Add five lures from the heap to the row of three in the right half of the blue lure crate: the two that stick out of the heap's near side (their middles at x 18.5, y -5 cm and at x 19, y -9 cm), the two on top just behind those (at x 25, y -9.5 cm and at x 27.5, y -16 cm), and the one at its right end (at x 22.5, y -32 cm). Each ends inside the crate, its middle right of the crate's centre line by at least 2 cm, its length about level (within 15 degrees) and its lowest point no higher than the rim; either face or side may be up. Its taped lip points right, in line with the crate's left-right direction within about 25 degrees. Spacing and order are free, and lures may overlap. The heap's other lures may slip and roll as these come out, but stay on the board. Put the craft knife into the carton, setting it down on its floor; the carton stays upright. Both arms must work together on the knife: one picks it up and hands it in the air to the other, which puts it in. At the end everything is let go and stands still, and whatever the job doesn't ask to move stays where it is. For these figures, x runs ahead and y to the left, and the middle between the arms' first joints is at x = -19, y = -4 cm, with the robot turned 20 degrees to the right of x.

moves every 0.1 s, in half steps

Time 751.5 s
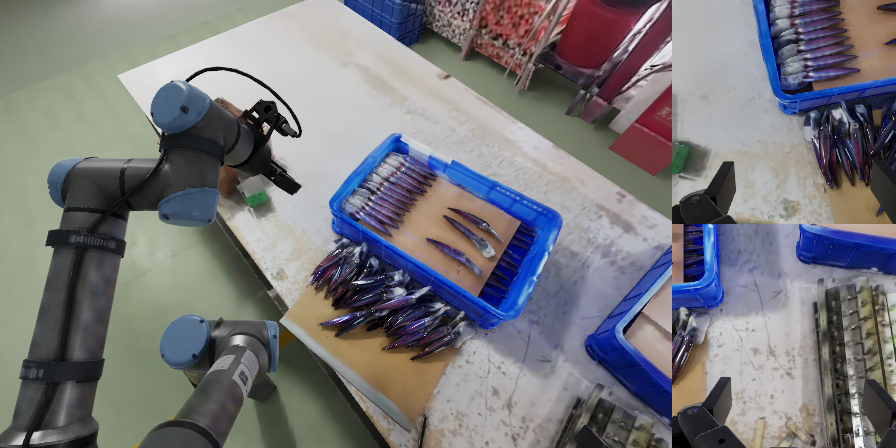C559 R601648246535588532571498429087 L472648374535588532569499428088

R491514502497498503460 L505512485500514503460
R486530505493496504460 L512524468498528507460
R468564512485492510460 L522542443498548513460
R455586515479488513460 L526552429498558515468
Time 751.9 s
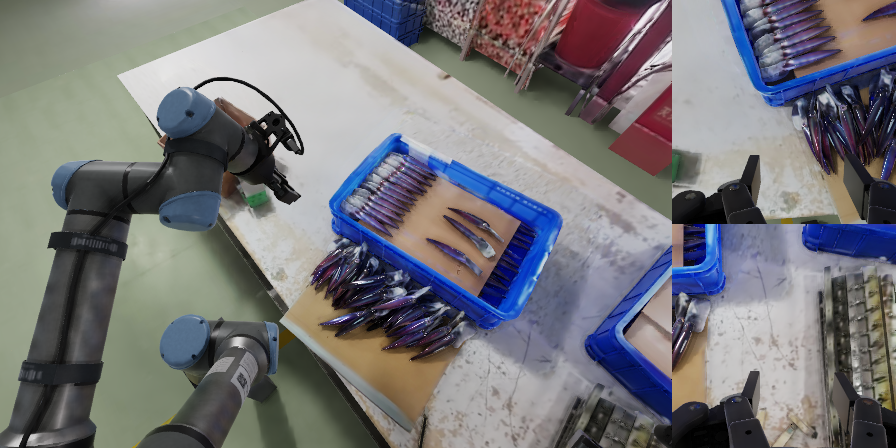C559 R598656247531591528573497432049 L475653367536590524553502415052

R441614520473484518476 L527558421499566517483
R435626522472482519483 L527558421498566515493
R433634524470482521500 L528558423498566515500
R432634522470484521500 L528560423498566515500
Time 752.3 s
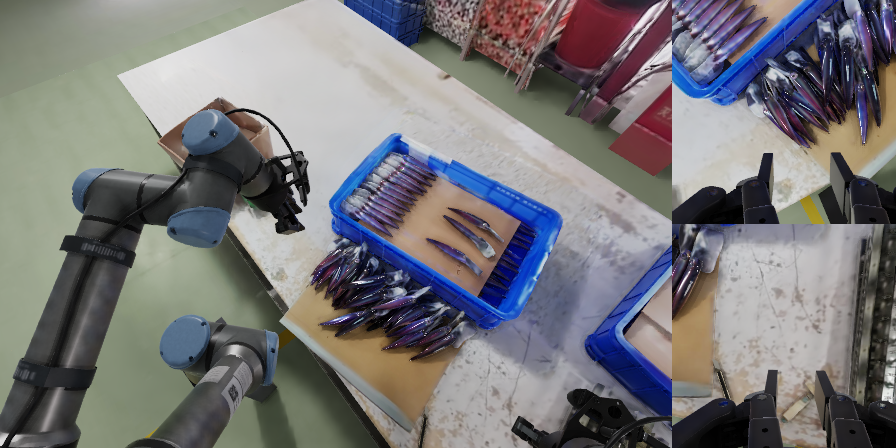C559 R586678251517598514581494441028 L479664353533594508513504401040

R432632522469484519500 L526560424499566517500
R430634524469482519500 L525560422497568518500
R430634524470482521500 L523556426496564517500
R432632522470482521500 L523552432496558514500
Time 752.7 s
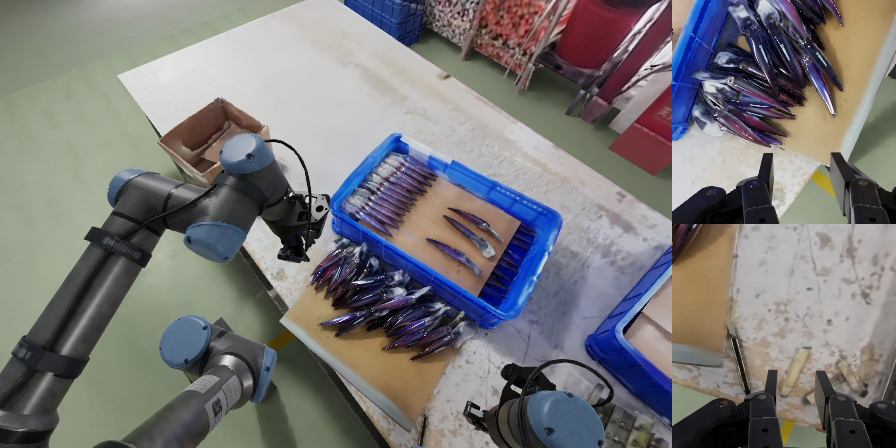C559 R574703255504600496587495451028 L484674339524597495472502404040

R432632522470482521500 L517536453498540510500
R432632522469482519500 L511524470500526506500
R436624521472484519500 L504508489500510503500
R441614520473484518500 L502504496
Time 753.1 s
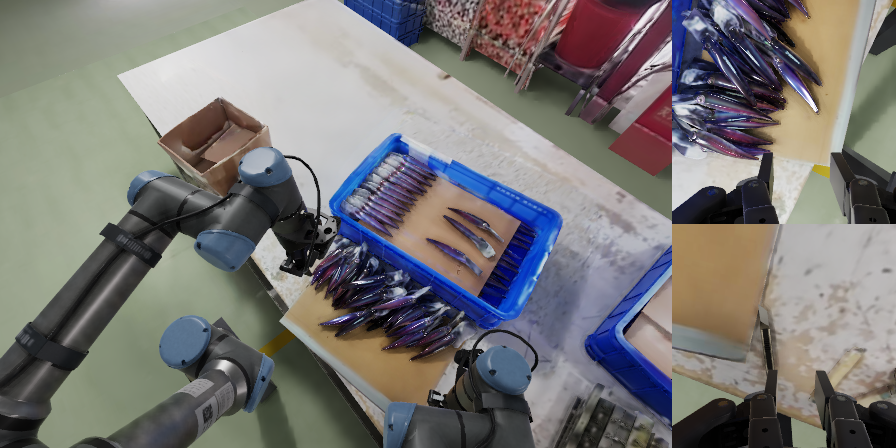C559 R562726259493597477592498462028 L486678334519598491457500409040

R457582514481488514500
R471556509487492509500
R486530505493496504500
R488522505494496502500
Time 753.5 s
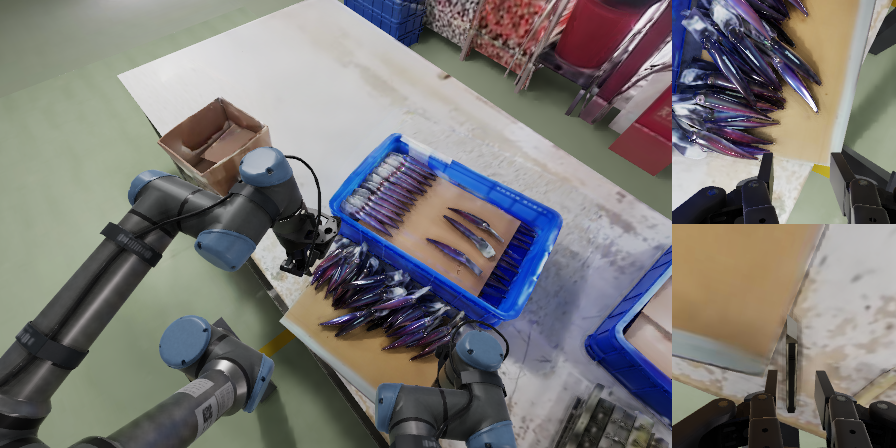C559 R557736261489594468594500466028 L486678334519598491457500409040

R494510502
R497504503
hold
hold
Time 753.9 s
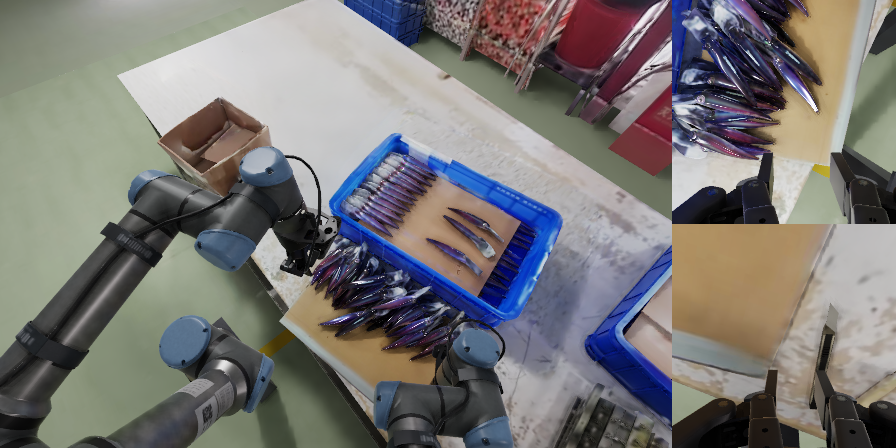C559 R556737261489594467594500467028 L486678334519598491457500410040

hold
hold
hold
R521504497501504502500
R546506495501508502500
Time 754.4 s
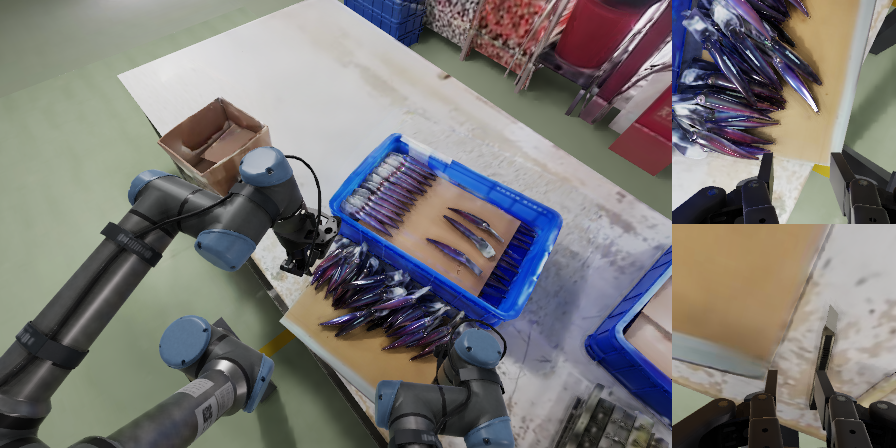C559 R558737261488594468594500466028 L486678334519598491457500410040

R546516489500508500500
R532524488
R511534485
R502536485
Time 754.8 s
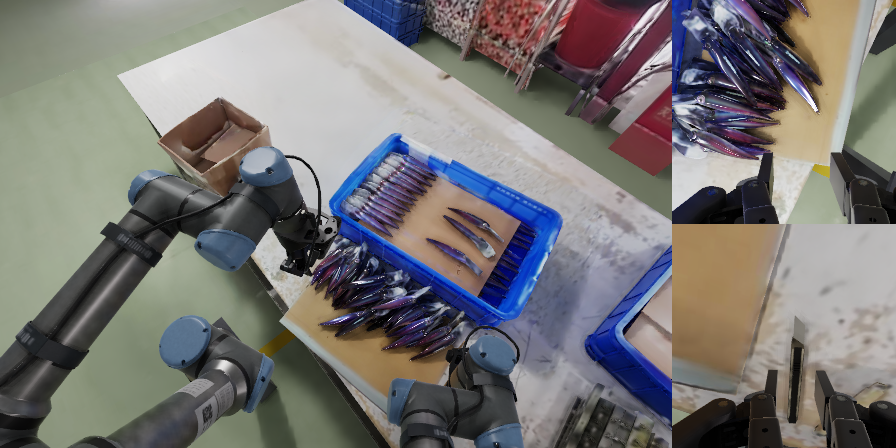C559 R563741259488594468593500464028 L486678334519598491457500410040

R495534486
R495532486
R496524490
R498516494
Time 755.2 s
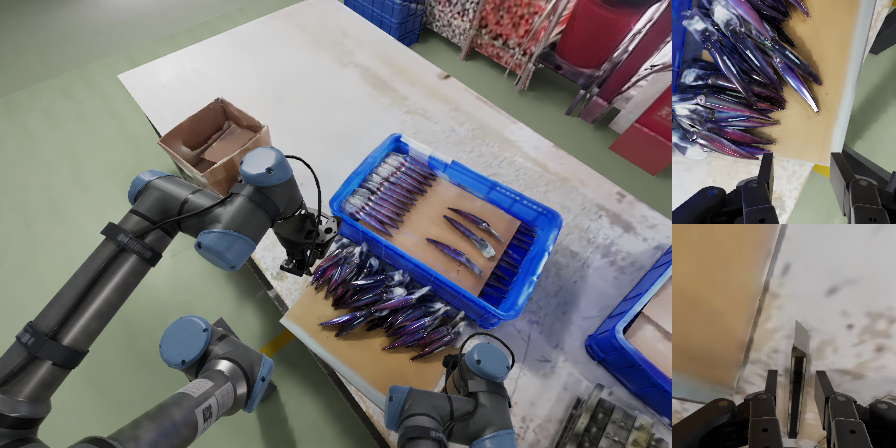C559 R562746257488594468593500464028 L486678334519598491457500410040

R500508497
R500506497
R500504497500502500472
R500502497500502500472
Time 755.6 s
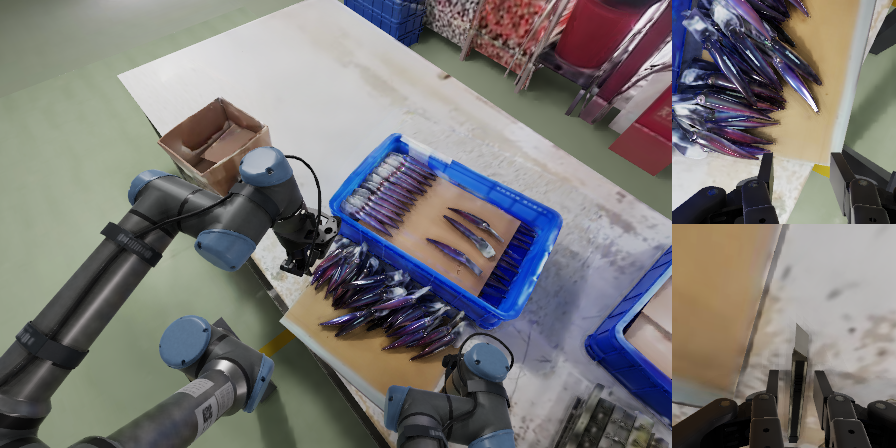C559 R562747257488594468593500464026 L486678334519598491457500410040

R499500496500502500474
R500500497500500500491
hold
hold
hold
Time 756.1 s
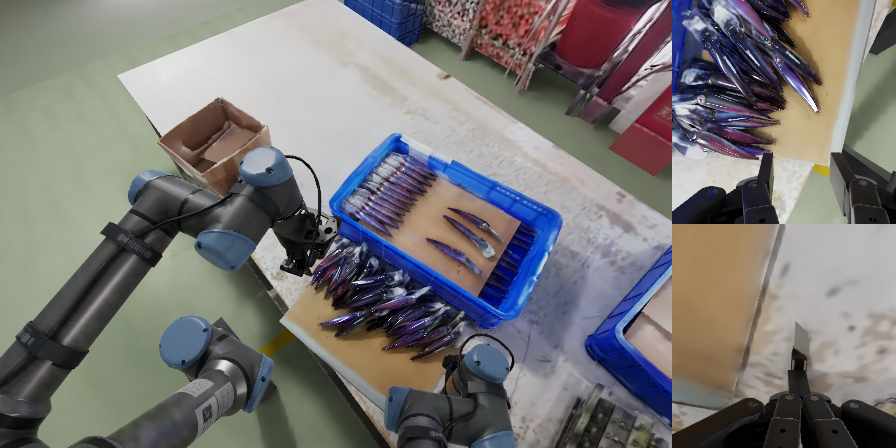C559 R562747257487594468593500463000 L486678334519598491457500410040

R500500500500500500526
R500500500500500500526
R500500500500500500524
R500500500500500500511
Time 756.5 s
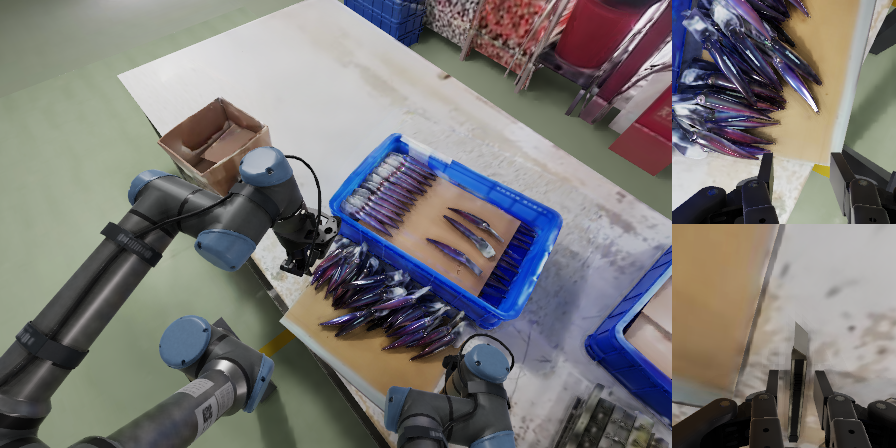C559 R562747257487594468593500463026 L486678334519598491457500410040

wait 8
R502502499
hold
R502504499
hold
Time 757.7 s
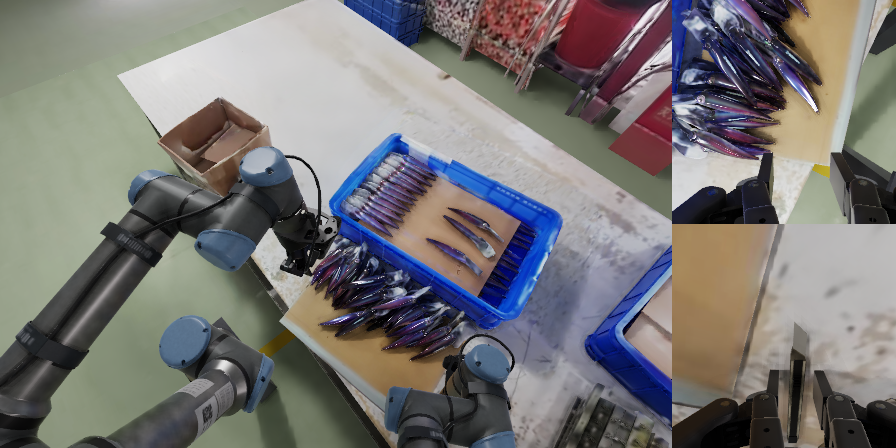C559 R563748257487594468593500463025 L486678334519598491457500410040

R500504500
hold
hold
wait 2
R500502500500500500474
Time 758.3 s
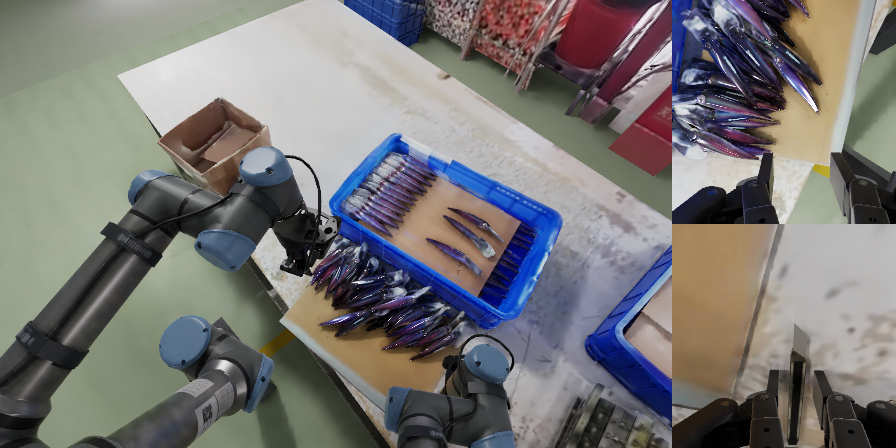C559 R563748257487594468593500463025 L486678334519598491457500410040

R500500500500500500474
R500500500500500500476
R500500500500500500489
R500500500500500500490
R500500500500500500490
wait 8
R498474501
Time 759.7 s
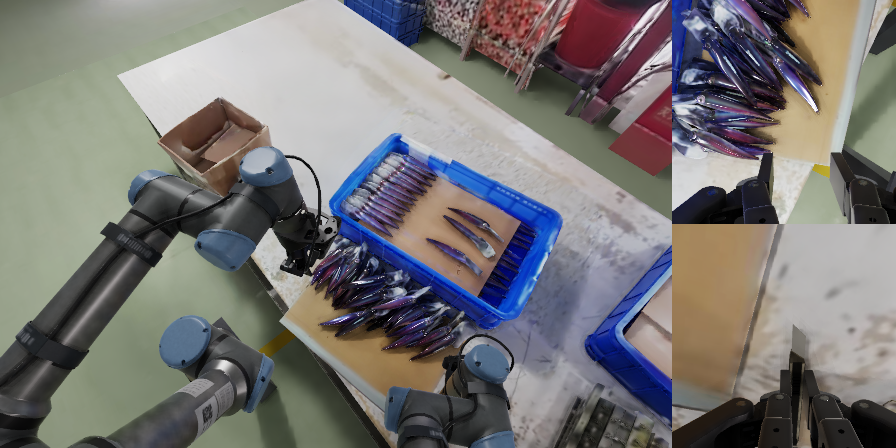C559 R563748257487594468593500463010 L486678334519598491457500410040

R498448501
R486408523
R475392541
R457382567500504500490
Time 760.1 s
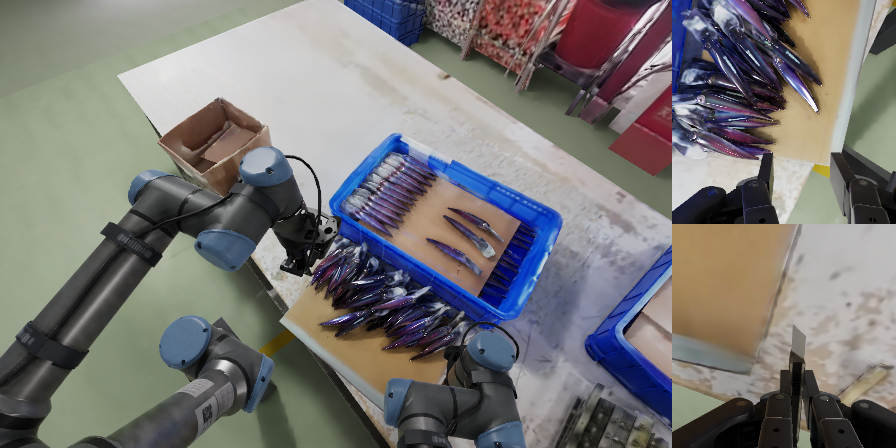C559 R560735260487594468593500463010 L486678334519598491457500410040

R449386576500506500490
R439400588500528500490
R436410591503546500490
R440436587500564500490
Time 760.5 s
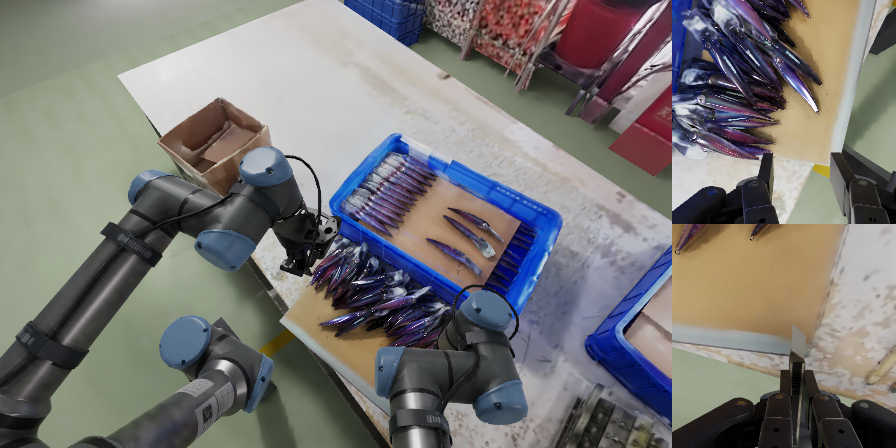C559 R550716274483594470586500450010 L486678334519598491457500410040

R445452580500568500490
R451472569500572500490
R454476566502572499490
R459482562500570500490
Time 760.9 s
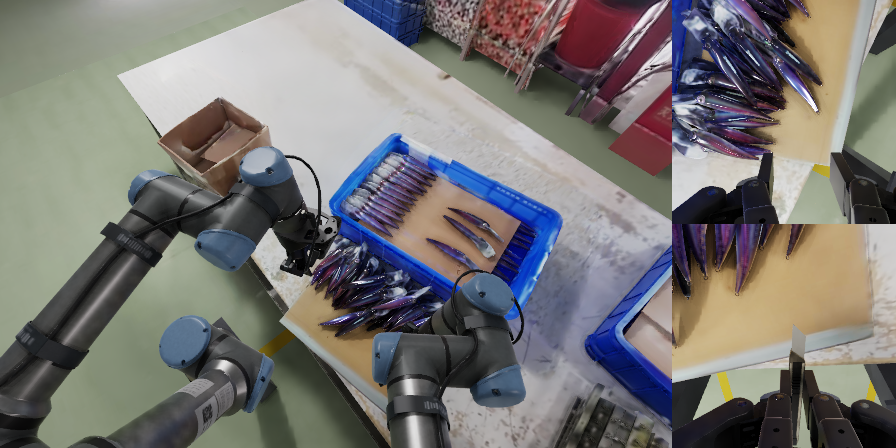C559 R540709289471594482552500414010 L486678334519598491457500410040

R459482562500570500490
R457482564501570502490 L515512490
R457482564501572502490 L533522480
R458480561500570500490 L549536471
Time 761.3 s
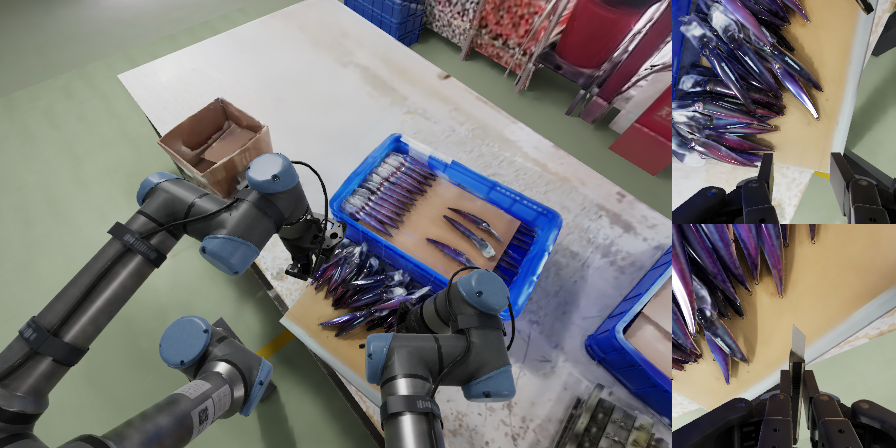C559 R534706299466594495515500401010 L489680333519598491457500410040

R458480561500572500490 L552538468
R461482555500566500490 L555542465
R467484553500562500490 L555540465
R475488538500544500490 L556540467
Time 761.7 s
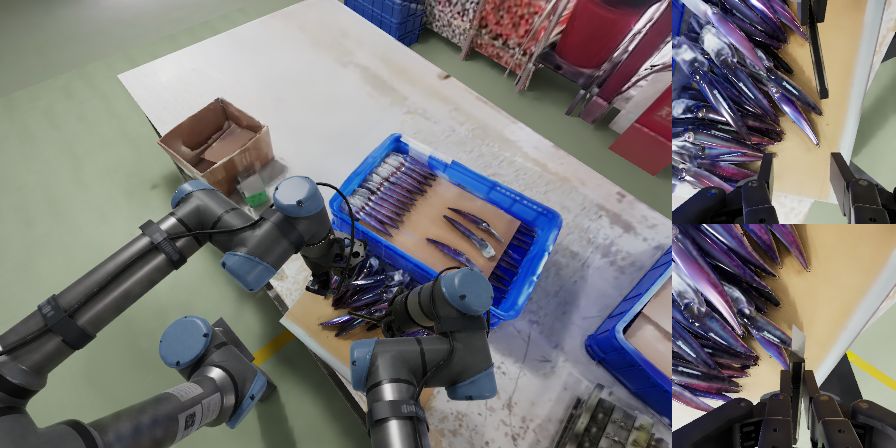C559 R526703311468594510469500405010 L500687326519598491457500410040

R481490527500530500490 L556540467
R491496514501516502490 L544534472
R494496511500512500490 L533526480
R497498505500506500490 L515512490
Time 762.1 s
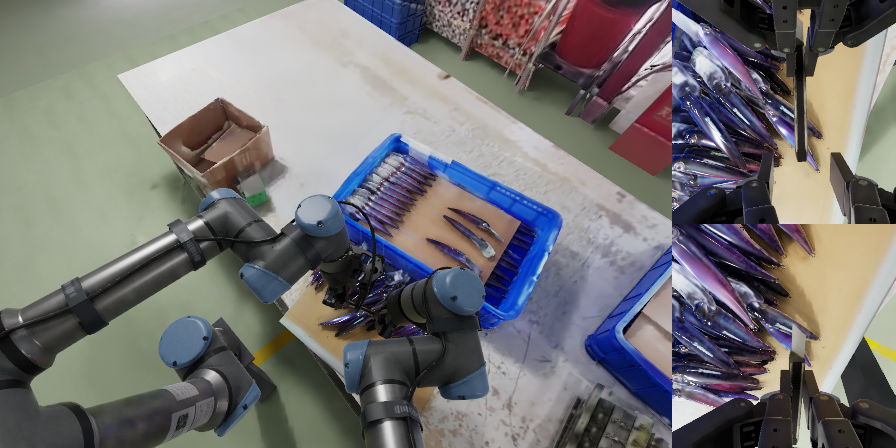C559 R524702313469594514458500409010 L507693321519598491457500410040

R498498501 L507506496
hold
hold
L503518497
L506534498
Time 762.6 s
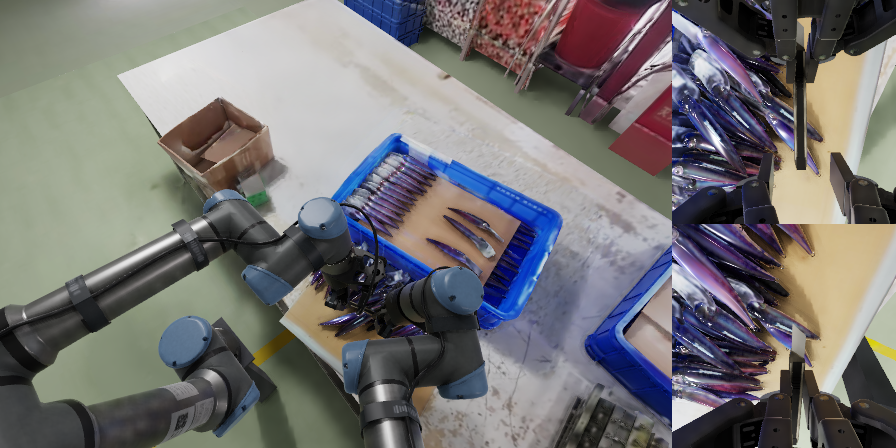C559 R524702314469594514457500410010 L508695321519598491457500410040

L507544496
L507542496
L506536495
L505532496
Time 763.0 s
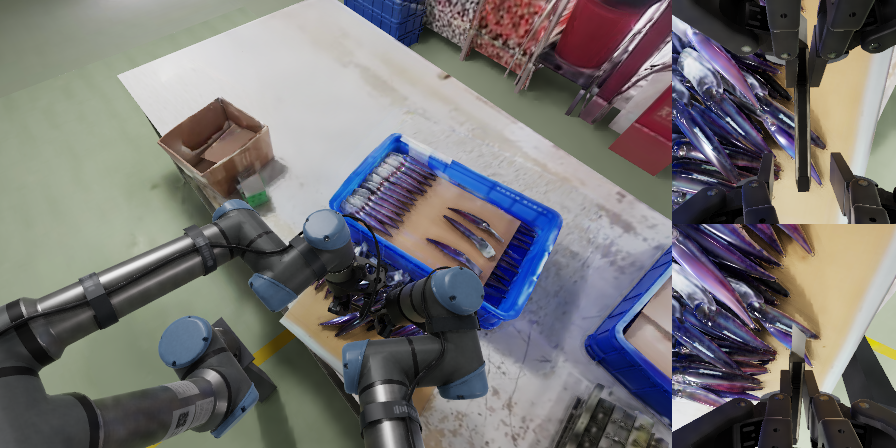C559 R524702314469594514457500410010 L510702320519598491457500410040

L503518497500500500460
L502508499500500500460
L500500500500500500461
L498500501500500500475
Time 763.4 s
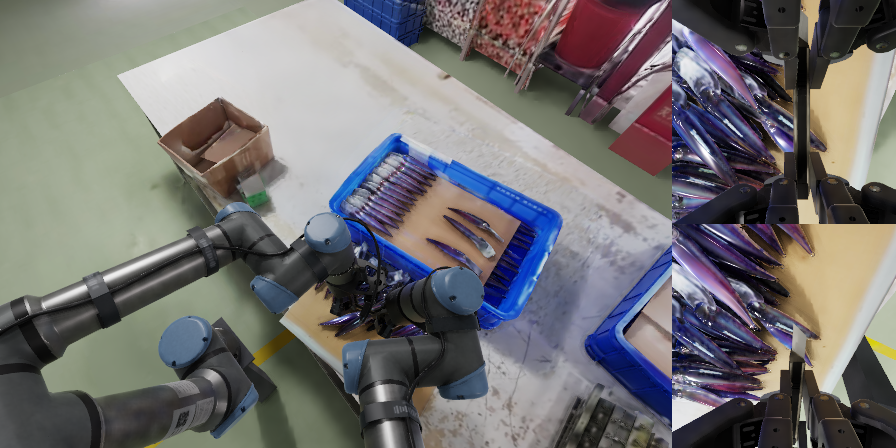C559 R524702314469594514457500410010 L510704320519598491457500410011

L500500500500500500489
L500500500500500500489
L500500500500500500489
hold
R500498500500500500521
R500498500500500500521
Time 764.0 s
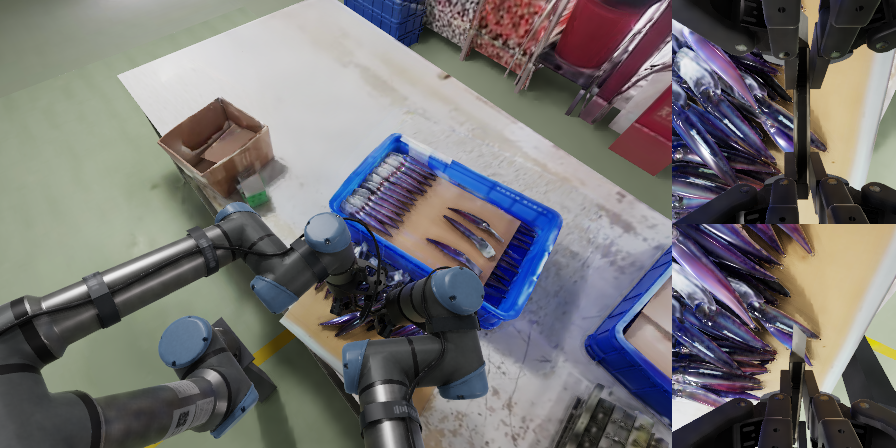C559 R524702313469594514457500410016 L510704320519598491457500410011

R500498500500500500521
R498500501500500500510
R524494497 L482488516
R547488493502496499500 L464474529
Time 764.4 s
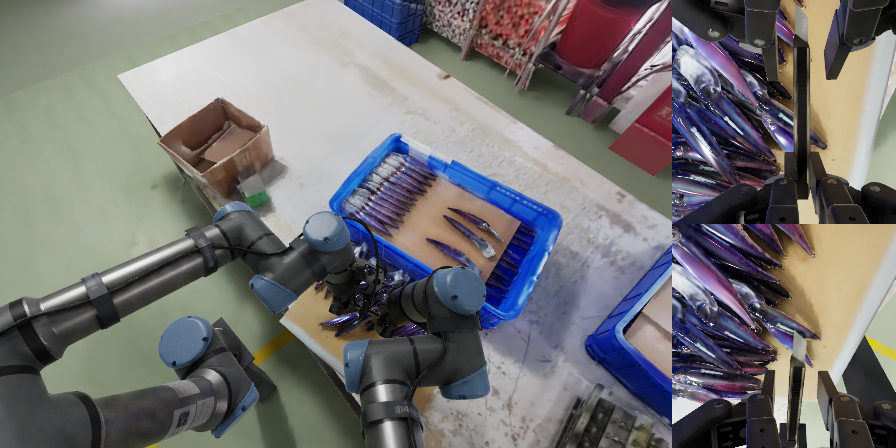C559 R526701313469594514458500409031 L508703322518598491457500410011

R558512508499474490500 L435456559
R546542526498452483500 L420448578
R530570543499436477500 L408456604
R517578544499434477500 L410470613
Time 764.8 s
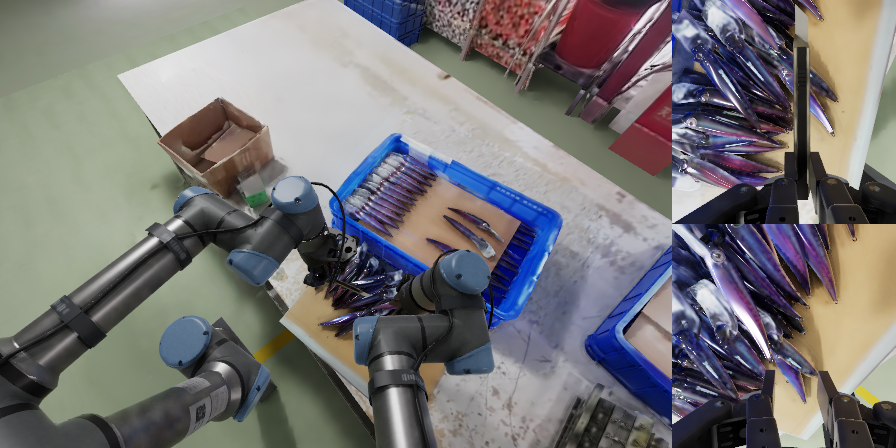C559 R534706317475597507480502402031 L495695334519598491457500410011

R508578546497434476500 L411484620
R508576546496436477500 L411486623
R506558534497452484500 L411488623
R504542523498468489500 L412488624
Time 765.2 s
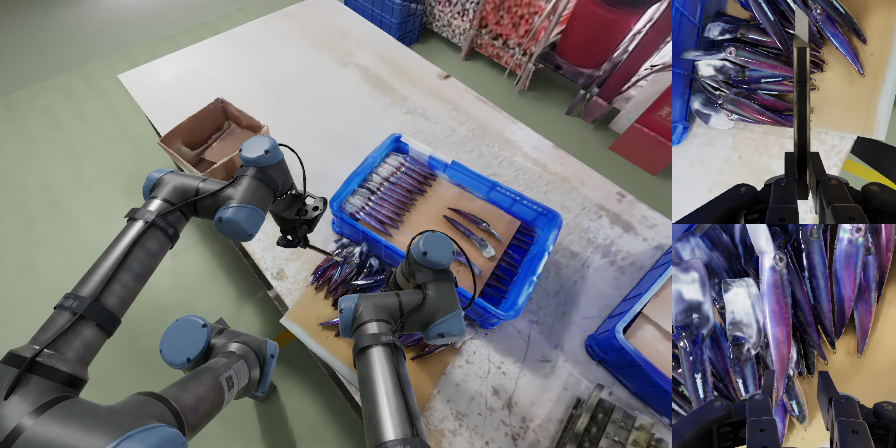C559 R535720325488599498522501402031 L477693359519598491457500410011

R501520510499486496500 L411488623
R500510506500494497500 L409490624
L409490624
L411490626
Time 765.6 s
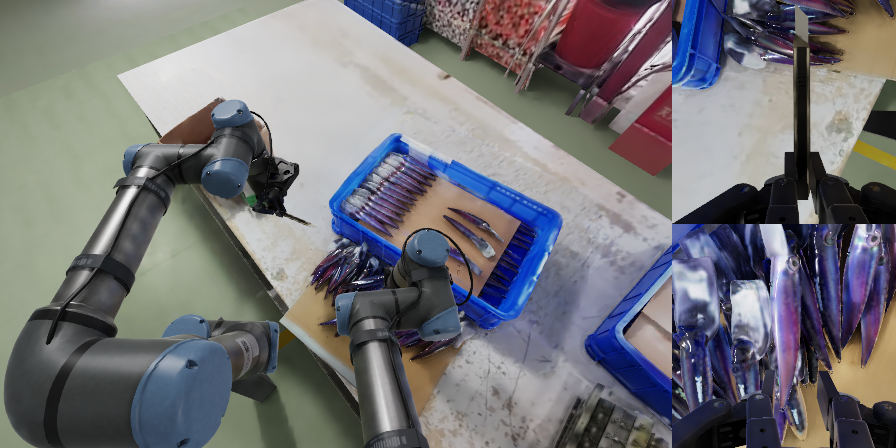C559 R535722327490599498526501403031 L460691382519598491457500410011

L412488624
L411490623
L411490623
L409490624
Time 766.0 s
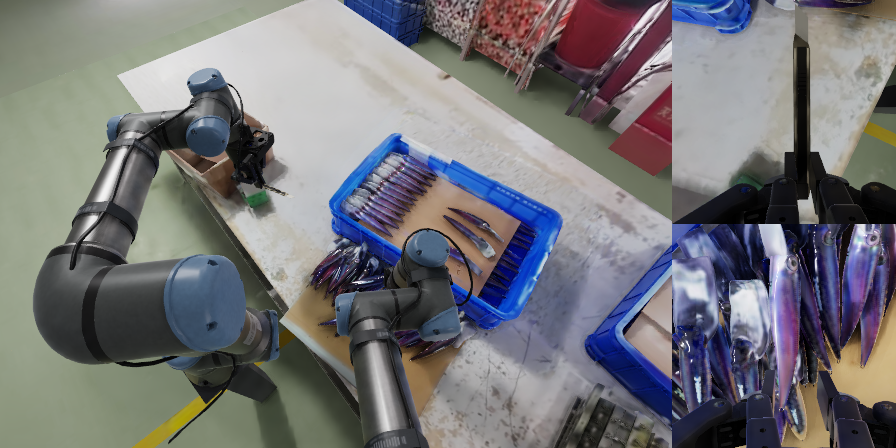C559 R535722326490599498526500403031 L444689404519598491457500410011

L411490623
L409490621
L408494620497502503490
L405498620495504504490
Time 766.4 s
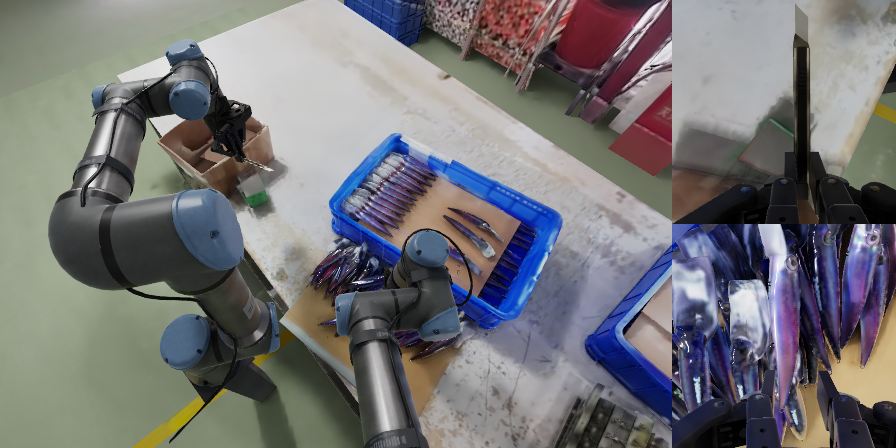C559 R535722326490599498526500403031 L427687426518598490457499410011

L403502619491506505490
L400506616490508506490
L396510612485512507490
L395514608484514509490
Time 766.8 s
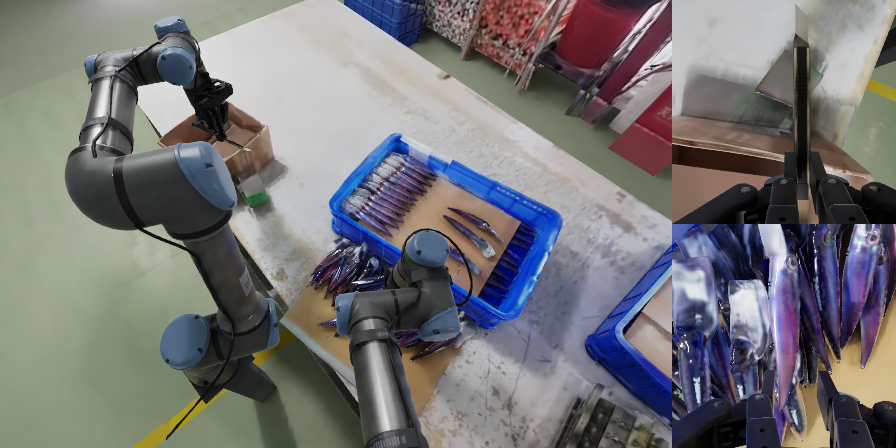C559 R535722326490599498526500403031 L409689448513597482452490413011

L392518607481516511490
L392522605481518511490
L404520591482516510490
L418516577484514509490
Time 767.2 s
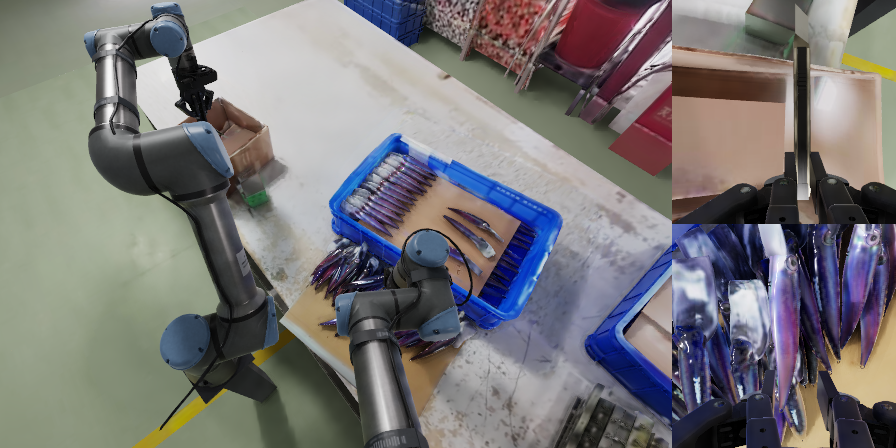C559 R535722326490599498526500403031 L390692466504595470444477420011

L448510550490508506490
L467508532494506505490
L488504511
L494502505
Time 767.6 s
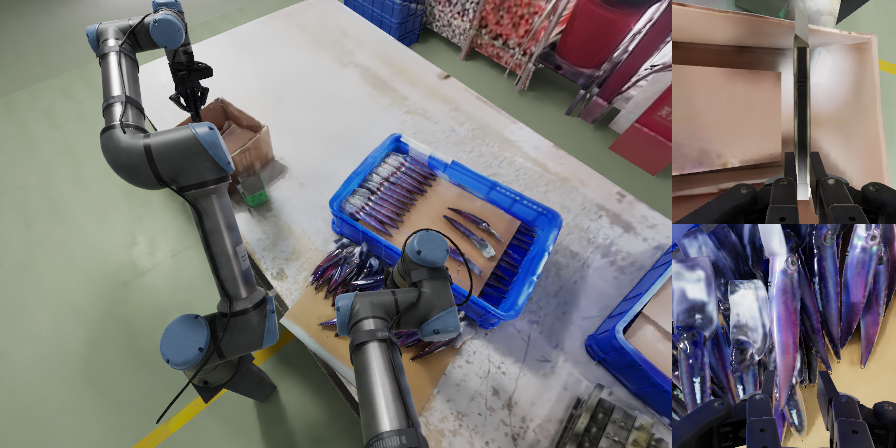C559 R535722326490599498526500403031 L384693471500594466442472423011

hold
hold
R494518502 L499522496
R487536503 L496546490
R487542503 L490588479
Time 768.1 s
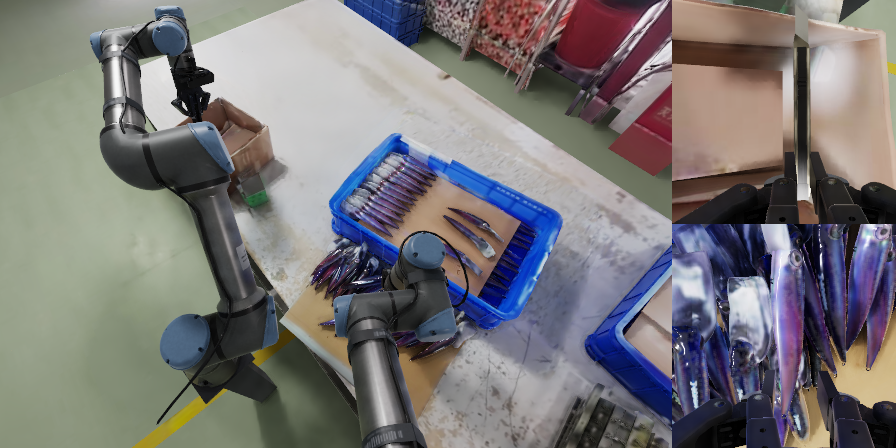C559 R534726327490599498526500403031 L384699470500594466442472424011

R493534501 L486610475
R497528500 L484634469
R496528498 L484638469
R496526498 L484632469
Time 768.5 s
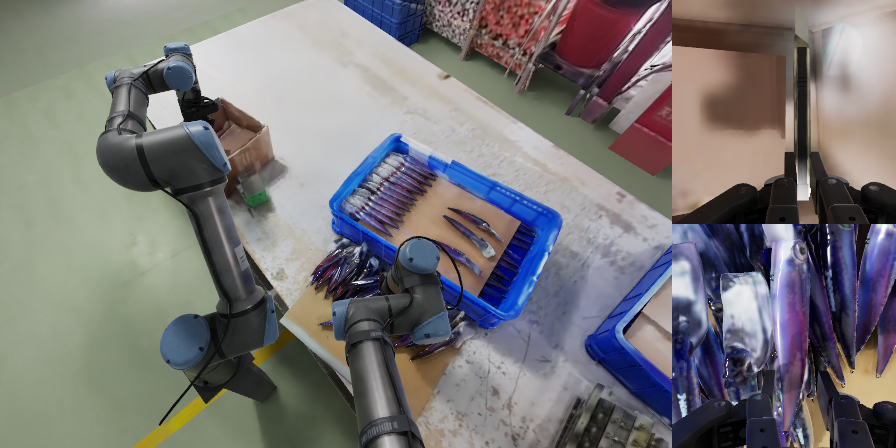C559 R533731327490599498526500403031 L381723465500594466442472423011

R497526500 L485622471
R498516501500502500469 L489590478
R500506500500502500469 L491568481
R500498500500500500470 L494544487
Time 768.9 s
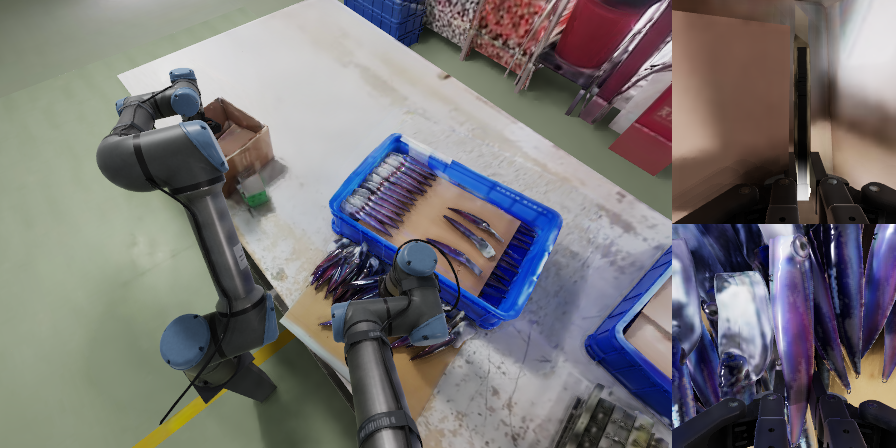C559 R533734327490599498525500403018 L380739461500594466442472423011

R500498500500500500482 L494540487
R500498500500500500482 L496528493
R500498500500500500482 L497516497
L499508498
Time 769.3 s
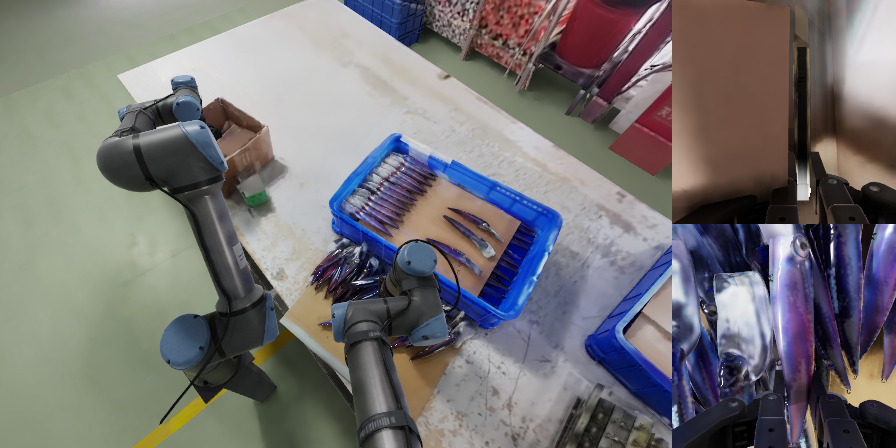C559 R533734327490599497525500403018 L379743460500594466442472423011

L499506498
L500504500500500500514
L500502500500500500510
L500502500500500500510
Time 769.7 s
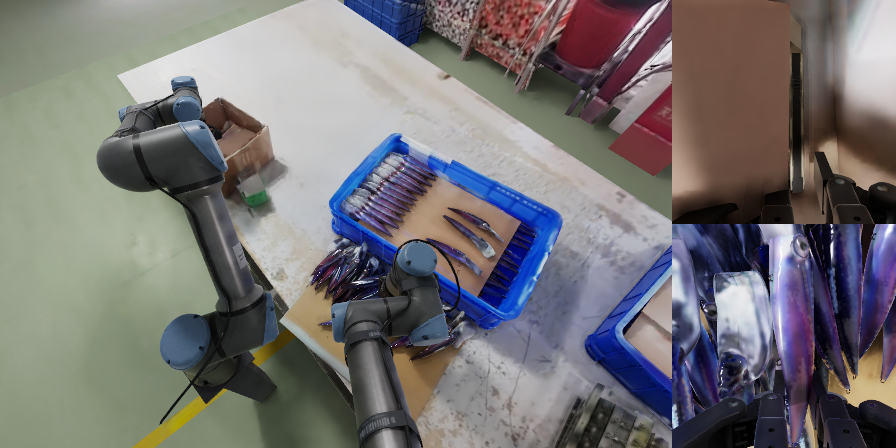C559 R533734327490599497526500403018 L379744460500594466442472423020

hold
hold
hold
hold
R494478500 L503480503
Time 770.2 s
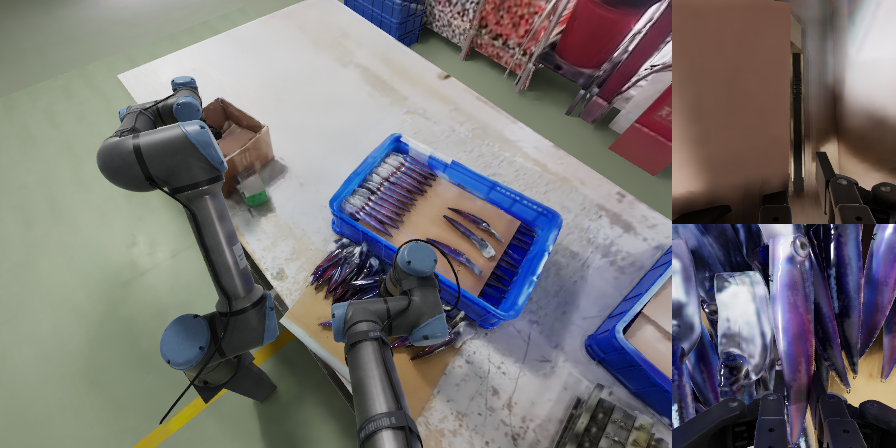C559 R533734327490599497526500403018 L379744459500594466442472423021

R487454498 L504458507
R486424496502504496490 L507414518
R489414496502508493490 L510386526
R501386504502516485490 L513362531
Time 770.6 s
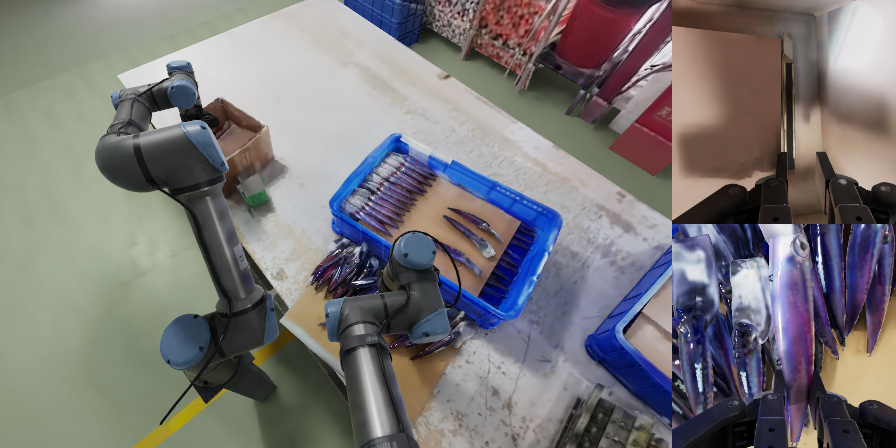C559 R531720326493600498523500403018 L380729462500594465442472424021

R511368512503522482490 L515356532
R548398551502536485490 L516350531
R578444586502546490490 L516350531
R603492612499552496490 L519366518500500500540
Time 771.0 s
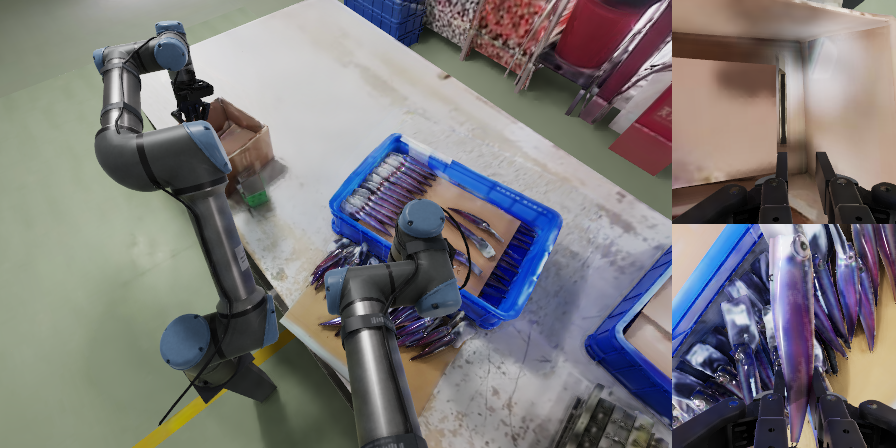C559 R540704337501600501500501400018 L382702468500594466442472423021

R603504612499550498490 L519374510500500500540
R604516613498550501490 L518408500500500500540
R604516613500550500490 L516434500500500500540
R603516615500550500490 L510472499500500500540
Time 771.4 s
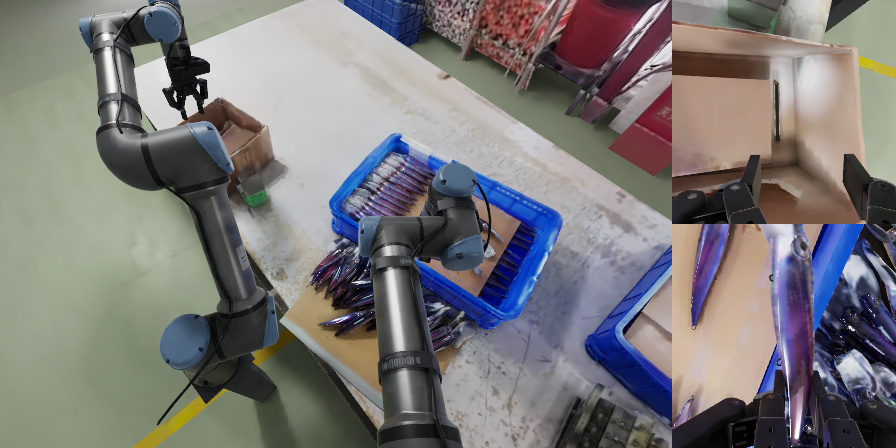C559 R559705358502600500468501405018 L385687468500594466442472424063

R604516613499550498490 L504486502502500499530
R604516613498550501490 L503500500502500499519
R604516613498550501490 L502498499500500500507
R594536601498544501490 L500496500
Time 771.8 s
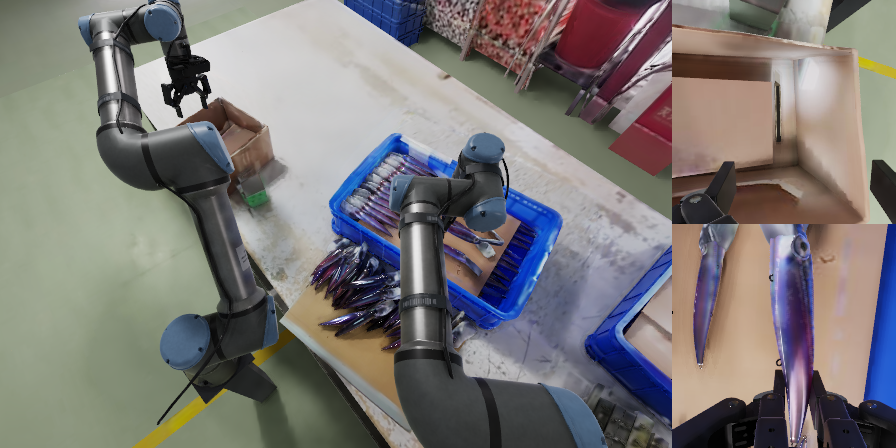C559 R575706376501600500444500417018 L385686468500594466442472424087

R582556591497538500490 L500494500
R550568552497522500490
R527562525500512500490
R506542500
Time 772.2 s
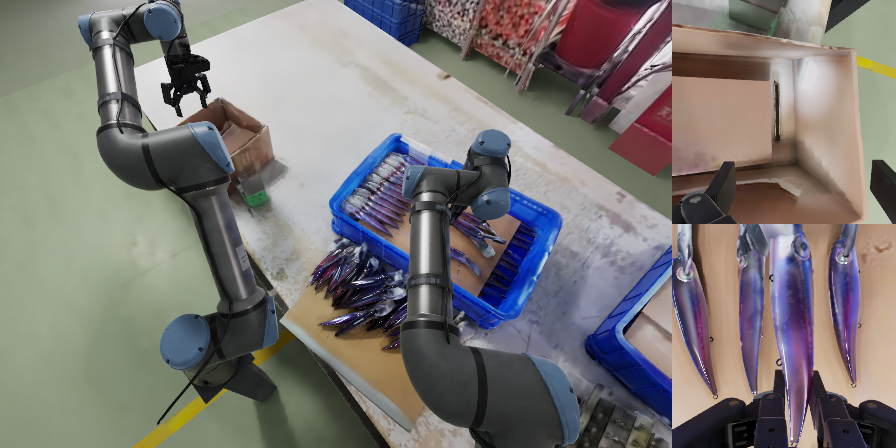C559 R586716388501600499430500428018 L385686468500594466442472423087

R503520500
R500508497
R500508497
R500508500
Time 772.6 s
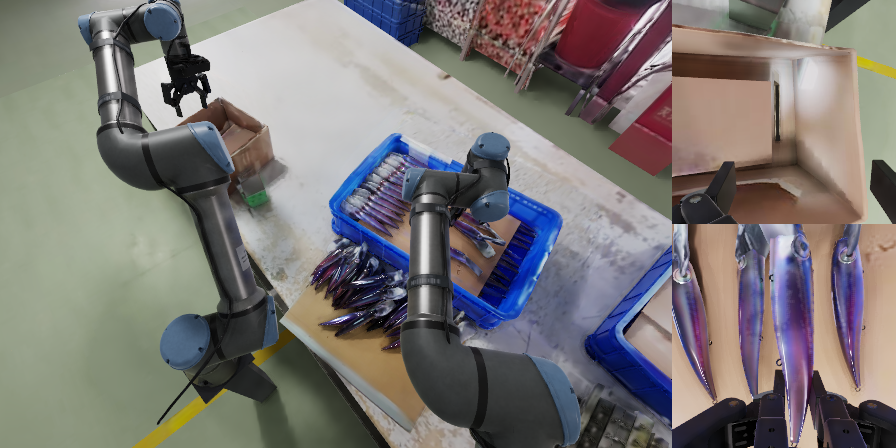C559 R586717388501600499430500429018 L385686468500594466442472424087

R500504500
R500504500
R502504499
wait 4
R500526500
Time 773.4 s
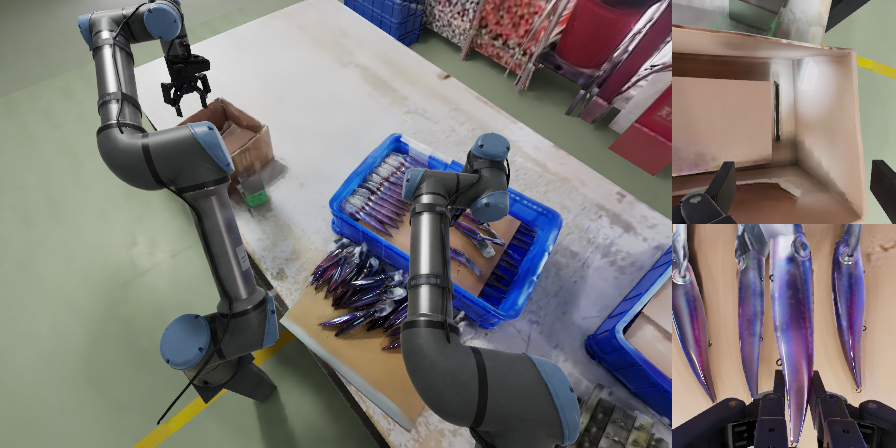C559 R586718388501600499430500429018 L385686468500594466442472423087

R500552500
R499562498
R500552497
R502538499
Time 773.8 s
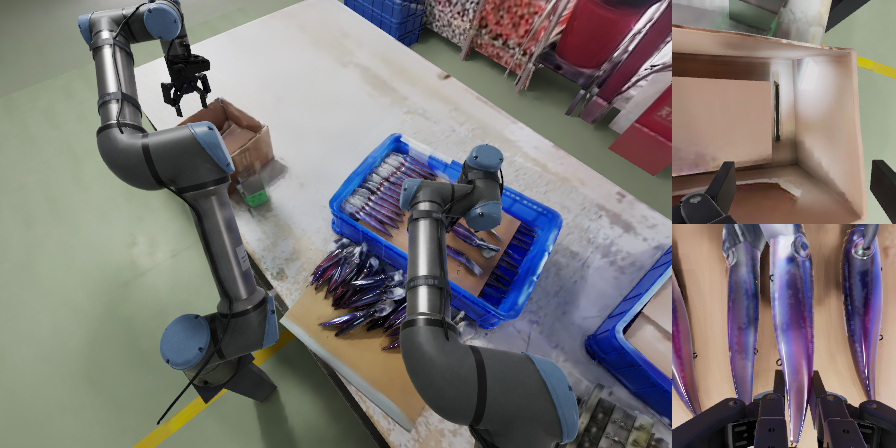C559 R586727388501600499430500429018 L385686468500594466442472423087

R500534500
R500520500500500500514
R499510498500500500511
R500500500500500500511
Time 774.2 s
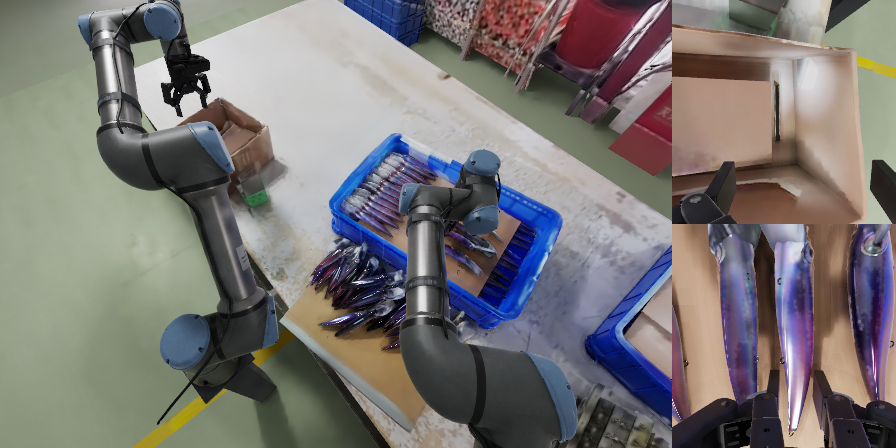C559 R586731388501600499430500429027 L385686468500594466442472423087

hold
hold
hold
hold
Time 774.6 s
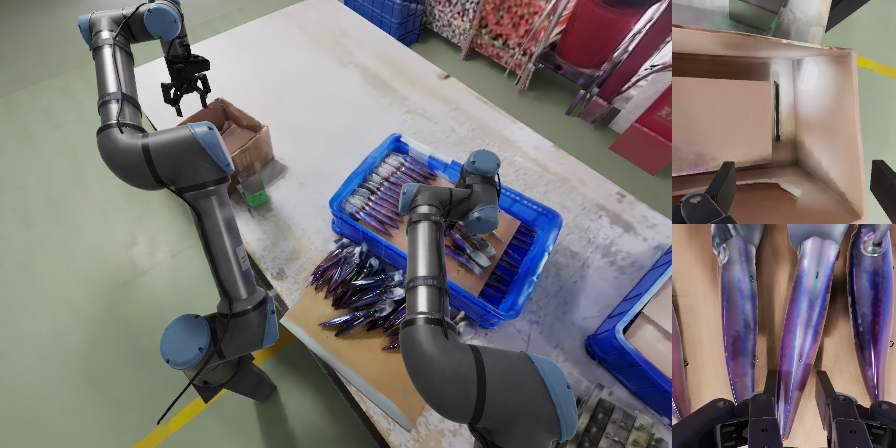C559 R586731388501600499430500429028 L385686468500594466442472423087

R500472500
R500446500
R490398495499496498500
R482368489500492497500
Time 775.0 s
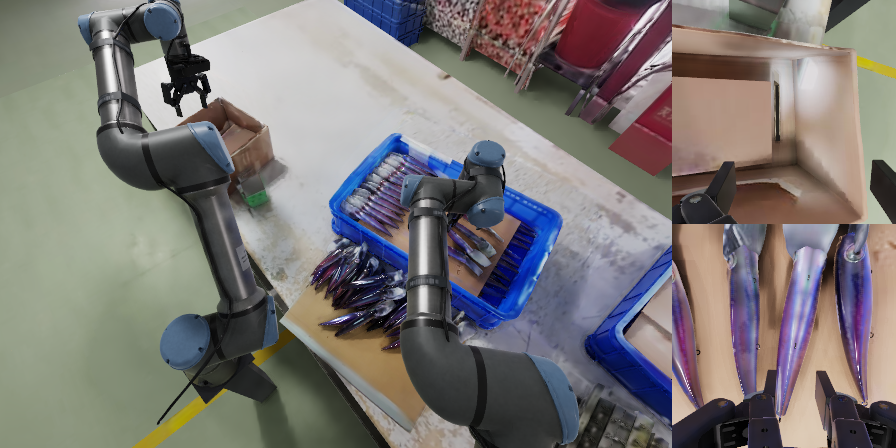C559 R586720387501600498431499428028 L385686468500594466442472423087

R442390455499476493507
R410434424499462490507
R382478401498450489507
R382488401498448489500
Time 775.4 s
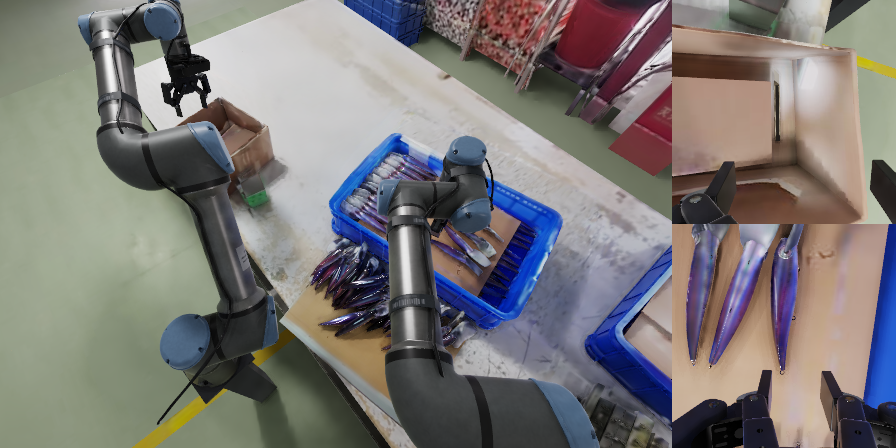C559 R569709374508600498450502414036 L385686468500594466442472423087

R382498398497448487500
R382498398497448487500
R384508400497448487500
R383518403498446489500
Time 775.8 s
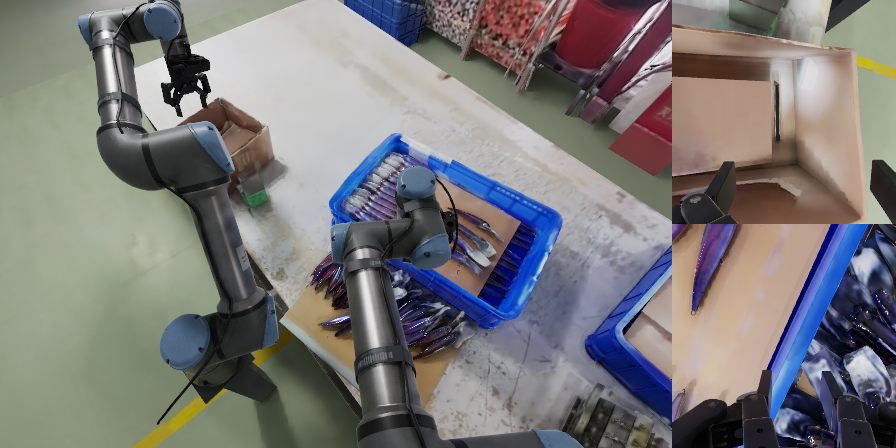C559 R548711355516599499481502402036 L385686468500594466442472423087

R389540406498446489500
R391556409498446489500
R405564418498452489500
R416562428498458489500
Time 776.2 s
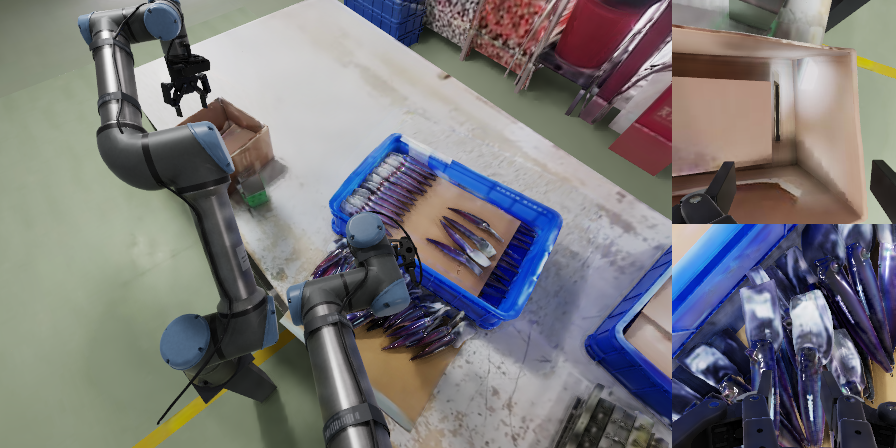C559 R529721339523597504513501401036 L385686468500594466442472423087

R443544449499470493500
R460530466500480494500
R484510488500492497500
R493504495
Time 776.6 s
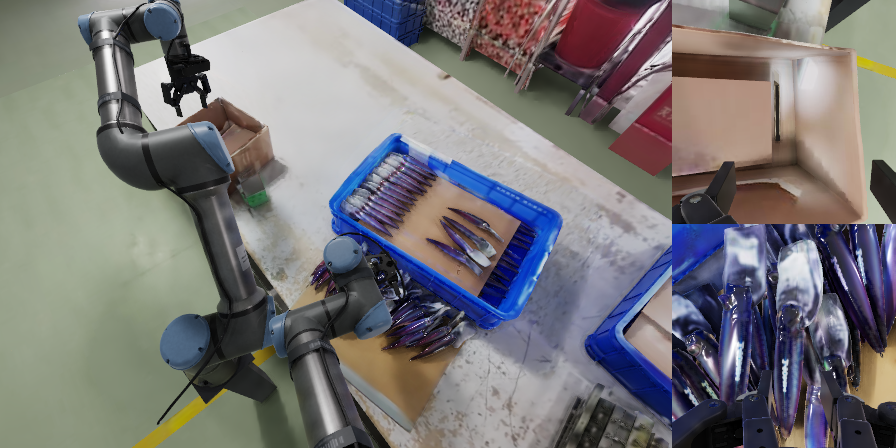C559 R522726334525597506525500403036 L385686468500594466442472423087

hold
hold
hold
R500516503
R497534505500504500500
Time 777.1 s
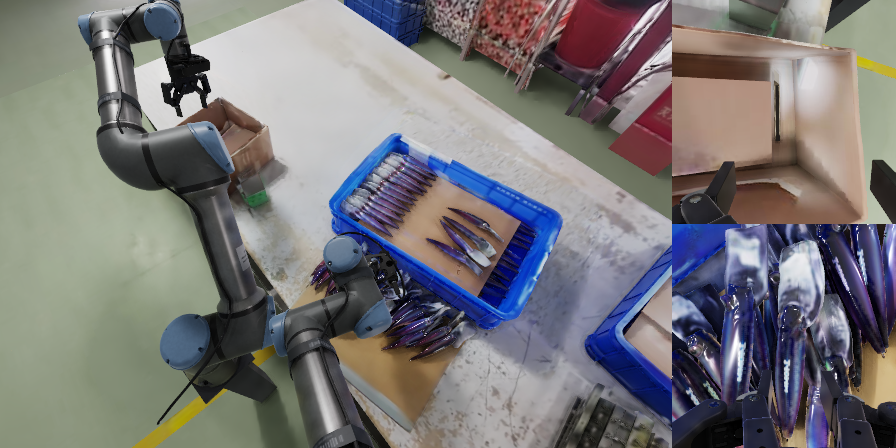C559 R522728334525597506525500403036 L385686468500594466442472423087

R498542504
R501534502
R504528502
R506528500
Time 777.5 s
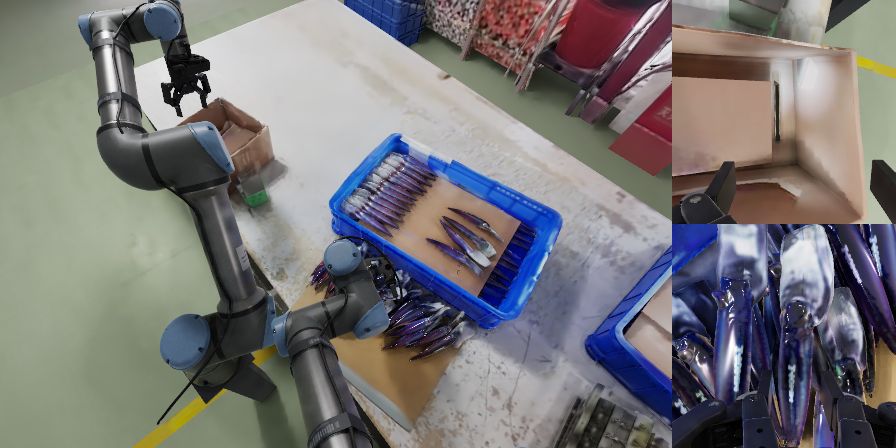C559 R522734335525597506523500403036 L385686468500594466442472423087

R506528500
R507528499
R506518500500502500464
R504508499500502500464
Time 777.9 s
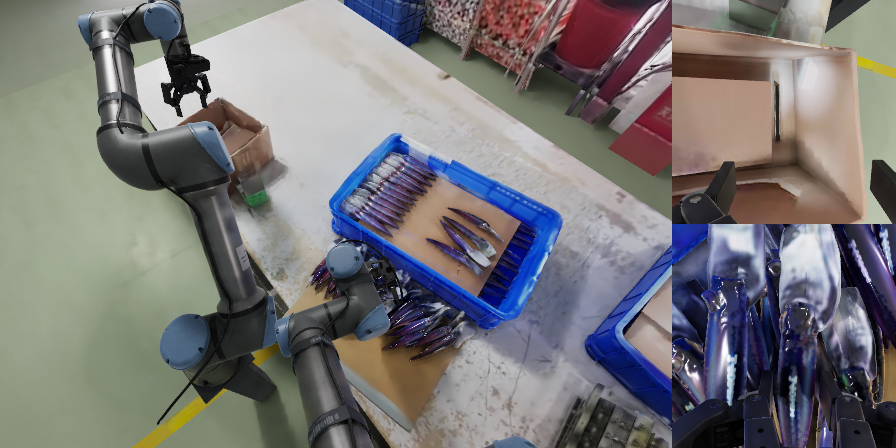C559 R523738335525597506523500403029 L385686468500594466442472423087

R502500499500502500466
R499500498500500500476
R499500498500500500476
R499500498500500500476
hold
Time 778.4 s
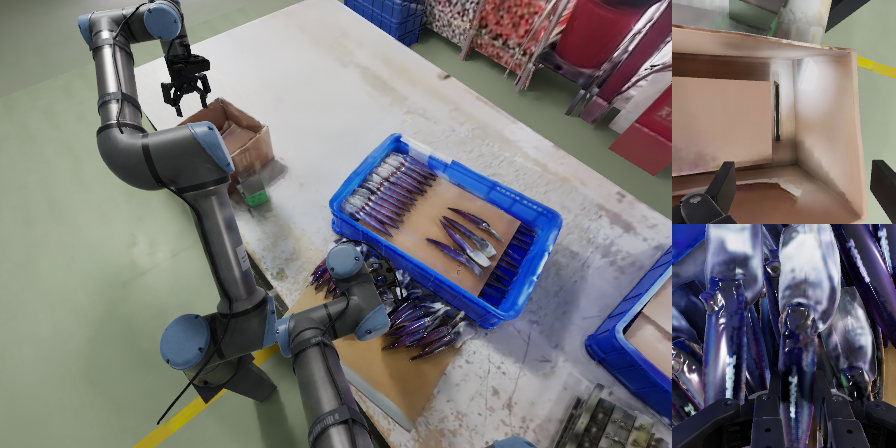C559 R523738335525597506522500402023 L385686468500594466442472423087

R494476500
R487452498
R490420504498502510490
R495408510497504518490
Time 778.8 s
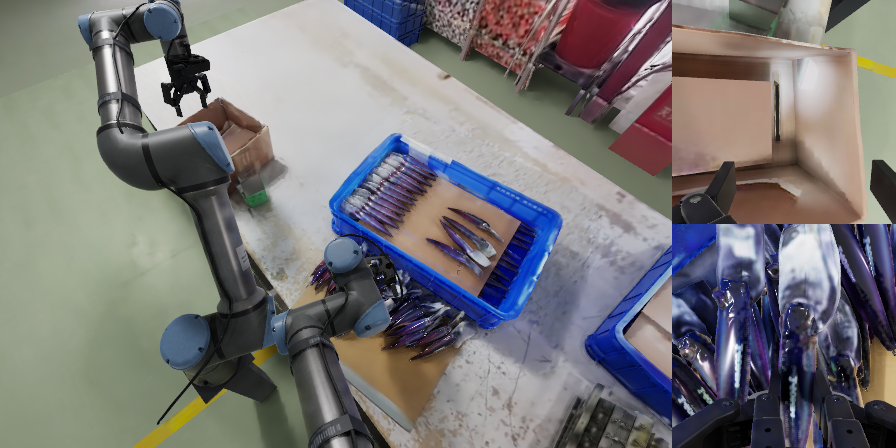C559 R522729335523597505521500402023 L385686468500594466442472423087

R514382525495512531490
R524368537493518538490
R562388562496530532490
R588426580497540521490
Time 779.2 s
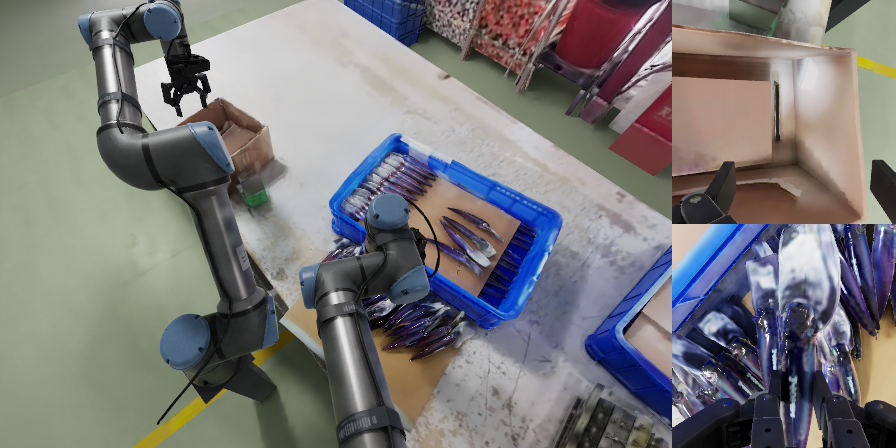C559 R526709341504600500511500401023 L385686468500594466442472423087

R614476594498548504490
R619494597499550498490
R622508598499550496490
R624508596499550496490
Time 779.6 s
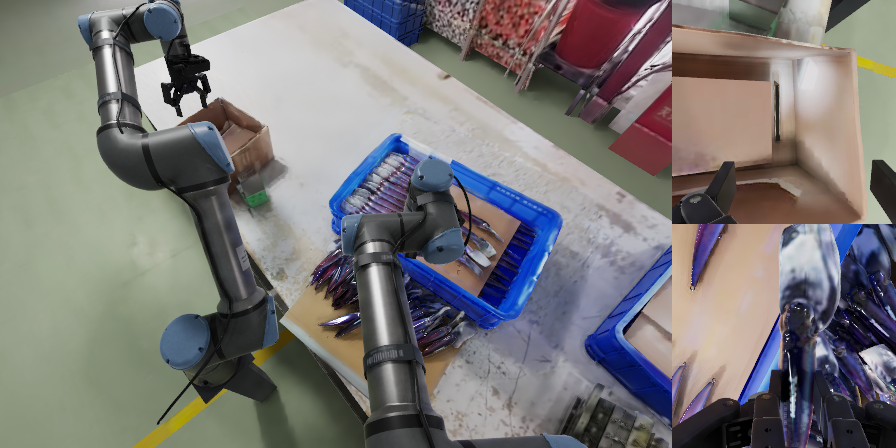C559 R550706360503600498476499403023 L385686468500594466442472423087

R625508598499550496490
R625508598498550494490
R620514595499548496490
R613520587499544496490
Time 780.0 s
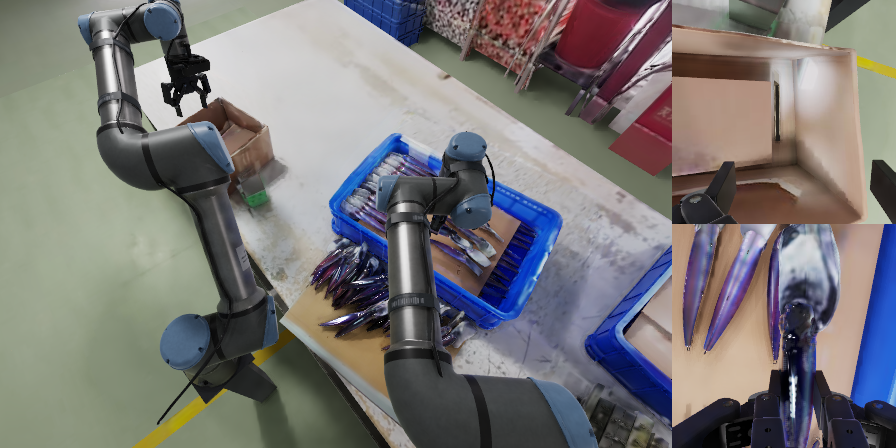C559 R570707376505600497451499413023 L385686468500594466442472423087

R577536558500530497490
R543546528499516498490
R511536506
R507518502
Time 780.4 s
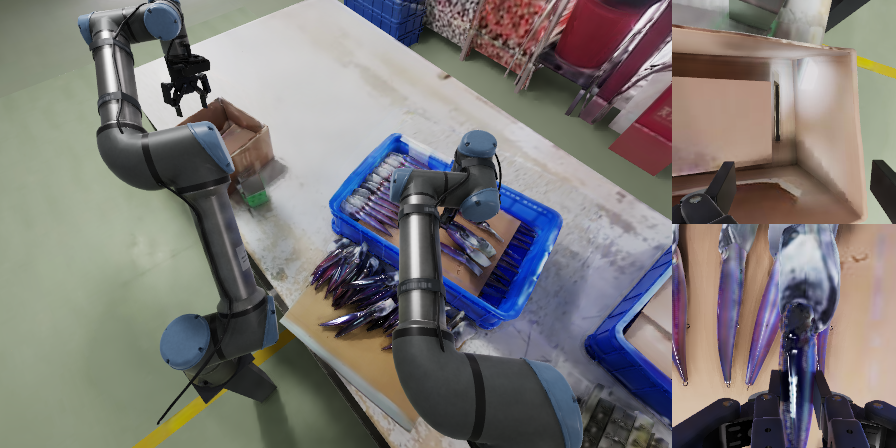C559 R580714383505600496439500421023 L385686468500594466442472423087

R501504502
hold
hold
R502528499
R503554497
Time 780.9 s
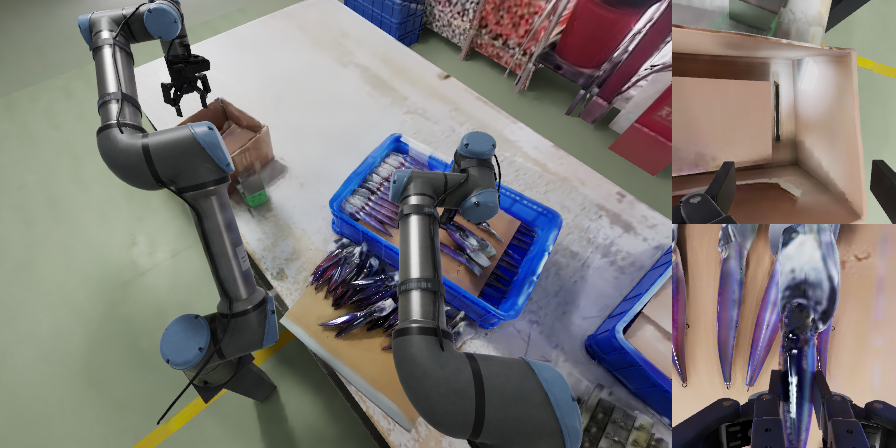C559 R580716384505600496439500421023 L385686468500594466442472423087

R505564496
R503552497
R503540497
R503534497
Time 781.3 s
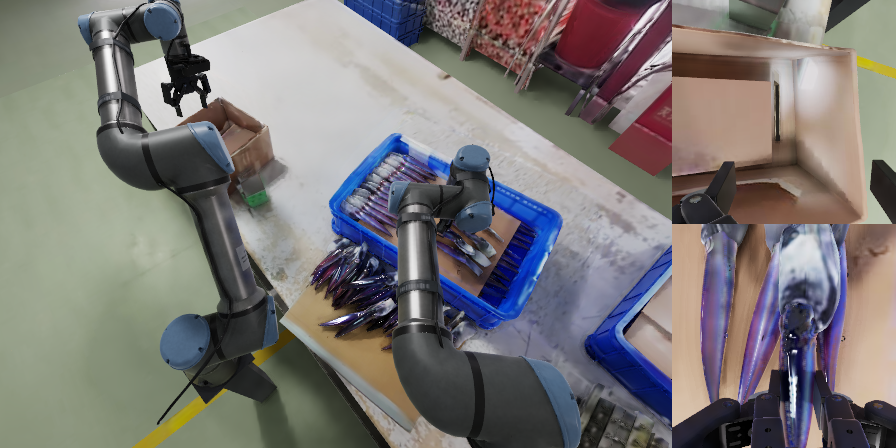C559 R581725383505600496439500421023 L385686468500594466442472423087

R502520499500500500514
R500510500500500500511
R500504500500500500511
hold
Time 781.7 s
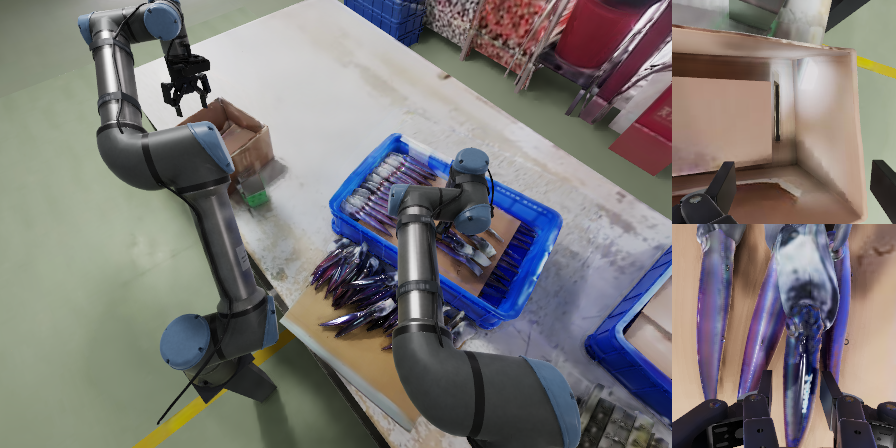C559 R581726383505600496439500421035 L385686468500594466442472423087

hold
hold
hold
R498476501
R498450501
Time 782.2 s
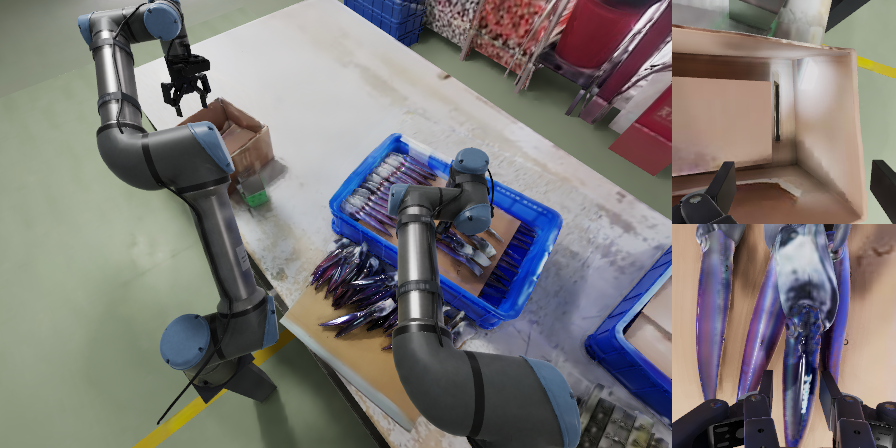C559 R581725383505600495439500421034 L385686468500594466442472423087

R481410493500496500493
R464384483502492499493
R427408452501480502494
R403448428503470503500
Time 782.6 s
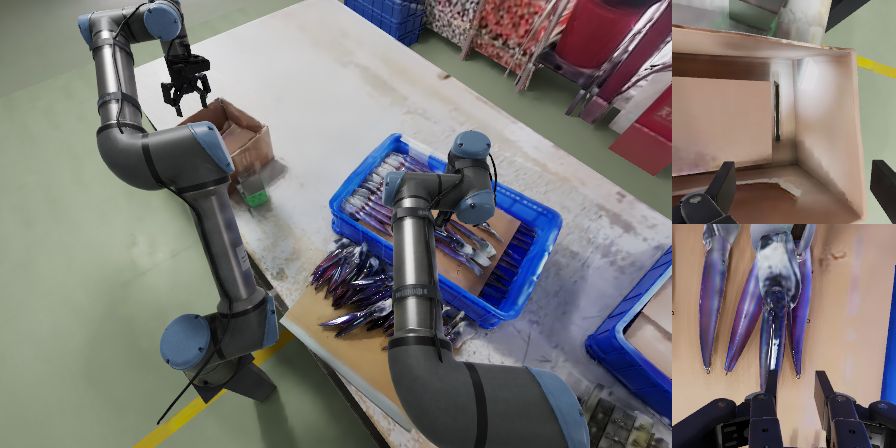C559 R573710378505600496445499416027 L385686468500594466442472423087

R383486408501464504500
R383492408503464503500
R383500408503466503500
R383500408503466503500
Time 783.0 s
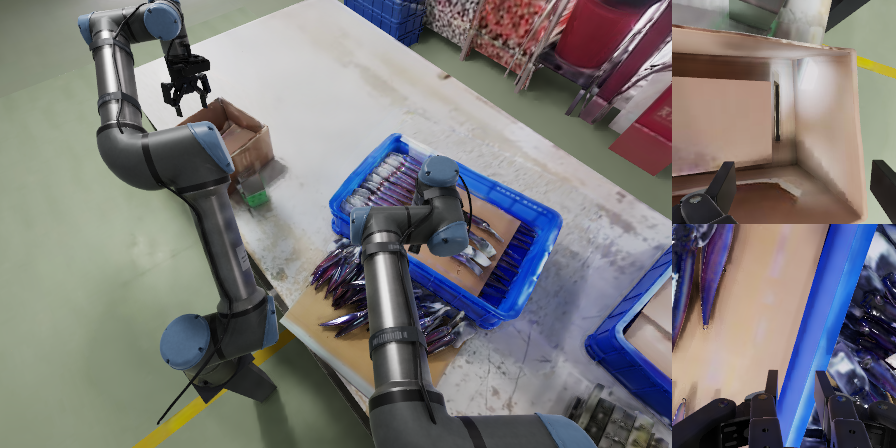C559 R554710363504600497463499407027 L385686468500594466442472423087

R383512408501464502500
R386524409501464502500
R390540413503464503500
R391550415501466504500
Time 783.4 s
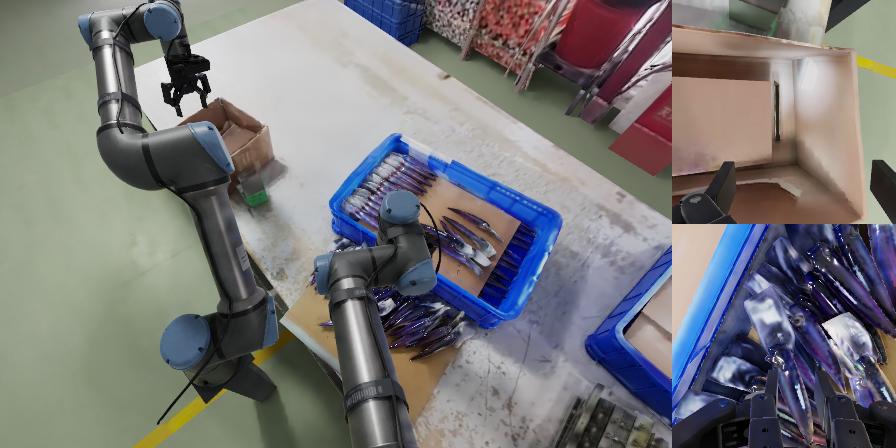C559 R533715346504600498484499401027 L385686468500594466442472423087

R394556418501464504500
R392558416501464504500
R395558416503464503500
R396558418503466503500
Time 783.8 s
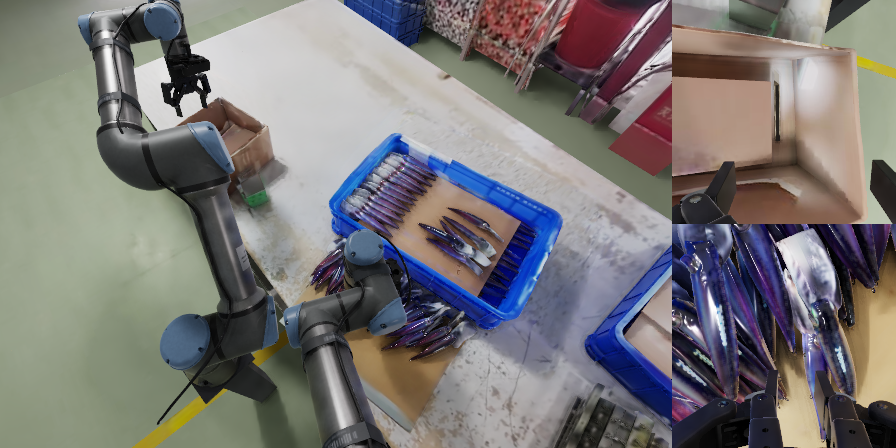C559 R512728329501600500510499400027 L385686468500594466442472423087

R413548430501472502500
R427538444500476503500
R454520466500486503500
R472512480501490502500
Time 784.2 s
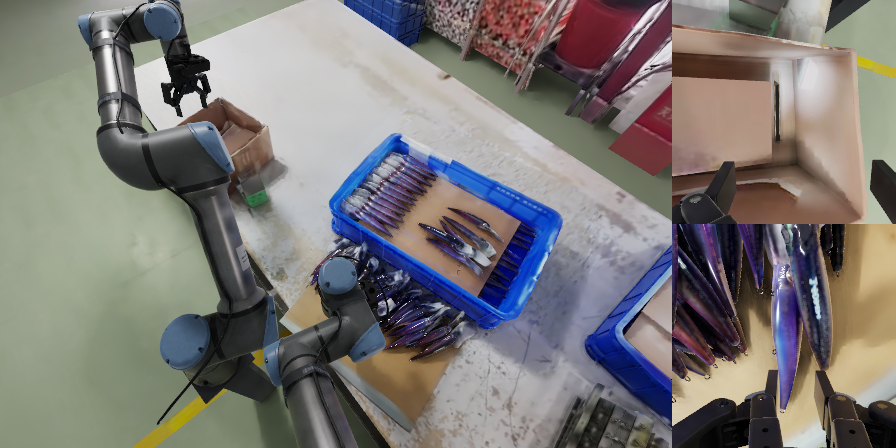C559 R500735319500600500523499403027 L385686468500594466442472423087

R489502494
R495498497
R498494501
R500496500
R498496501
R498496501
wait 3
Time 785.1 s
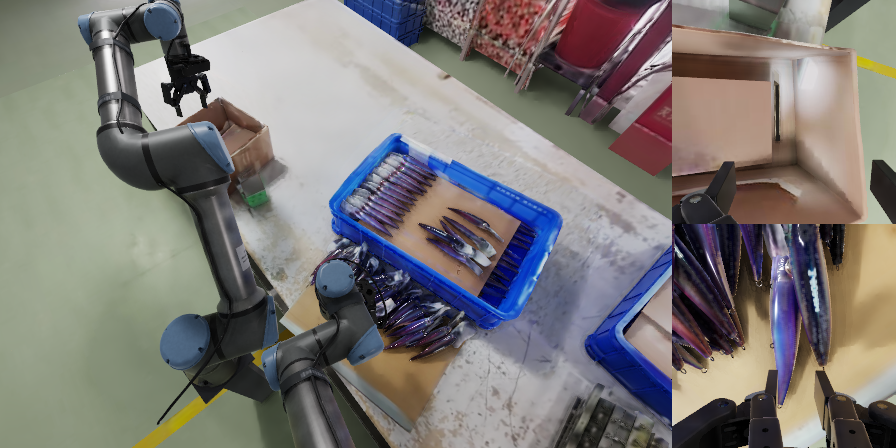C559 R499735318500600500524500403027 L385686468500594466442472423087

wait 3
R493516504500502500500
R484534509
R485542507500504500500
R491538502
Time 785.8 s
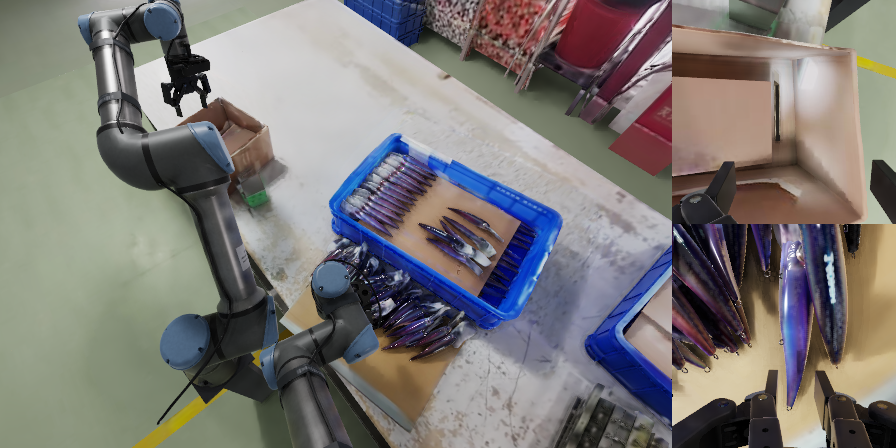C559 R496739320500600501523501403027 L385686468500594466442472423087

R499534498
R500534497
R503534497
R503532497
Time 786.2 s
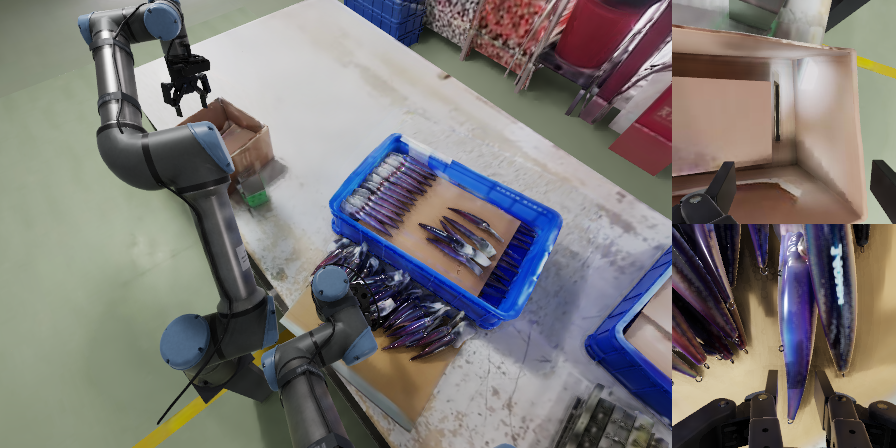C559 R496745320500600501522501403027 L385686468500594466442472423087

R502524499497500500472
R503512497497500500472
R502504499499500498474
R502502499500502500482
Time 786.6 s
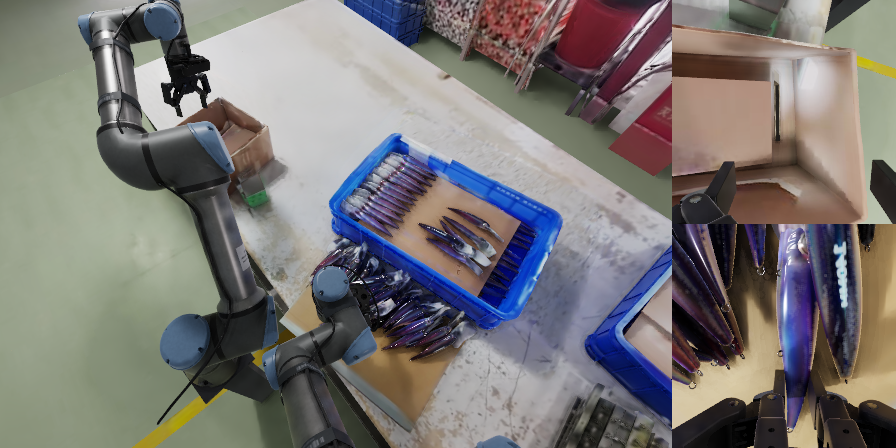C559 R496746320500600500523500403018 L385686468500594466442472423087

R502502499500502500482
R500502497500500500482
hold
hold
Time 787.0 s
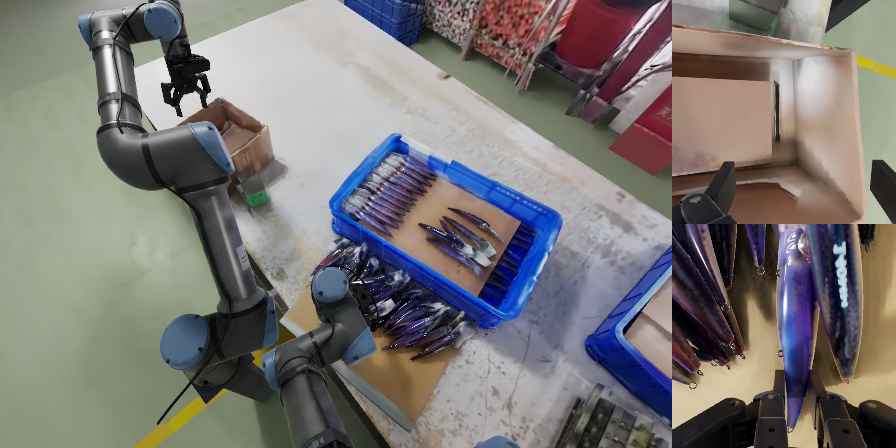C559 R496746320500600500522500403018 L385686468500594466442472423087

hold
R478498493
R455492488
R429486482
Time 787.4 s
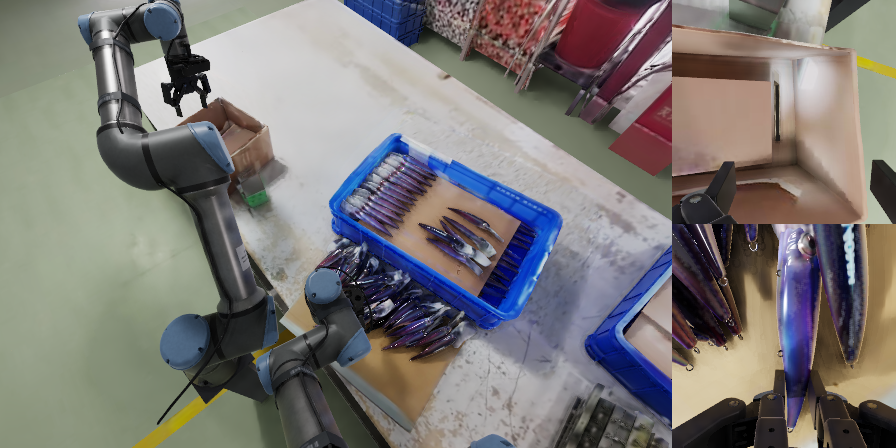C559 R493746319501600500523500403018 L385686468500594466442472423087

R423482485
R443458502501504502490
R469434522
R511402549500508503490
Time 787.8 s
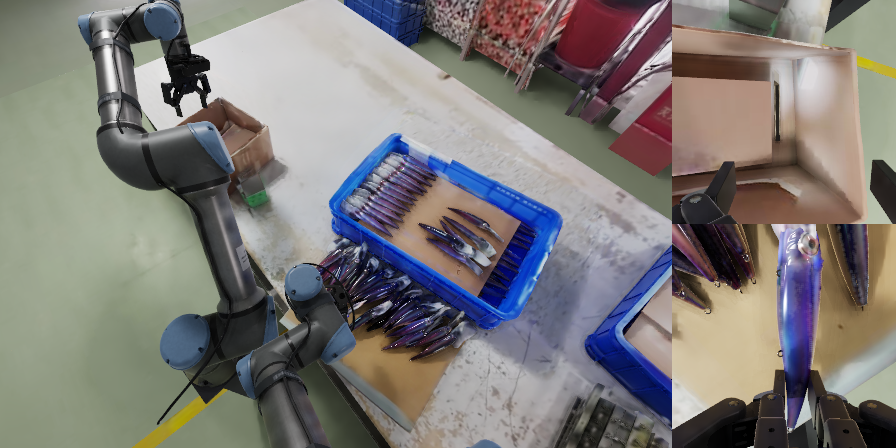C559 R483738319500600500521500402018 L385686468500594466442472423087

R534388563500508503490
R554376575500510503490
R553376573501508502490
R572392573500516503490
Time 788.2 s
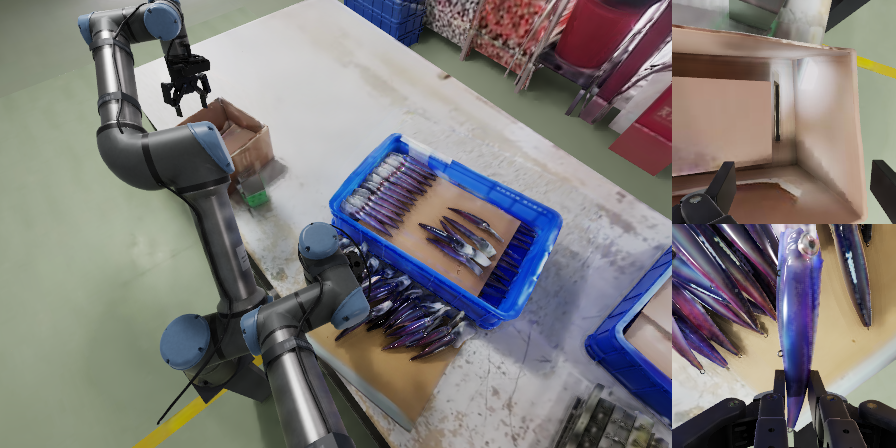C559 R492716332499600500515500401018 L385686468500594466442472423087

R589406571500522503490
R617446565498532501490
R631476556500536500490
R643500548500542500490
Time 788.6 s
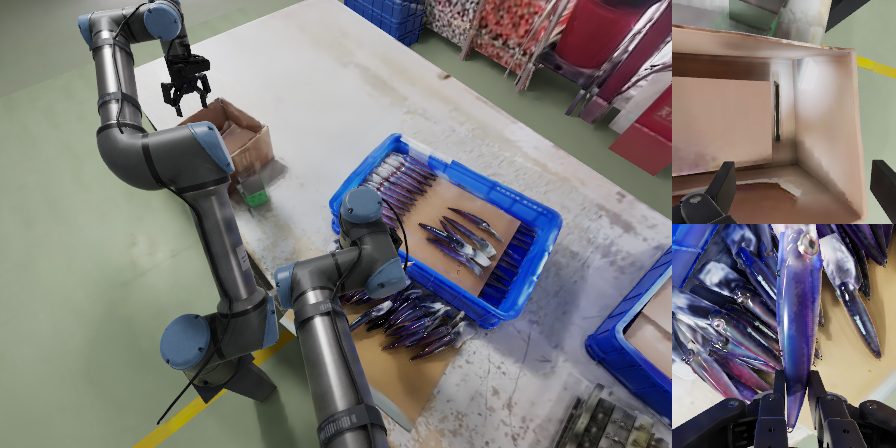C559 R513707343498600500496500400018 L385686468500594466442472423087

R643502548500542500490
R646506548500544500490
R644506547500542500490
R644506547500544500490
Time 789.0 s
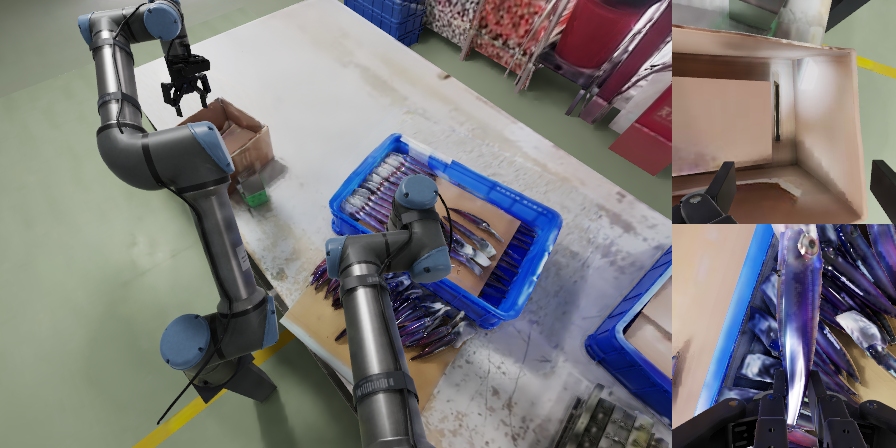C559 R539707352498600501469500405018 L385686468500594466442472423087

R644504547500542500490
R646506548500544500490
R646506548500542500490
R630526543500538500490
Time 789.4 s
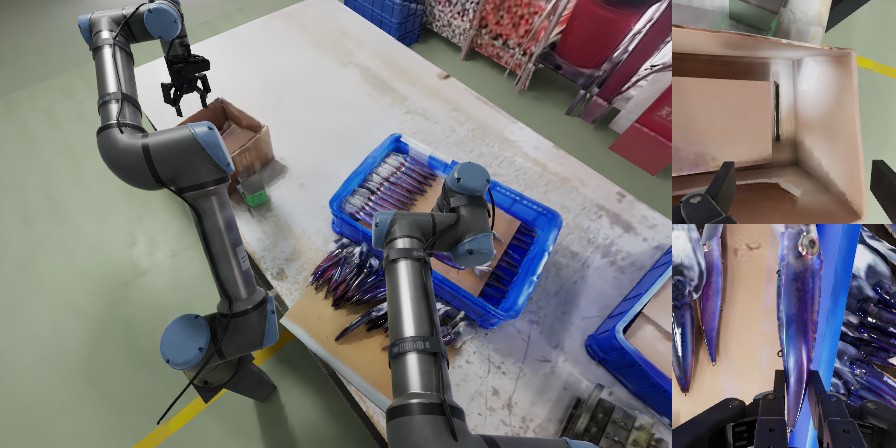C559 R562708359498600501447500415018 L385686468500594466442472423087

R614546536500534500490
R567558522500520500490
R533554514500510500490
R505534503
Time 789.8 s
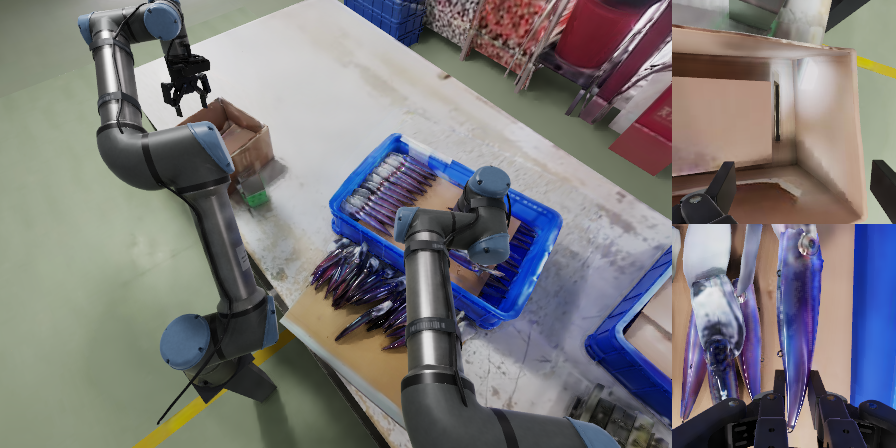C559 R577717364499600501435500424018 L385686468500594466442472423087

R503518500
hold
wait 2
R500528500
R500554500
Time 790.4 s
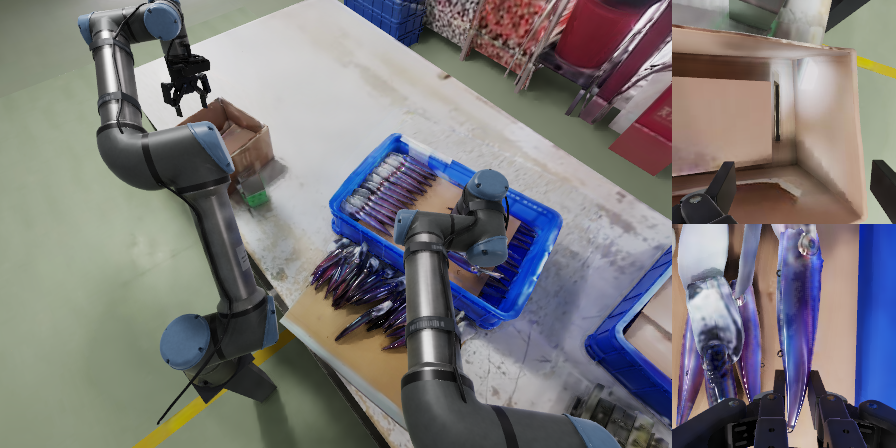C559 R577719364499600501435500424018 L385686468500594466442472423087

R500564500
R498552501
R498538501
R500534500
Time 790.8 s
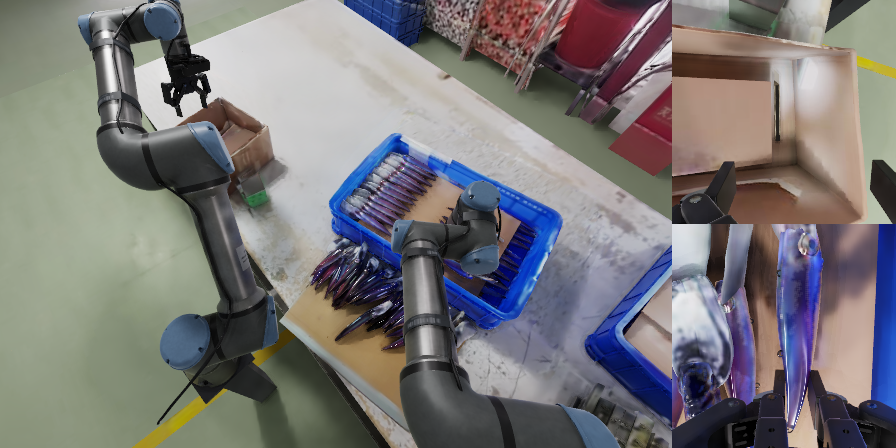C559 R577729364499600501435500424018 L385686468500594466442472423087

R500520500500500500514
R500510500500500500511
R500500500500500500511
hold
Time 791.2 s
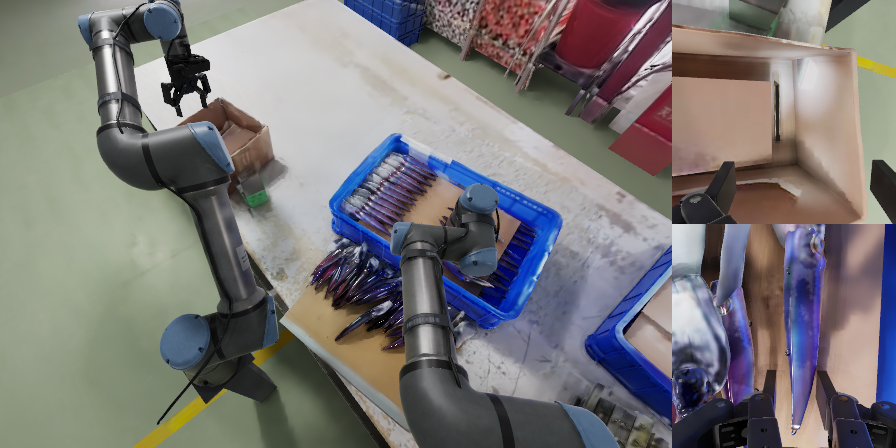C559 R577731364499600501435500424029 L385686468500594466442472423087

hold
hold
hold
R500478500
R500454500
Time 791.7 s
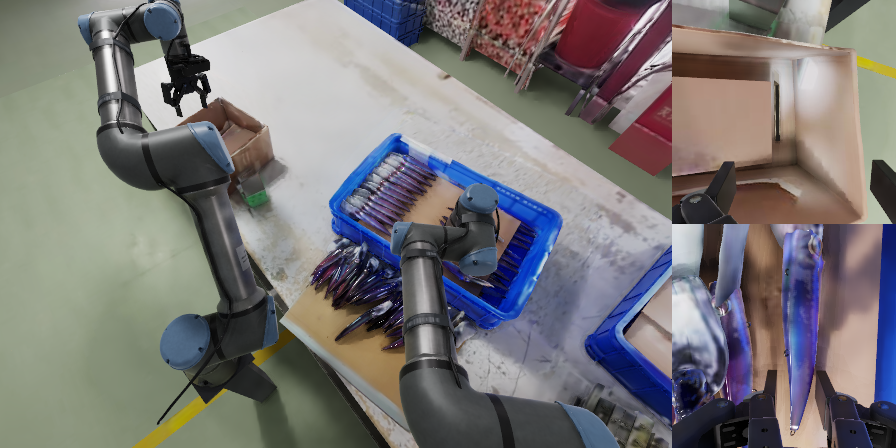C559 R577731364498600501435500424028 L385686468500594466442472423087

R497408497500498500500
R493380495502496499500
R457392469502476496509
R422422444502458493509
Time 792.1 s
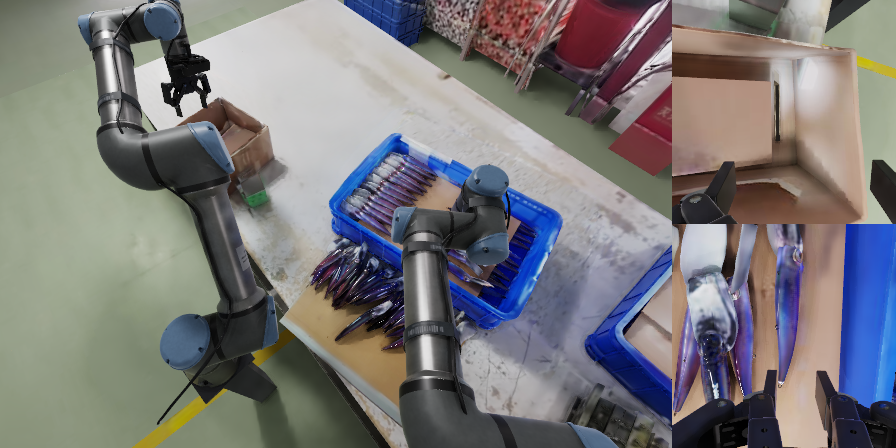C559 R573712361500600501442500419033 L385686468500594466442472423087

R392468419499442490509
R389490419501440489500
R387516416501436489500
R388522417502436490500
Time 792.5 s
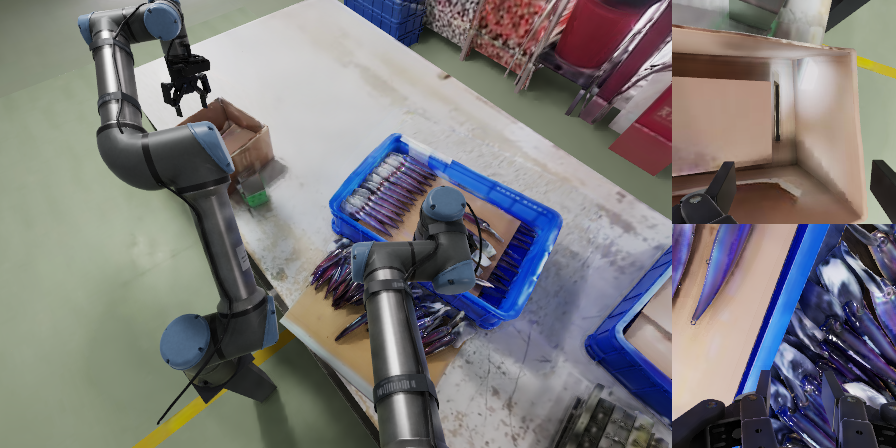C559 R553712345506600501477503403038 L385686468500594466442472423087

R389538419501436489500
R392546422501438489500
R396556423501438489500
R396558423499438490500
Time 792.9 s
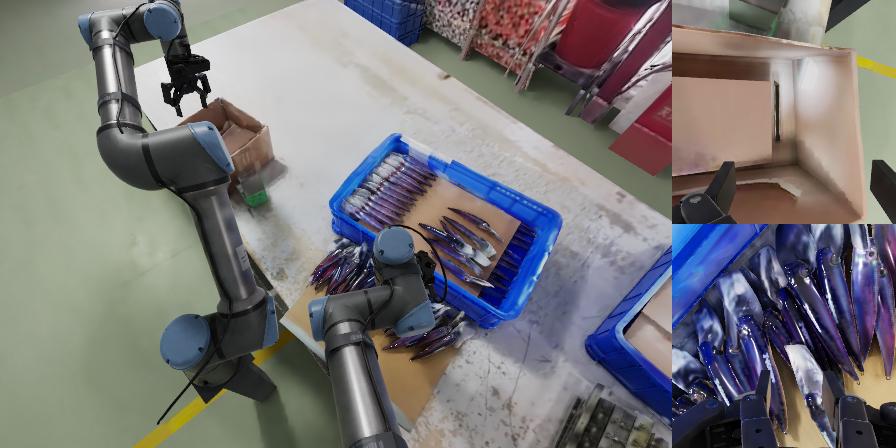C559 R533721331512599505517503401038 L385686468500594466442472423087

R397558425499438490500
R397556428501438492500
R415548439501448492500
R428538448500458494500
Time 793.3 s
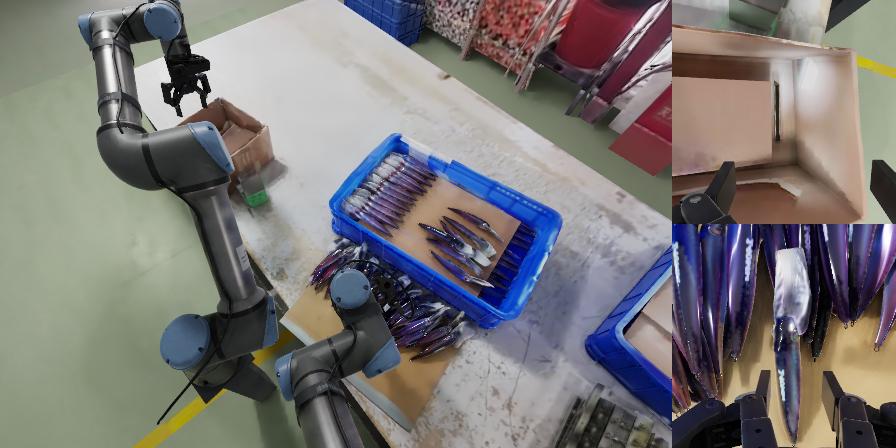C559 R516732318515598509551500414038 L385686468500594466442472423087

R457522469502474496500
R473512481502484499500
R490502495502494499500
R493500498
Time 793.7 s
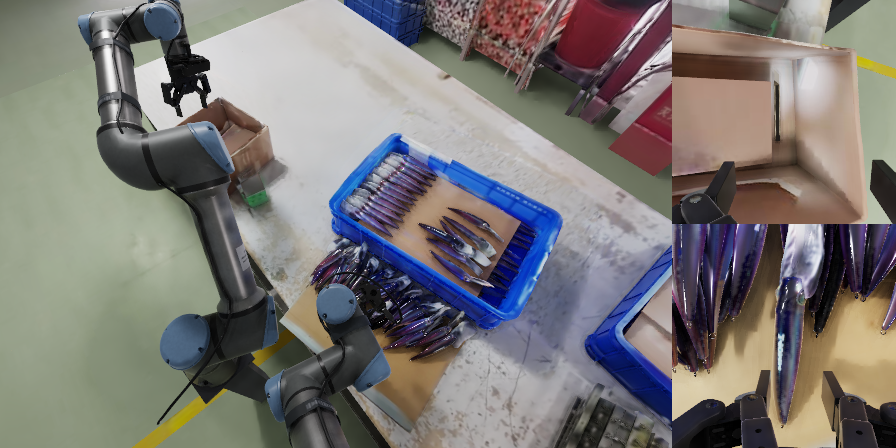C559 R511734315515598511559500419038 L385686468500594466442472423087

hold
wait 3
R498514507500504500500
R496530511500510500500
R498538510500510500500
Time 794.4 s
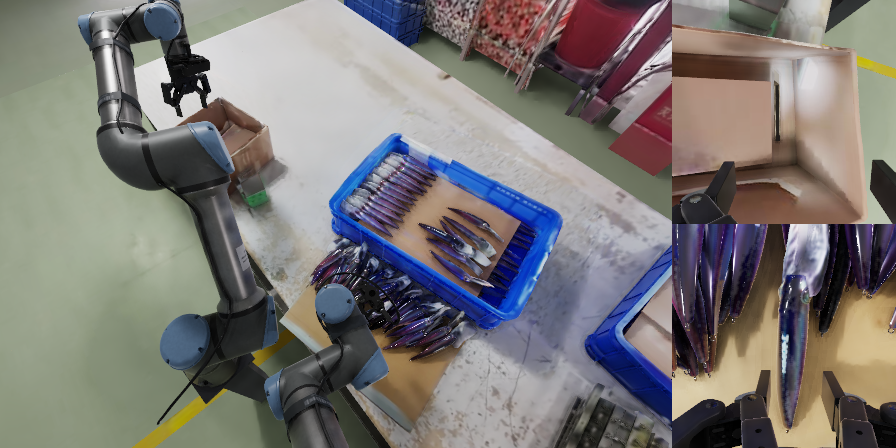C559 R511737316516598511556500417038 L385686468500594466442472423087

R499532508500506500500
R502528506
R505528503
R505526503
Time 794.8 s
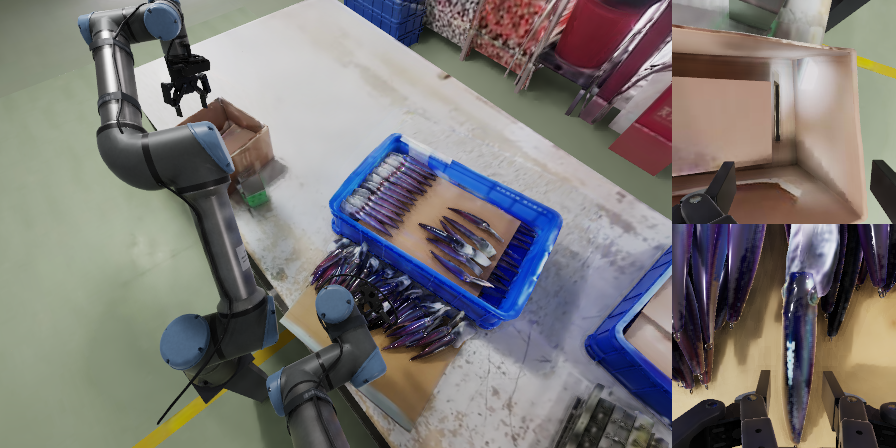C559 R511742317516598511555500416038 L385686468500594466442472423087

R504528502
R503518500500500500462
R503510500500500500462
R503502500500500500463
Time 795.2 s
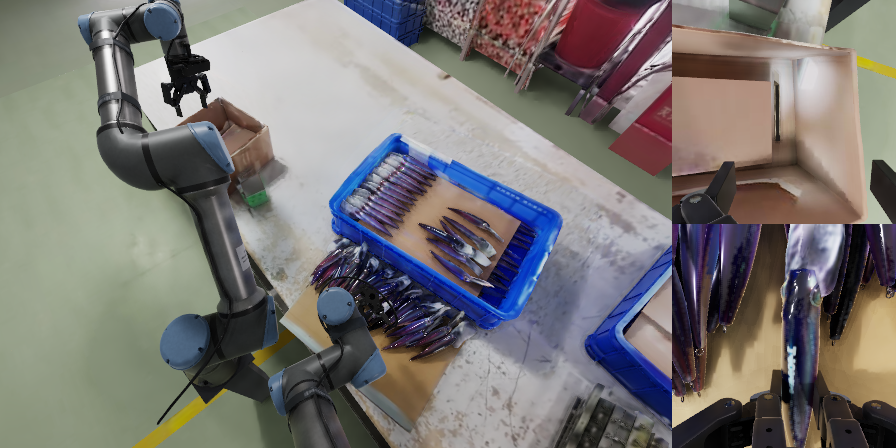C559 R511745317516598511555500416022 L385686468500594466442472423087

R501500502500500500478
R500500500500500500478
R500500500500500500478
R496478498
R490456495
R497428505498504504490
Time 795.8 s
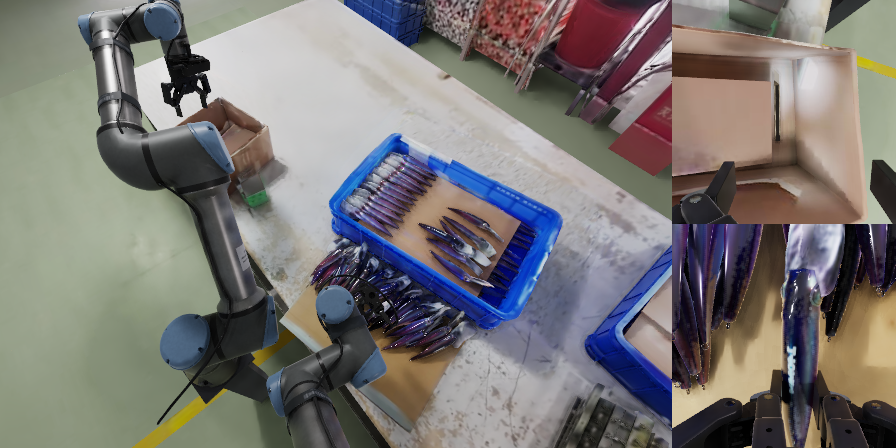C559 R511740316516598510555500416021 L385686468500594466442472423087

R504418517495506507490
R524398540492510512490
R536384553492510515490
R551376567492516518490
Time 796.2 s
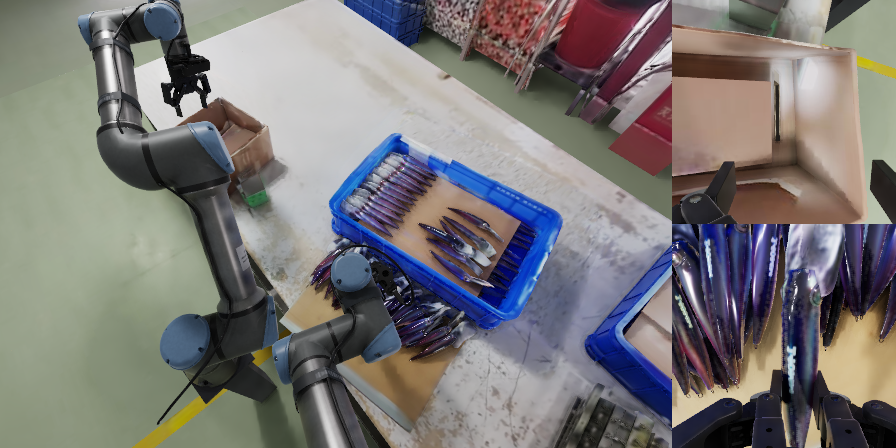C559 R515722324509599505550500413021 L385686468500594466442472423087

R552380569492520518490
R571412581494536511490
R586440592495548507490
R602478602497562500490
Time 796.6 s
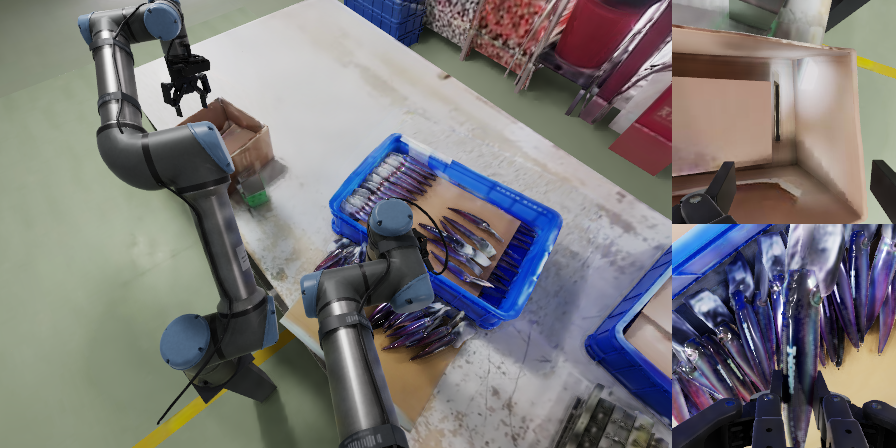C559 R529707339503600500528499404021 L385686468500594466442472423087

R605492602499566498490
R608506600500570494490
R609506601500570494490
R609506601500570494490
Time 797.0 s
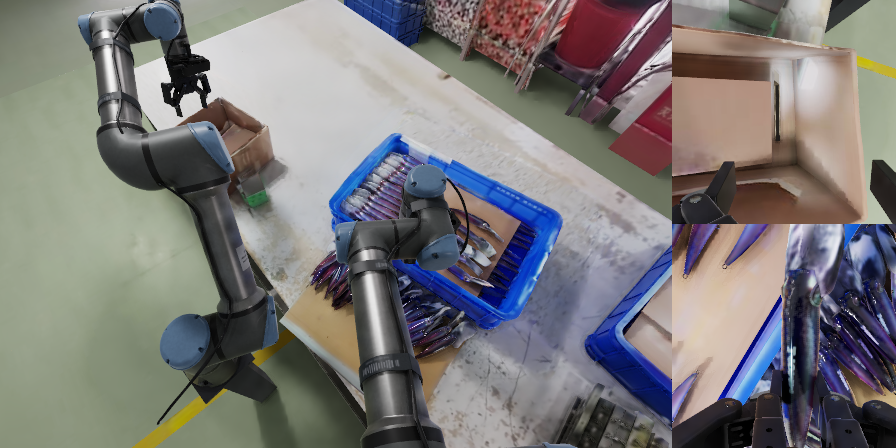C559 R549707357505600498484499401021 L385686468500594466442472423087

R609506604499570496490
R603512596499566496490
R597520590499562496490
R564536555499540496490
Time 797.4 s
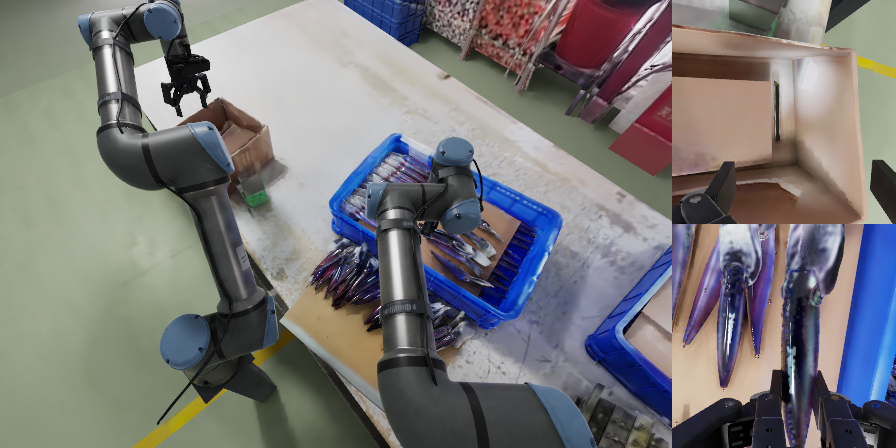C559 R565708373507600496450499414021 L385686468500594466442472423087

R535544528500520497490
R508532503
R504516502
hold
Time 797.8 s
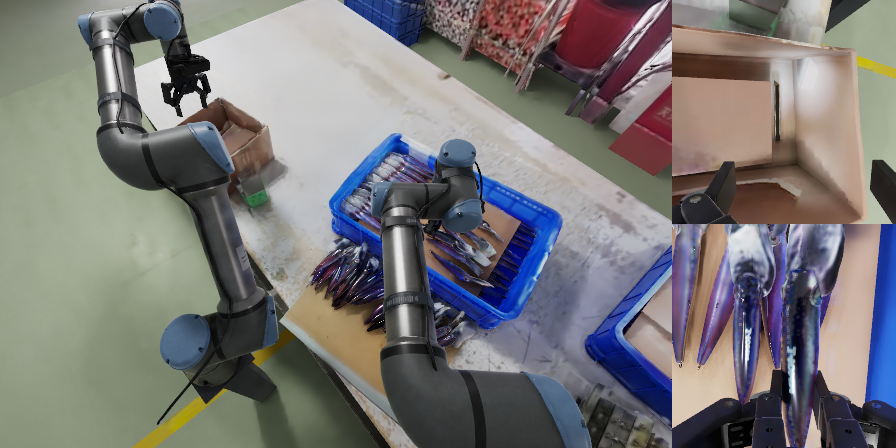C559 R569714376507600495442500418021 L385686468500594466442472423087

hold
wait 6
R502518499
R503538497
R505552496
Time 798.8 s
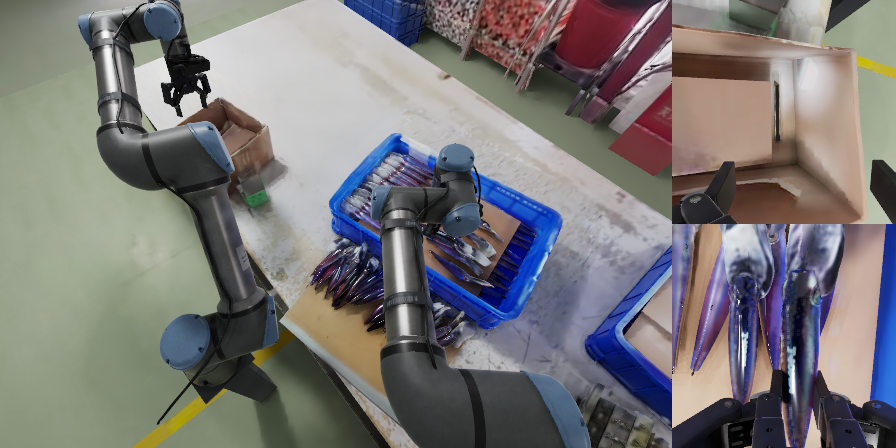C559 R570718376507600495442500418021 L385686468500594466442472423087

R505552496
R503540497
R503530497
R503522500
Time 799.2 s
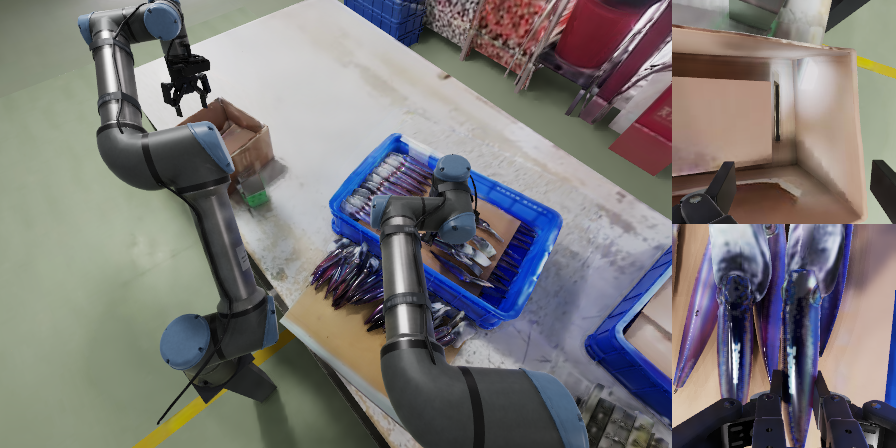C559 R570725376507600495442500418021 L385686468500594466442472423087

R503522500
R500514500500500500514
R502506499500500500511
R500500500500500500511
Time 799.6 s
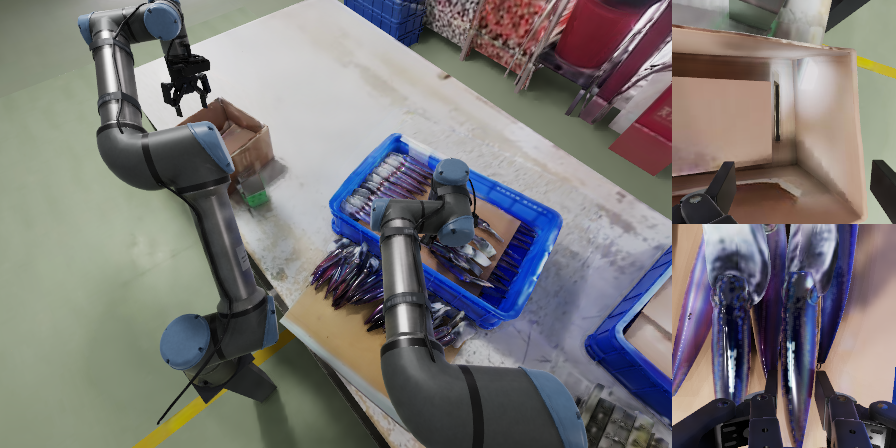C559 R571728375507600495442500418030 L385686468500594466442472423087

hold
hold
hold
hold
R498472501
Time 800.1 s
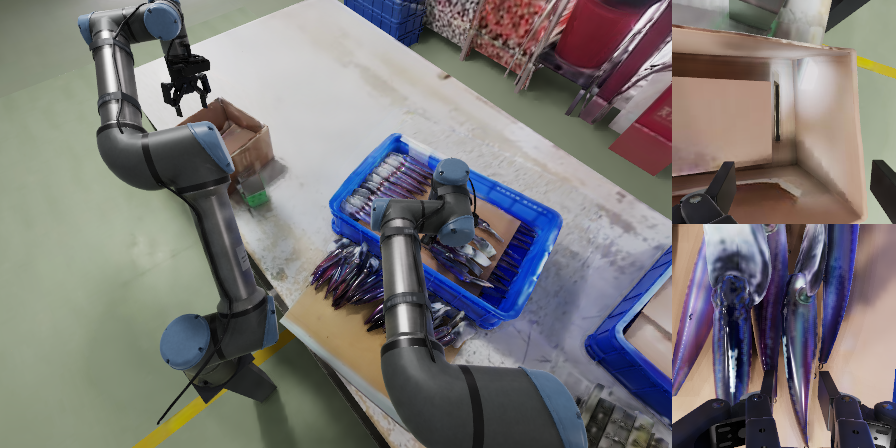C559 R571727376507600495442500418032 L385686468500594466442472423087

R497446503
R491406487500494500495
R487382469501488502495
R483410417501472504500
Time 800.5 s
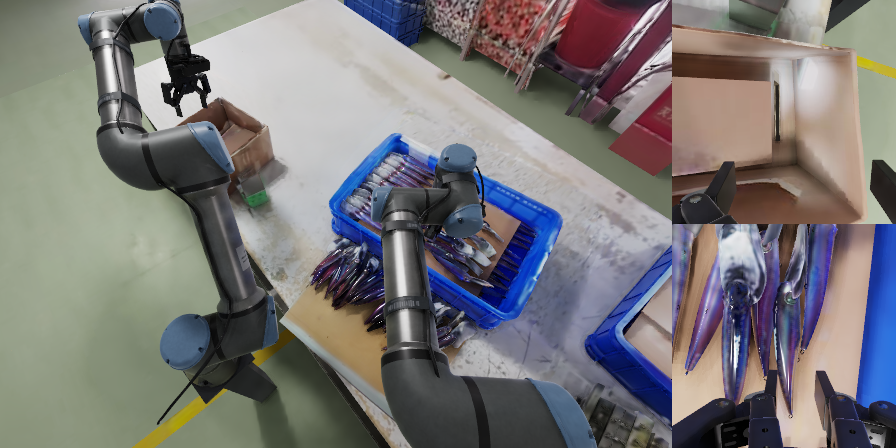C559 R569714373507600495445500417028 L385686468500594466442472423087

R483454377501460504500
R484494347501450504500
R485496349501450504500
R483514350501448504500
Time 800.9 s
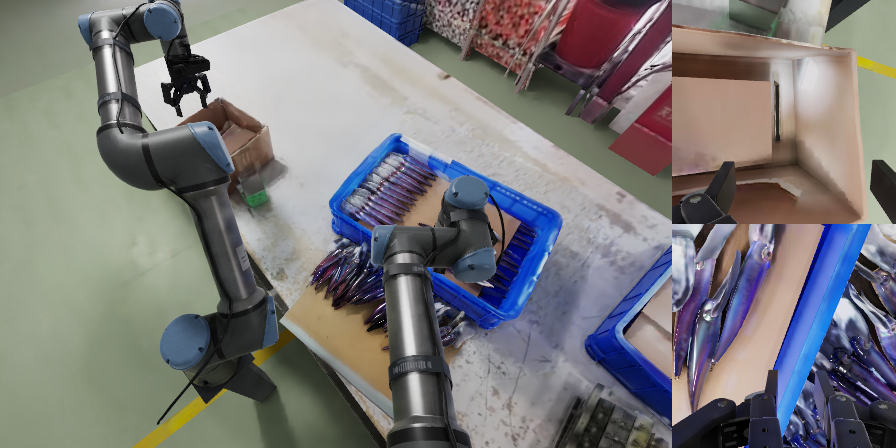C559 R567709349506600497470499405027 L385686468500594466442472423087

R485526352501448504500
R486552359502448506500
R487564366502450506500
R487578373501450504500
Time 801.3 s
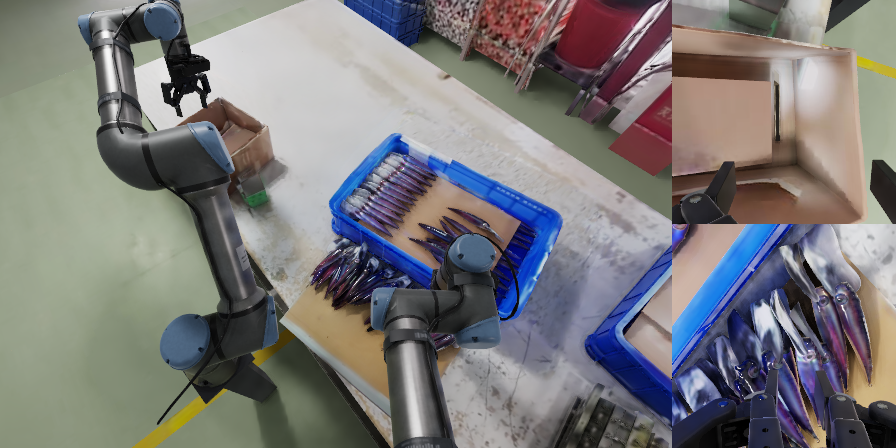C559 R564720320503600499506499400027 L385686468500594466442472423087

R489580374501450504500
R489574390501456504500
R491564404501462504500
R493542437500476503500
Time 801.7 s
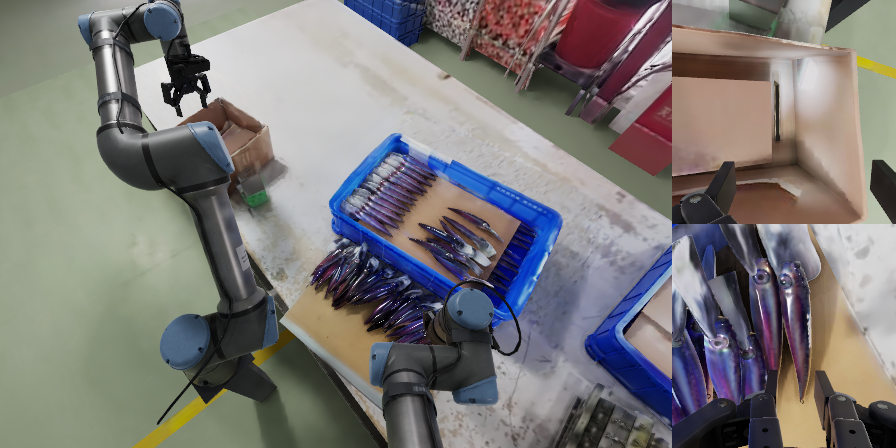C559 R562733301501600500532500405027 L385686468500594466442472423087

R496526459500484503500
R497508484
R499502493
hold
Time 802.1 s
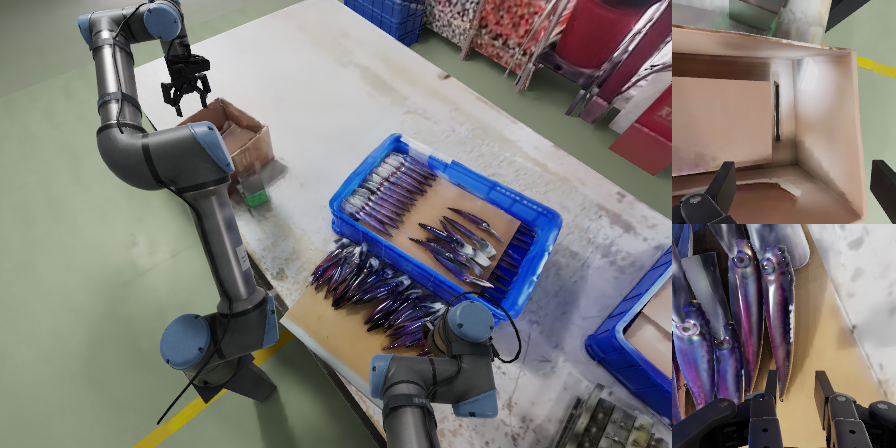C559 R562735297500600500537500407027 L385686468500594466442472423087

hold
R493516504502502499500
R484534506
R486542505
R491536502
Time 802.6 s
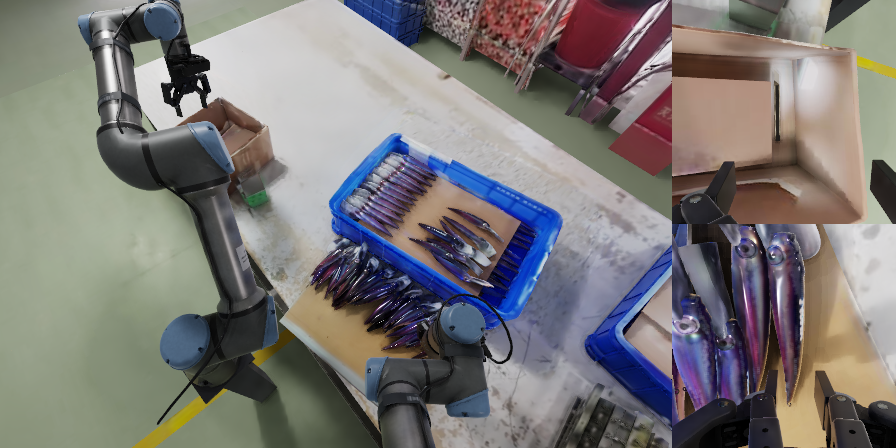C559 R560740298500600501536500407027 L385686468500594466442472423087

R497530500
R499530498
R500530497
R500530497
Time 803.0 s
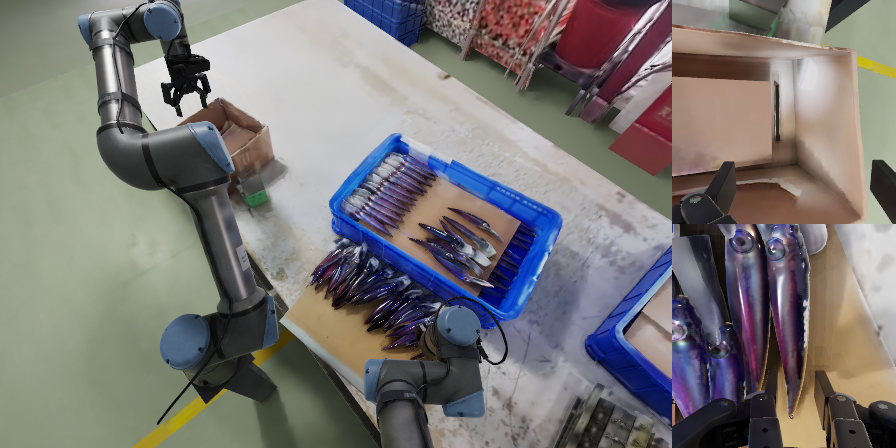C559 R559745298500600501536500407027 L385686468500594466442472423087

R500520497498502501472
R500510500498502501472
R500502500500502500474
R500502500500500500484
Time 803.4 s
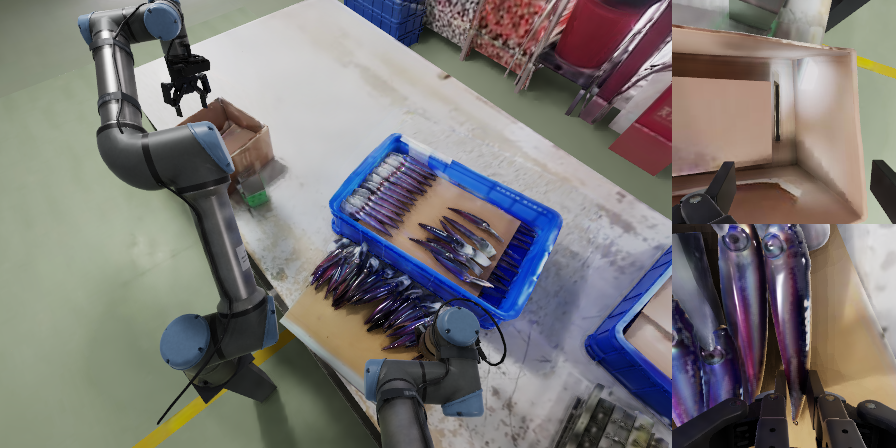C559 R559747298500600500535500406016 L385686468500594466442472423087

R500502500500500500484
R499502498500500500484
hold
R495478497
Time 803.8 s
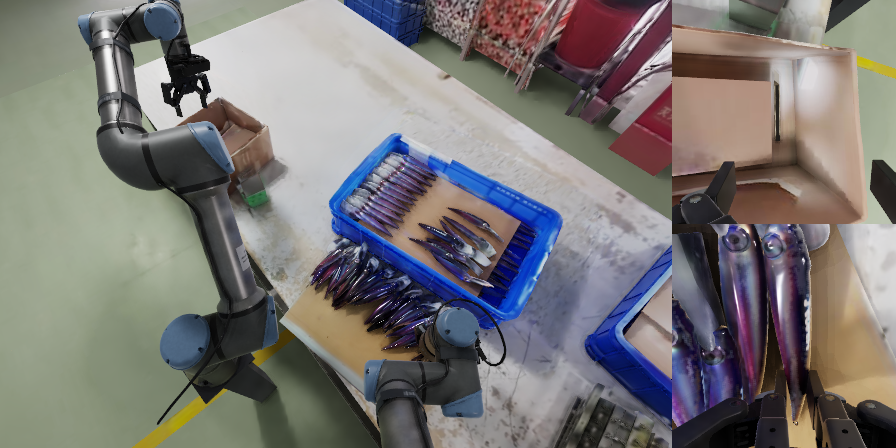C559 R559746298500600500535500406016 L385686468500594466442472423087

R489454494
R489420499500502500490
R493406504501504502490
R502376511504510502490
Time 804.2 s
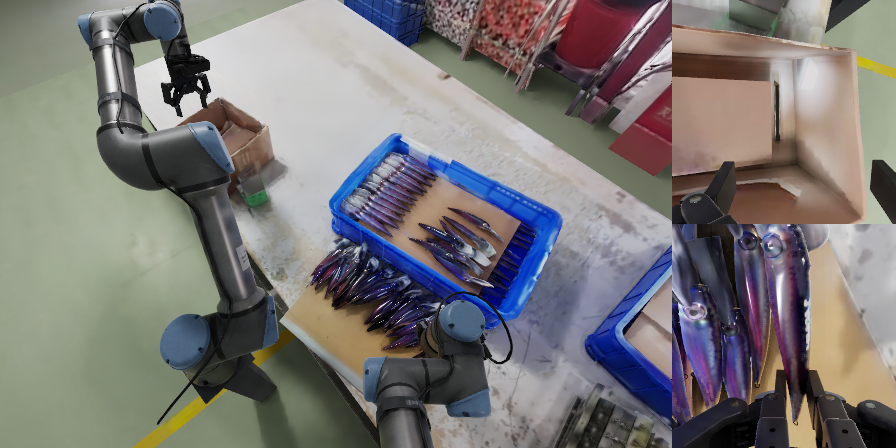C559 R558733298500600500534500406016 L385686468500594466442472423087

R506356513504512502490
R517350535508520501490
R525362556508524501490
R540412598513532499490
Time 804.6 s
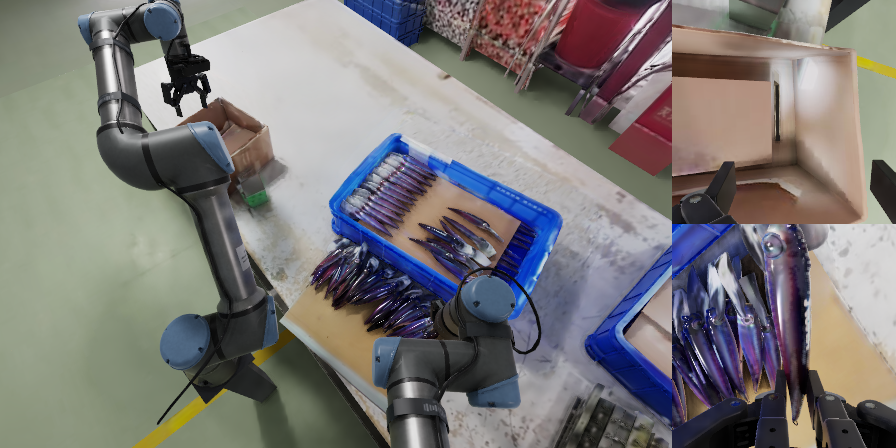C559 R561708305499600505521505402016 L385686468500594466442472423087

R551456628513536499490
R557498647514538498490
R558502649514538498490
R558504649514538498490
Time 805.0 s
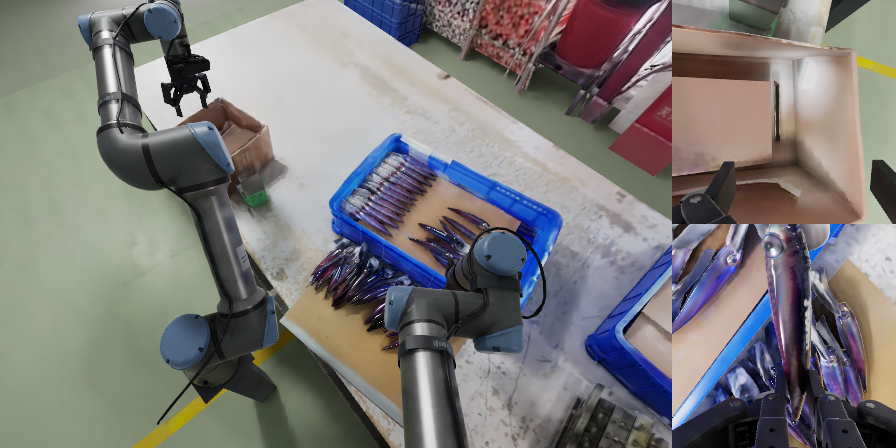C559 R571705331502599514498514401016 L385686468500594466442472423087

R559504650514540501490
R558504649514540501490
R558506649514540498490
R558506649514538498490
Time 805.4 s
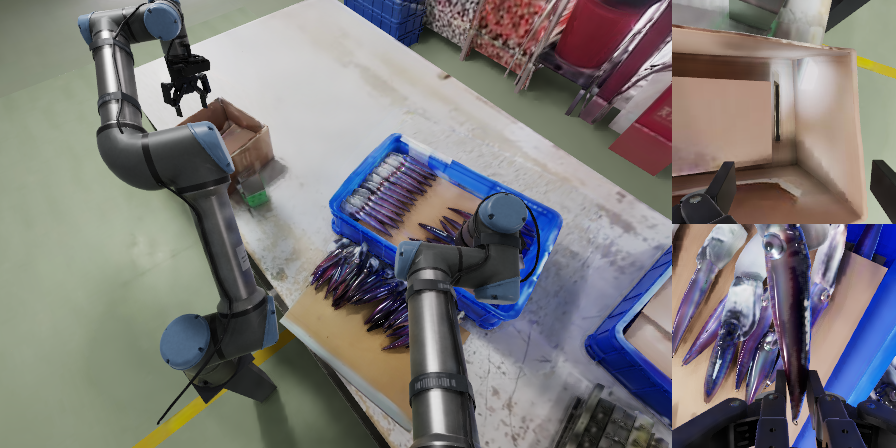C559 R581706358507597521474522406016 L385686468500594466442472423087

R558506649514538498490
R558506649514538498490
R558506649514540498490
R559508647513540499490
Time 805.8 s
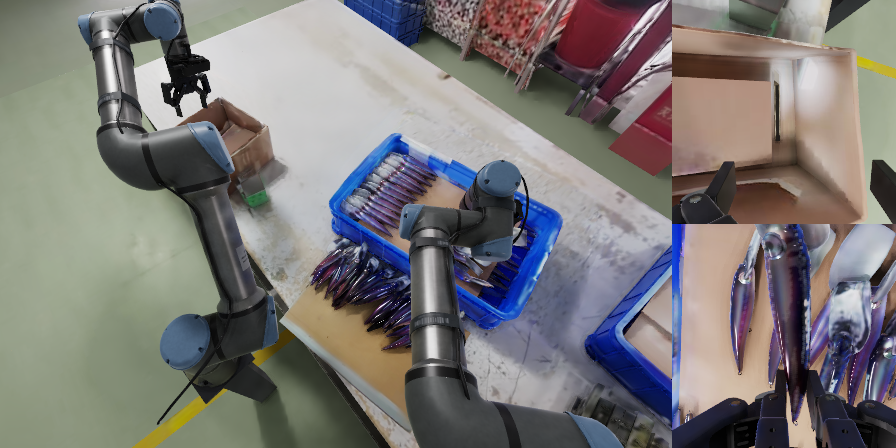C559 R592706386514595528452531418016 L385686468500594466442472423087

R559508647513540499490
R556526634513534499490
R551546620510528499490
R537558576506516500490
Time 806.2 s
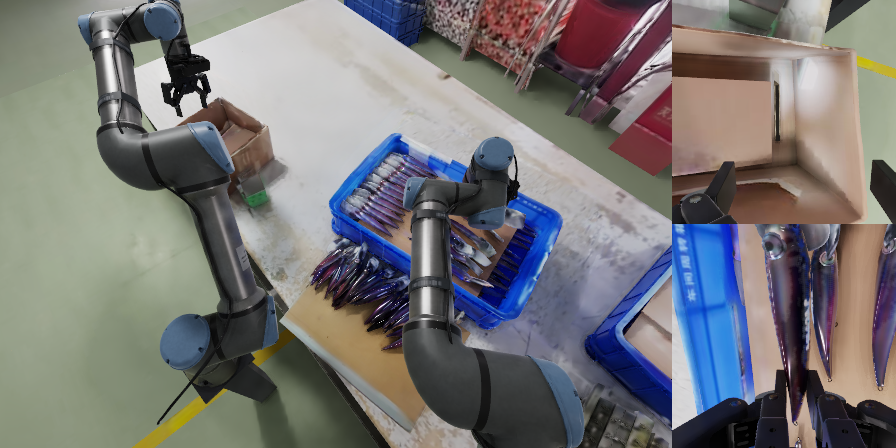C559 R601712409520593531437536432016 L385686468500594466442472423087

R525554547502508499490
R509534513
R505514509
hold
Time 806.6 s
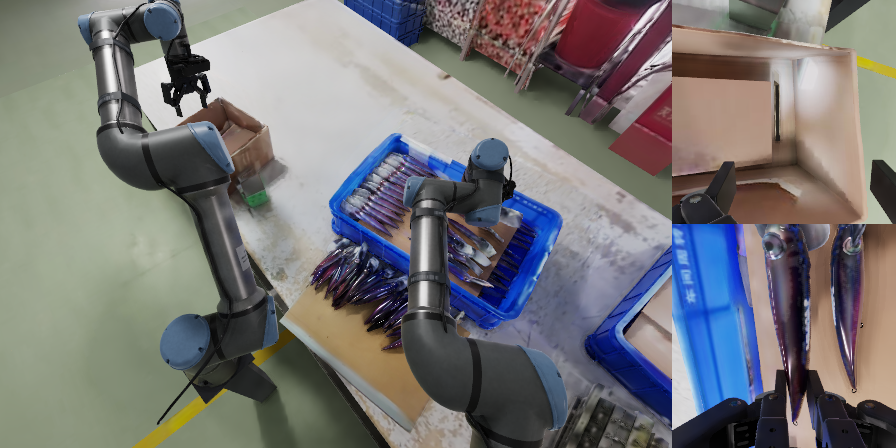C559 R603717413521593531436537433016 L385686468500594466442472423087

hold
R505526509
R512550516
R514558519
R513546515
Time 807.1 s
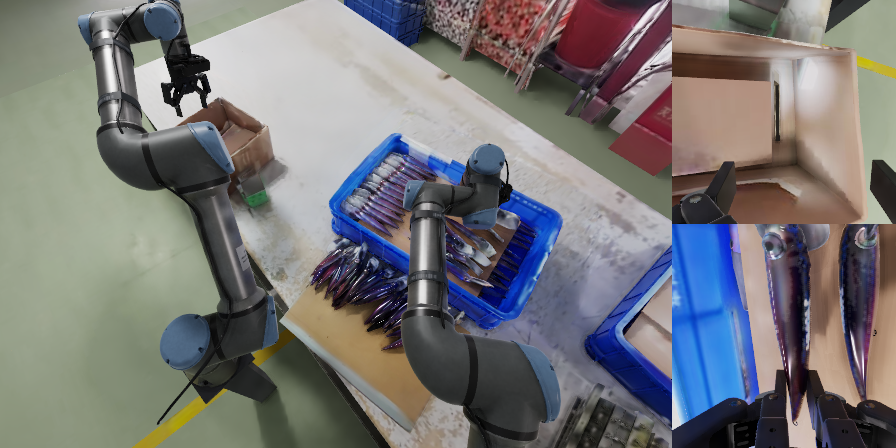C559 R605724415521593531435537433016 L385686468500594466442472423087

R508534512
R506530510
R504518507500500500514
R503508503500500500511
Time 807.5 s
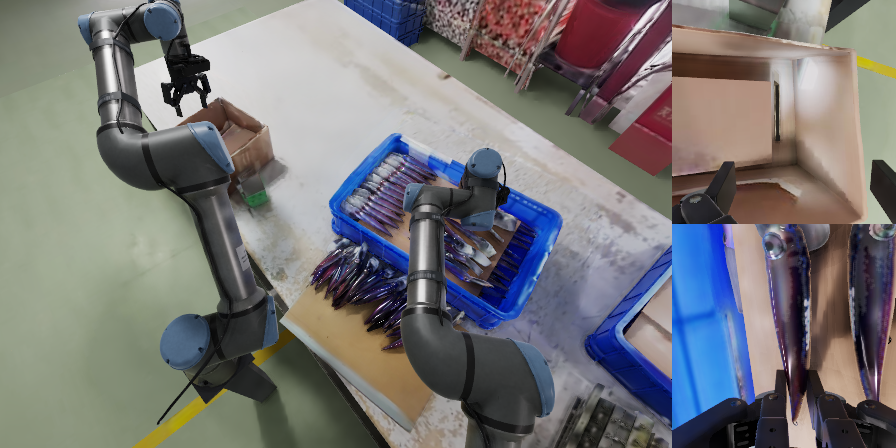C559 R606729417521593531435537433020 L385686468500594466442472423087

R503500500500500500511
hold
hold
hold
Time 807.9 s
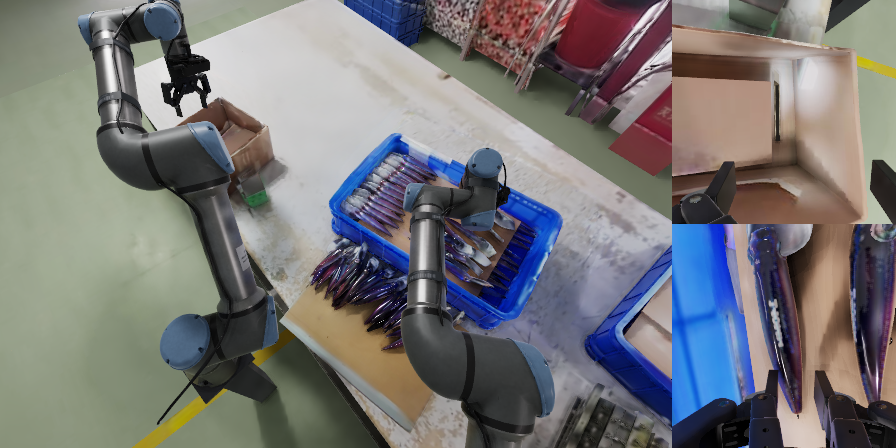C559 R606729417521593531435537433027 L385686468500594466442472423087

hold
R493478492
R488452484
R481408460500498500500
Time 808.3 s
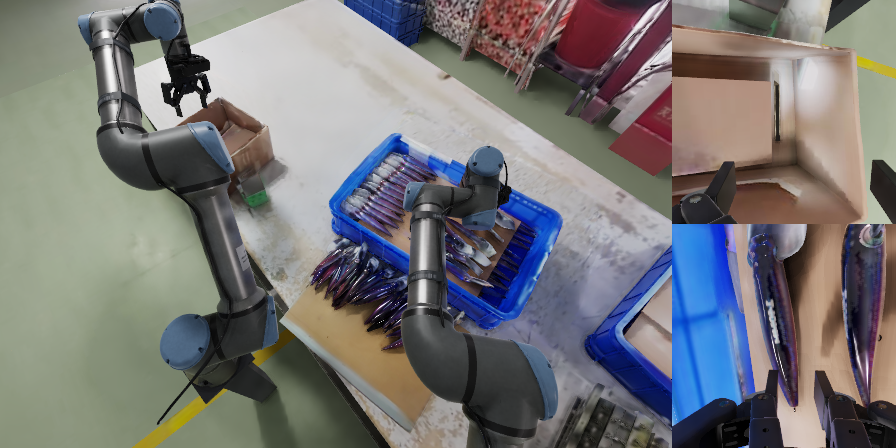C559 R605725415521593530435537433027 L385686468500594466442472423087

R480382446498498501500
R491384410493492501540
R503400388489488502540
R519428361484484503540
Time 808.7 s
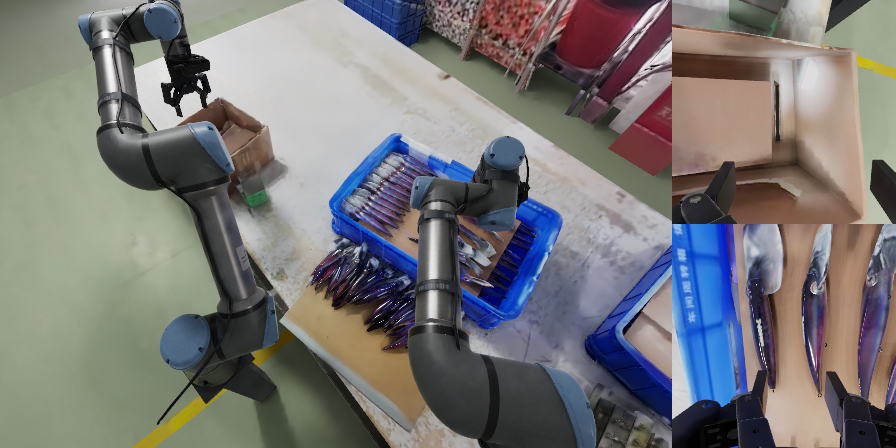C559 R604708402519594527438533429042 L385686468500594466442472423087

R527440357483482504540
R532454350480482504532
R533454352481480503519
R533454352481482503506
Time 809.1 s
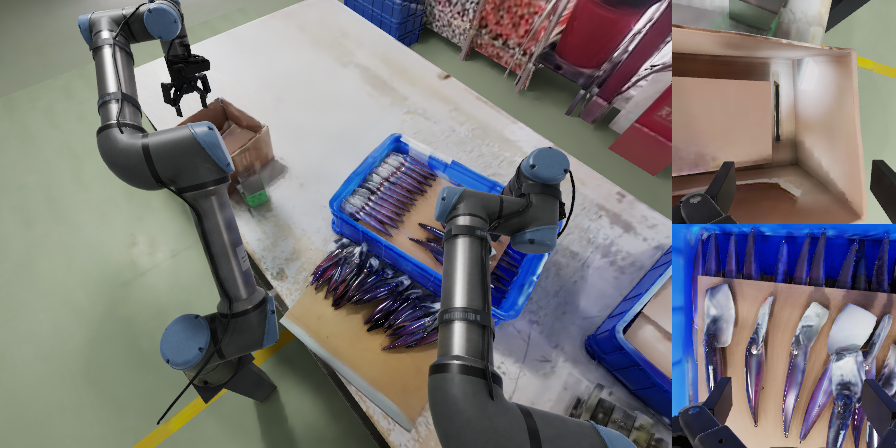C559 R610698372514598516447521418087 L385686468500594466442472423087

R531456353481482503500
R531454353481482503500
R530454352481480503500
R531456356481482503500
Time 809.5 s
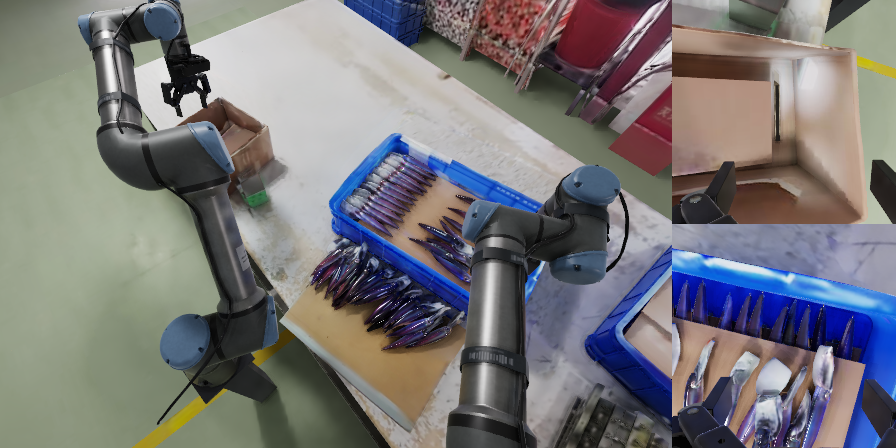C559 R615691348511599507456511411087 L385686468500594466442472423087

R531458362481482503500
R524468394487488503500
R515476423491490502500
R509486458496496501500
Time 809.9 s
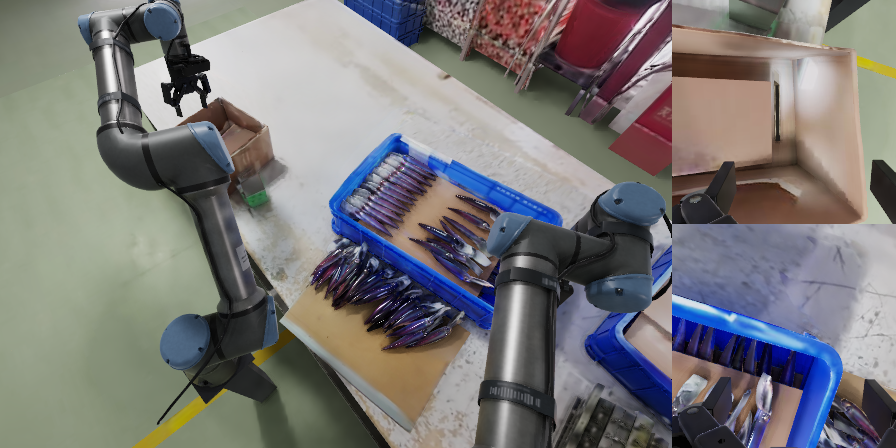C559 R620685327508600498464501407087 L385686468500594466442472423087

R505488472496496501500
R504494486
R500494494
R500496497
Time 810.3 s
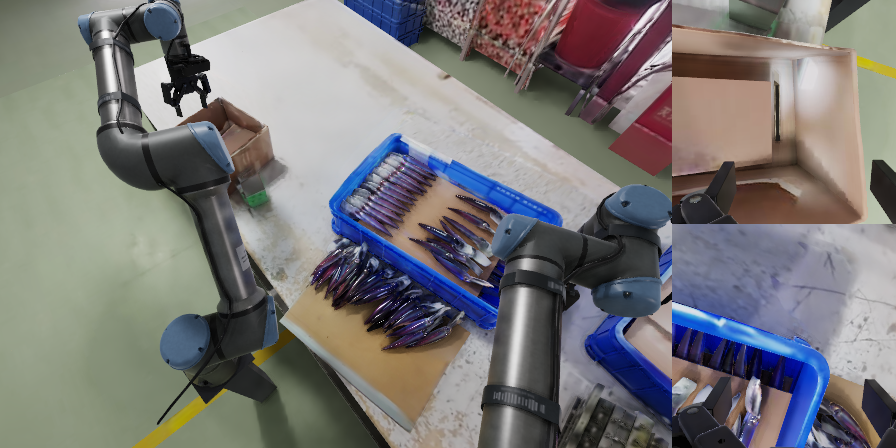C559 R620685324508600496465499406087 L385686468500594466442472423087

R499496498
R499496498
hold
hold
hold
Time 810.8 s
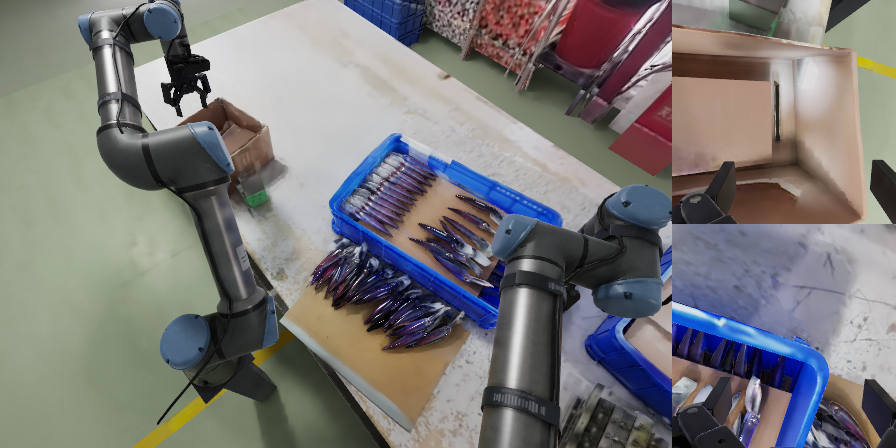C559 R620684324508600497465500406087 L385686468500594466442472423087

hold
hold
hold
hold
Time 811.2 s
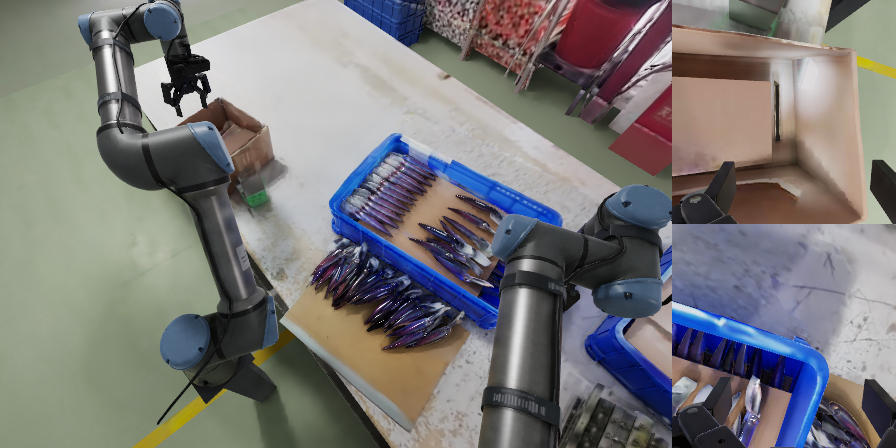C559 R620684324508600497465500406087 L385686468500594466442472423087

hold
hold
hold
hold
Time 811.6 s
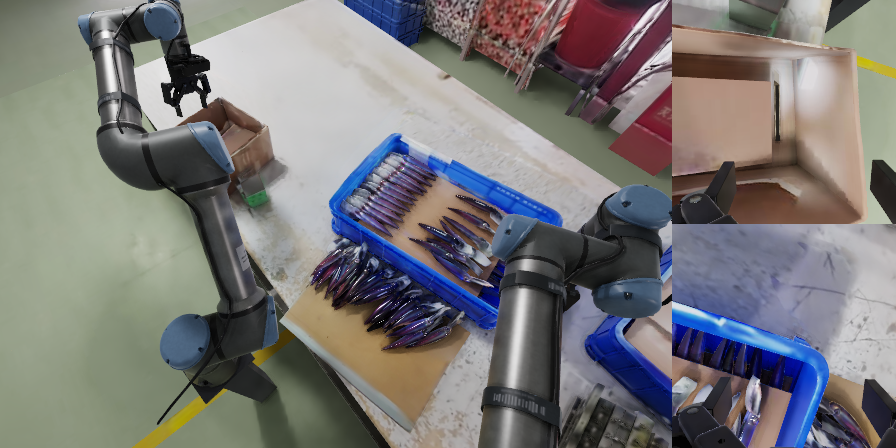C559 R620684324508600497465500406087 L385686468500594466442472423087

hold
hold
hold
hold
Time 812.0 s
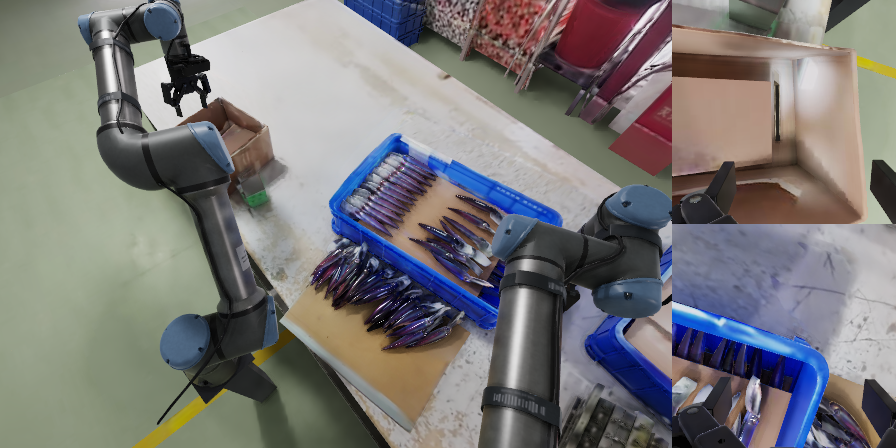C559 R620684324508600497465500406087 L385686468500594466442472423087

done
